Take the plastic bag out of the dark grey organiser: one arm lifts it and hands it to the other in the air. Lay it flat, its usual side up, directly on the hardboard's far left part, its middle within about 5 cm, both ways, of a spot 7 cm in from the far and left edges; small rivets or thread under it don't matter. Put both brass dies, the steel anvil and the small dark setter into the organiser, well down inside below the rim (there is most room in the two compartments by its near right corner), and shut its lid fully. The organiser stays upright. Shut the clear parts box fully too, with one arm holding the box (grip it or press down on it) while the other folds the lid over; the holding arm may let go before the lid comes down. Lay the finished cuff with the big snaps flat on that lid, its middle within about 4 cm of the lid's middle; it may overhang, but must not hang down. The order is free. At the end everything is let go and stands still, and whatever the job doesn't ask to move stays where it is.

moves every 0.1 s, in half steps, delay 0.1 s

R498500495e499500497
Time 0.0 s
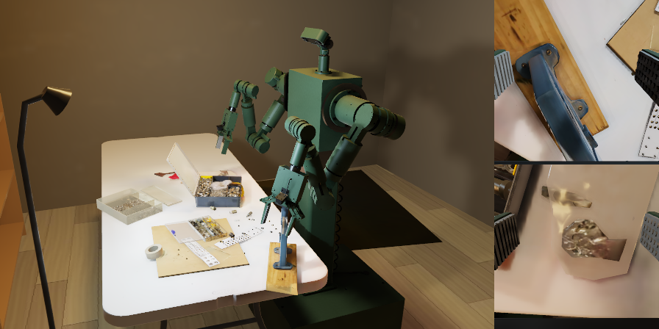C520 R466693801472595490466500594087e509679824 L522691592472596492418480554087e567674624

R491502484497506497500e496498492
R483506466491512495500e493498485
R474508448486514493500e494496476
R468510431483518488500e488494468
R464512417482522485500e484490462
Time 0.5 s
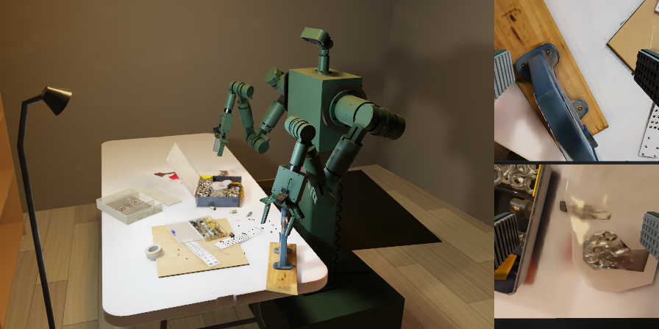C520 R461694790477596483478511597087e507678819 L522691592472596492418480554086e567674624

R461514403478526484500e485490458
R461516392478530479500e483486453
R462516382477530477500e481482448
R465516373475532474500e482480444
R472516366477534470500e483476443
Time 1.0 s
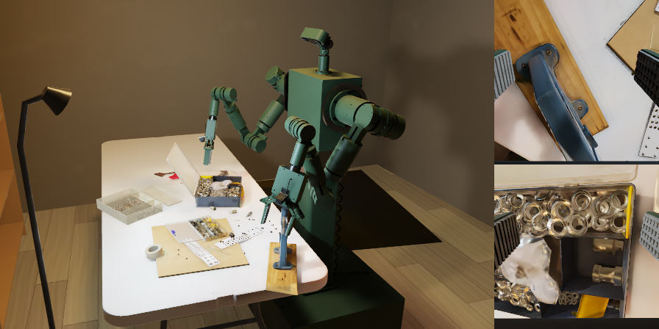C520 R450699759489594467510534594087e502674806 L522691592472596492418480554086e567674624

R480514361480534467500e481472442
R488514357481534465500e483470443
R496514358481532463500e487470442
R506514362484532462500e489468443
R512512366488532462500e492466446
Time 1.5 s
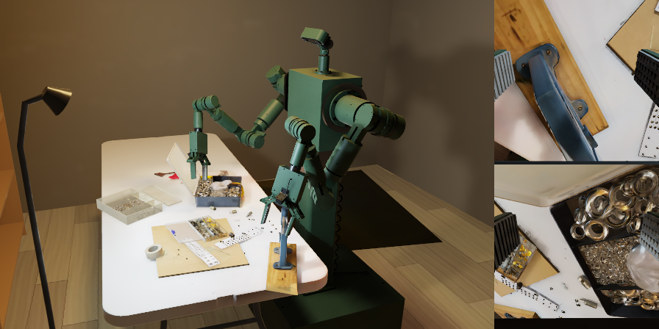C520 R447702721506587451551539576087e499667791 L522691592472596492418480554086e567674624

R522512374490530462500e492466450
R528512382494528464500e496468454
R532514395498526465500e497468456
R536512407498522470500e499472461
R535510421499520472500e501476468
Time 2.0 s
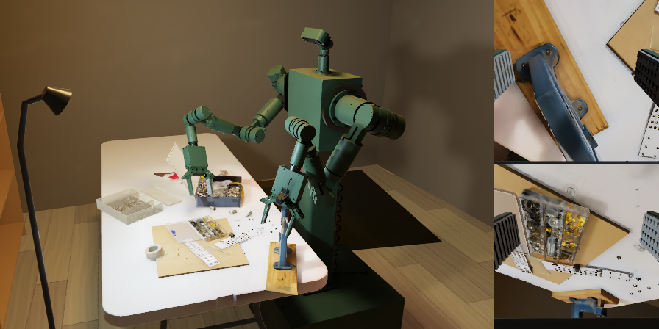C520 R454706693519581444578523559087e497659780 L522691592472596492418480554086e567674624

R532510435501516475500e501478473
R527510450501512481500e502482477
R521506465500510487500e503490486
R513504481501506492500e503494492
R505502493e499496496
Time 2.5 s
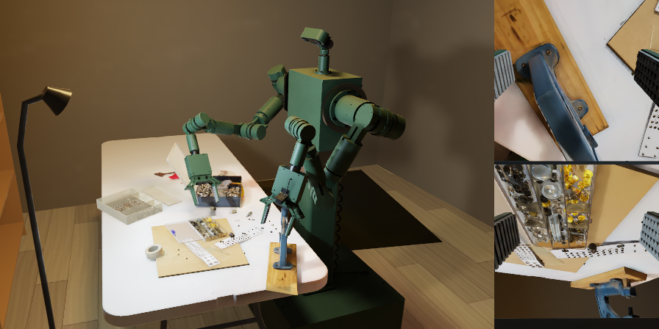C520 R461708678526576441588507548087e498654774 L522691592472596492418480554086e567674624

hold
hold
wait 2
L494500500e501500498
L473498499499506504500e498498493
L444498497495512507500e498498489
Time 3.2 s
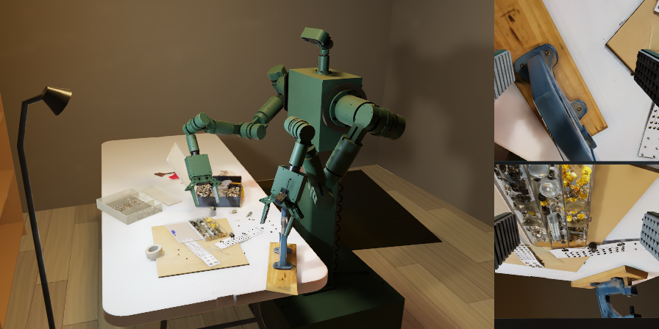C520 R461708678526576441588507547087e498654774 L519691592471595492419480555086e567674623

L419498500495516509500e495496483
L401500509498520510500e494494476
L387504518500524513500e493492472
L376508531503524514500e494492470
L373514545510524514500e493488468
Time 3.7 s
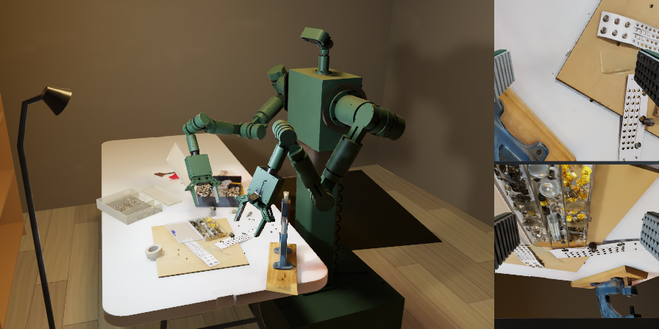C520 R461708678526576441588507547087e498654774 L490692596459591498435472570086e566672617

L377518557513522516500e493488466
L384522568518520515500e496488464
L393526572523516513500e495484462
L403526569528510510500e495482462
L414524562533504510500e494482464
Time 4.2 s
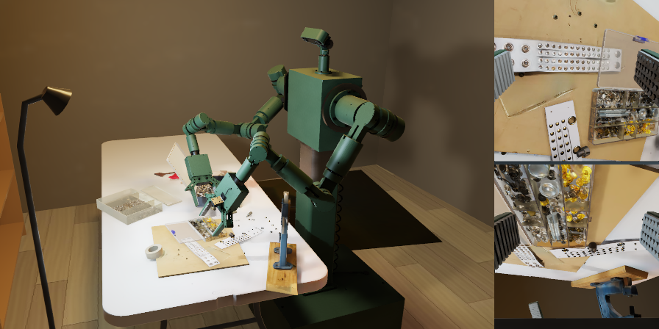C520 R461708678526576441588507547087e498654774 L459698615448582524452449572086e564668608

L424520551533498508500e496484464
L433518537532494505500e497482467
L441514523532490505500e498484470
L448512509530486505500e499486474
L456510497525486503500e499488478
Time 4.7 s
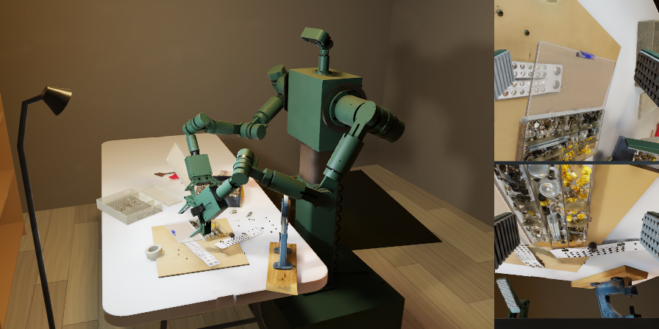C520 R461708678526576441588507547087e498654774 L440702624440567543453427549086e564664600

L465506491518488502500e498488482
L474504490515490501500e501492485
L486504493508492501500e501496492
L495500496e501500496
hold
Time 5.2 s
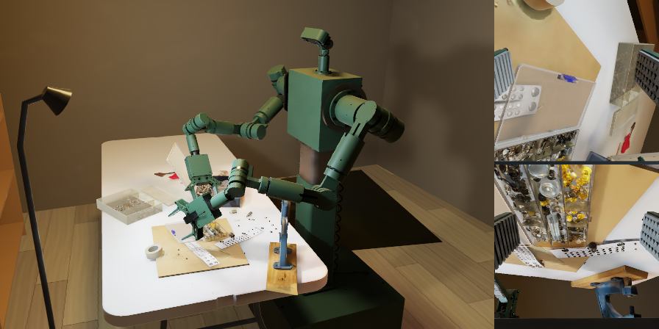C520 R461708678526576441588507547087e498654774 L435703623436562545450421536086e564662596

hold
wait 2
R503510499500500500460 L504510501501500498460
R507518498500500500460 L508520501501500498460
R509522499500500500460 L510522502500500500460
R507522498500500500466 L510524502500500500474
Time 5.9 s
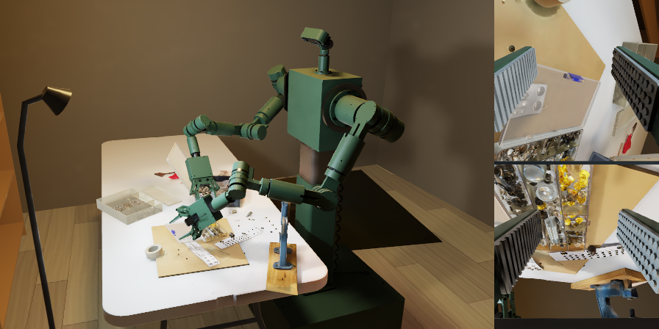C520 R462711678526576441588506547038e499655774 L436706623436562546450421536038e565664597

R507522498500500500486 L508524501500500500494
R509522499 L508524501
R507524498 L510524502
R505524498e495506513 L510524502
R504522499e493504514 L508524501
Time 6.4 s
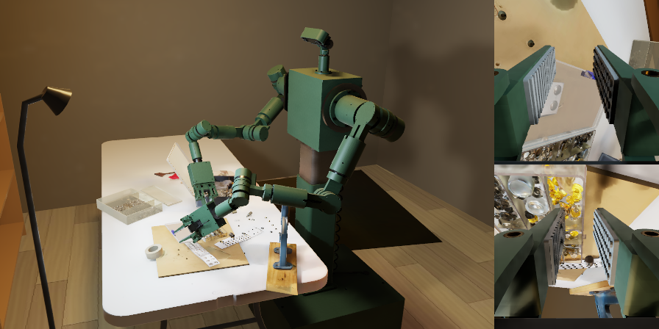C520 R464717677526576440588507547023e500657775 L438712623436562546450421536030e568666598

R501524504 L508524501
R499514502500498500478 L506522502
R500504500500498500478 L502522501
R500500500499500502487 L496516505
L492512510
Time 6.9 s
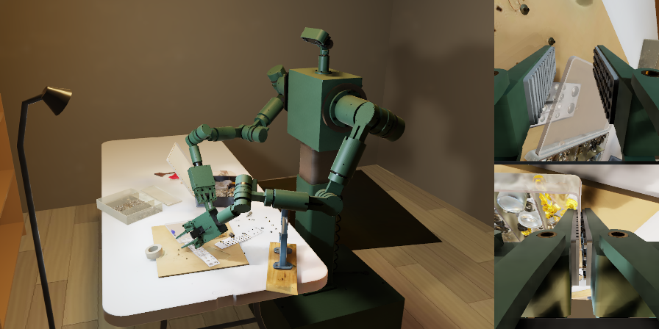C520 R464720677526576441588507547002e499657776 L439718624436562545450421536030e569668599

L489504513
L488500515
L495494513491510507500
L500490511482520515500
Re491498507 L503490510479524518500
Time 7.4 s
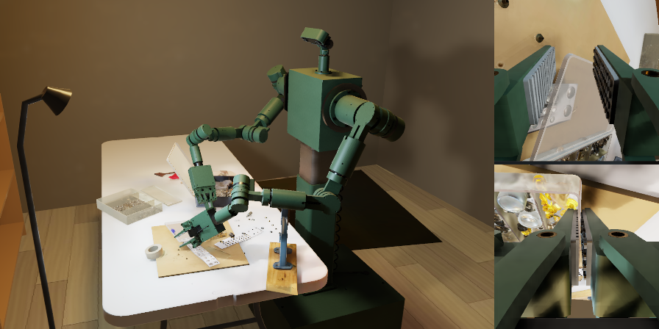C520 R464720677526576441588507547002e500658776 L437717627436561546455421542030e567667599

Re490498509 L505490510479524518500
L505490508479524518500
L506488506479524518500
L511486506479524518500
L512486507479524518500
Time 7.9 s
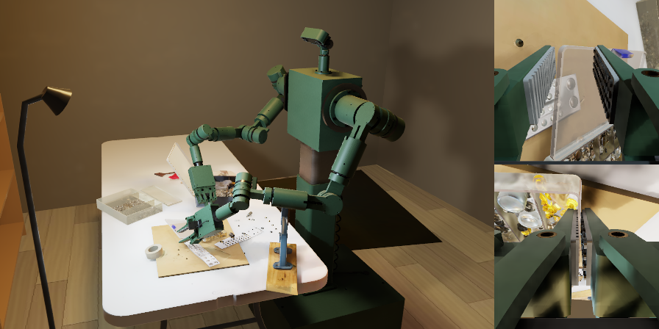C520 R464720677526576441588507547002e499658777 L439714629436560549484428568030e569667596

L512488507479524518500
L512488507481524518500
L515488505481524518500
L515488505479524518500
L515490505479524518496
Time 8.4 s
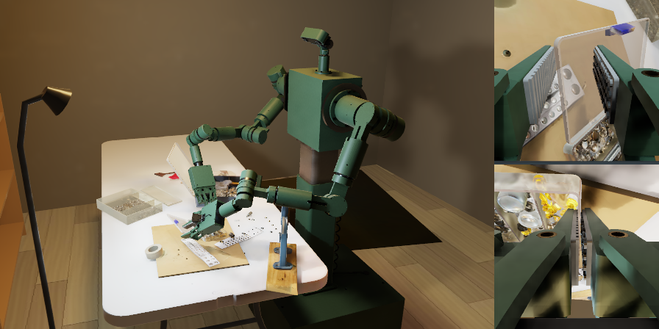C520 R464720677526576441588507547002e499658778 L442710631438559551513443581030e572666591

L517490506481524518500
L517490506480524520500
Re491496507 L517490506480524520500
Re491496507 L519492507482524519500
L519492507482524519500
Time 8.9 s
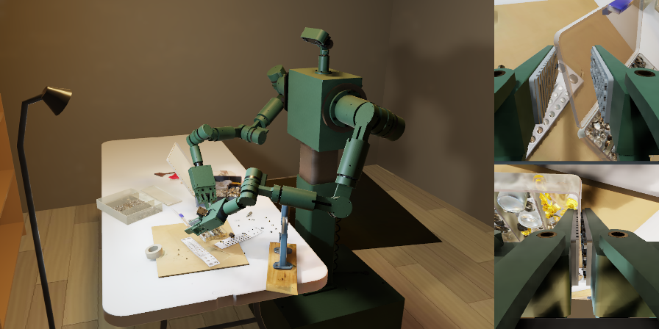C520 R464720677526576441588507547002e498658778 L447707633439557555541464584026e575665587

L519492507482524519500
L521492508482526519500
L521494508484526520500
L519494505484526520500
L519494505484526520500
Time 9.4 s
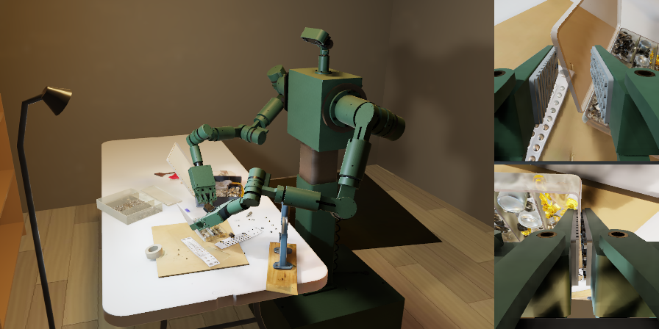C520 R464720677526576441588507547002e498658778 L452705636443555561566487574026e577664584

L518494504484526520500
L518496504486526521500
L518498504486526521500
L517500506486526521500
L514498507485526522500
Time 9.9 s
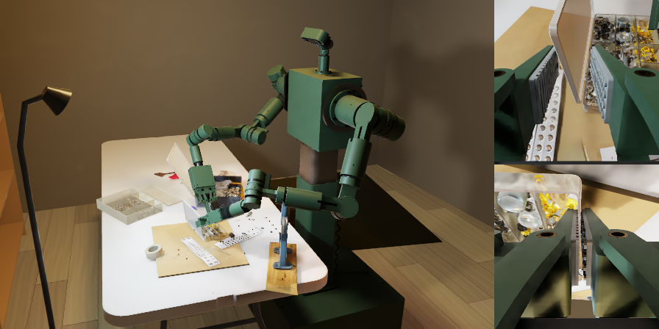C520 R464720677526576441588507547002e498658779 L457705637448553566581509557026e578663582

R497490503500500500514 L514500507484524522500
R495482509500500500513 L516502510484524522500
R493478512500500500511 L519504513485526522500
R495480515 L519508513486526521500
R499480515500500500505 L519510513486524521500
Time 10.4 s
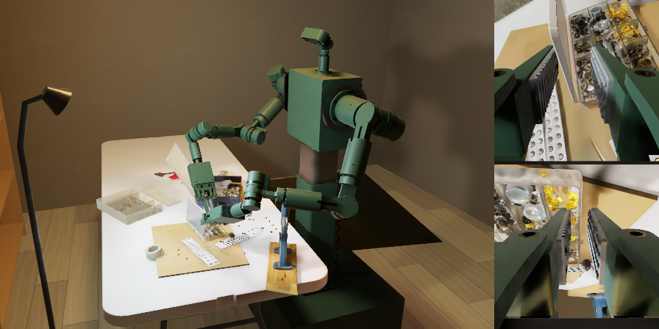C520 R463716680526576441588507548013e497658780 L462706640454553571588536531026e578663582

R502478513500500500505 L519510513485524522500
R503478514500500500512e495506515 L519514513485524522500
R506480513500500500510e496508516 L519514513487524523500
R508482513500500500515 L519516513487526523500
R510480512500502500510 L515518512487524523500
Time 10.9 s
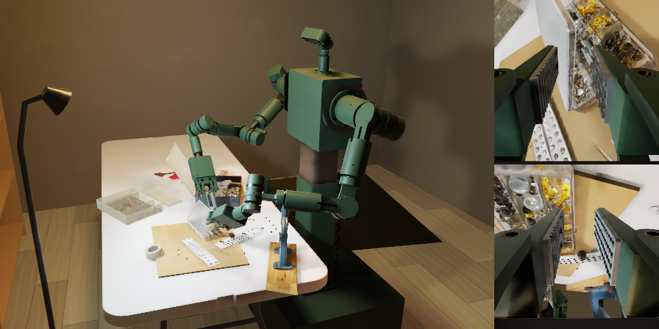C520 R464710683526576441588507548027e497660783 L467710644459553574582557504026e578663583

R509480512500502500515 L513518511487524525500
R509480512500500500510 L513520511487524525500
R509478512500500500515 L511512504491518518500
R507476509500500500510 L512504496495512513500
R505476508500500500514 L509494486498506506500
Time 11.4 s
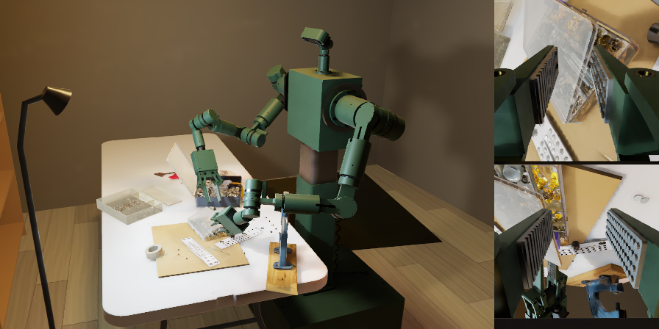C520 R466705686526577441588507547045e498662784 L471713645463553576569571485026e577664584

R504476506500500500510 L509488480
R503474503500500500514 L507482481501498498506
R502474501500500500510 L506480483502496494506
R502474501500500500514 L506476489507490486516
R502474501500500500510 L503474492510484478513
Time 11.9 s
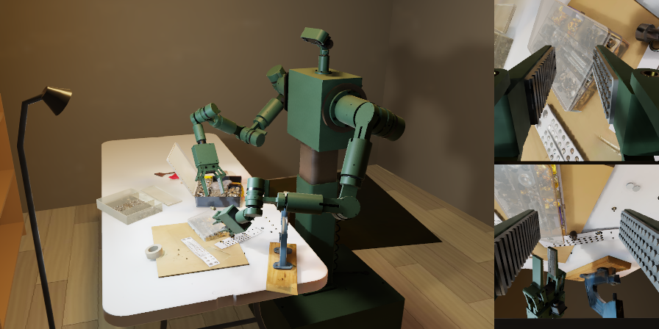C520 R467698688526577441588507547064e497661784 L473708641463553577573567488033e579662581

R502474501500500500514 L502474494510484478519
R502472501500500500510 L502472494510486478512
R502472501500500500514 L502472494510486478518
R500474500500500500510 L499472496510484478513
R500486500500500500507 L501482498507490488518
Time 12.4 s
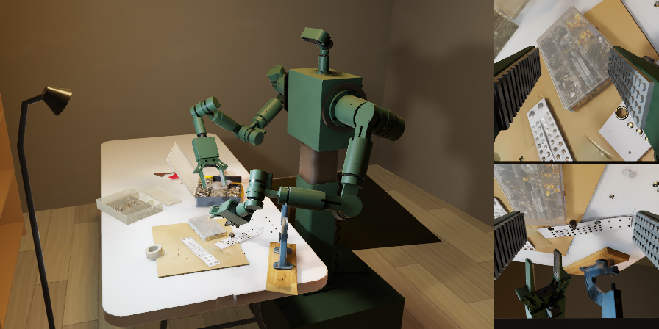C520 R468691688526577441588507547083e495659783 L473701640464553576586550507059e579660578

L501492498502496494512
L501496498501498496508
L500496500501498496500
L500494500
L501494498501498496500
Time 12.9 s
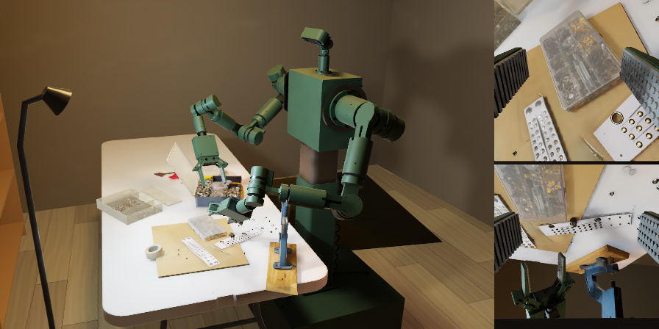C520 R468690688526577441588507547084e495659783 L473699640464553576588546510070e580660578

L501496498503496497500
L498496499503496497500
L500496500501498496500
L501494498501498496500
L501494498501498496500
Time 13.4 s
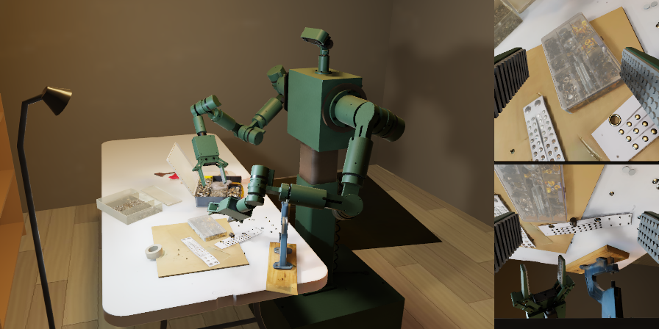C520 R468690688526577441588507547084e495659783 L474698639463553577589543513070e580659577

hold
hold
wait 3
R499500504499498502500e499500502
R497498514500490511500e495500507
R496498528501480522500e490500516
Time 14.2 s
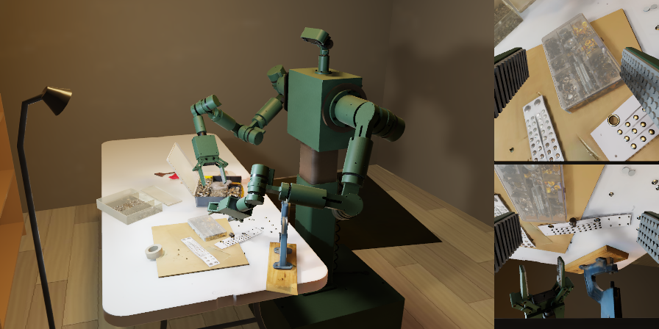C520 R468690689525578442586510550084e494659784 L474698639464553576590542514070e580659577

R496500541502470529500e487502523
R497502554504462536500e483502528
R498504563506454541500e481502534
R503508573508446543500e480502537
R507512581511440545500e481502542
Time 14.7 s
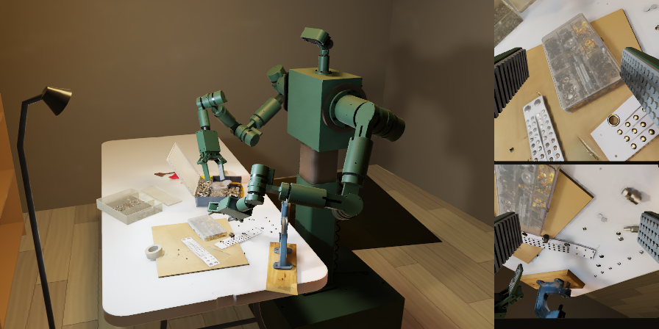C520 R468691705517587454552532580084e490659791 L474698639464553576590542514070e580659577

R511518587516436544500e482500544
R514520590517432540500e482500544
R517522593519430537500e484500545
R519524594522432533500e486500544
R518524592524436528500e488498540
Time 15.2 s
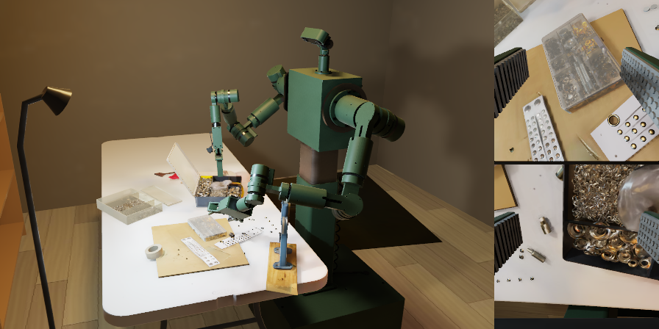C520 R472696729505597478481523595084e486659802 L474698639464553576590542514070e580659577

R516522585522440521500e489498536
R514520578520448516500e492500533
R513516564517456512500e494500528
R508510548514468509500e495498519
R505506527509482505500e497498509
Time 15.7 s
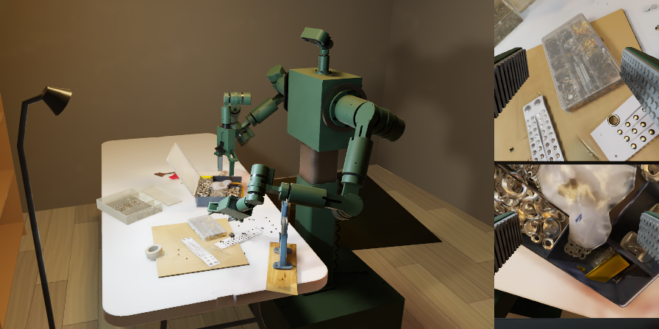C520 R476701748496600495439501579084e484659810 L474698639464553576590542514070e580659577

R503502510504494501500e499500504
hold
hold
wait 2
L498504499499498496500e495500502
L491516497496494488500e483496506
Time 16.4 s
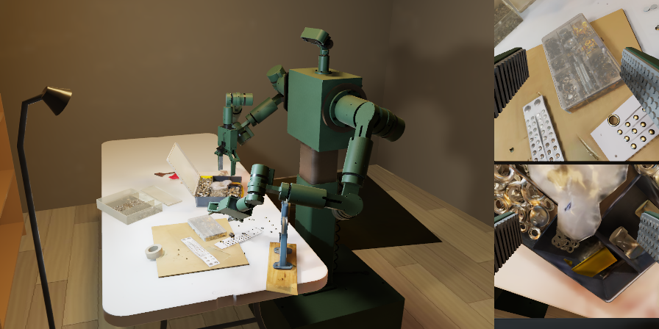C520 R477701749496600497437500577084e483658811 L473698639464554576590541514070e578658578

L479530492492490480500e467492514
L472540488487486472500e452486521
L468544482483482464500e440478525
L465542474479476463500e434472529
L463534467474472465500e433468531
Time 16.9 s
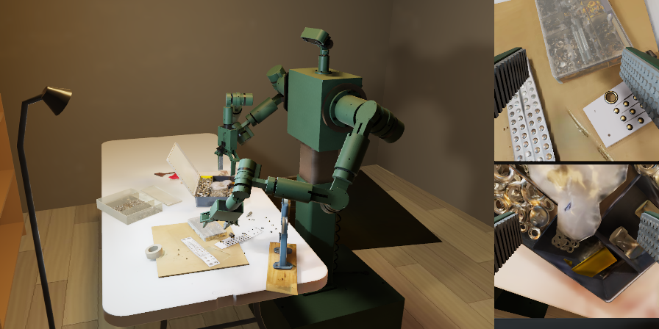C520 R477701749496600497437500577084e483658811 L467708635470570564595519524070e568655582

L463526461472470466500e435462534
L463514457472468471500e436458534
L465502455472470477500e445460533
L471494457474474484500e456464529
L476488468480478491500e469472521
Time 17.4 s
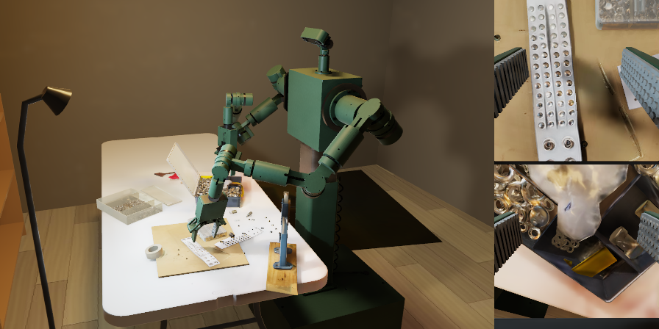C520 R477701749496600497437500577084e483658811 L458714623478591536587502549070e553646590

L486492480489486494500e483482513
L496496494496496499500e492492505
hold
hold
hold
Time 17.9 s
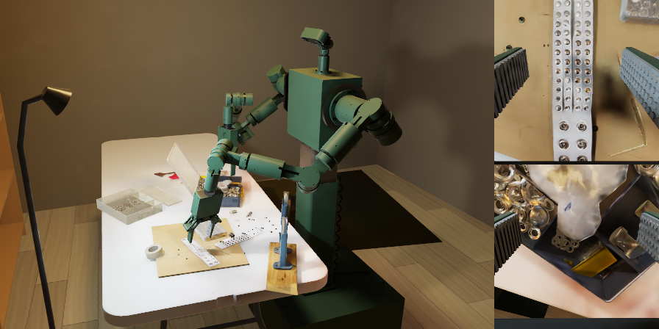C520 R477701749496600497437500577084e483658811 L456712620478594527583503556070e549642593

hold
L498510499
L498518499
L498522499500502500500
L498524499
L498522499500502500500
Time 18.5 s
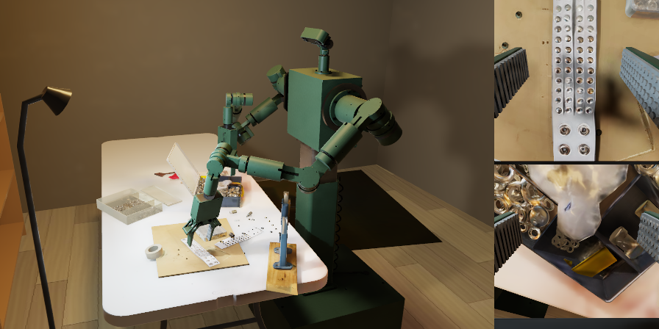C520 R477701749496600497437500577084e483658811 L455717619479594527583503555070e549643594

L499522497
L500522500
L500520500
L500520500
L500520500
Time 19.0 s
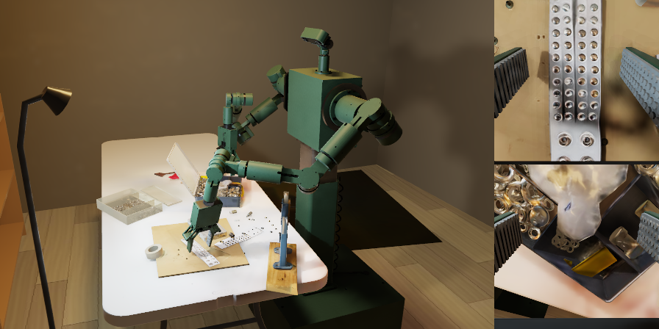C520 R477701749496600497437500577084e483658811 L455722619479594527583503555070e549644595

L500510500500502500495
L500502500500502500495
L499500502500500500495
L499500502500500500491
L500500500500500500491
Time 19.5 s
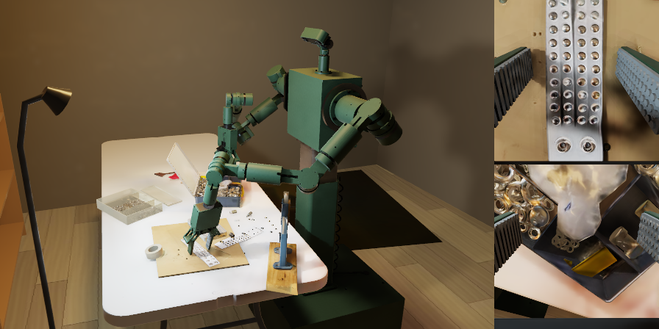C520 R477701749496600497437500577084e483658811 L455724619479594528584503554063e549644595

L500500500500500500491
L501500498500500500491
L503496499500500500491
L503498499500500500491
L502498501500500500491
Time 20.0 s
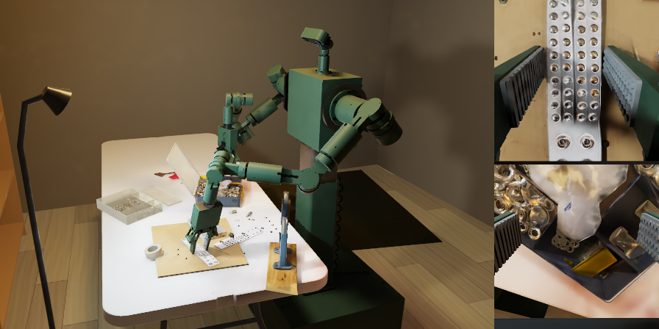C520 R477701749496600497437500577084e483658811 L456722619479594528584503554045e549644595

L500500500500500500491
L500500500500500500495
L500500500500500500495
L500488500500500500495
L500476500500500500505
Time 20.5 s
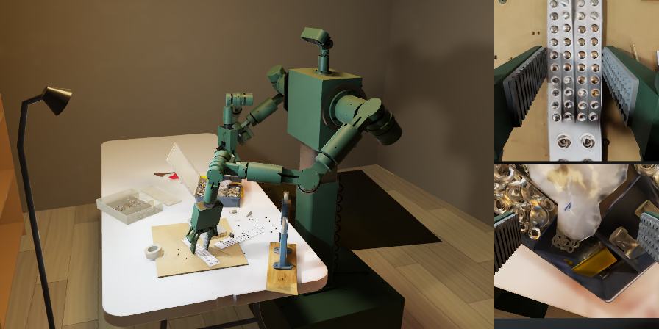C520 R477701749496600497437500577084e483658811 L456722619479594528584503554044e549644594

L498472499
L500472500
L500472500
L498472499
L498472499
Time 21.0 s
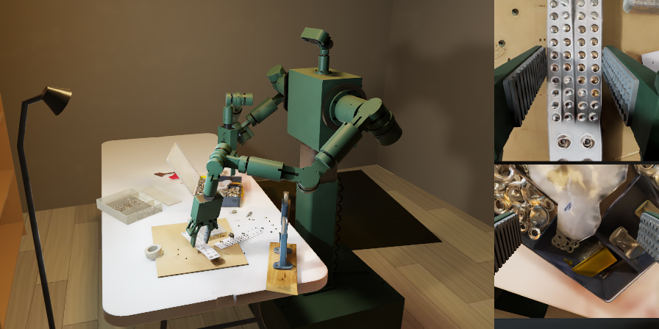C520 R477701749496600497437500577084e483658811 L456714619479594528584503554044e549642593

L498474499
L498484499
L500496500
hold
hold
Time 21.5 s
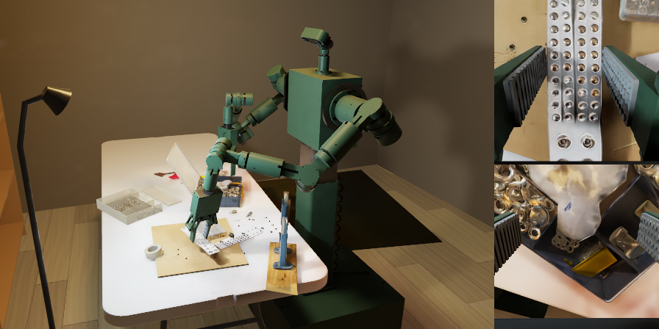C520 R477701749496600497437500577084e483658811 L456711619479594528584503554044e548641593

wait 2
L498498518e494496506
L491498565498504499500e486492516
L491500618497508501500e477490528
L502502654499508502500e477492534
L516506661500510500500e476490536
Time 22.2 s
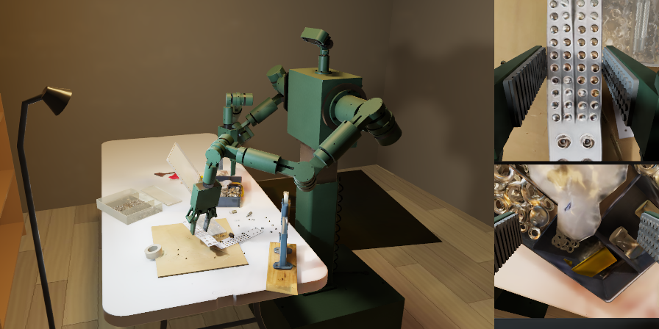C520 R477701749496600497437500577084e483658811 L455711642480594528586504552044e545639597

L525508637501510498500e479490533
L520506586501506498500e488494521
L509502533e495498507
L502500507
hold
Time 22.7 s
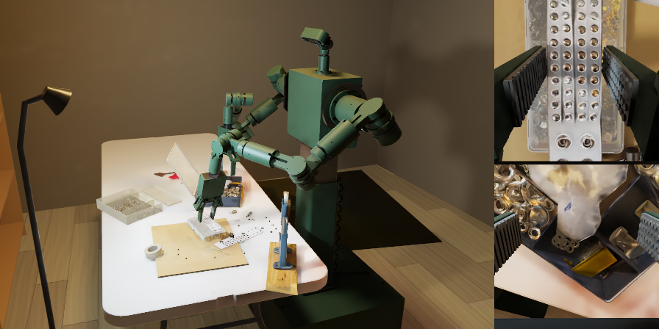C520 R477701749496600497437500577084e483658811 L459712661482594529588502547044e541638603

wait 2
L500508500500500500490
L500516500
L500520500e509532516
L500518500e511538521
L502512505502500501519
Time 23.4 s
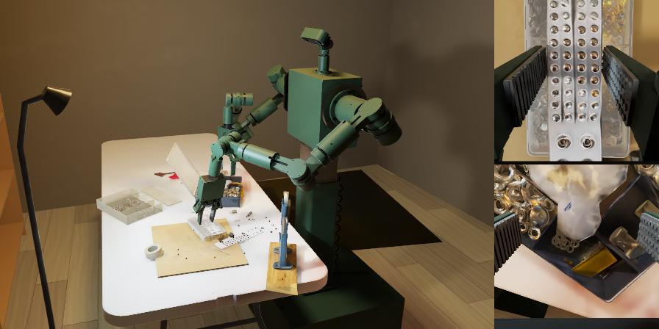C520 R477701749496600497437500577084e483658811 L458716661482594529588503548043e542641605

L502504501500500500520
L501500498500500500516
L500500500500500500505
hold
hold
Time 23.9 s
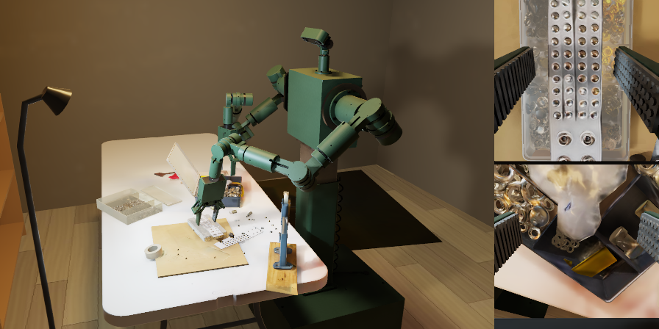C520 R477701749496600497437500577084e483658811 L459716661482594529588503548061e543643606

hold
L500490500
L500480500
L497474501
L498474499e499504508
L500474500500500500492e500506511
L501476504502500501492
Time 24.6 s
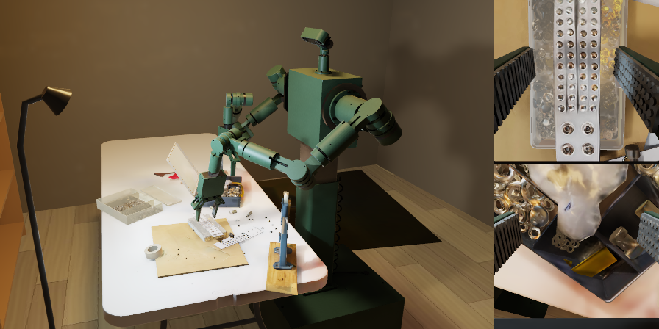C520 R477701749496600497437500577084e483658811 L459710661482594529588502548060e542642606

L499474502500500500485
L498476499500500500493
L498486499
L500496500
hold
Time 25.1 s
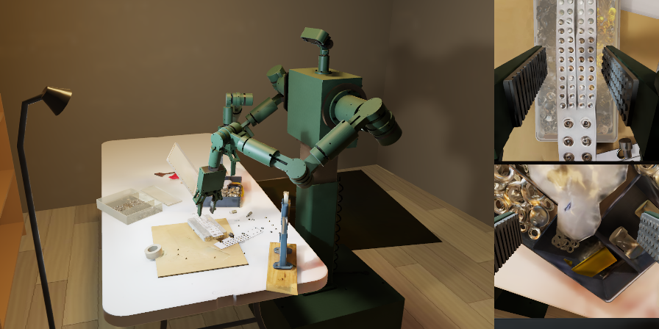C520 R477701749496600497437500577084e484659811 L458706661482594529588503548044e541641607

hold
R498510499
R498522499
R500526500
R500526500
R500526500
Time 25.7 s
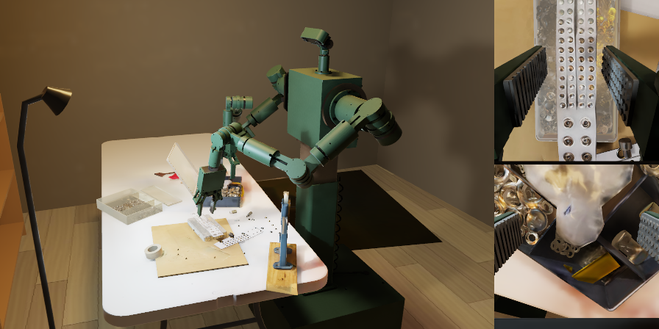C520 R476706749496600497437500577084e485660813 L458706661482594529588502548044e542641607

R500526500
R500524500
R500522500
R500522500
R499522502
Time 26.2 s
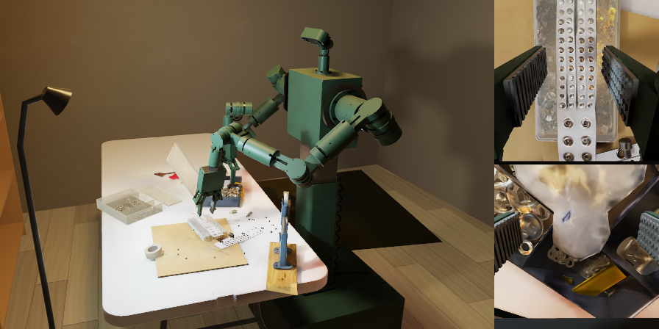C520 R476712749496600497437500577084e486662815 L458706661482594529588502548044e542641607

R499514502500500500495
R500504500500500500495
R500500500500500500495
R500500500500500500489
R500500500500500500489
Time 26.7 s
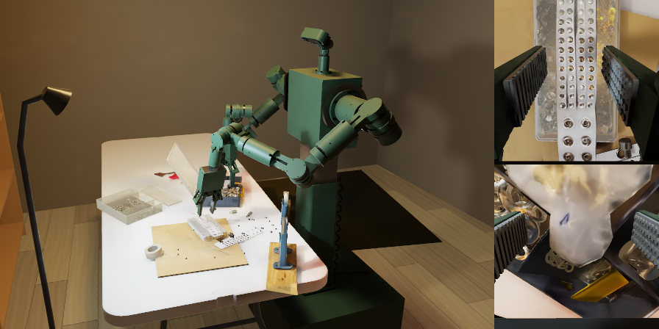C520 R476714749496600497437500577076e487663816 L458706661482594529588502548044e542641607

R500500500500500500489
R500500500500500500489
R500500500500500500495
R500500500500500500495
R500490500500500500495
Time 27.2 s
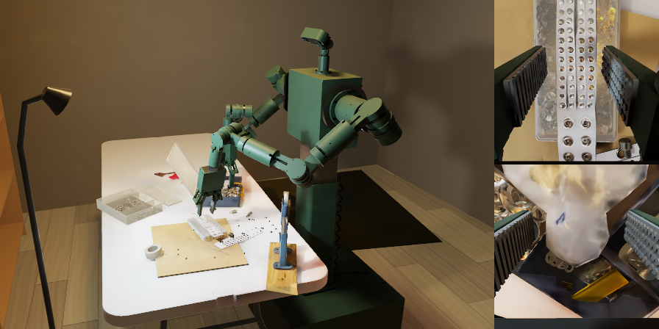C520 R476714749496600497437500577069e487663816 L458706661482594529588502548044e542641607

R500480500500500500505
R501474498
R500474500
R500474500
R501474498
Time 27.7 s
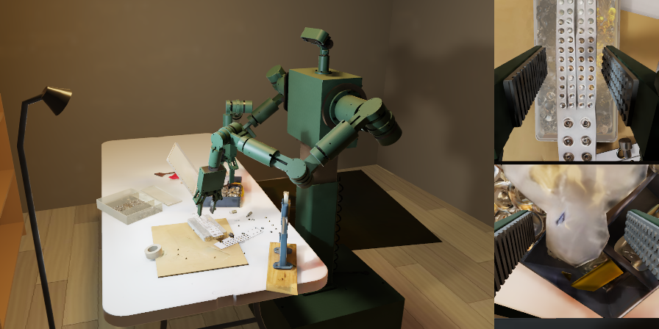C520 R476708749496600497437500577069e486661814 L458706661482594529588502548044e542641607

R499476497
R499476497
R500486500
R500496500
hold
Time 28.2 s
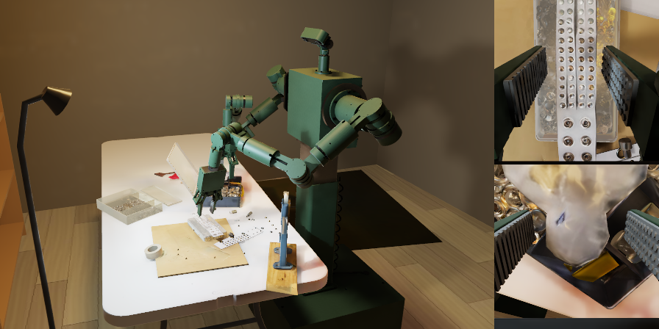C520 R476703749496600497437500577069e484659812 L458706661482594529588502548044e542641606

hold
L501500503503498499500e503502499
L509500512510490495500e506508494
L517498523521478490500e513518488
L522494533530468483500e520526486
L526488539537462479500e523530483
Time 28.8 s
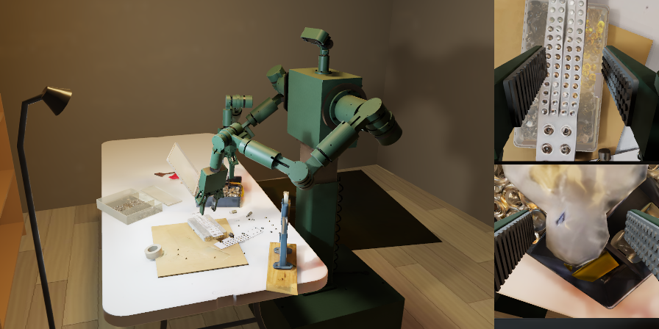C520 R476703749496600497437500577069e484659812 L462705666483590540579488560044e545645604

L527478542543456475500e532536477
L529472536545452470500e534536476
L526462533546452466500e538538478
L525456526547452464500e540536478
L521450518548454462500e542536477
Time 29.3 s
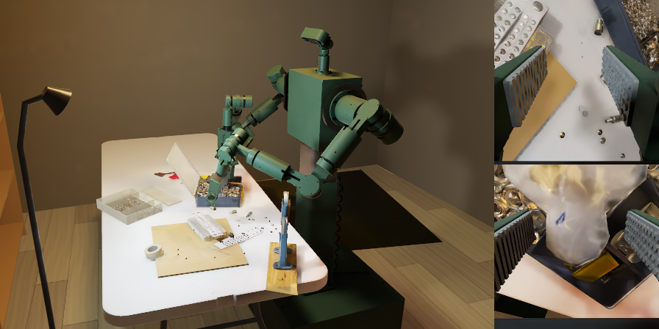C520 R476703749496600497437500577069e484659812 L469695676483572568537441572044e553653599

L520448509545460463500e542532479
L516448504540464466500e538528482
L513454498535470468500e535524485
L512460496529476474500e530518488
L508470495520482480500e522514491
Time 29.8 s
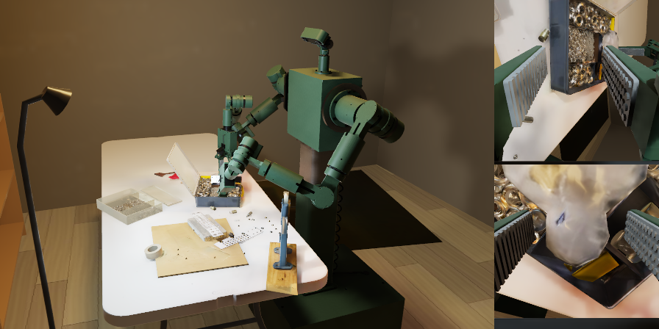C520 R476703749496600497437500577069e484659812 L473682677477550584494414550044e562660594

L506484496511490487500e512508496
L501494498506498496500e504502499
hold
hold
hold
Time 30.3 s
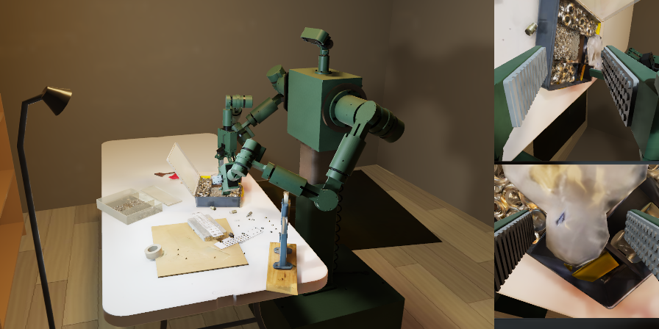C520 R476703749496600497437500577069e484659811 L473680677477547585487412545044e564662593

hold
R500498477494498498500e500498494
R502492418481496495500e500494477
R504480355467494490500e499490455
R504464319459492489500e500484442
R503454316457492491500e502482441
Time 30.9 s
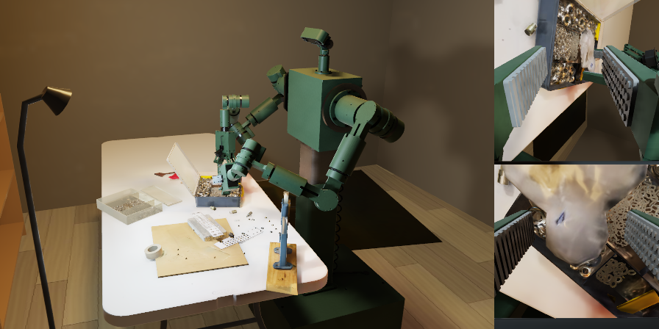C520 R477699721502597474434521572069e484657805 L473680677477547585487412545044e564662593

R503454346464492493500e505484451
R503466403477496498500e503488467
R500486464492498499500e502496488
R499498496
hold
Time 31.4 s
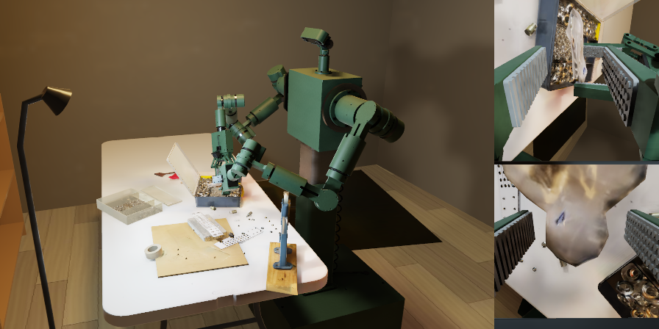C520 R477692699507590458433535565069e485655796 L473680677477547585487412545044e564662594

hold
hold
R500500500500500500490 L499504508
L496508518
L494512521
L495512519
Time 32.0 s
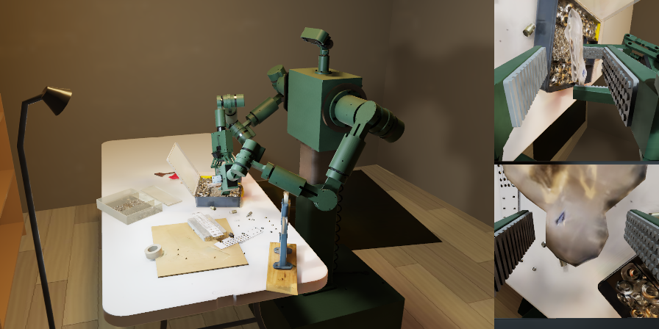C520 R477692699507590458433535565069e485655796 L472682680477547585487412545044e564662595

Re512510491 L497512520
Re514512490 L494512521
L494512521
L495510519
L497510520
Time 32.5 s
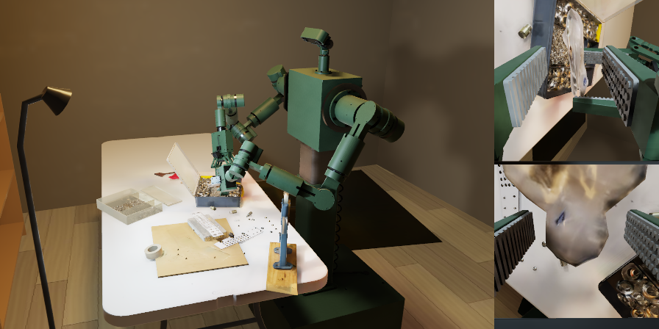C520 R477692699507590458433535565069e486656795 L471684685477547585487412545044e563663598

L497512520
L498508512500500500460
L499502504500500500460
L500500500500500500468
L502500501500500500487
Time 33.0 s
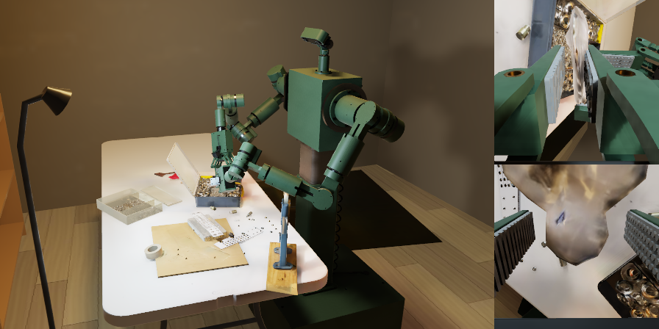C520 R477692699507590458433535565068e486656795 L470686687477547585487412545014e562664600

L502500501500500500487
L500500500500500500487
R500500500500500500518
R500500500500500500518
R500500500500500500516
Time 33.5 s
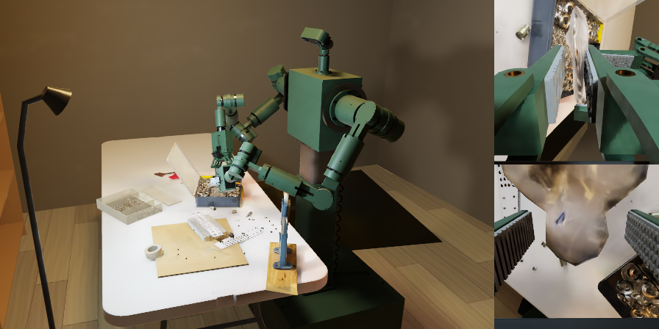C520 R477692699507590458433535565075e486656795 L470686687477547585487412545014e562664600

R500500500500500500506
hold
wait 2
R499490504
R497482508
R499488504e507506492
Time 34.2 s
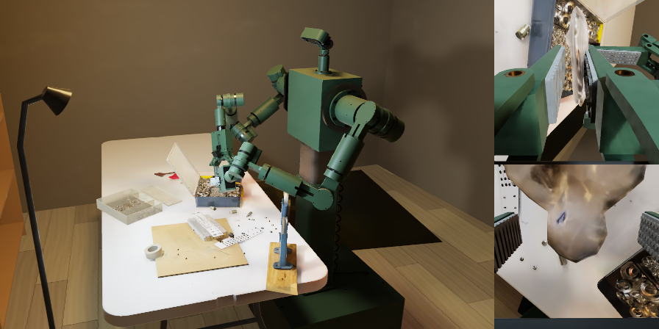C520 R477690700507590458433535565085e486656794 L470686687477547585487412545014e562664600

R500486506e510506491 L501494496
R501480509 L503488491
R498476510 L502486488
R498476510 L502486488
R498482506500500500484 L503492492
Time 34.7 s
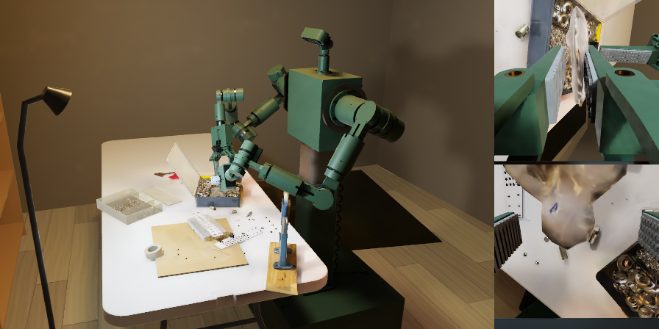C520 R477685702507590458433535565085e486655793 L471683685477547585487412545014e562663599

R499488504500500500484
R499492504500500500488e510506491
R499492502e513508488
R502494501498500499505
R499494502
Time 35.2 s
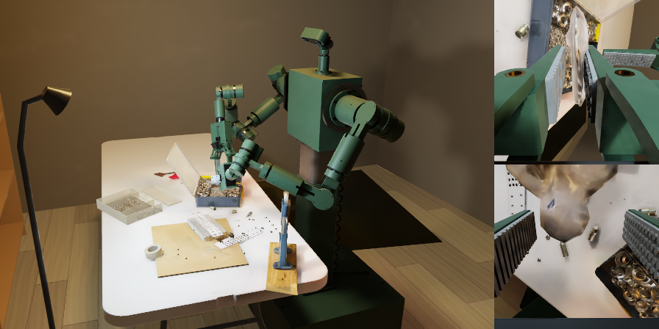C520 R477683703507590457433536565067e487655791 L471683685477547585488412545014e562663598

R499494502
R499494502500500500477
R501496503500502500477
R501496503500502500484e510504489
R499496502e512504485
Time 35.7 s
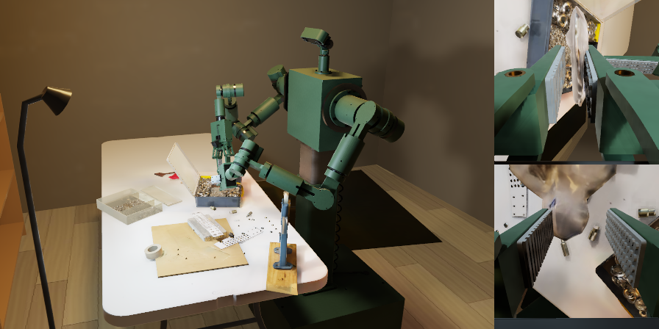C520 R476682703506590457433536565040e487655791 L471683685477547585487412545014e562663598

R501496498500500500505
R500496500
R499494502
R499494502
R500496500
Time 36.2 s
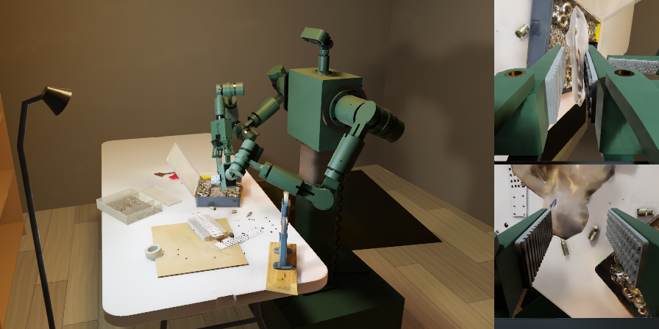C520 R476680704506590457433535565043e488655789 L471683685477547585487412545014e562663598

R502496501
R501496503e509504488
Re510504489
hold
hold
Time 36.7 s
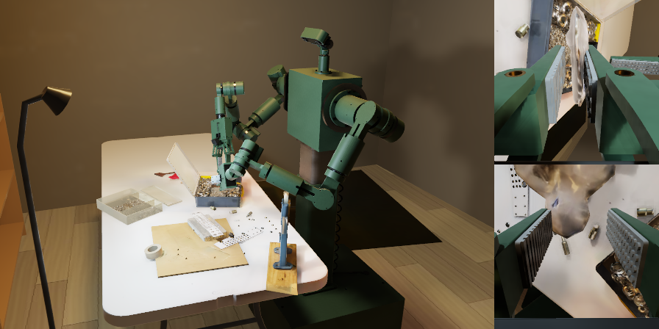C520 R476680704506590457433536565043e489656788 L471683685477547585487412545014e563663598

hold
L488504487500496500490e501498498
L460516451500488500490e501496492
L430532406499478502490e502490484
L409544363499470502490e502486477
L402554324498464499490e501480473
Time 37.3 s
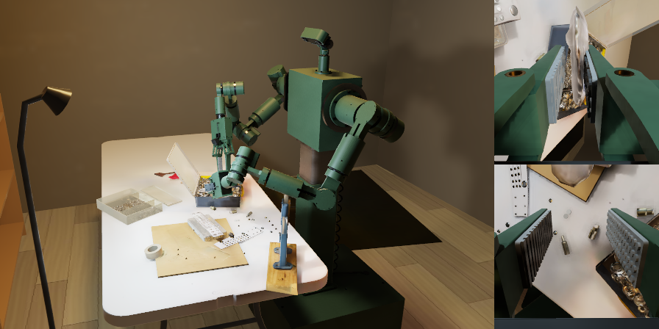C520 R476680704506590457433536565043e489656788 L458690666464547581481412543014e563661595

L407558298498460499490e502478471
L424558287499458502490e505480470
L446556291500458500490e509482469
L470554308500462500490e508482473
L486546340500468500490e506484477
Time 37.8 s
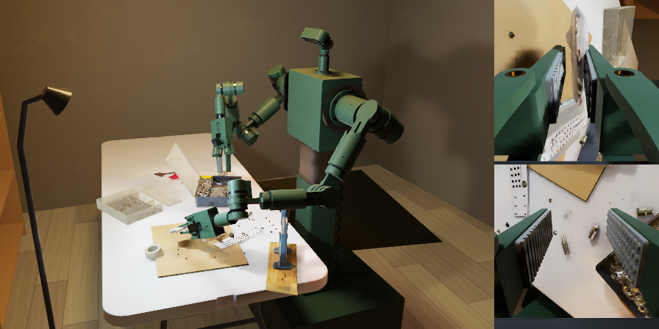C520 R476680704506590457433536565043e489656788 L440705611436547561467412533014e564656588

L496536382500476500490e504488482
L500520430500486500490e502492490
L501508475e501498498
L499500496
hold
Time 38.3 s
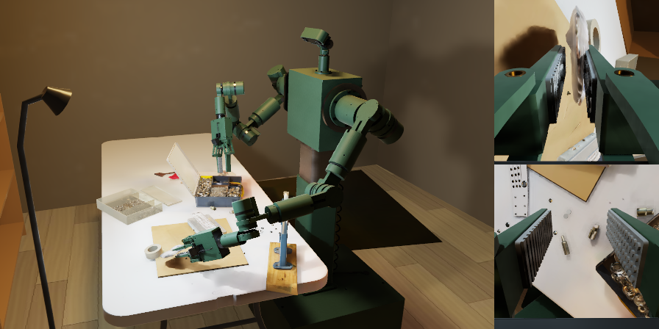C520 R476680704506590457433536565043e489656788 L440711595430547553462412529014e565654585

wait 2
L500510500
L500520500
L497524501
L497524501
L500518500500500500521
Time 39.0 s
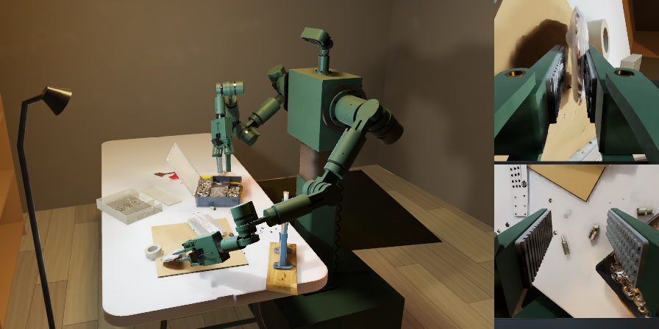C520 R476680704506590457433536565043e489656788 L440716595430547553462412529014e563653585

L503514499500500500521
L510508491500500500519
L518502485500500500506
L521502484
L521502484
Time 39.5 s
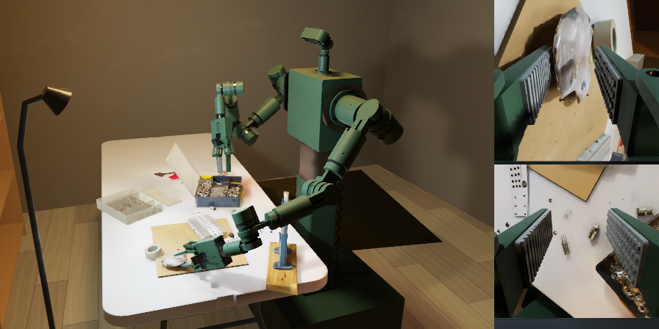C520 R476680704506590457433536565043e489656788 L443717592430547553463412529033e564653585

L521500484
L523500485
L520492486
L516486487
L512482491
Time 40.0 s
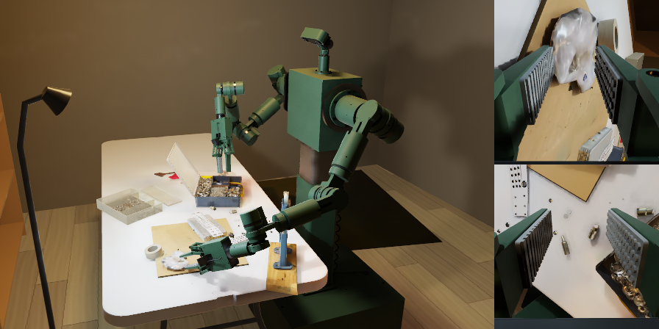C520 R476680704506590457433536565043e489656788 L447716589430547553463412529033e569656583

L508478495
L505476498500500500505
L503476497500500500505
L503476497500500500506
L503476497
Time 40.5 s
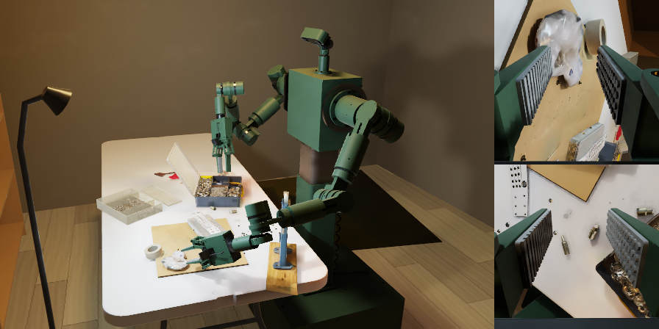C520 R476680704506590457433536565043e489656788 L449708587430547553463412529036e573658581

L505476498
L505476498
L503476497
L503476497
L503488499
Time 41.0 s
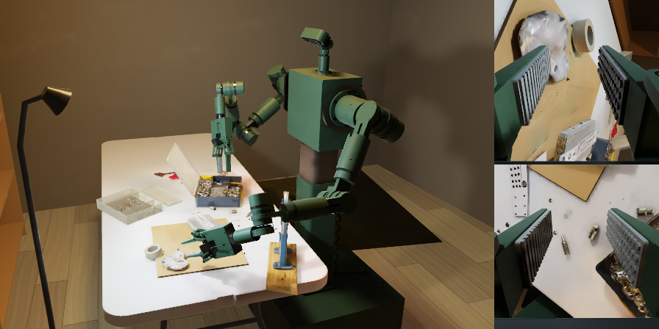C520 R476680704506590457433536565043e489656788 L450702587430547553463412529038e575658580

hold
hold
hold
R511510493504496499500e500496494
R540536476513486500500e506490477
R571564462522478504500e515482459
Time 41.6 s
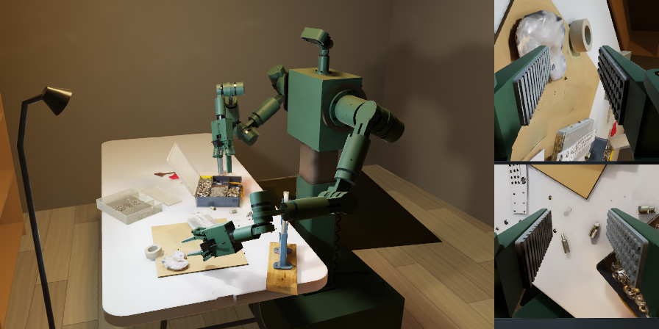C520 R480683702508592462430533563043e490654785 L450701587430547553463412529038e575658579

R590586463531472507500e522476444
R593598472536470511500e530472436
R580598484536474513500e533470438
R557586495531478515500e533472444
R533564502524484515500e529478455
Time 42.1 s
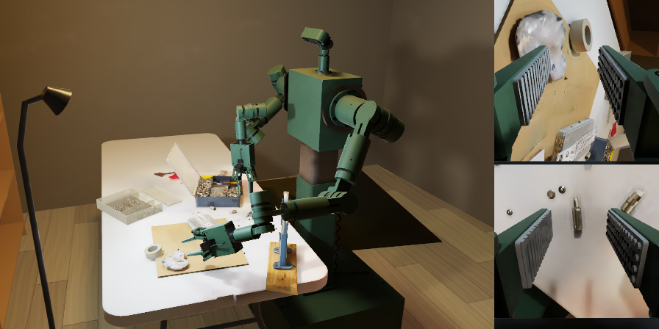C520 R502708696504600493414507550043e496649772 L450701587430547553463412529038e575658579

R516538502516490510500e519484471
R506514500505496504500e509494488
hold
hold
hold
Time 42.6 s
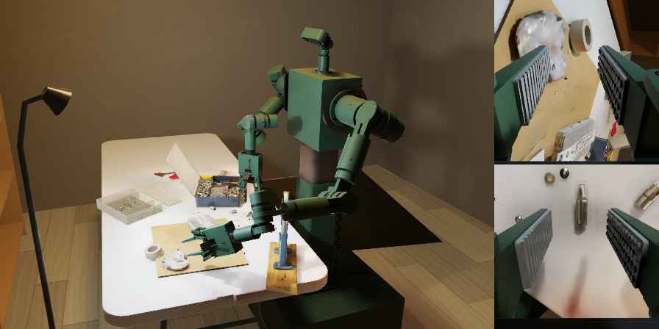C520 R504713696500600500412500547043e500647768 L450701587430547553463412529038e575658579

hold
R500510500500500500496
R497520501
R497524501
R500526500
R500526500
R497526501
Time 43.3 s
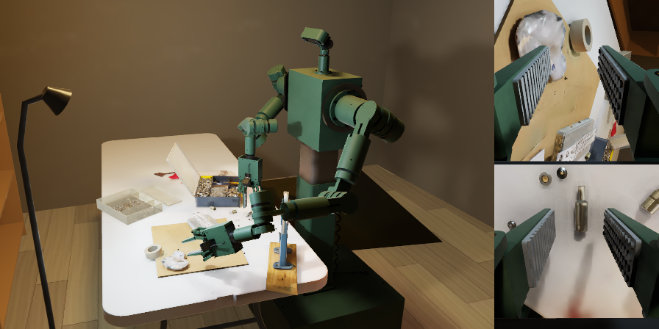C520 R503719696500600499412500547038e501649769 L450701587430547553463412529038e575658579

R497526501
R499524502e513514500
R500522500e513514500
R503520499
R502512501500500500495
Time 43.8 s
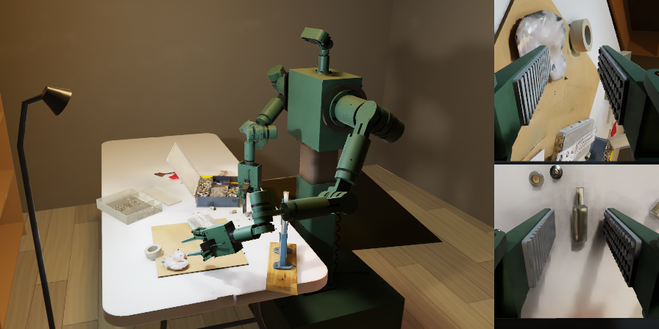C520 R503725696500600500412500547038e502651769 L450701587430547553463412529038e575658579

R501504503500500500495
R500500500500500500491
R500500500500500500491
R500500500500500500491
R500500500500500500491
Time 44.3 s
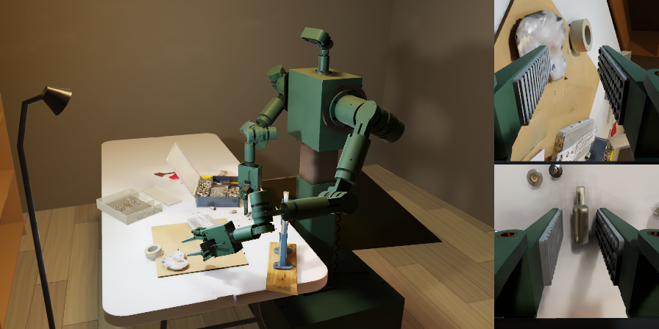C520 R503725696500600500412500547024e503652770 L450701587430547553463412529038e575658579

R500500500500500500491
R500500500500500500491
R500500500500500500493
R500500500500500500495
R500500500500500500495
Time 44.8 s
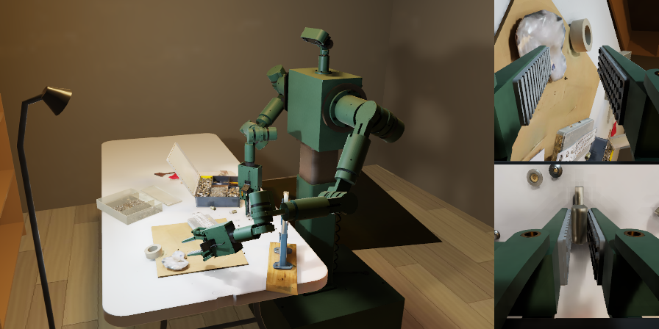C520 R503725696500600500412500547012e502652769 L450701587430547553463412529038e575658579

R500500500500500500495
R500488500500500500505
R500478500
R501474498
R501474498
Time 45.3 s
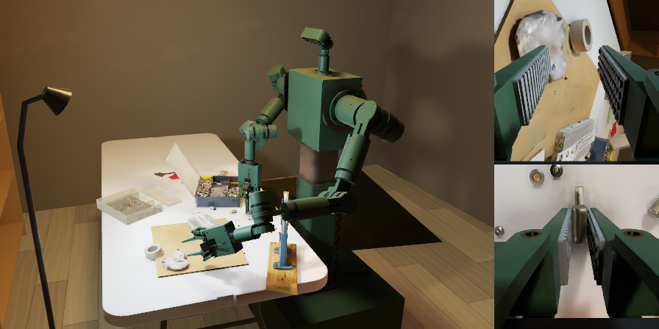C520 R503722696500600500412500547012e502650769 L450701587430547553463412529038e575658579

R498474499
R498474499
R501474498
R501472498
R500472500
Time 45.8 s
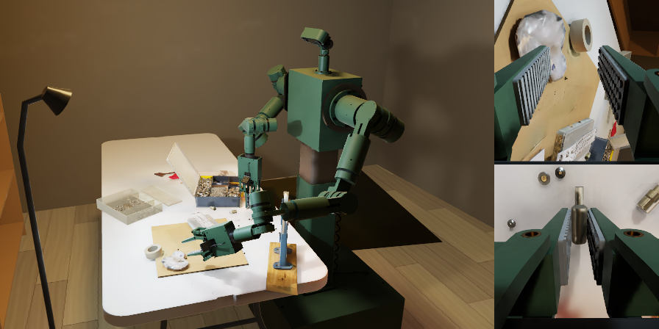C520 R503715696500600500412500547012e501648768 L450701587430547553463412529038e575658579

R500474500
R501474498
R501474498
R500486500e508500495
Re510504497
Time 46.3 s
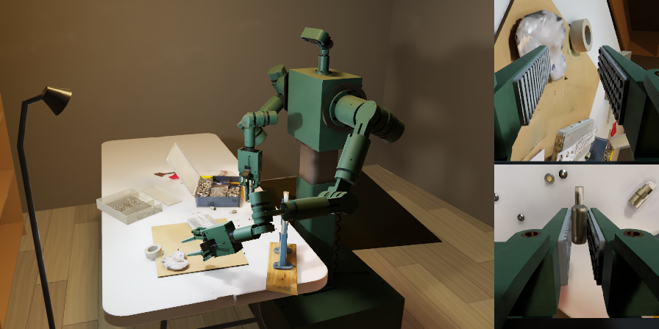C520 R503709696499600500412500547012e500646767 L450701587430547553463412529038e575658579

hold
hold
hold
R499500504501502498500e497500501
R495500513501510496500e492504510
R490502526500520494500e484510520
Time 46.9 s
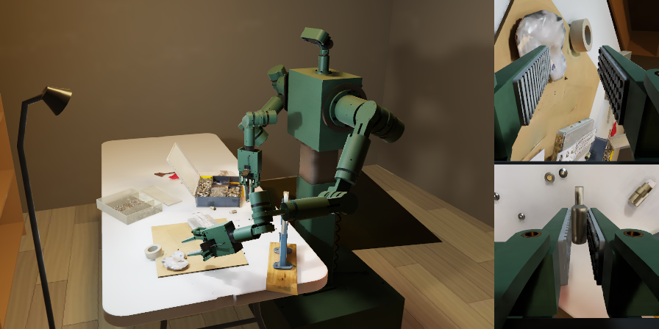C520 R503709697501600500414501550012e499647768 L450701587430547553463412529038e575658579

R486502538501530492500e477518534
R484502550502538488500e472520543
R480502561502542488500e468524552
R475500570502548488500e469526561
R475498576505552487500e469526567
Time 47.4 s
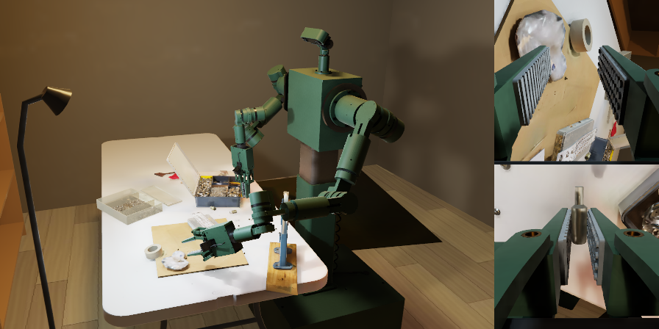C520 R498709711511599499438507578012e493652780 L450701587430547553463412529038e575658579

R474496582506554489500e471524573
R473494586505554491500e474524578
R472492588505552491500e478522579
R474490589507550492500e483518577
R477490585508548495500e486514574
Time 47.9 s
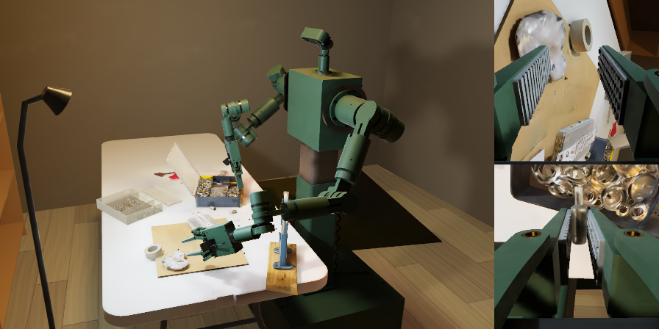C520 R492707732519598498480506598012e487658798 L450701587430547553463412529038e575658579

R479492580508544496500e490512569
R483492570507538498500e495510562
R487492559504530499500e497506550
R491494543503522499500e499504538
R496498524503512499500e499502521
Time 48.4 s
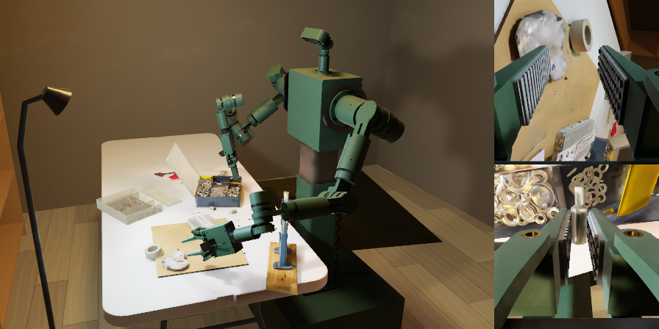C520 R487705752521598496517500599012e485660813 L450701587430547553463412529038e575658579

R497500508e500500506
hold
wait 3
R499510502500500500490
R499520502
R502524501
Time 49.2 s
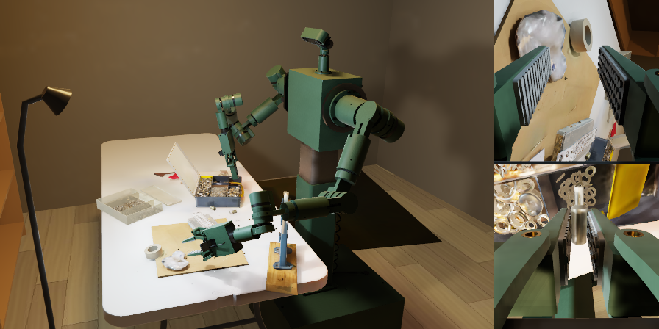C520 R487707753521598496518500598012e485661816 L450701587430547553463412529038e575658579

R502524501
R500526500
R500526500
R501524503
R501524503
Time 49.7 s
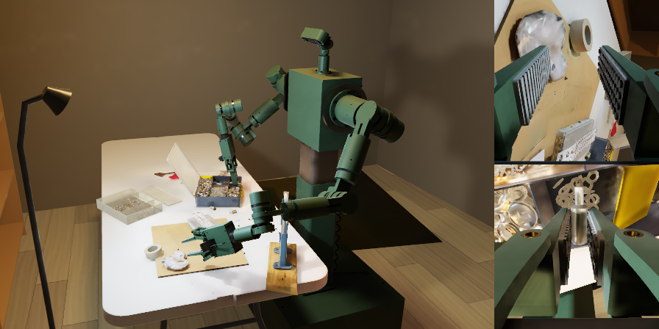C520 R487713753521598496518500598012e487663818 L450701587430547553463412529038e575658579

R500526500
R500526500
R500524500
R502524501
R501524503
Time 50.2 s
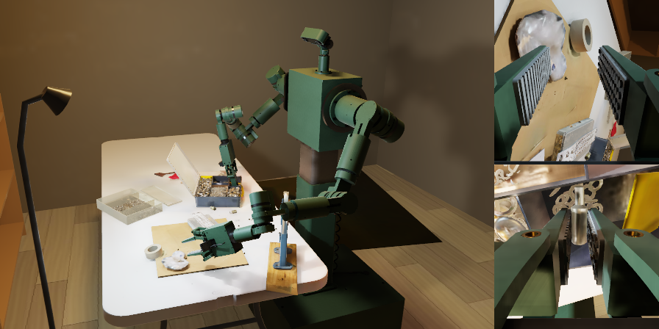C520 R487720752521598496518500598012e489665820 L450701587430547553463412529038e575658579

R499522502
R500512500500500500514
R500504500500500500508
R500500500500500500507
hold
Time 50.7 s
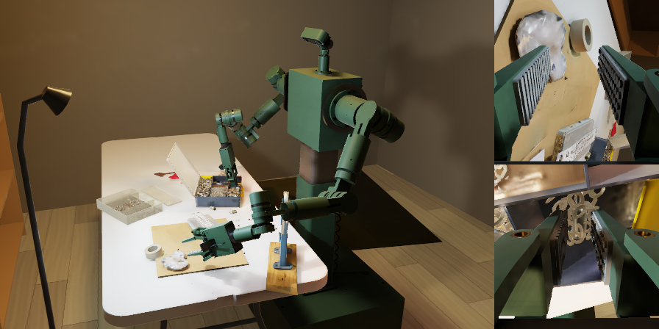C520 R487723753521598496518500598019e490666821 L450701587430547553463412529038e575658579

hold
hold
R500490500
R500480500
R500478500
R500476500
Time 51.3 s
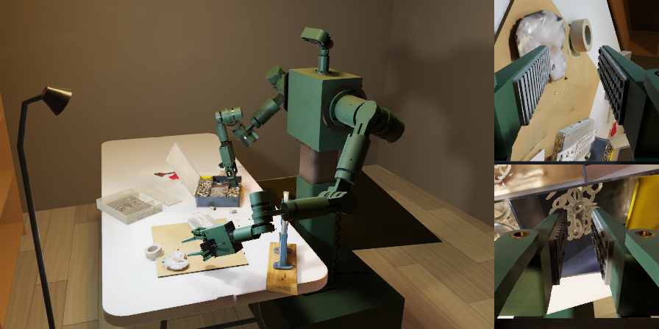C520 R487719753521598496518500598019e489665820 L450701587430547553463412529038e575658579

R501476498
R499476497
R498476499
R500476500
R500476500500500500505
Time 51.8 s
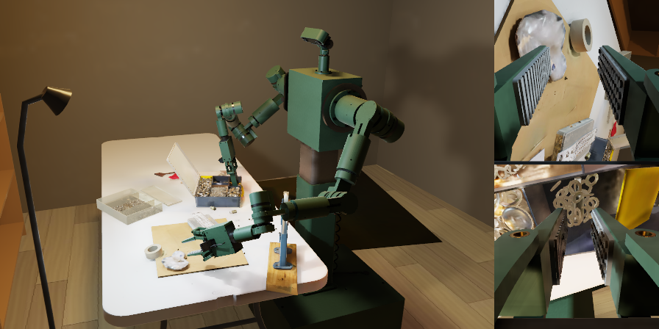C520 R487713753521598496518500598019e487663818 L450701587430547553463412529038e575658579

R501476498500500500505
R499476497500500500523
R498478499500500500521
R500488500499502502515
hold
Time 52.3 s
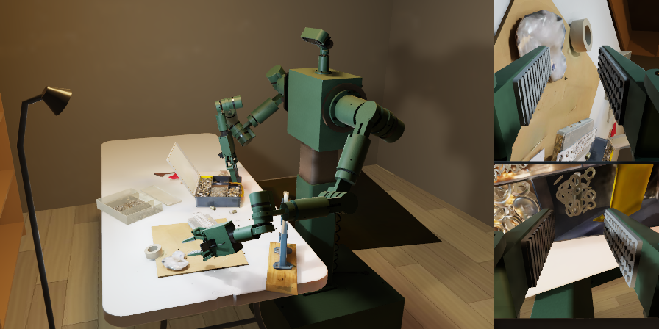C520 R487708753520598496519500598042e486662817 L450701587430547553463412529038e575658579

hold
hold
hold
R496500494500504500500e498498493
R489500479503514499500e497494480
R480502456506528500500e495490460
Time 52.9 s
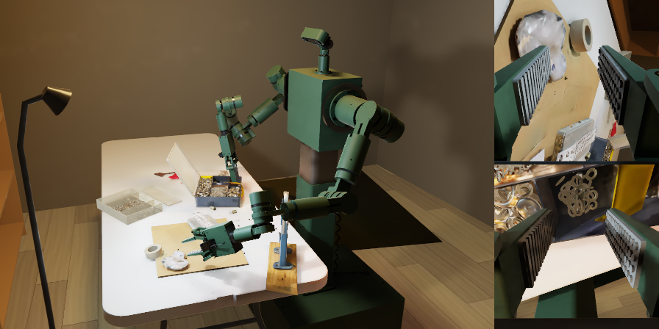C520 R486708751520598496524499597042e486661813 L450701587430547553463412529038e575658579

R471504438508538503500e496486445
R465504426509548503500e497480433
R460504417511556504500e500474423
R459502415512560507500e505470417
R460502417514562509500e509466412
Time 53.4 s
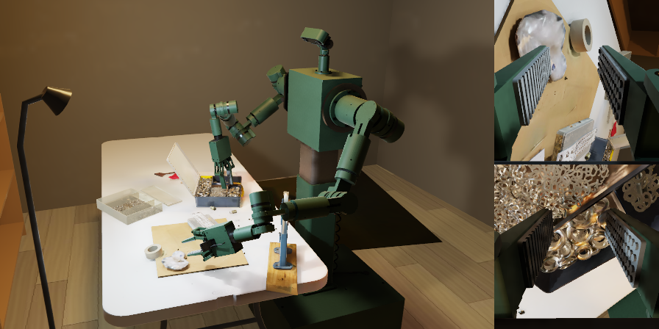C520 R476709731515599497567492574042e486655797 L450701587430547553463412529038e575658579

R462502422515562512500e514460414
R466500430514562514500e518458415
R469498440513558516500e522458421
R472496449511552517500e525458430
R476492460511546517500e524462441
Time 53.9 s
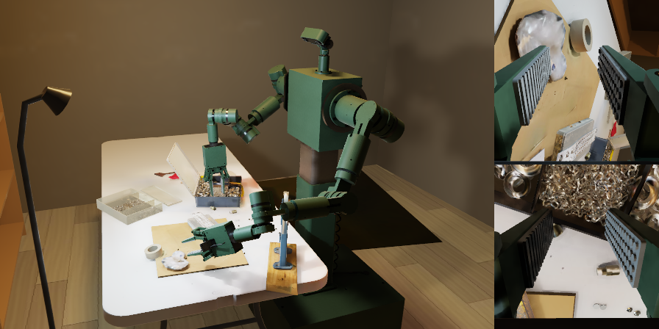C520 R466709714502600505597497524042e490646777 L450701587430547553463412529038e575658579

R481492472510536514500e524468451
R486494480506526513500e519478466
R493496489502516507500e511490483
R497498497e504498495
hold
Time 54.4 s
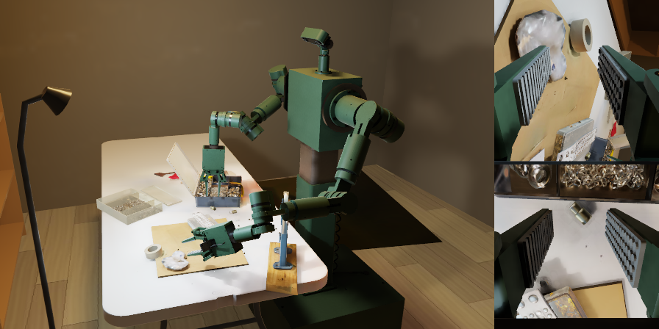C520 R463708709495599510600505503042e494640768 L450701587430547553463412529038e575658579

hold
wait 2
R500510500
R500520500501502498500
R500524500
R498522499501502498500
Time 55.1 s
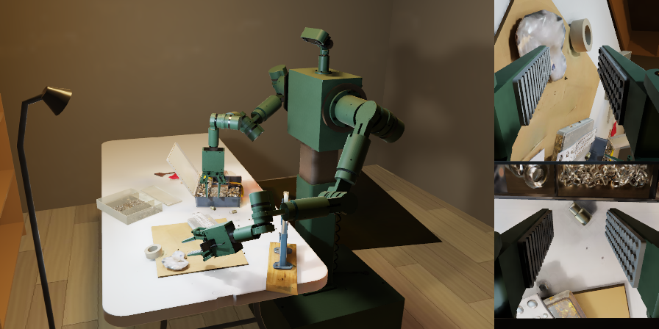C520 R463711709496599511600504502042e495641767 L450702587430547553463412529038e575658579

R500524500499502496500
R500524500
R499524502501502498500
R499524502
R500524500499502496500
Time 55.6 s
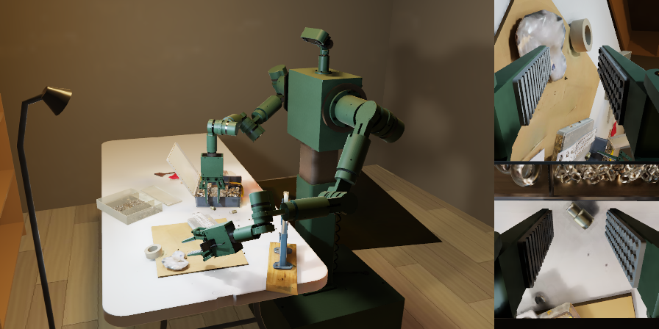C520 R463718709498599511600502500042e496641767 L450702587430547553463412529038e575658579

R500524500
R500522500
R500522500
R500520500
R500520500
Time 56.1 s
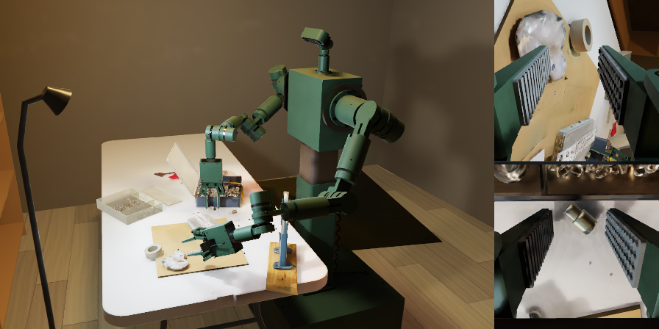C520 R462724709500599510600500499042e497642767 L450702587430547553463412529038e575658579

R500512500500500500495
R501502503500500500495
R500500500500500500491
R500500500500500500491
R500500500500500500491
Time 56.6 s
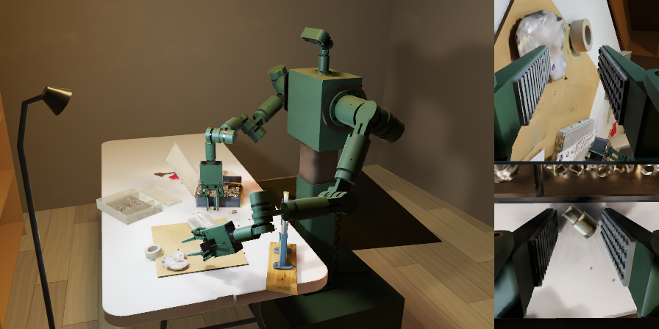C520 R463725709500599510600500499030e497643767 L450702587430547553463412529038e575658579

R500500500500500500491
R500500500500500500491
R500500500500500500495
R500500500500500500495
R500490500500500500495
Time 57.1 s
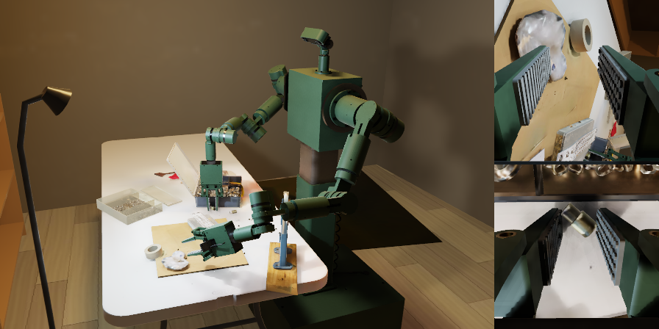C520 R463725709500599510600500499027e497643767 L450702587430547553463412529038e575658579

R500478500500500500505
R500474500
R500474500
R498474499
R499472497
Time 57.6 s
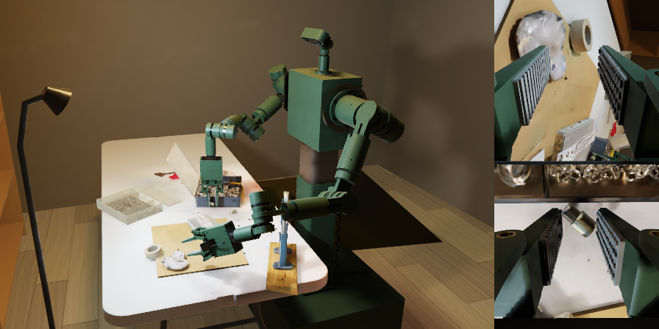C520 R463719709500599510600500499027e496641767 L450702587430547553463412529038e575658579

R501472498
R500474500
R498474499
R498472499
R501472498
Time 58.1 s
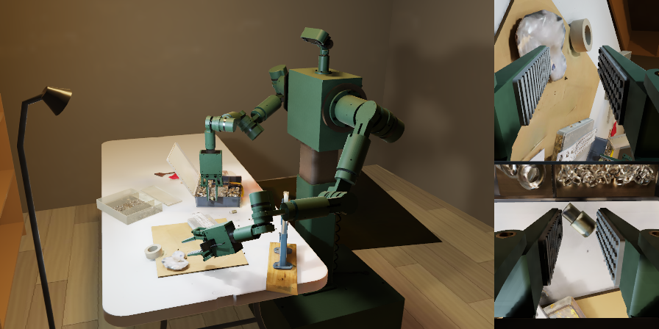C520 R463712709500599510600500499027e494639767 L450702587430547553463412529038e575658579

R501474498
R500486500
hold
hold
hold
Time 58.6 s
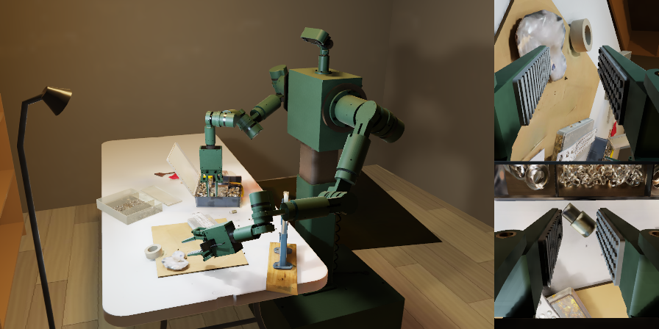C520 R463709709500599510600500499027e493638767 L450702587430547553463412529038e575658579

R499500502e498498499
R498500506499500497500e493504508
R495500513497502497500e485514522
R492502523494502498500e477524539
R492504533492502497500e473534552
R492504544492502497500e473538563
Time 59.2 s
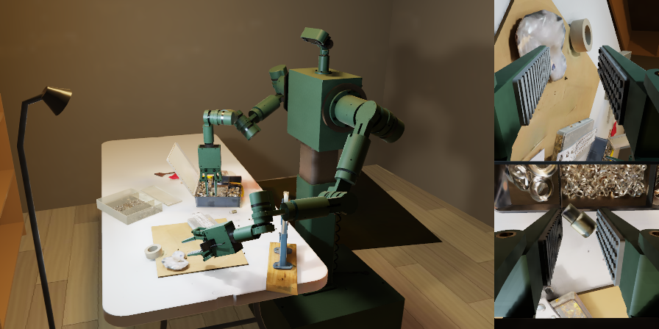C520 R461709714502600506600498498027e489642775 L450702587430547553463412529038e575658579

R495502556492502497500e474540571
R498502565492502499500e476542578
R501504573494502500500e480540584
R507506581e484538586
R511504587497500501500e489534588
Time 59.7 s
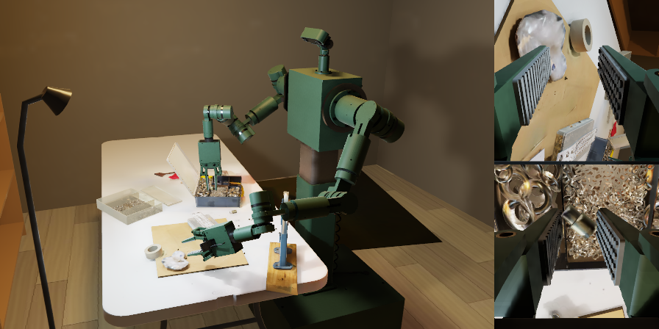C520 R462709732503600500600497496027e484652795 L450702587430547553463412529038e575658579

R515504588e494532592
R519504588499498502500e498528587
R521502582e503522580
R522500574501498503500e507518569
R520500563e507512558
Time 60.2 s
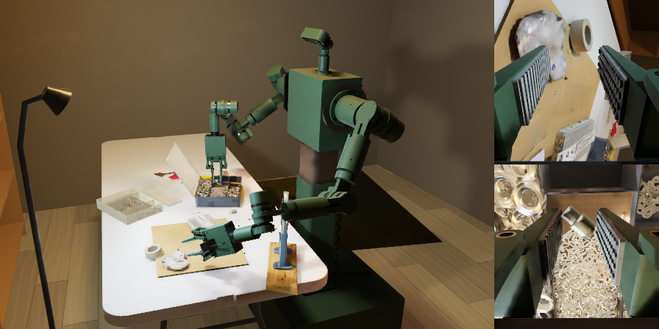C520 R467709754501600500600499498027e483658814 L450702587430547553463412529038e575658579

R515502546501498503500e506508543
R509500529e504504525
R505500510e501502509
hold
hold
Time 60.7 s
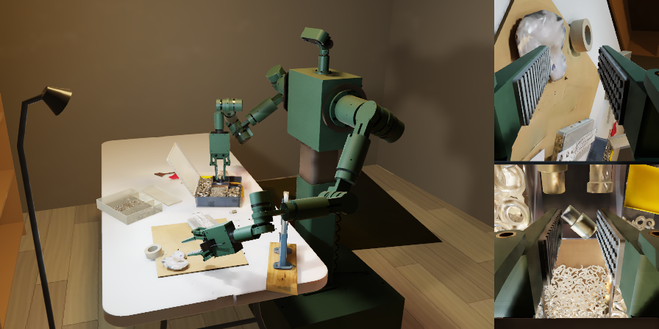C520 R469709760500600500600500499027e484660822 L450702587430547553463412529038e575658579

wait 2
R497510501500500500490
R496518501
R497522501
R499522502
R501522503
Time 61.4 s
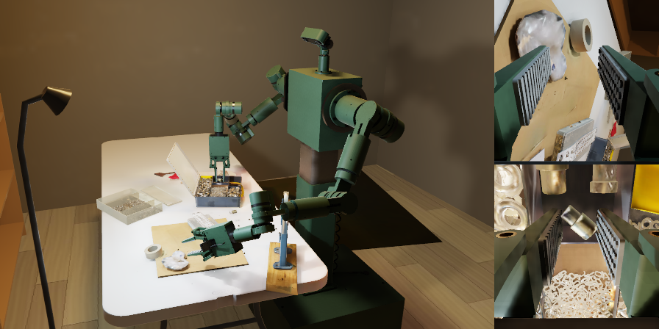C520 R468714760500600500600500498027e485661823 L450702587430547553463412529038e575658579

R500524500
R500524500
R501524503
R501522503
R500522500
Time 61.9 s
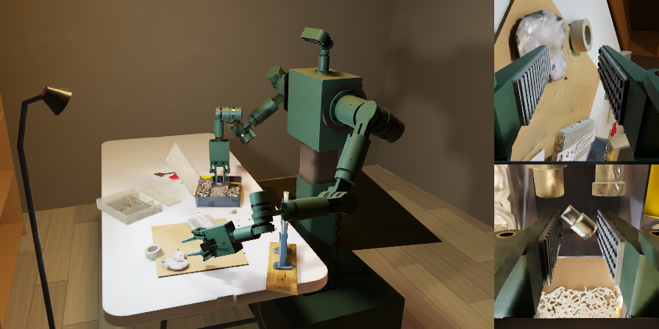C520 R468719760500600500600500498027e487663825 L450702587430547553463412529038e575658579

R500522500
R499520502
R499510502500500500514
R502502501500500500508
R500500500500498500506
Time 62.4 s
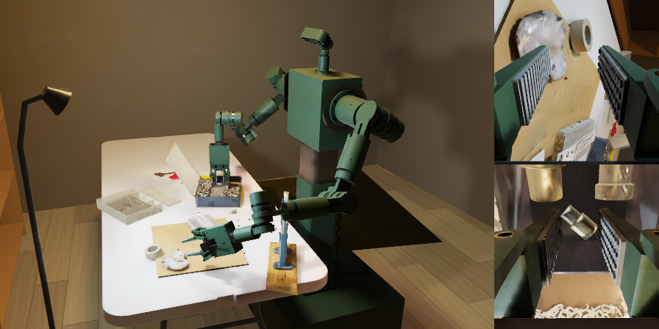C520 R468723760500600500600500498034e488664826 L450702587430547553463412529038e575658579

hold
hold
hold
R500490500
R500482500
R500478500
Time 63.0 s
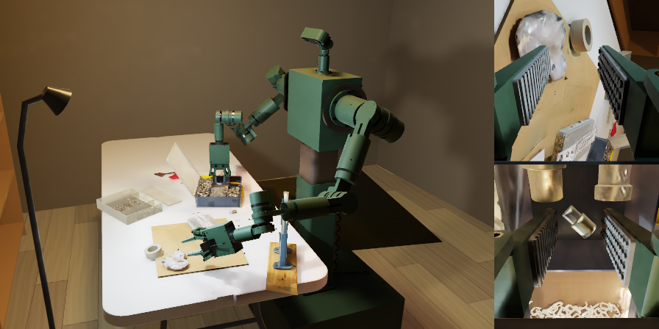C520 R468722760500600500600500499035e488664826 L450702587430547553463412529038e575658579

R500476500
R501474498
R499476497
R498476499
R500476500
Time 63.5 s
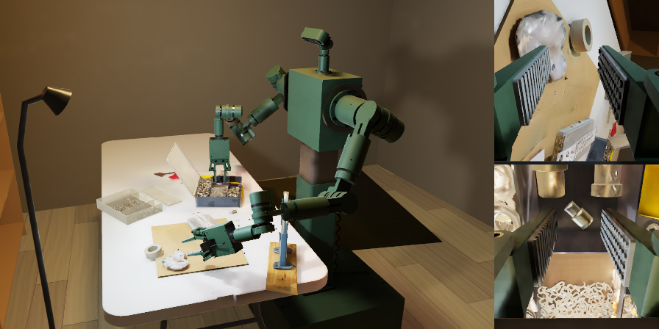C520 R468715760500600500600500499035e486662824 L450702587430547553463412529038e575658579

R501476498
R499476497
R498476499500500500508
R500478500500500500508
R501488498500500500507
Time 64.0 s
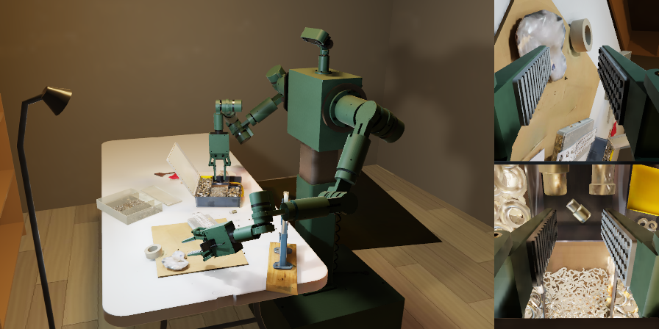C520 R468709760500600500600500499040e484660822 L450702587430547553463412529038e575658579

R500496500
hold
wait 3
R499500496e501500498
R502500490500494500500e498498493
R504502482498486499500e498498487
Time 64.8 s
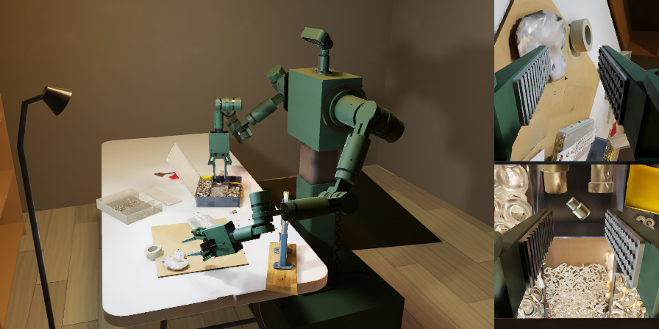C520 R468708759500600500600500501041e483659820 L450702587430547553463412529038e575658579

R505502474499478497500e499498480
R506502466499472497500e495494473
R509504457499466497500e496492469
R511504451499462497500e497492463
R513502447499458497500e498490459
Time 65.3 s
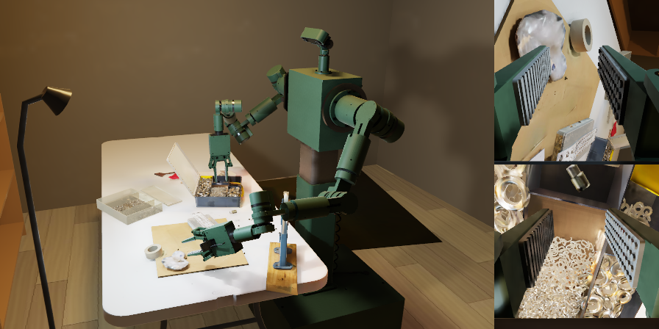C520 R471709749503600499596497529041e483658813 L450702587430547553463412529038e575658579

R514502443498454499500e499488457
R515502442496450499500e499488455
R517502440499448497500e501486451
R518500438498446499500e502482448
R519500437497446501500e503482450
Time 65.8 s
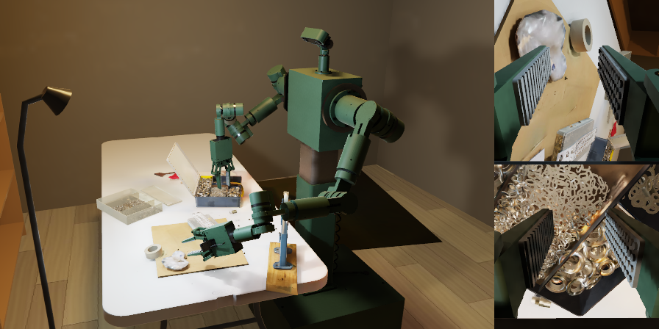C520 R475710733505600499571497570041e483654801 L450702587430547553463412529038e575658579

R520500439498446499500e504480448
R520498439498444499500e506478449
R519498441497446501500e508478450
R520498445499446504500e511480453
R519498447499448504500e512478455
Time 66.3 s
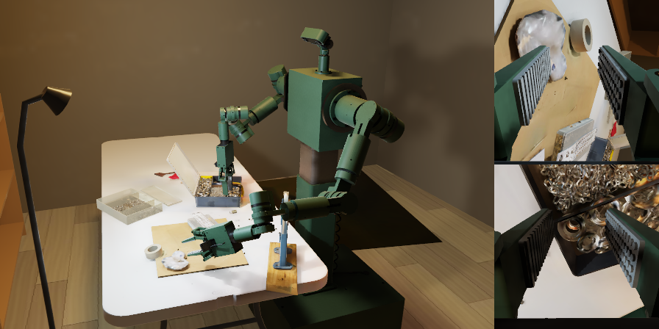C520 R480710718504600500526499597041e484649788 L450702587430547553463412529038e575658579

R518498451499452502500e511478457
R516496455499454502500e512480460
R515496459499458504500e513482464
R513498464499462504500e512482468
R512498468501466503500e512484472
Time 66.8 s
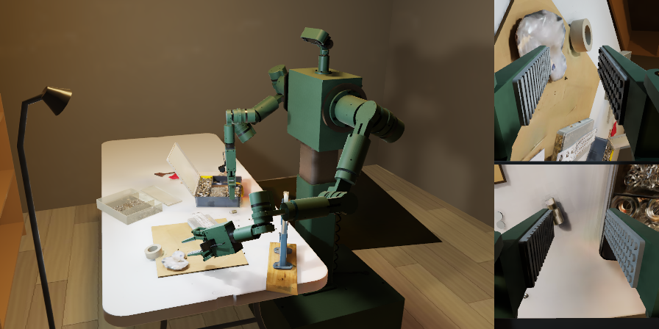C520 R484709707502600500488500599041e487644778 L450702587430547553463412529038e575658579

R510498474501472503500e511484474
R508496479499478502500e508490484
R505498485499484502500e506494489
R503500491500490500500e505496493
Re501498496
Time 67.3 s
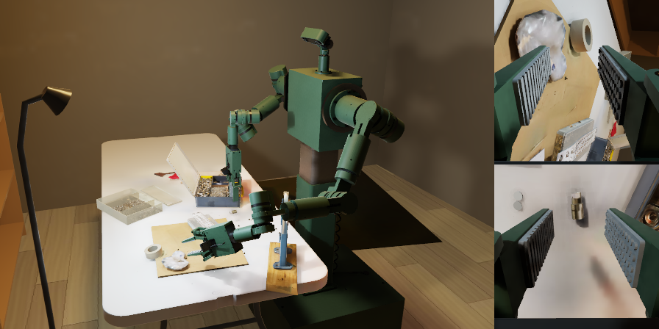C520 R486709701500600500466500594041e490641773 L450702587430547553463412529038e575658579

hold
hold
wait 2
R500510500
R500522500
R500528500
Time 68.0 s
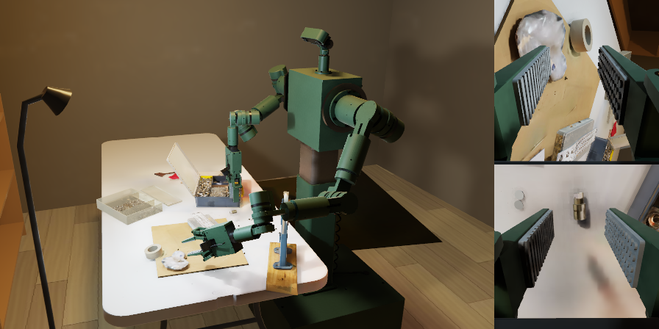C520 R486710701500600500466500594041e490642773 L450702587430547553463412529038e575658579

R498528499e522528497
R498528499e527532497
R504528499
R502528501
R500528500
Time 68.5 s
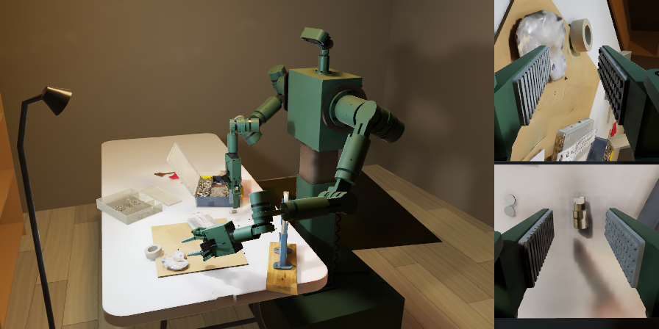C520 R486718701500600500466500594041e494647773 L450702587430547553463412529038e575658579

R500526500
R500526500
R500524500e517518500
R499522502e517520500
R504514499500500500495
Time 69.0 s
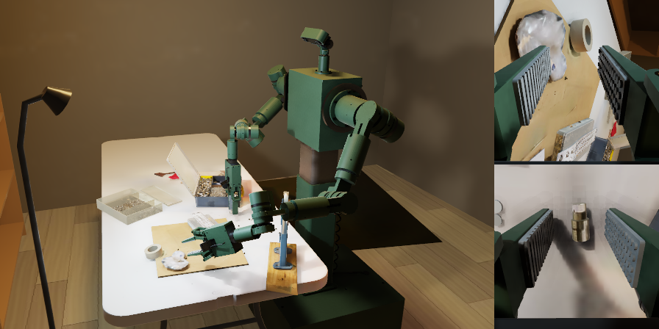C520 R486725701500600500466500594041e497650773 L450702587430547553463412529038e575658579

R502504501500500500495
R500500500500502500495
R500500500500502500491
R500500500500500500491
R500500500500500500491
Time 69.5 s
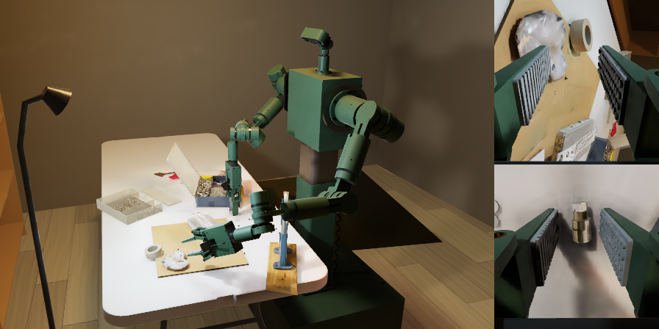C520 R486725700500600500466500594028e498651773 L450702587430547553463412529038e575658579

R500500500500500500491
R500500500500500500495
R500500500500500500491
R500500500500500500493
R500500500500500500495
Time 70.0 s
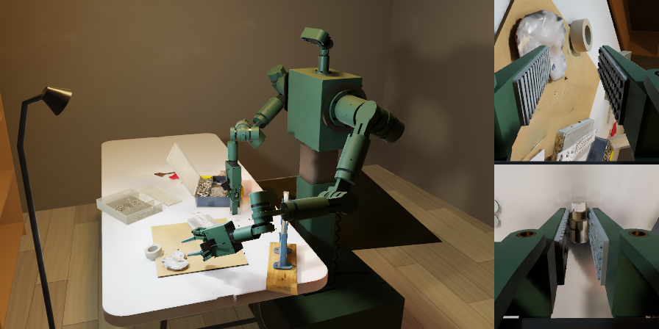C520 R486725700500600500466500594014e498651773 L450702587430547553463412529038e575658579

R500500500500500500494
R500500500500500500495
R500500500500500500495
R500490500500500500505
R500478500
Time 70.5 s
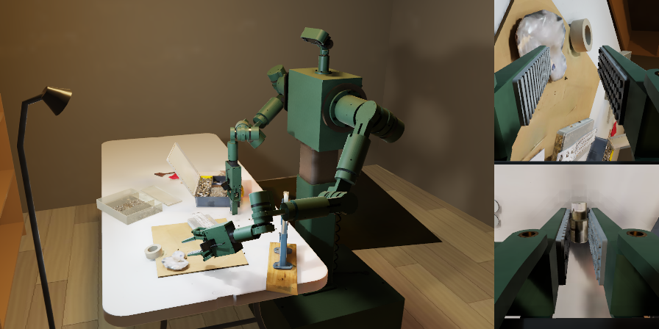C520 R486725701500600500466500594014e497650773 L450702587430547553463412529038e575658579

R500474500
R500474500
R501474498
R501472498
R500472500
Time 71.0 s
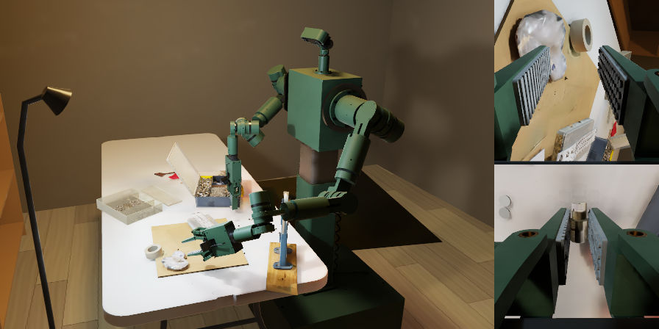C520 R486718701500600500466500594014e496648772 L450702587430547553463412529038e575658579

R498474499
R499474497e508498490
R501474498e510500491
R504474499
R500474500
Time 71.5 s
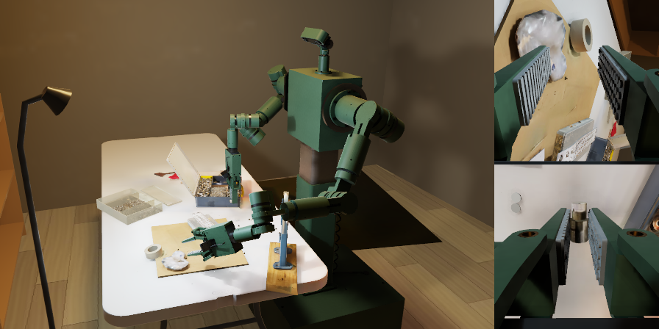C520 R486711701500600500466500594014e496647771 L450702587430547553463412529038e575658579

R499486497
R501496498
hold
hold
R498500506e496502505
R495500519498506499500e488510521
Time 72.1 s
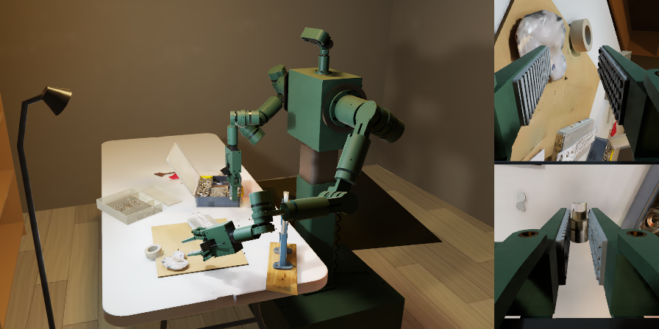C520 R486709701500600500466500594014e495647773 L450702587430547553463412529038e575658579

R490502539499512497500e477520540
R486504561499516497500e471526557
R487502578497520497500e468534576
R491504595499522497500e468536588
R493504606500522500500e471532598
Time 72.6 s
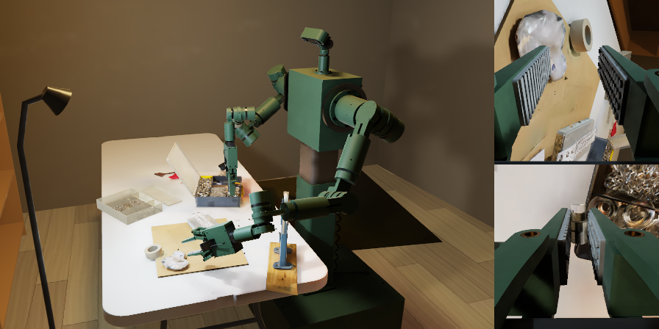C520 R483709718502600498482502598013e489653787 L450702587430547553463412529038e575658579

R497504614500520500500e476530602
R503502616502520501500e485526601
R507502609503518503500e490520592
R510502595503514503500e494514581
R509500574502510501500e497508561
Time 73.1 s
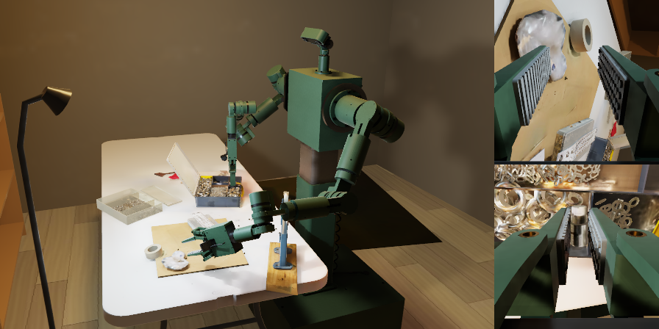C520 R485709747500600499499501600013e484659810 L450702587430547553463412529038e575658579

R505500544e500504536
R502500518e500502513
hold
hold
hold
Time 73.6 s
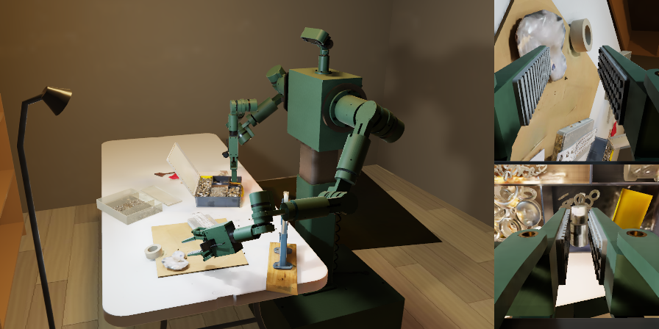C520 R485709753500600500501500600014e484660817 L450702587430547553463412529038e575658579

hold
R500508500502500501490
R500518500
R500522500
R500524500
R502524501
R502524501
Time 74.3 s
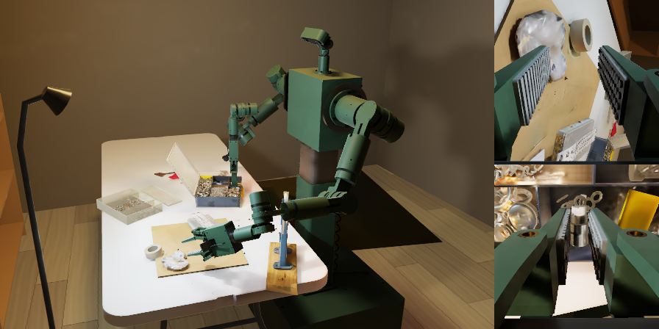C520 R486715753500600500501500600014e486661818 L450702587430547553463412529038e575658579

R500522500
R499522502
R499522502
R500520500
R500510500500500500514
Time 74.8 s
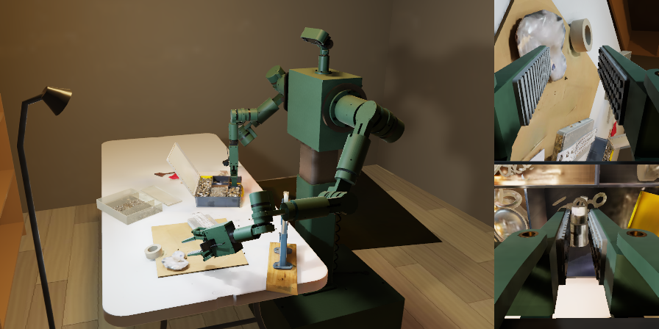C520 R485721752500600500501500600014e487663820 L450702587430547553463412529038e575658579

R500502500500500500508
R500500500500500500506
hold
hold
hold
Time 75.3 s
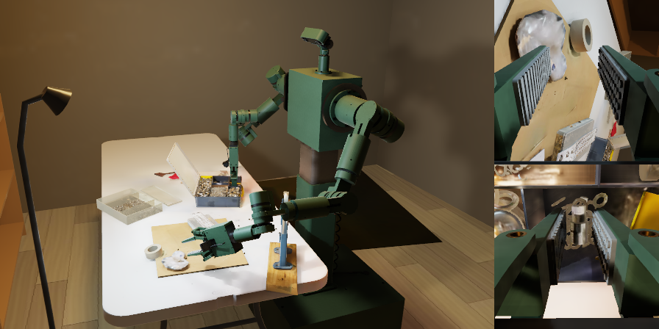C520 R485721753500600500501500600021e487663820 L450702587430547553463412529038e575658579

R500490500
R500480500
R500476500
R500476500
R499476497
R499476497
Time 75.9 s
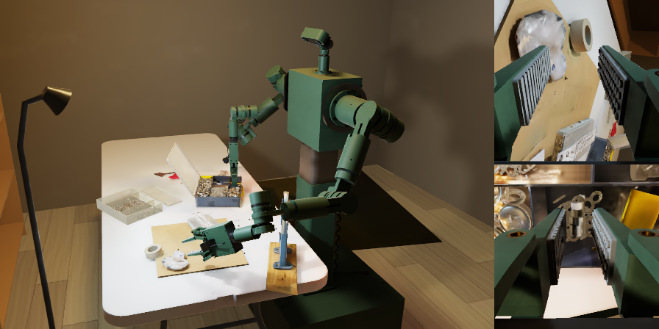C520 R485715753500600501501499600021e486662818 L450702587430547553463412529038e575658579

R500476500500500500504
R500476500
R501476498500500500521
R501476498499500502520
R498486499497500501515
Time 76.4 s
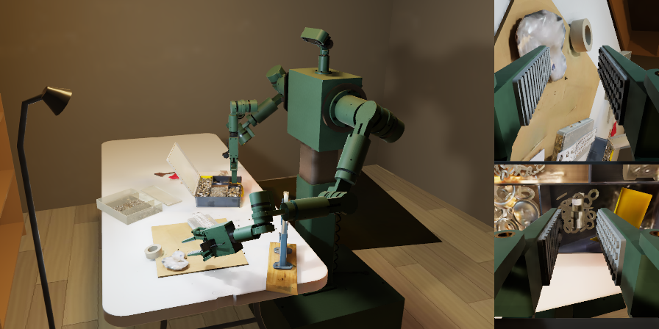C520 R486709753500600501501499600039e484660816 L450702587430547553463412529038e575658579

hold
hold
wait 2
L501502515501504498500e497500503
L506508560501512492500e485498507
L515512612499524480500e471494515
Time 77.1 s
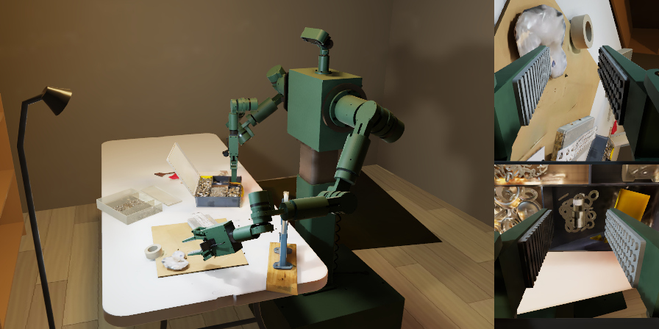C520 R485708753500600500501500600041e484660816 L450702590432548555462412529038e574657580

L528518651495536473500e452484521
L542518671489542466500e441478528
L564520670480542461500e436474536
L577518651472542460500e434470542
L585516623461540462500e430462547
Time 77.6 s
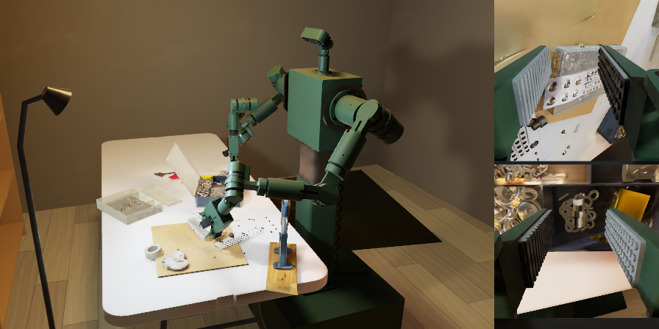C520 R485708753500600500501500600041e484660816 L466709635478574564450435558038e559651589

L582506585452534468500e433458550
L571496551446528474500e437454551
L555486524445522482500e443452552
L537478503448516492500e453456547
L522474491455510496500e464462540
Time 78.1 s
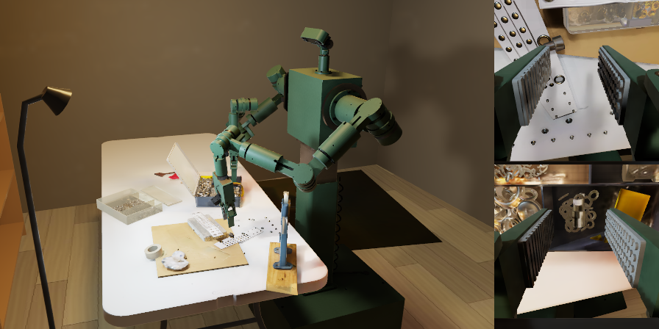C520 R485708753500600500501500600041e484660816 L484708647509597522457484589038e544641600

L512476491464506500500e473470533
L504484495478504503500e484482520
L501494498493502502500e495494507
hold
hold
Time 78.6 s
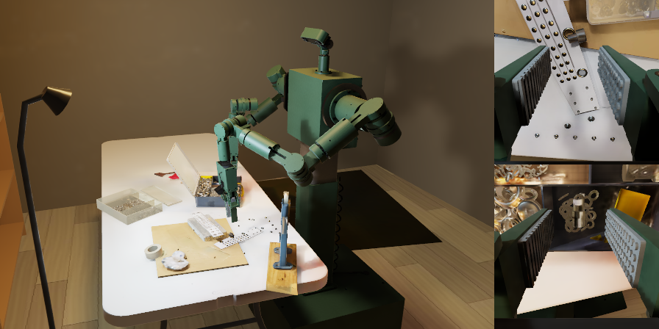C520 R485708753500600500501500600041e484660816 L485704645509599504460500592038e540637606

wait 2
L500510500500496500500
L501520503500492500500
L501524503500490500500
L502524501500492500500e508530518
L502524501500492500500e510532521
L504524508501490498500
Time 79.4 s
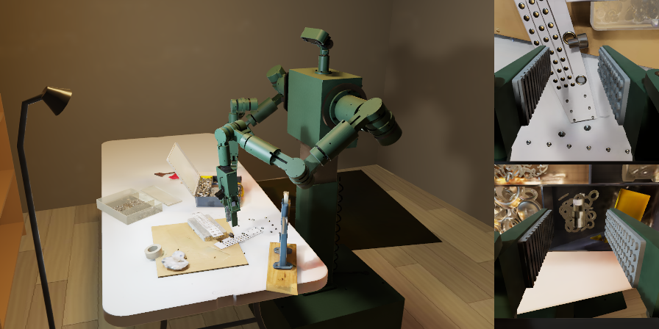C520 R485708753500600500501500600041e484660816 L486710646509599505453500588038e542642607

L502524505501490498500
L501524503500492500500
L502524501500492500500
L501524503500490500500e510524514
L501524503500494500500e509524516
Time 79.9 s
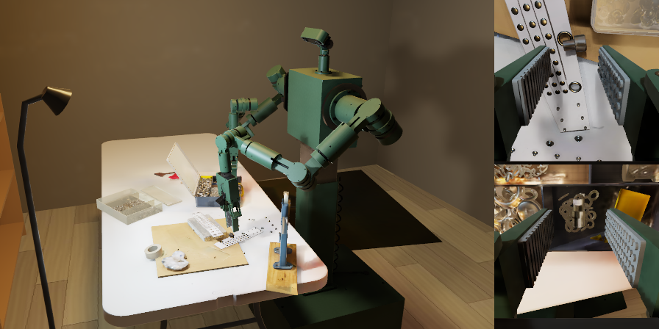C520 R485708753500600500501500600041e484660816 L486717646508599506446500584038e543646609

L502524505
L502522501
L500520500
L500512500500498500495
L501504498500498500495
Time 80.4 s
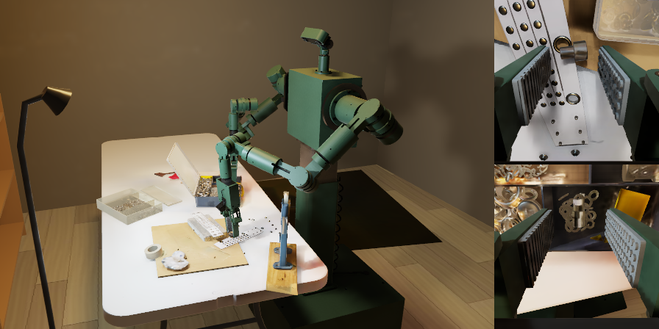C520 R485708753500600500501500600041e484660816 L486722647509599506445500583037e545649611

L500500500500500500495
L500500500500500500491
L500500500500500500491
L500500500500500500491
L500500500500500500491
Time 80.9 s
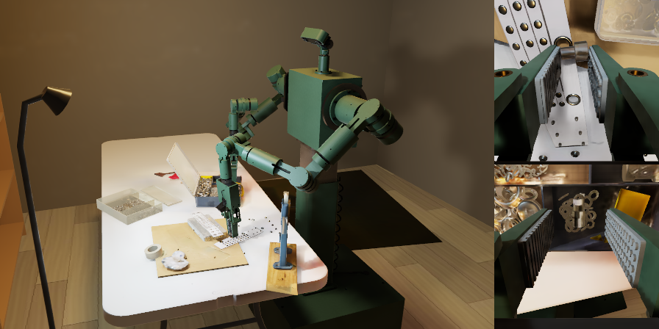C520 R485708753500600500501500600041e484660816 L486722647509599506445500583021e545649611

L500500500500500500495
L500500500500500500491
L500500500500500500495
L500500500500500500495
L500490500500500500495
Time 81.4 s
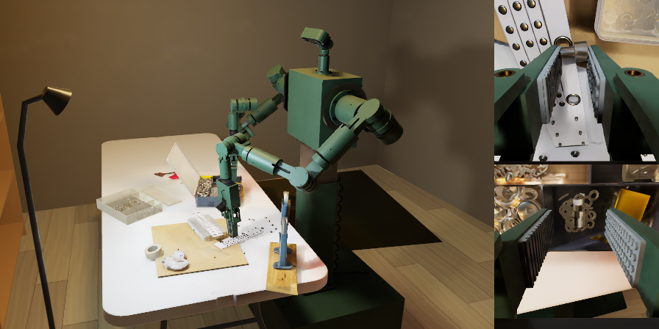C520 R485708753500600500501500600041e484660816 L486722647509599506445500583020e545649611

L500478500500500500505
L500474500
L500474500e497498509
L497474501e497498509
L499476504
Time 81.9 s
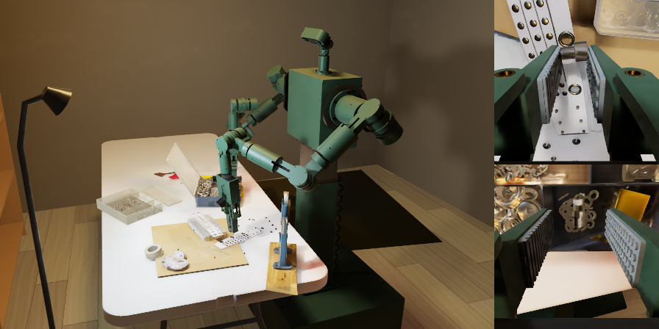C520 R485708753500600500501500600041e484660816 L486716647509599506445500583020e544648611

L500474500
L500474500
L498474499
L498474499
L499486502
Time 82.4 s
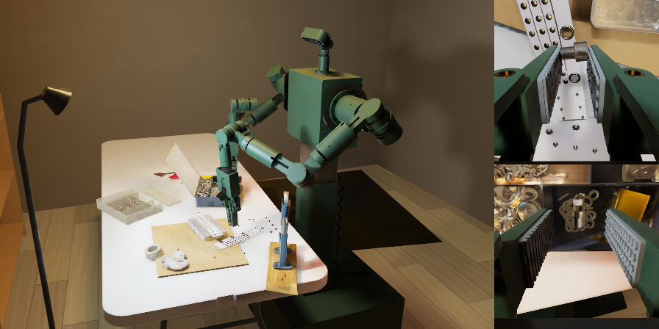C520 R485708753500600500501500600041e484660816 L486709646509599506445500583020e543646612

L499496502
hold
hold
L509512529499508497500e498506518
L534534600499532496500e496520564
L564548676499556496500e500532611
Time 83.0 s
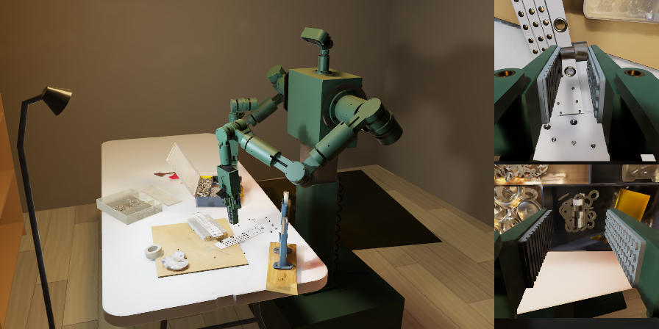C520 R485708753500600500501500600041e484660816 L488710652510599505450501587020e542646616

L580542712500564500500e508528635
L576520696503558503500e514518624
L551504629503538503500e512506583
L519498552502516501500e505500534
L505500510
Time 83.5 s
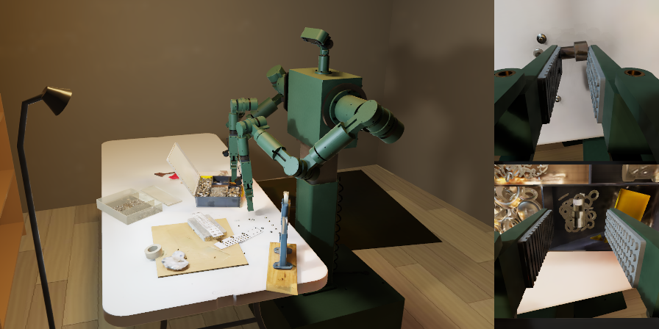C520 R485708753500600500501500600041e484660816 L504717695511599501493500600020e544651642

hold
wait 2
L500508500500500500490
L500516500
L501518498
L501518498e520522520
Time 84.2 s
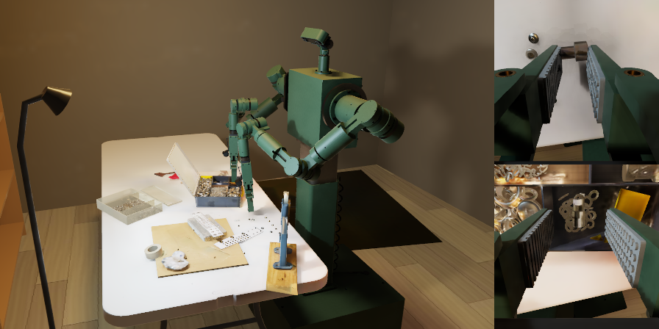C520 R485708753500600500501500600041e484660816 L504719695511599501494500600020e545652643

L500520500e523526525
L504520506
L502510501500500500514
L500502500500500500513
L500500500500500500511
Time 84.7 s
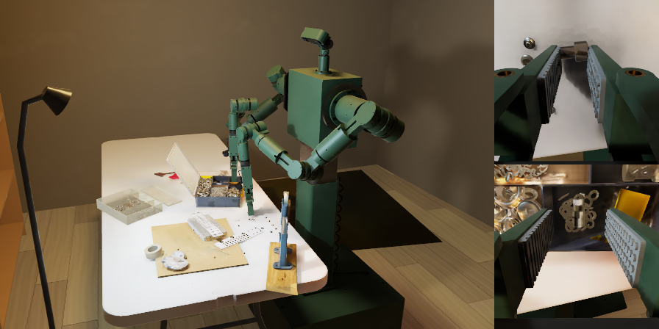C520 R485708753500600500501500600041e484660816 L504723695511599501494500600028e547655645

hold
hold
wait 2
L500490500
L500480500
L499476502e505500517
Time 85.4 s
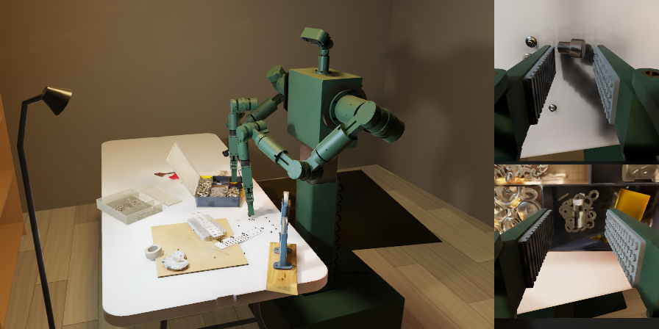C520 R485708753500600500501500600041e484660816 L504721695511599501494500600030e547655646

L499476502e504500518
L501476503
L500474500
L499474502
L499476502
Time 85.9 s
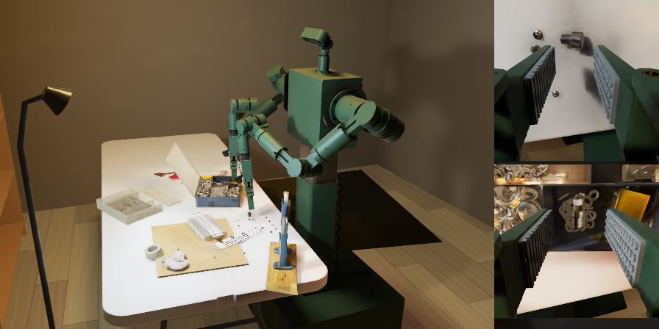C520 R485708753500600500501500600041e484660816 L504714695511599501494500600030e547654648

L498486499
hold
hold
hold
L487494472e494496487
L456472405496500499500e477478453
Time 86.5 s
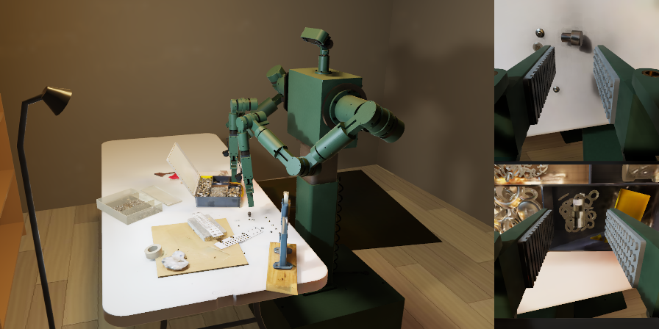C520 R485708753500600500501500600041e484660816 L503712693511599501494500600030e545651645

L424440340e458454421
L415410314e456436405
L427398333501498503500e463432414
L452422391503498503500e478448443
L482468457e492478476
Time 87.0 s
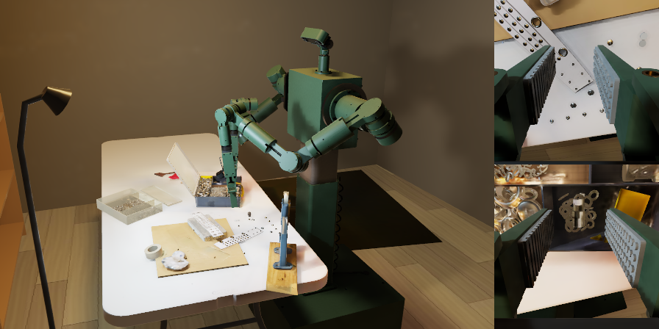C520 R485708753500600500501500600041e484660816 L486693655511599500494500600030e538641629

L496494492
hold
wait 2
R501500496501502498500e500500494
R503502486501508498500e500498487
R505502474501516498500e499496478
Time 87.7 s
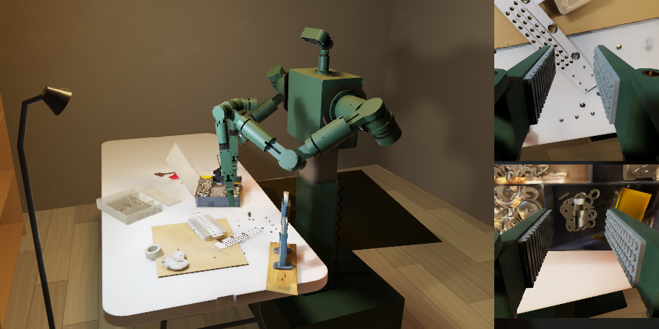C520 R486708752500600500503500600041e484659815 L485691652510599501493500600030e537639626

R507502464501522498500e500494470
R509504452499528497500e501494462
R512504443499534497500e502492454
R514502437501538498500e503488446
R515502431501542496500e505486440
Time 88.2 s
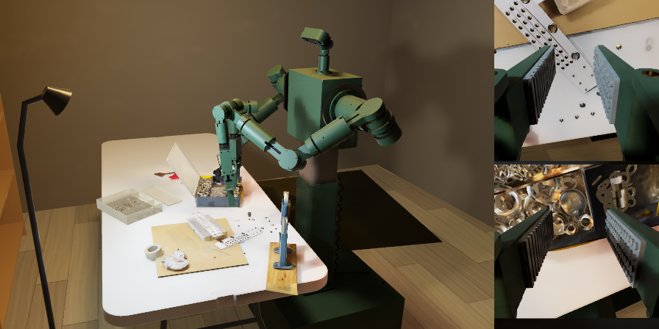C520 R488709738503600500533500594041e485657804 L485691652510599501493500600030e537639626

R518502428501544496500e508484437
R520502427503546499500e511482436
R523500425503548499500e513478435
R523498425502548501500e517478436
R523498430502548501500e519476437
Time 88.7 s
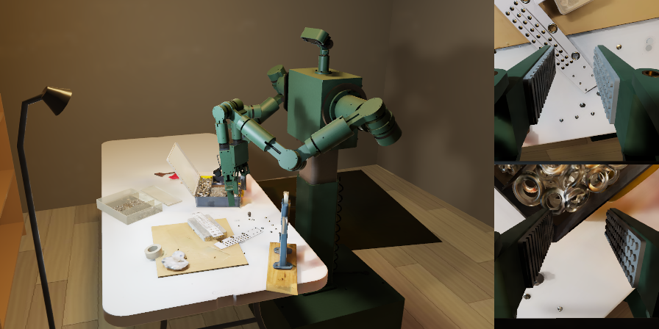C520 R494710718504600500571497570041e488652787 L485691652510599501493500600030e537639626

R524498434502548501500e521476442
R523498438503546503500e523474442
R521498442503544503500e524474447
R521496448501540503500e523476453
R518496456501534503500e523480461
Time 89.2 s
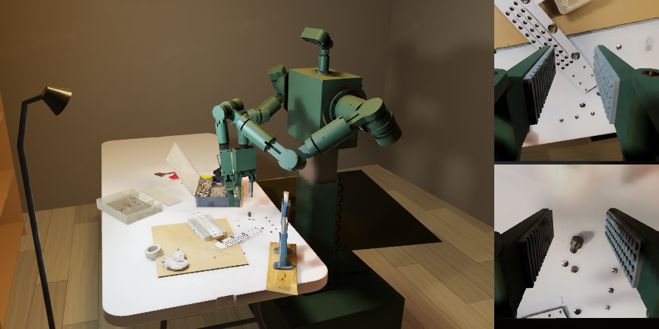C520 R499709703503600500593498537041e493646774 L485691652510599501493500600030e537639626

R514498462501530503500e521482467
R513498471501524504500e516486474
R509498480499518502500e512490483
R504498489500510500500e506494489
R501498496e504496495
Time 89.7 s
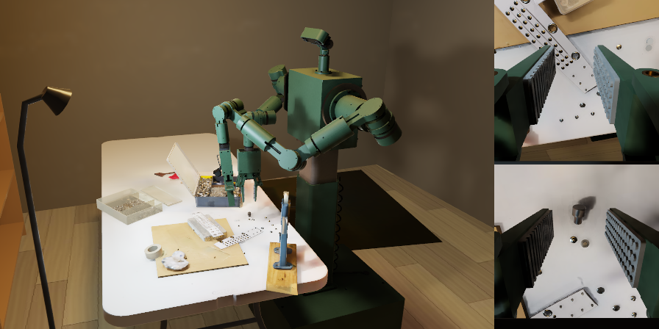C520 R502709695501600500599499514041e497643767 L485691652510599501493500600030e537639626

hold
hold
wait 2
R501512498
R499524497
R500526500
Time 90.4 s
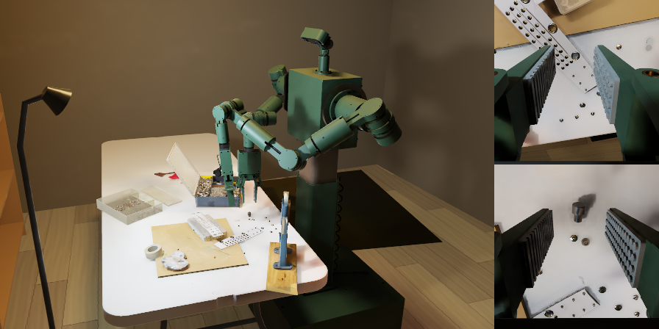C520 R502711695501600500599499514041e498644767 L485691652510599501493500600030e537639626

R500526500
R500528500e518522502
R500528500e519524501
R503528497
R501528498
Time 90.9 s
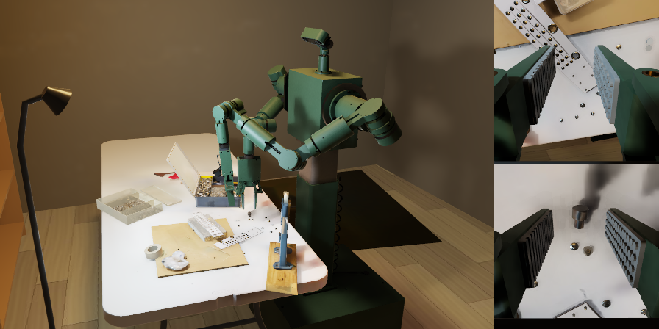C520 R502718695500600500599499513041e501647767 L485691652510599501493500600030e537639626

R500526500
R500526500
R500524500
R499522502
R499512502500500500495
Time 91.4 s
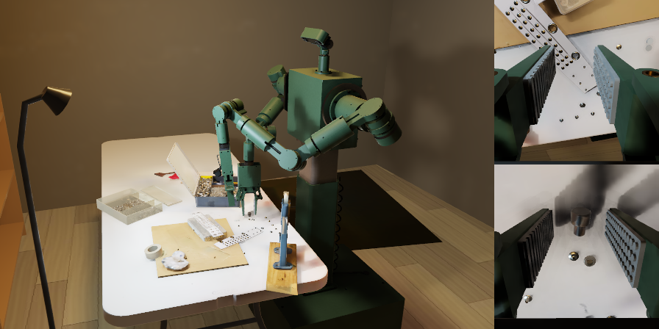C520 R502725694501600500599499513041e502649768 L485691652510599501493500600030e537639626

R500504500500500500495
R500500500500500500491
R500500500500500500491
R500500500500500500491
R500500500500500500491
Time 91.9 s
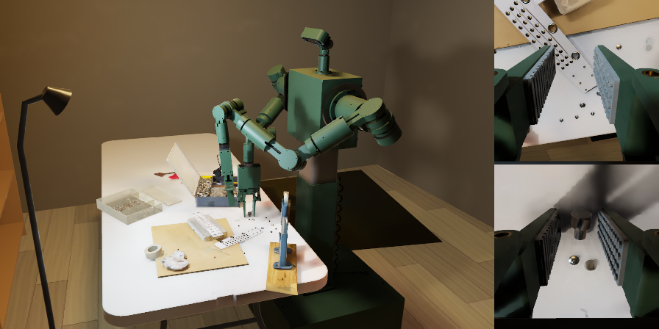C520 R502725694501600500599499513025e502650768 L485691652510599501493500600030e537639626

R500500500500500500491
R500500500500500500491
R500500500500500500492
R500500500500500500493
R500500500500500500495
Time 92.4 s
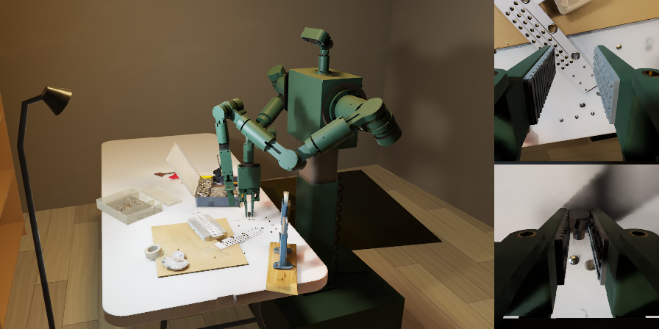C520 R502725694501600500599499513014e502650768 L485691652510599501493500600030e537639626

R500500500500500500495
R500490500500500500505
R500478500
R501474498
R501474498
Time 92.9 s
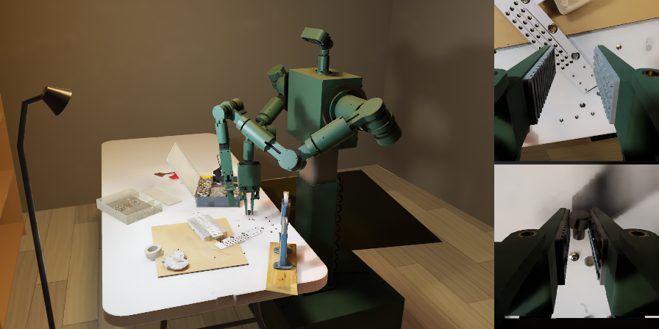C520 R502722695501600500599499513014e502649768 L485691652510599501493500600030e537639626

R500474500
R500474500
R501474498
R499472497
R498472499
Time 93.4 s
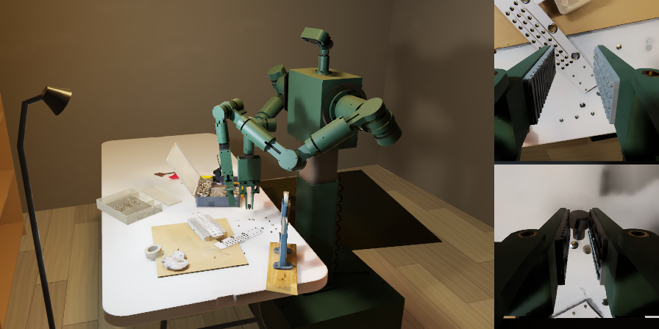C520 R502715694501600500599499513014e501646766 L485691652510599501493500600030e537639626

R500474500e506498494
R500474500e509500493
R503474499
R501486498
hold
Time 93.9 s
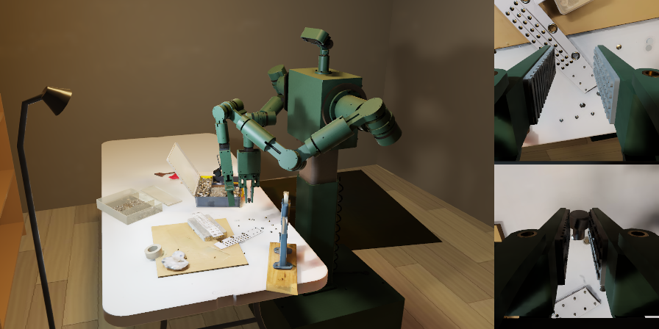C520 R502709694500600500599499513014e501645766 L485691652510599501493500600030e537639626

hold
hold
R495500507e495504509
R483502524498502495500e479516529
R466504547493504489500e460530558
R449502571490506488500e447542587
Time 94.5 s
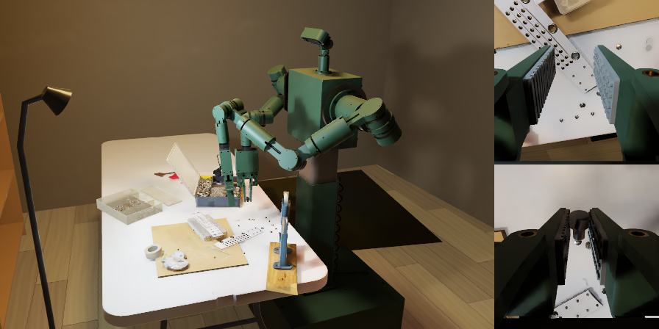C520 R499709699505600498599496512014e497648774 L485691652510599501493500600030e537639626

R434498593488508487500e444546612
R424494615486510491500e450546631
R420488633484512496500e459542647
R424480645487512502500e471532655
R431476649489510507500e483520651
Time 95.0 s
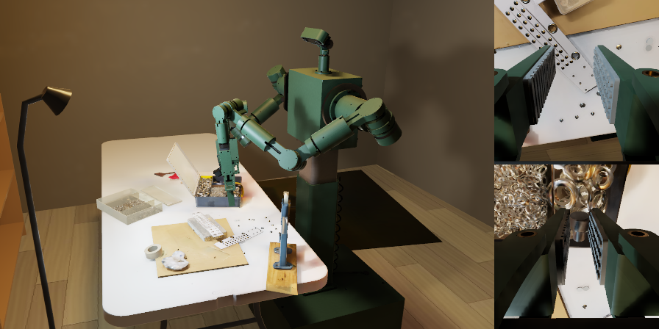C520 R479706731510598484600491504014e486658805 L485691652510599501493500600030e537639626

R444474643492508510500e496512641
R458474627496508511500e506504619
R471478598498506510500e508498590
R484488560500502506500e508498554
R494496523e505500521
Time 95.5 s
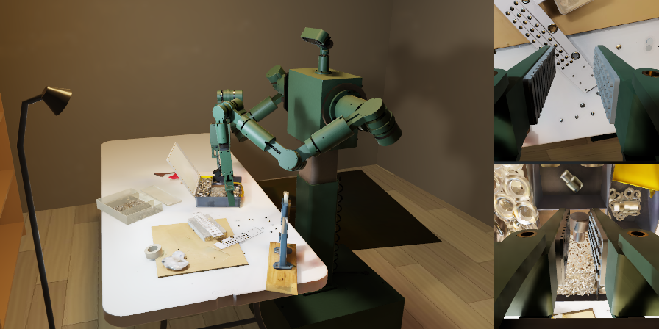C520 R469700760500598480600499499014e485660832 L485691652510599501493500600030e537639626

hold
hold
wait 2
R500512500500500500490
R500522500
R499526502
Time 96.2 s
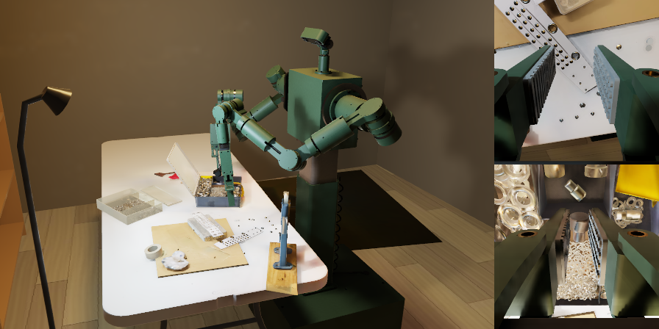C520 R469701760500598480600500499014e486661835 L485691652510599501493500600030e537639626

R499528502
R499528502
R499528502
R499528502
R500528500
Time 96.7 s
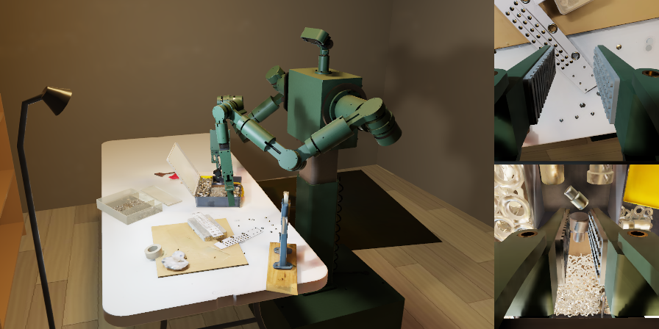C520 R469709760500598479600500499014e490663838 L485691652510599501493500600030e537639626

R500528500
R499528502
R499528502
R502526501
R502524501
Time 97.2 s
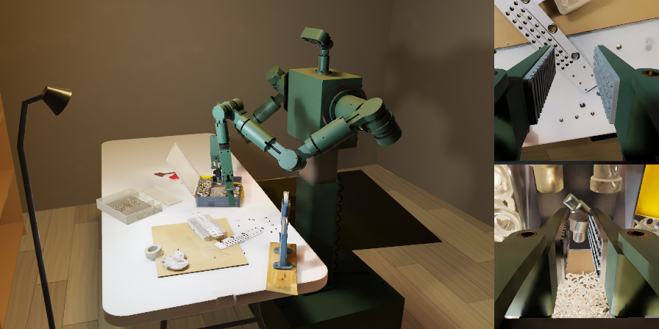C520 R469717760500598480600500499014e492665840 L485691652510599501493500600030e537639626

R500524500
R500514500500500500514
R501504503500500500508
R499500502500500500506
hold
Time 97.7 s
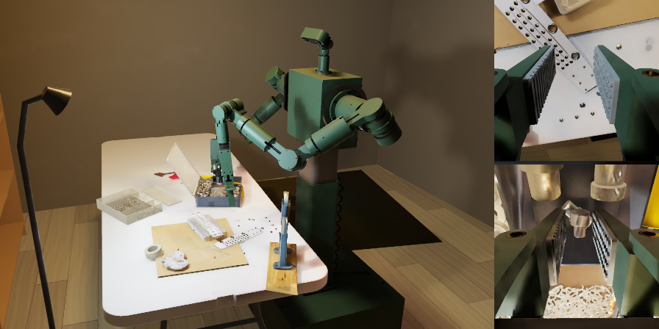C520 R469720760500598480600500499021e494666841 L485691652510599501493500600030e537639626

hold
hold
R500490500
R500480500
R501476498
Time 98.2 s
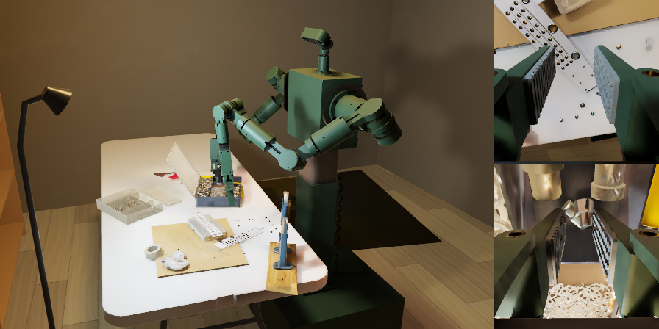C520 R469718761500598480600500499021e493666840 L485691652510599501493500600030e537639626

R501474498
R498474499
R498476499
R500476500
R501474498
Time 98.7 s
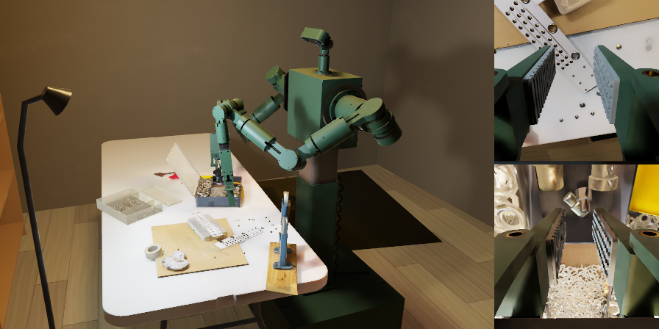C520 R469711761500598480600500499021e490664838 L485691652510599501493500600030e537639626

R499474497500500500507
R498474499500500500507
R500474500500500500511
R500476500500500500507
R498476499497502501510
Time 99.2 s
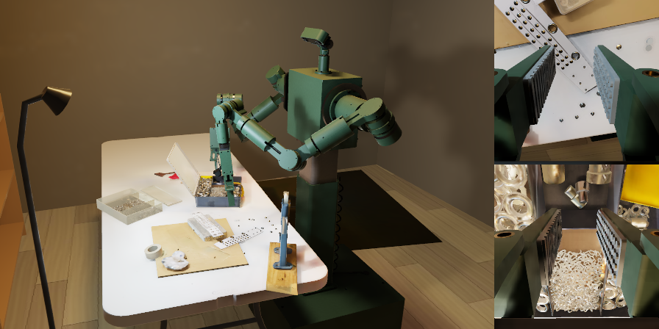C520 R469705761500598480600499499030e487662836 L485691652510599501493500600030e537639626

R499474497497502501507
R500476500500500500510
R500476500500500500506
R499486497500500500505
R499496497
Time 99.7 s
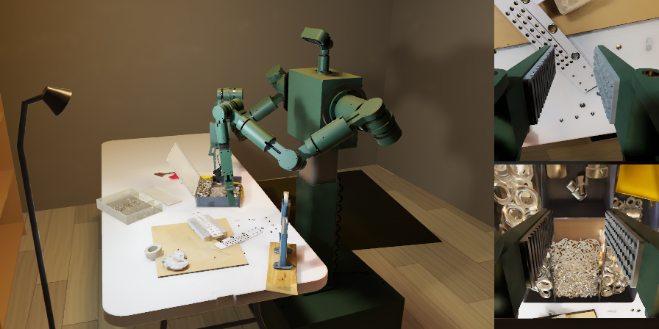C520 R469699760500598479600500499041e485660835 L485691652510599501493500600030e537639626

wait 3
R497500501e501500503
R492498505496500494500e504504508
R482498508490500488500e510508519
R472496513482500485500e516510527
R463492519476502483500e520512533
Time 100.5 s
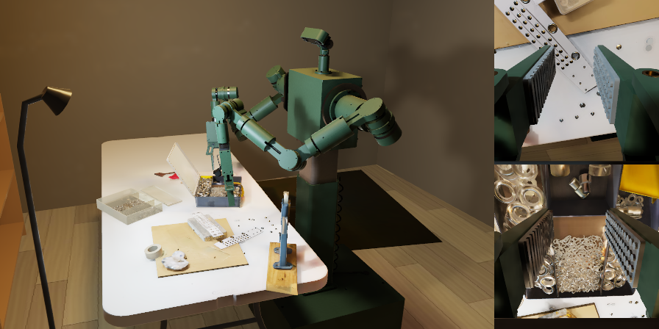C520 R465698762507596472600492500041e487661838 L485691652510599501493500600030e537639626

R456488522470502483500e523514536
R447484528463504484500e526514539
R442478536458506487500e530514541
R437472543454508492500e531514539
R434466548452510497500e531512539
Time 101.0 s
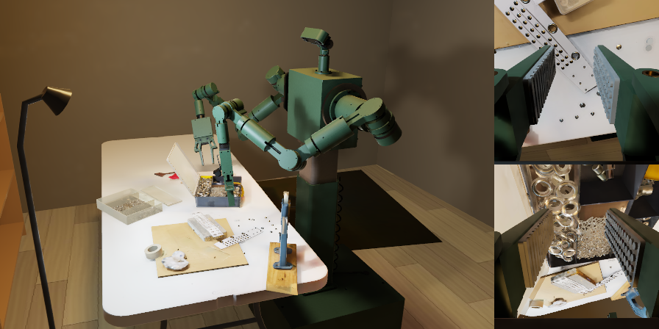C520 R451692770517578439598481502041e494664847 L485691652510599501493500600030e537639626

R433464555452512504500e531510537
R436464560457514508500e529510532
R442466560462516510500e525508526
R450470554469514510500e522506523
R463478542476512508500e515502516
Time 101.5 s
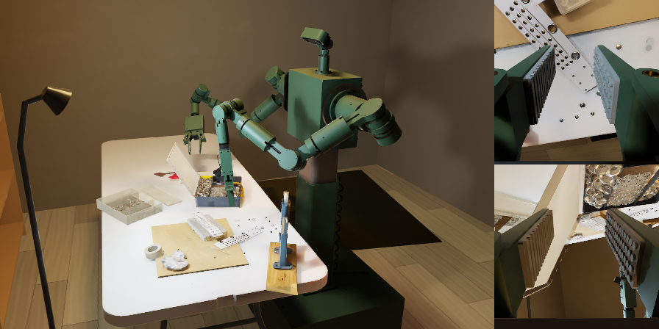C520 R434683784503549413599488497041e500667855 L485691652510599501493500600030e537639626

R478488526485508505500e509502510
R492496510e503500503
hold
hold
hold
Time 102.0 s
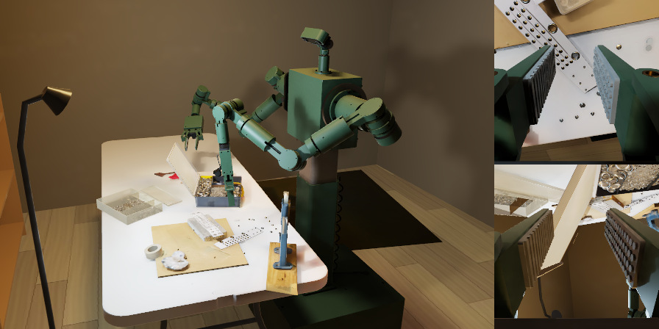C520 R432681788499544410599490494041e502667856 L485691652510599501493500600030e537639626

hold
R494506494501502496500
R490512486501504492500
R490516481500504489500
R488516481500504489500
R488514481500506489500
R489514479500506489500
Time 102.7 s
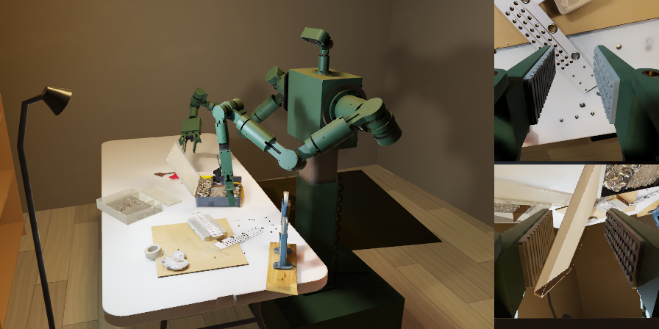C520 R428685783499544410598481490041e500667854 L485691652510599501493500600030e537639626

R493516478501504492500
R495514479
R497512478
R498512476
R501512475
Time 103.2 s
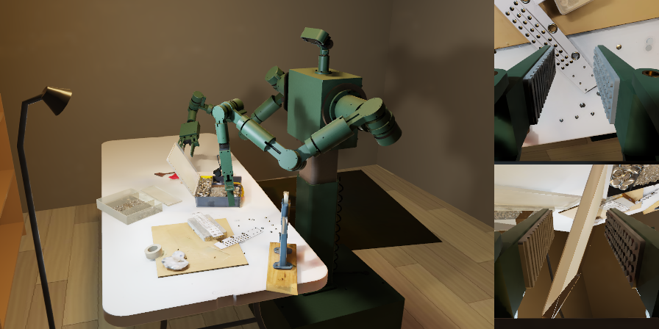C520 R427688778499544410597478488041e500669851 L485691652510599501493500600030e537639626

R505510474
R516502485499496508496
R524496494498492516500
R524494498500490517492
R526492499501492515500
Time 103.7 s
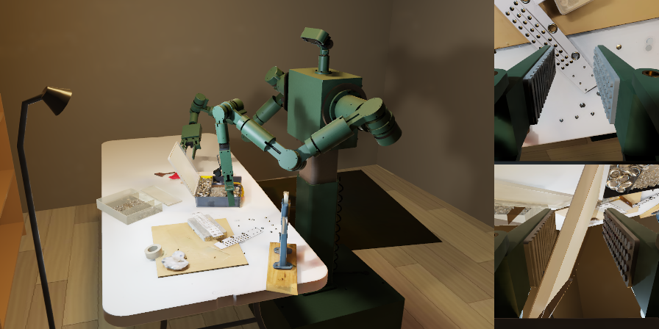C520 R431689774499544410599485492036e503671850 L485691652510599501493500600030e537639626

R526492499500492517495
R528496499499490519500
R528496499500490517500
R528496499500492517500
R526498499501490520500
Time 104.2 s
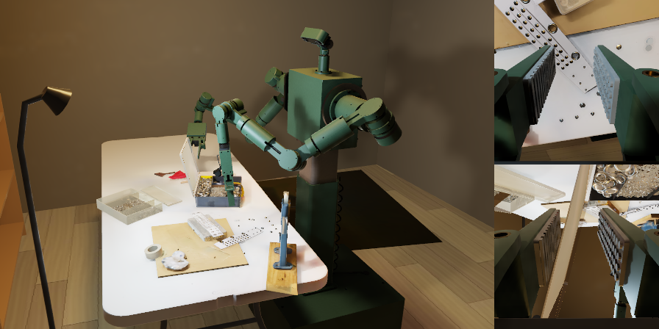C520 R438687773499544410600504501030e509674851 L485691652510599501493500600030e537639626

R528500499501490520500
R529502498499490521500
R529504498499488521500
R526504499501488520500
R526504499501490520500
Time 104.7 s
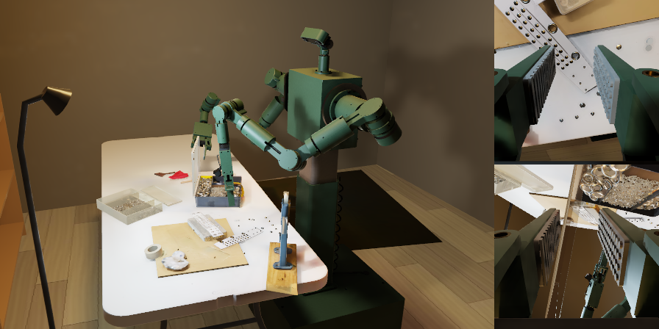C520 R445687773500544410597521511030e514676852 L485691652510599501493500600030e537639626

R526506499499490521500
R526508499499488521500
R526510499501488522500
R526510499501490522500
R526512499499490521500
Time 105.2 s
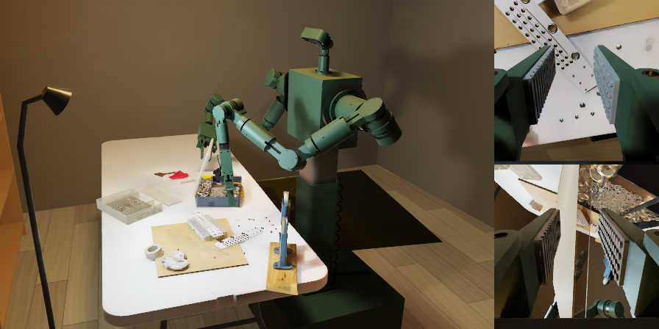C520 R453689773501544410588542521030e521678852 L485691652510599501493500600030e537639626

R526514499501488522500
R524514498501488522500
R522516497499488521500
R522516497499488521500
R522516497500488523500
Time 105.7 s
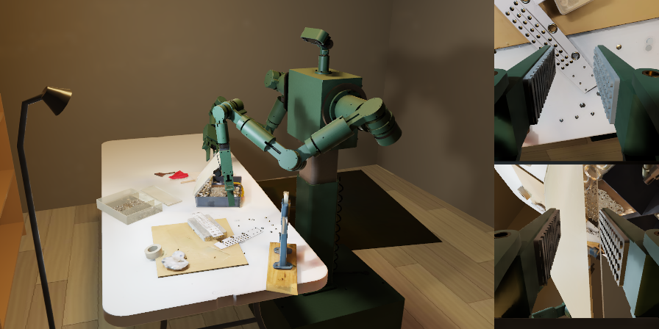C520 R459693772502544410575559530030e527680852 L485691652510599501493500600030e537639626

R522518499500488523500
R520520499500488523500
R518522498500488523500
R517522500500488523500
R517522500500488523500
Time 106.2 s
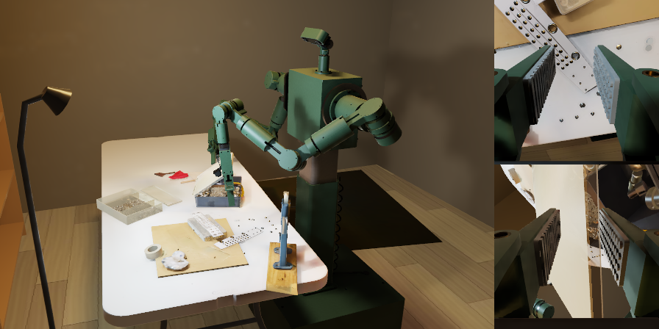C520 R464698772502544410555574538030e533681852 L485691652510599501493500600030e537639626

R515522499498488523500
R513522498498486523500
R513524498499486525500
R513524500499488525500
R512524502499488521500
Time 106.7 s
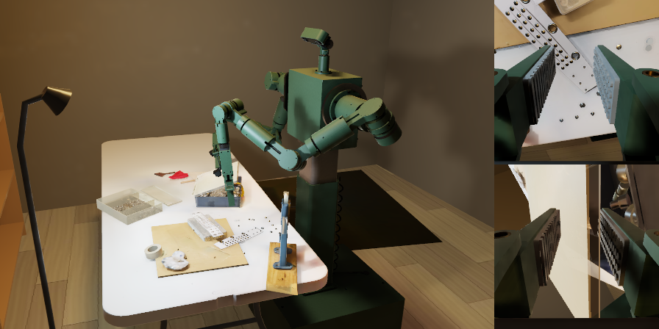C520 R468704772503544410531585543030e537682851 L485691652510599501493500600030e537639626

R507508511500494511500
R501492522
R499488525
R498488523
R499484521
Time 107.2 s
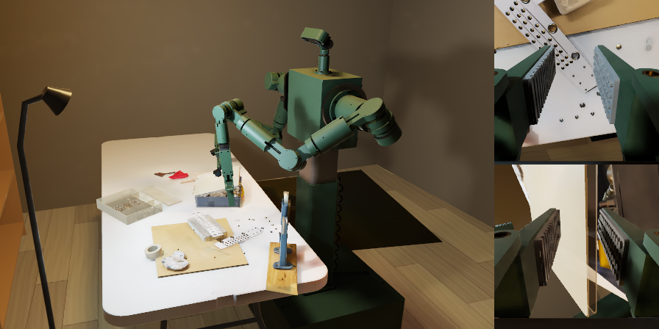C520 R468704776503544410525586543030e538681853 L485691652510599501493500600030e537639626

R499480519
R498478516500500500511
R498476512500500500511
R498476510500500500515
R500476511500500500509
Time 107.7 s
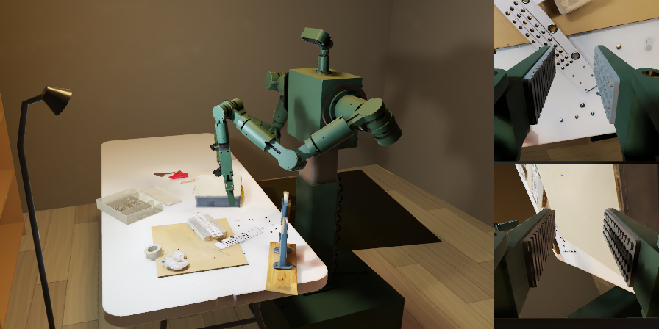C520 R468698780503544410526586543041e536680856 L485691652510599501493500600030e537639626

R500474511500500500513
R498474510500500500509
R498476510500500500513
R498476510500500500509
R500486506499500502506
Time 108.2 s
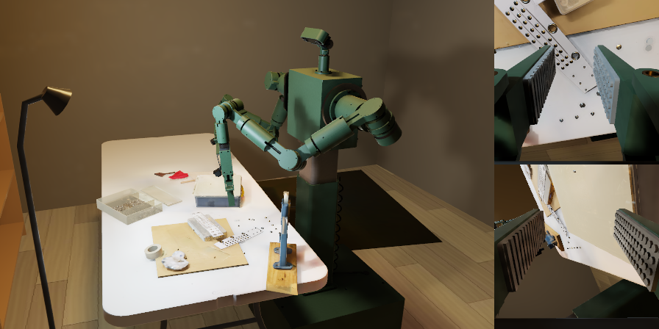C520 R468691783503544410526586543058e535679858 L485691652510599501493500600030e537639626

hold
hold
hold
hold
hold
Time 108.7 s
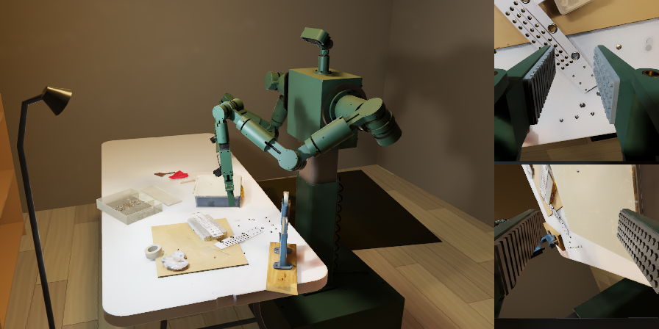C520 R468690783503544410525587543059e535679859 L485691652510599501493500600030e537639626

hold
hold
hold
hold
hold
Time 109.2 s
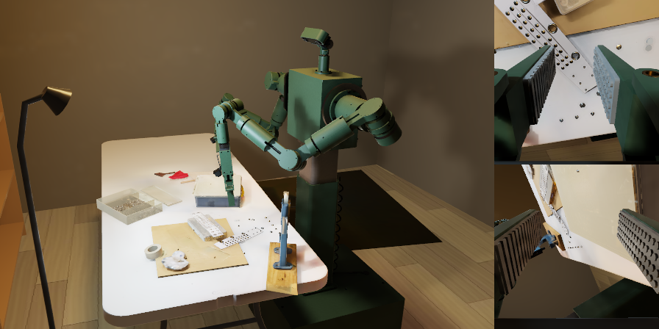C520 R468690783503544410525587543059e535679859 L485691652510599501493500600030e537639626

hold
hold
hold
hold
hold
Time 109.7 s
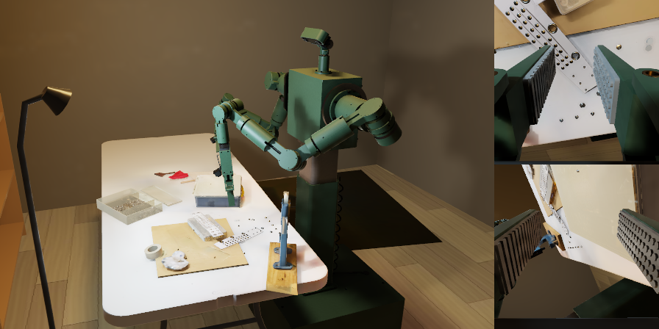C520 R468690783503544410525587543059e535679859 L485691652510599501493500600030e537639626

done
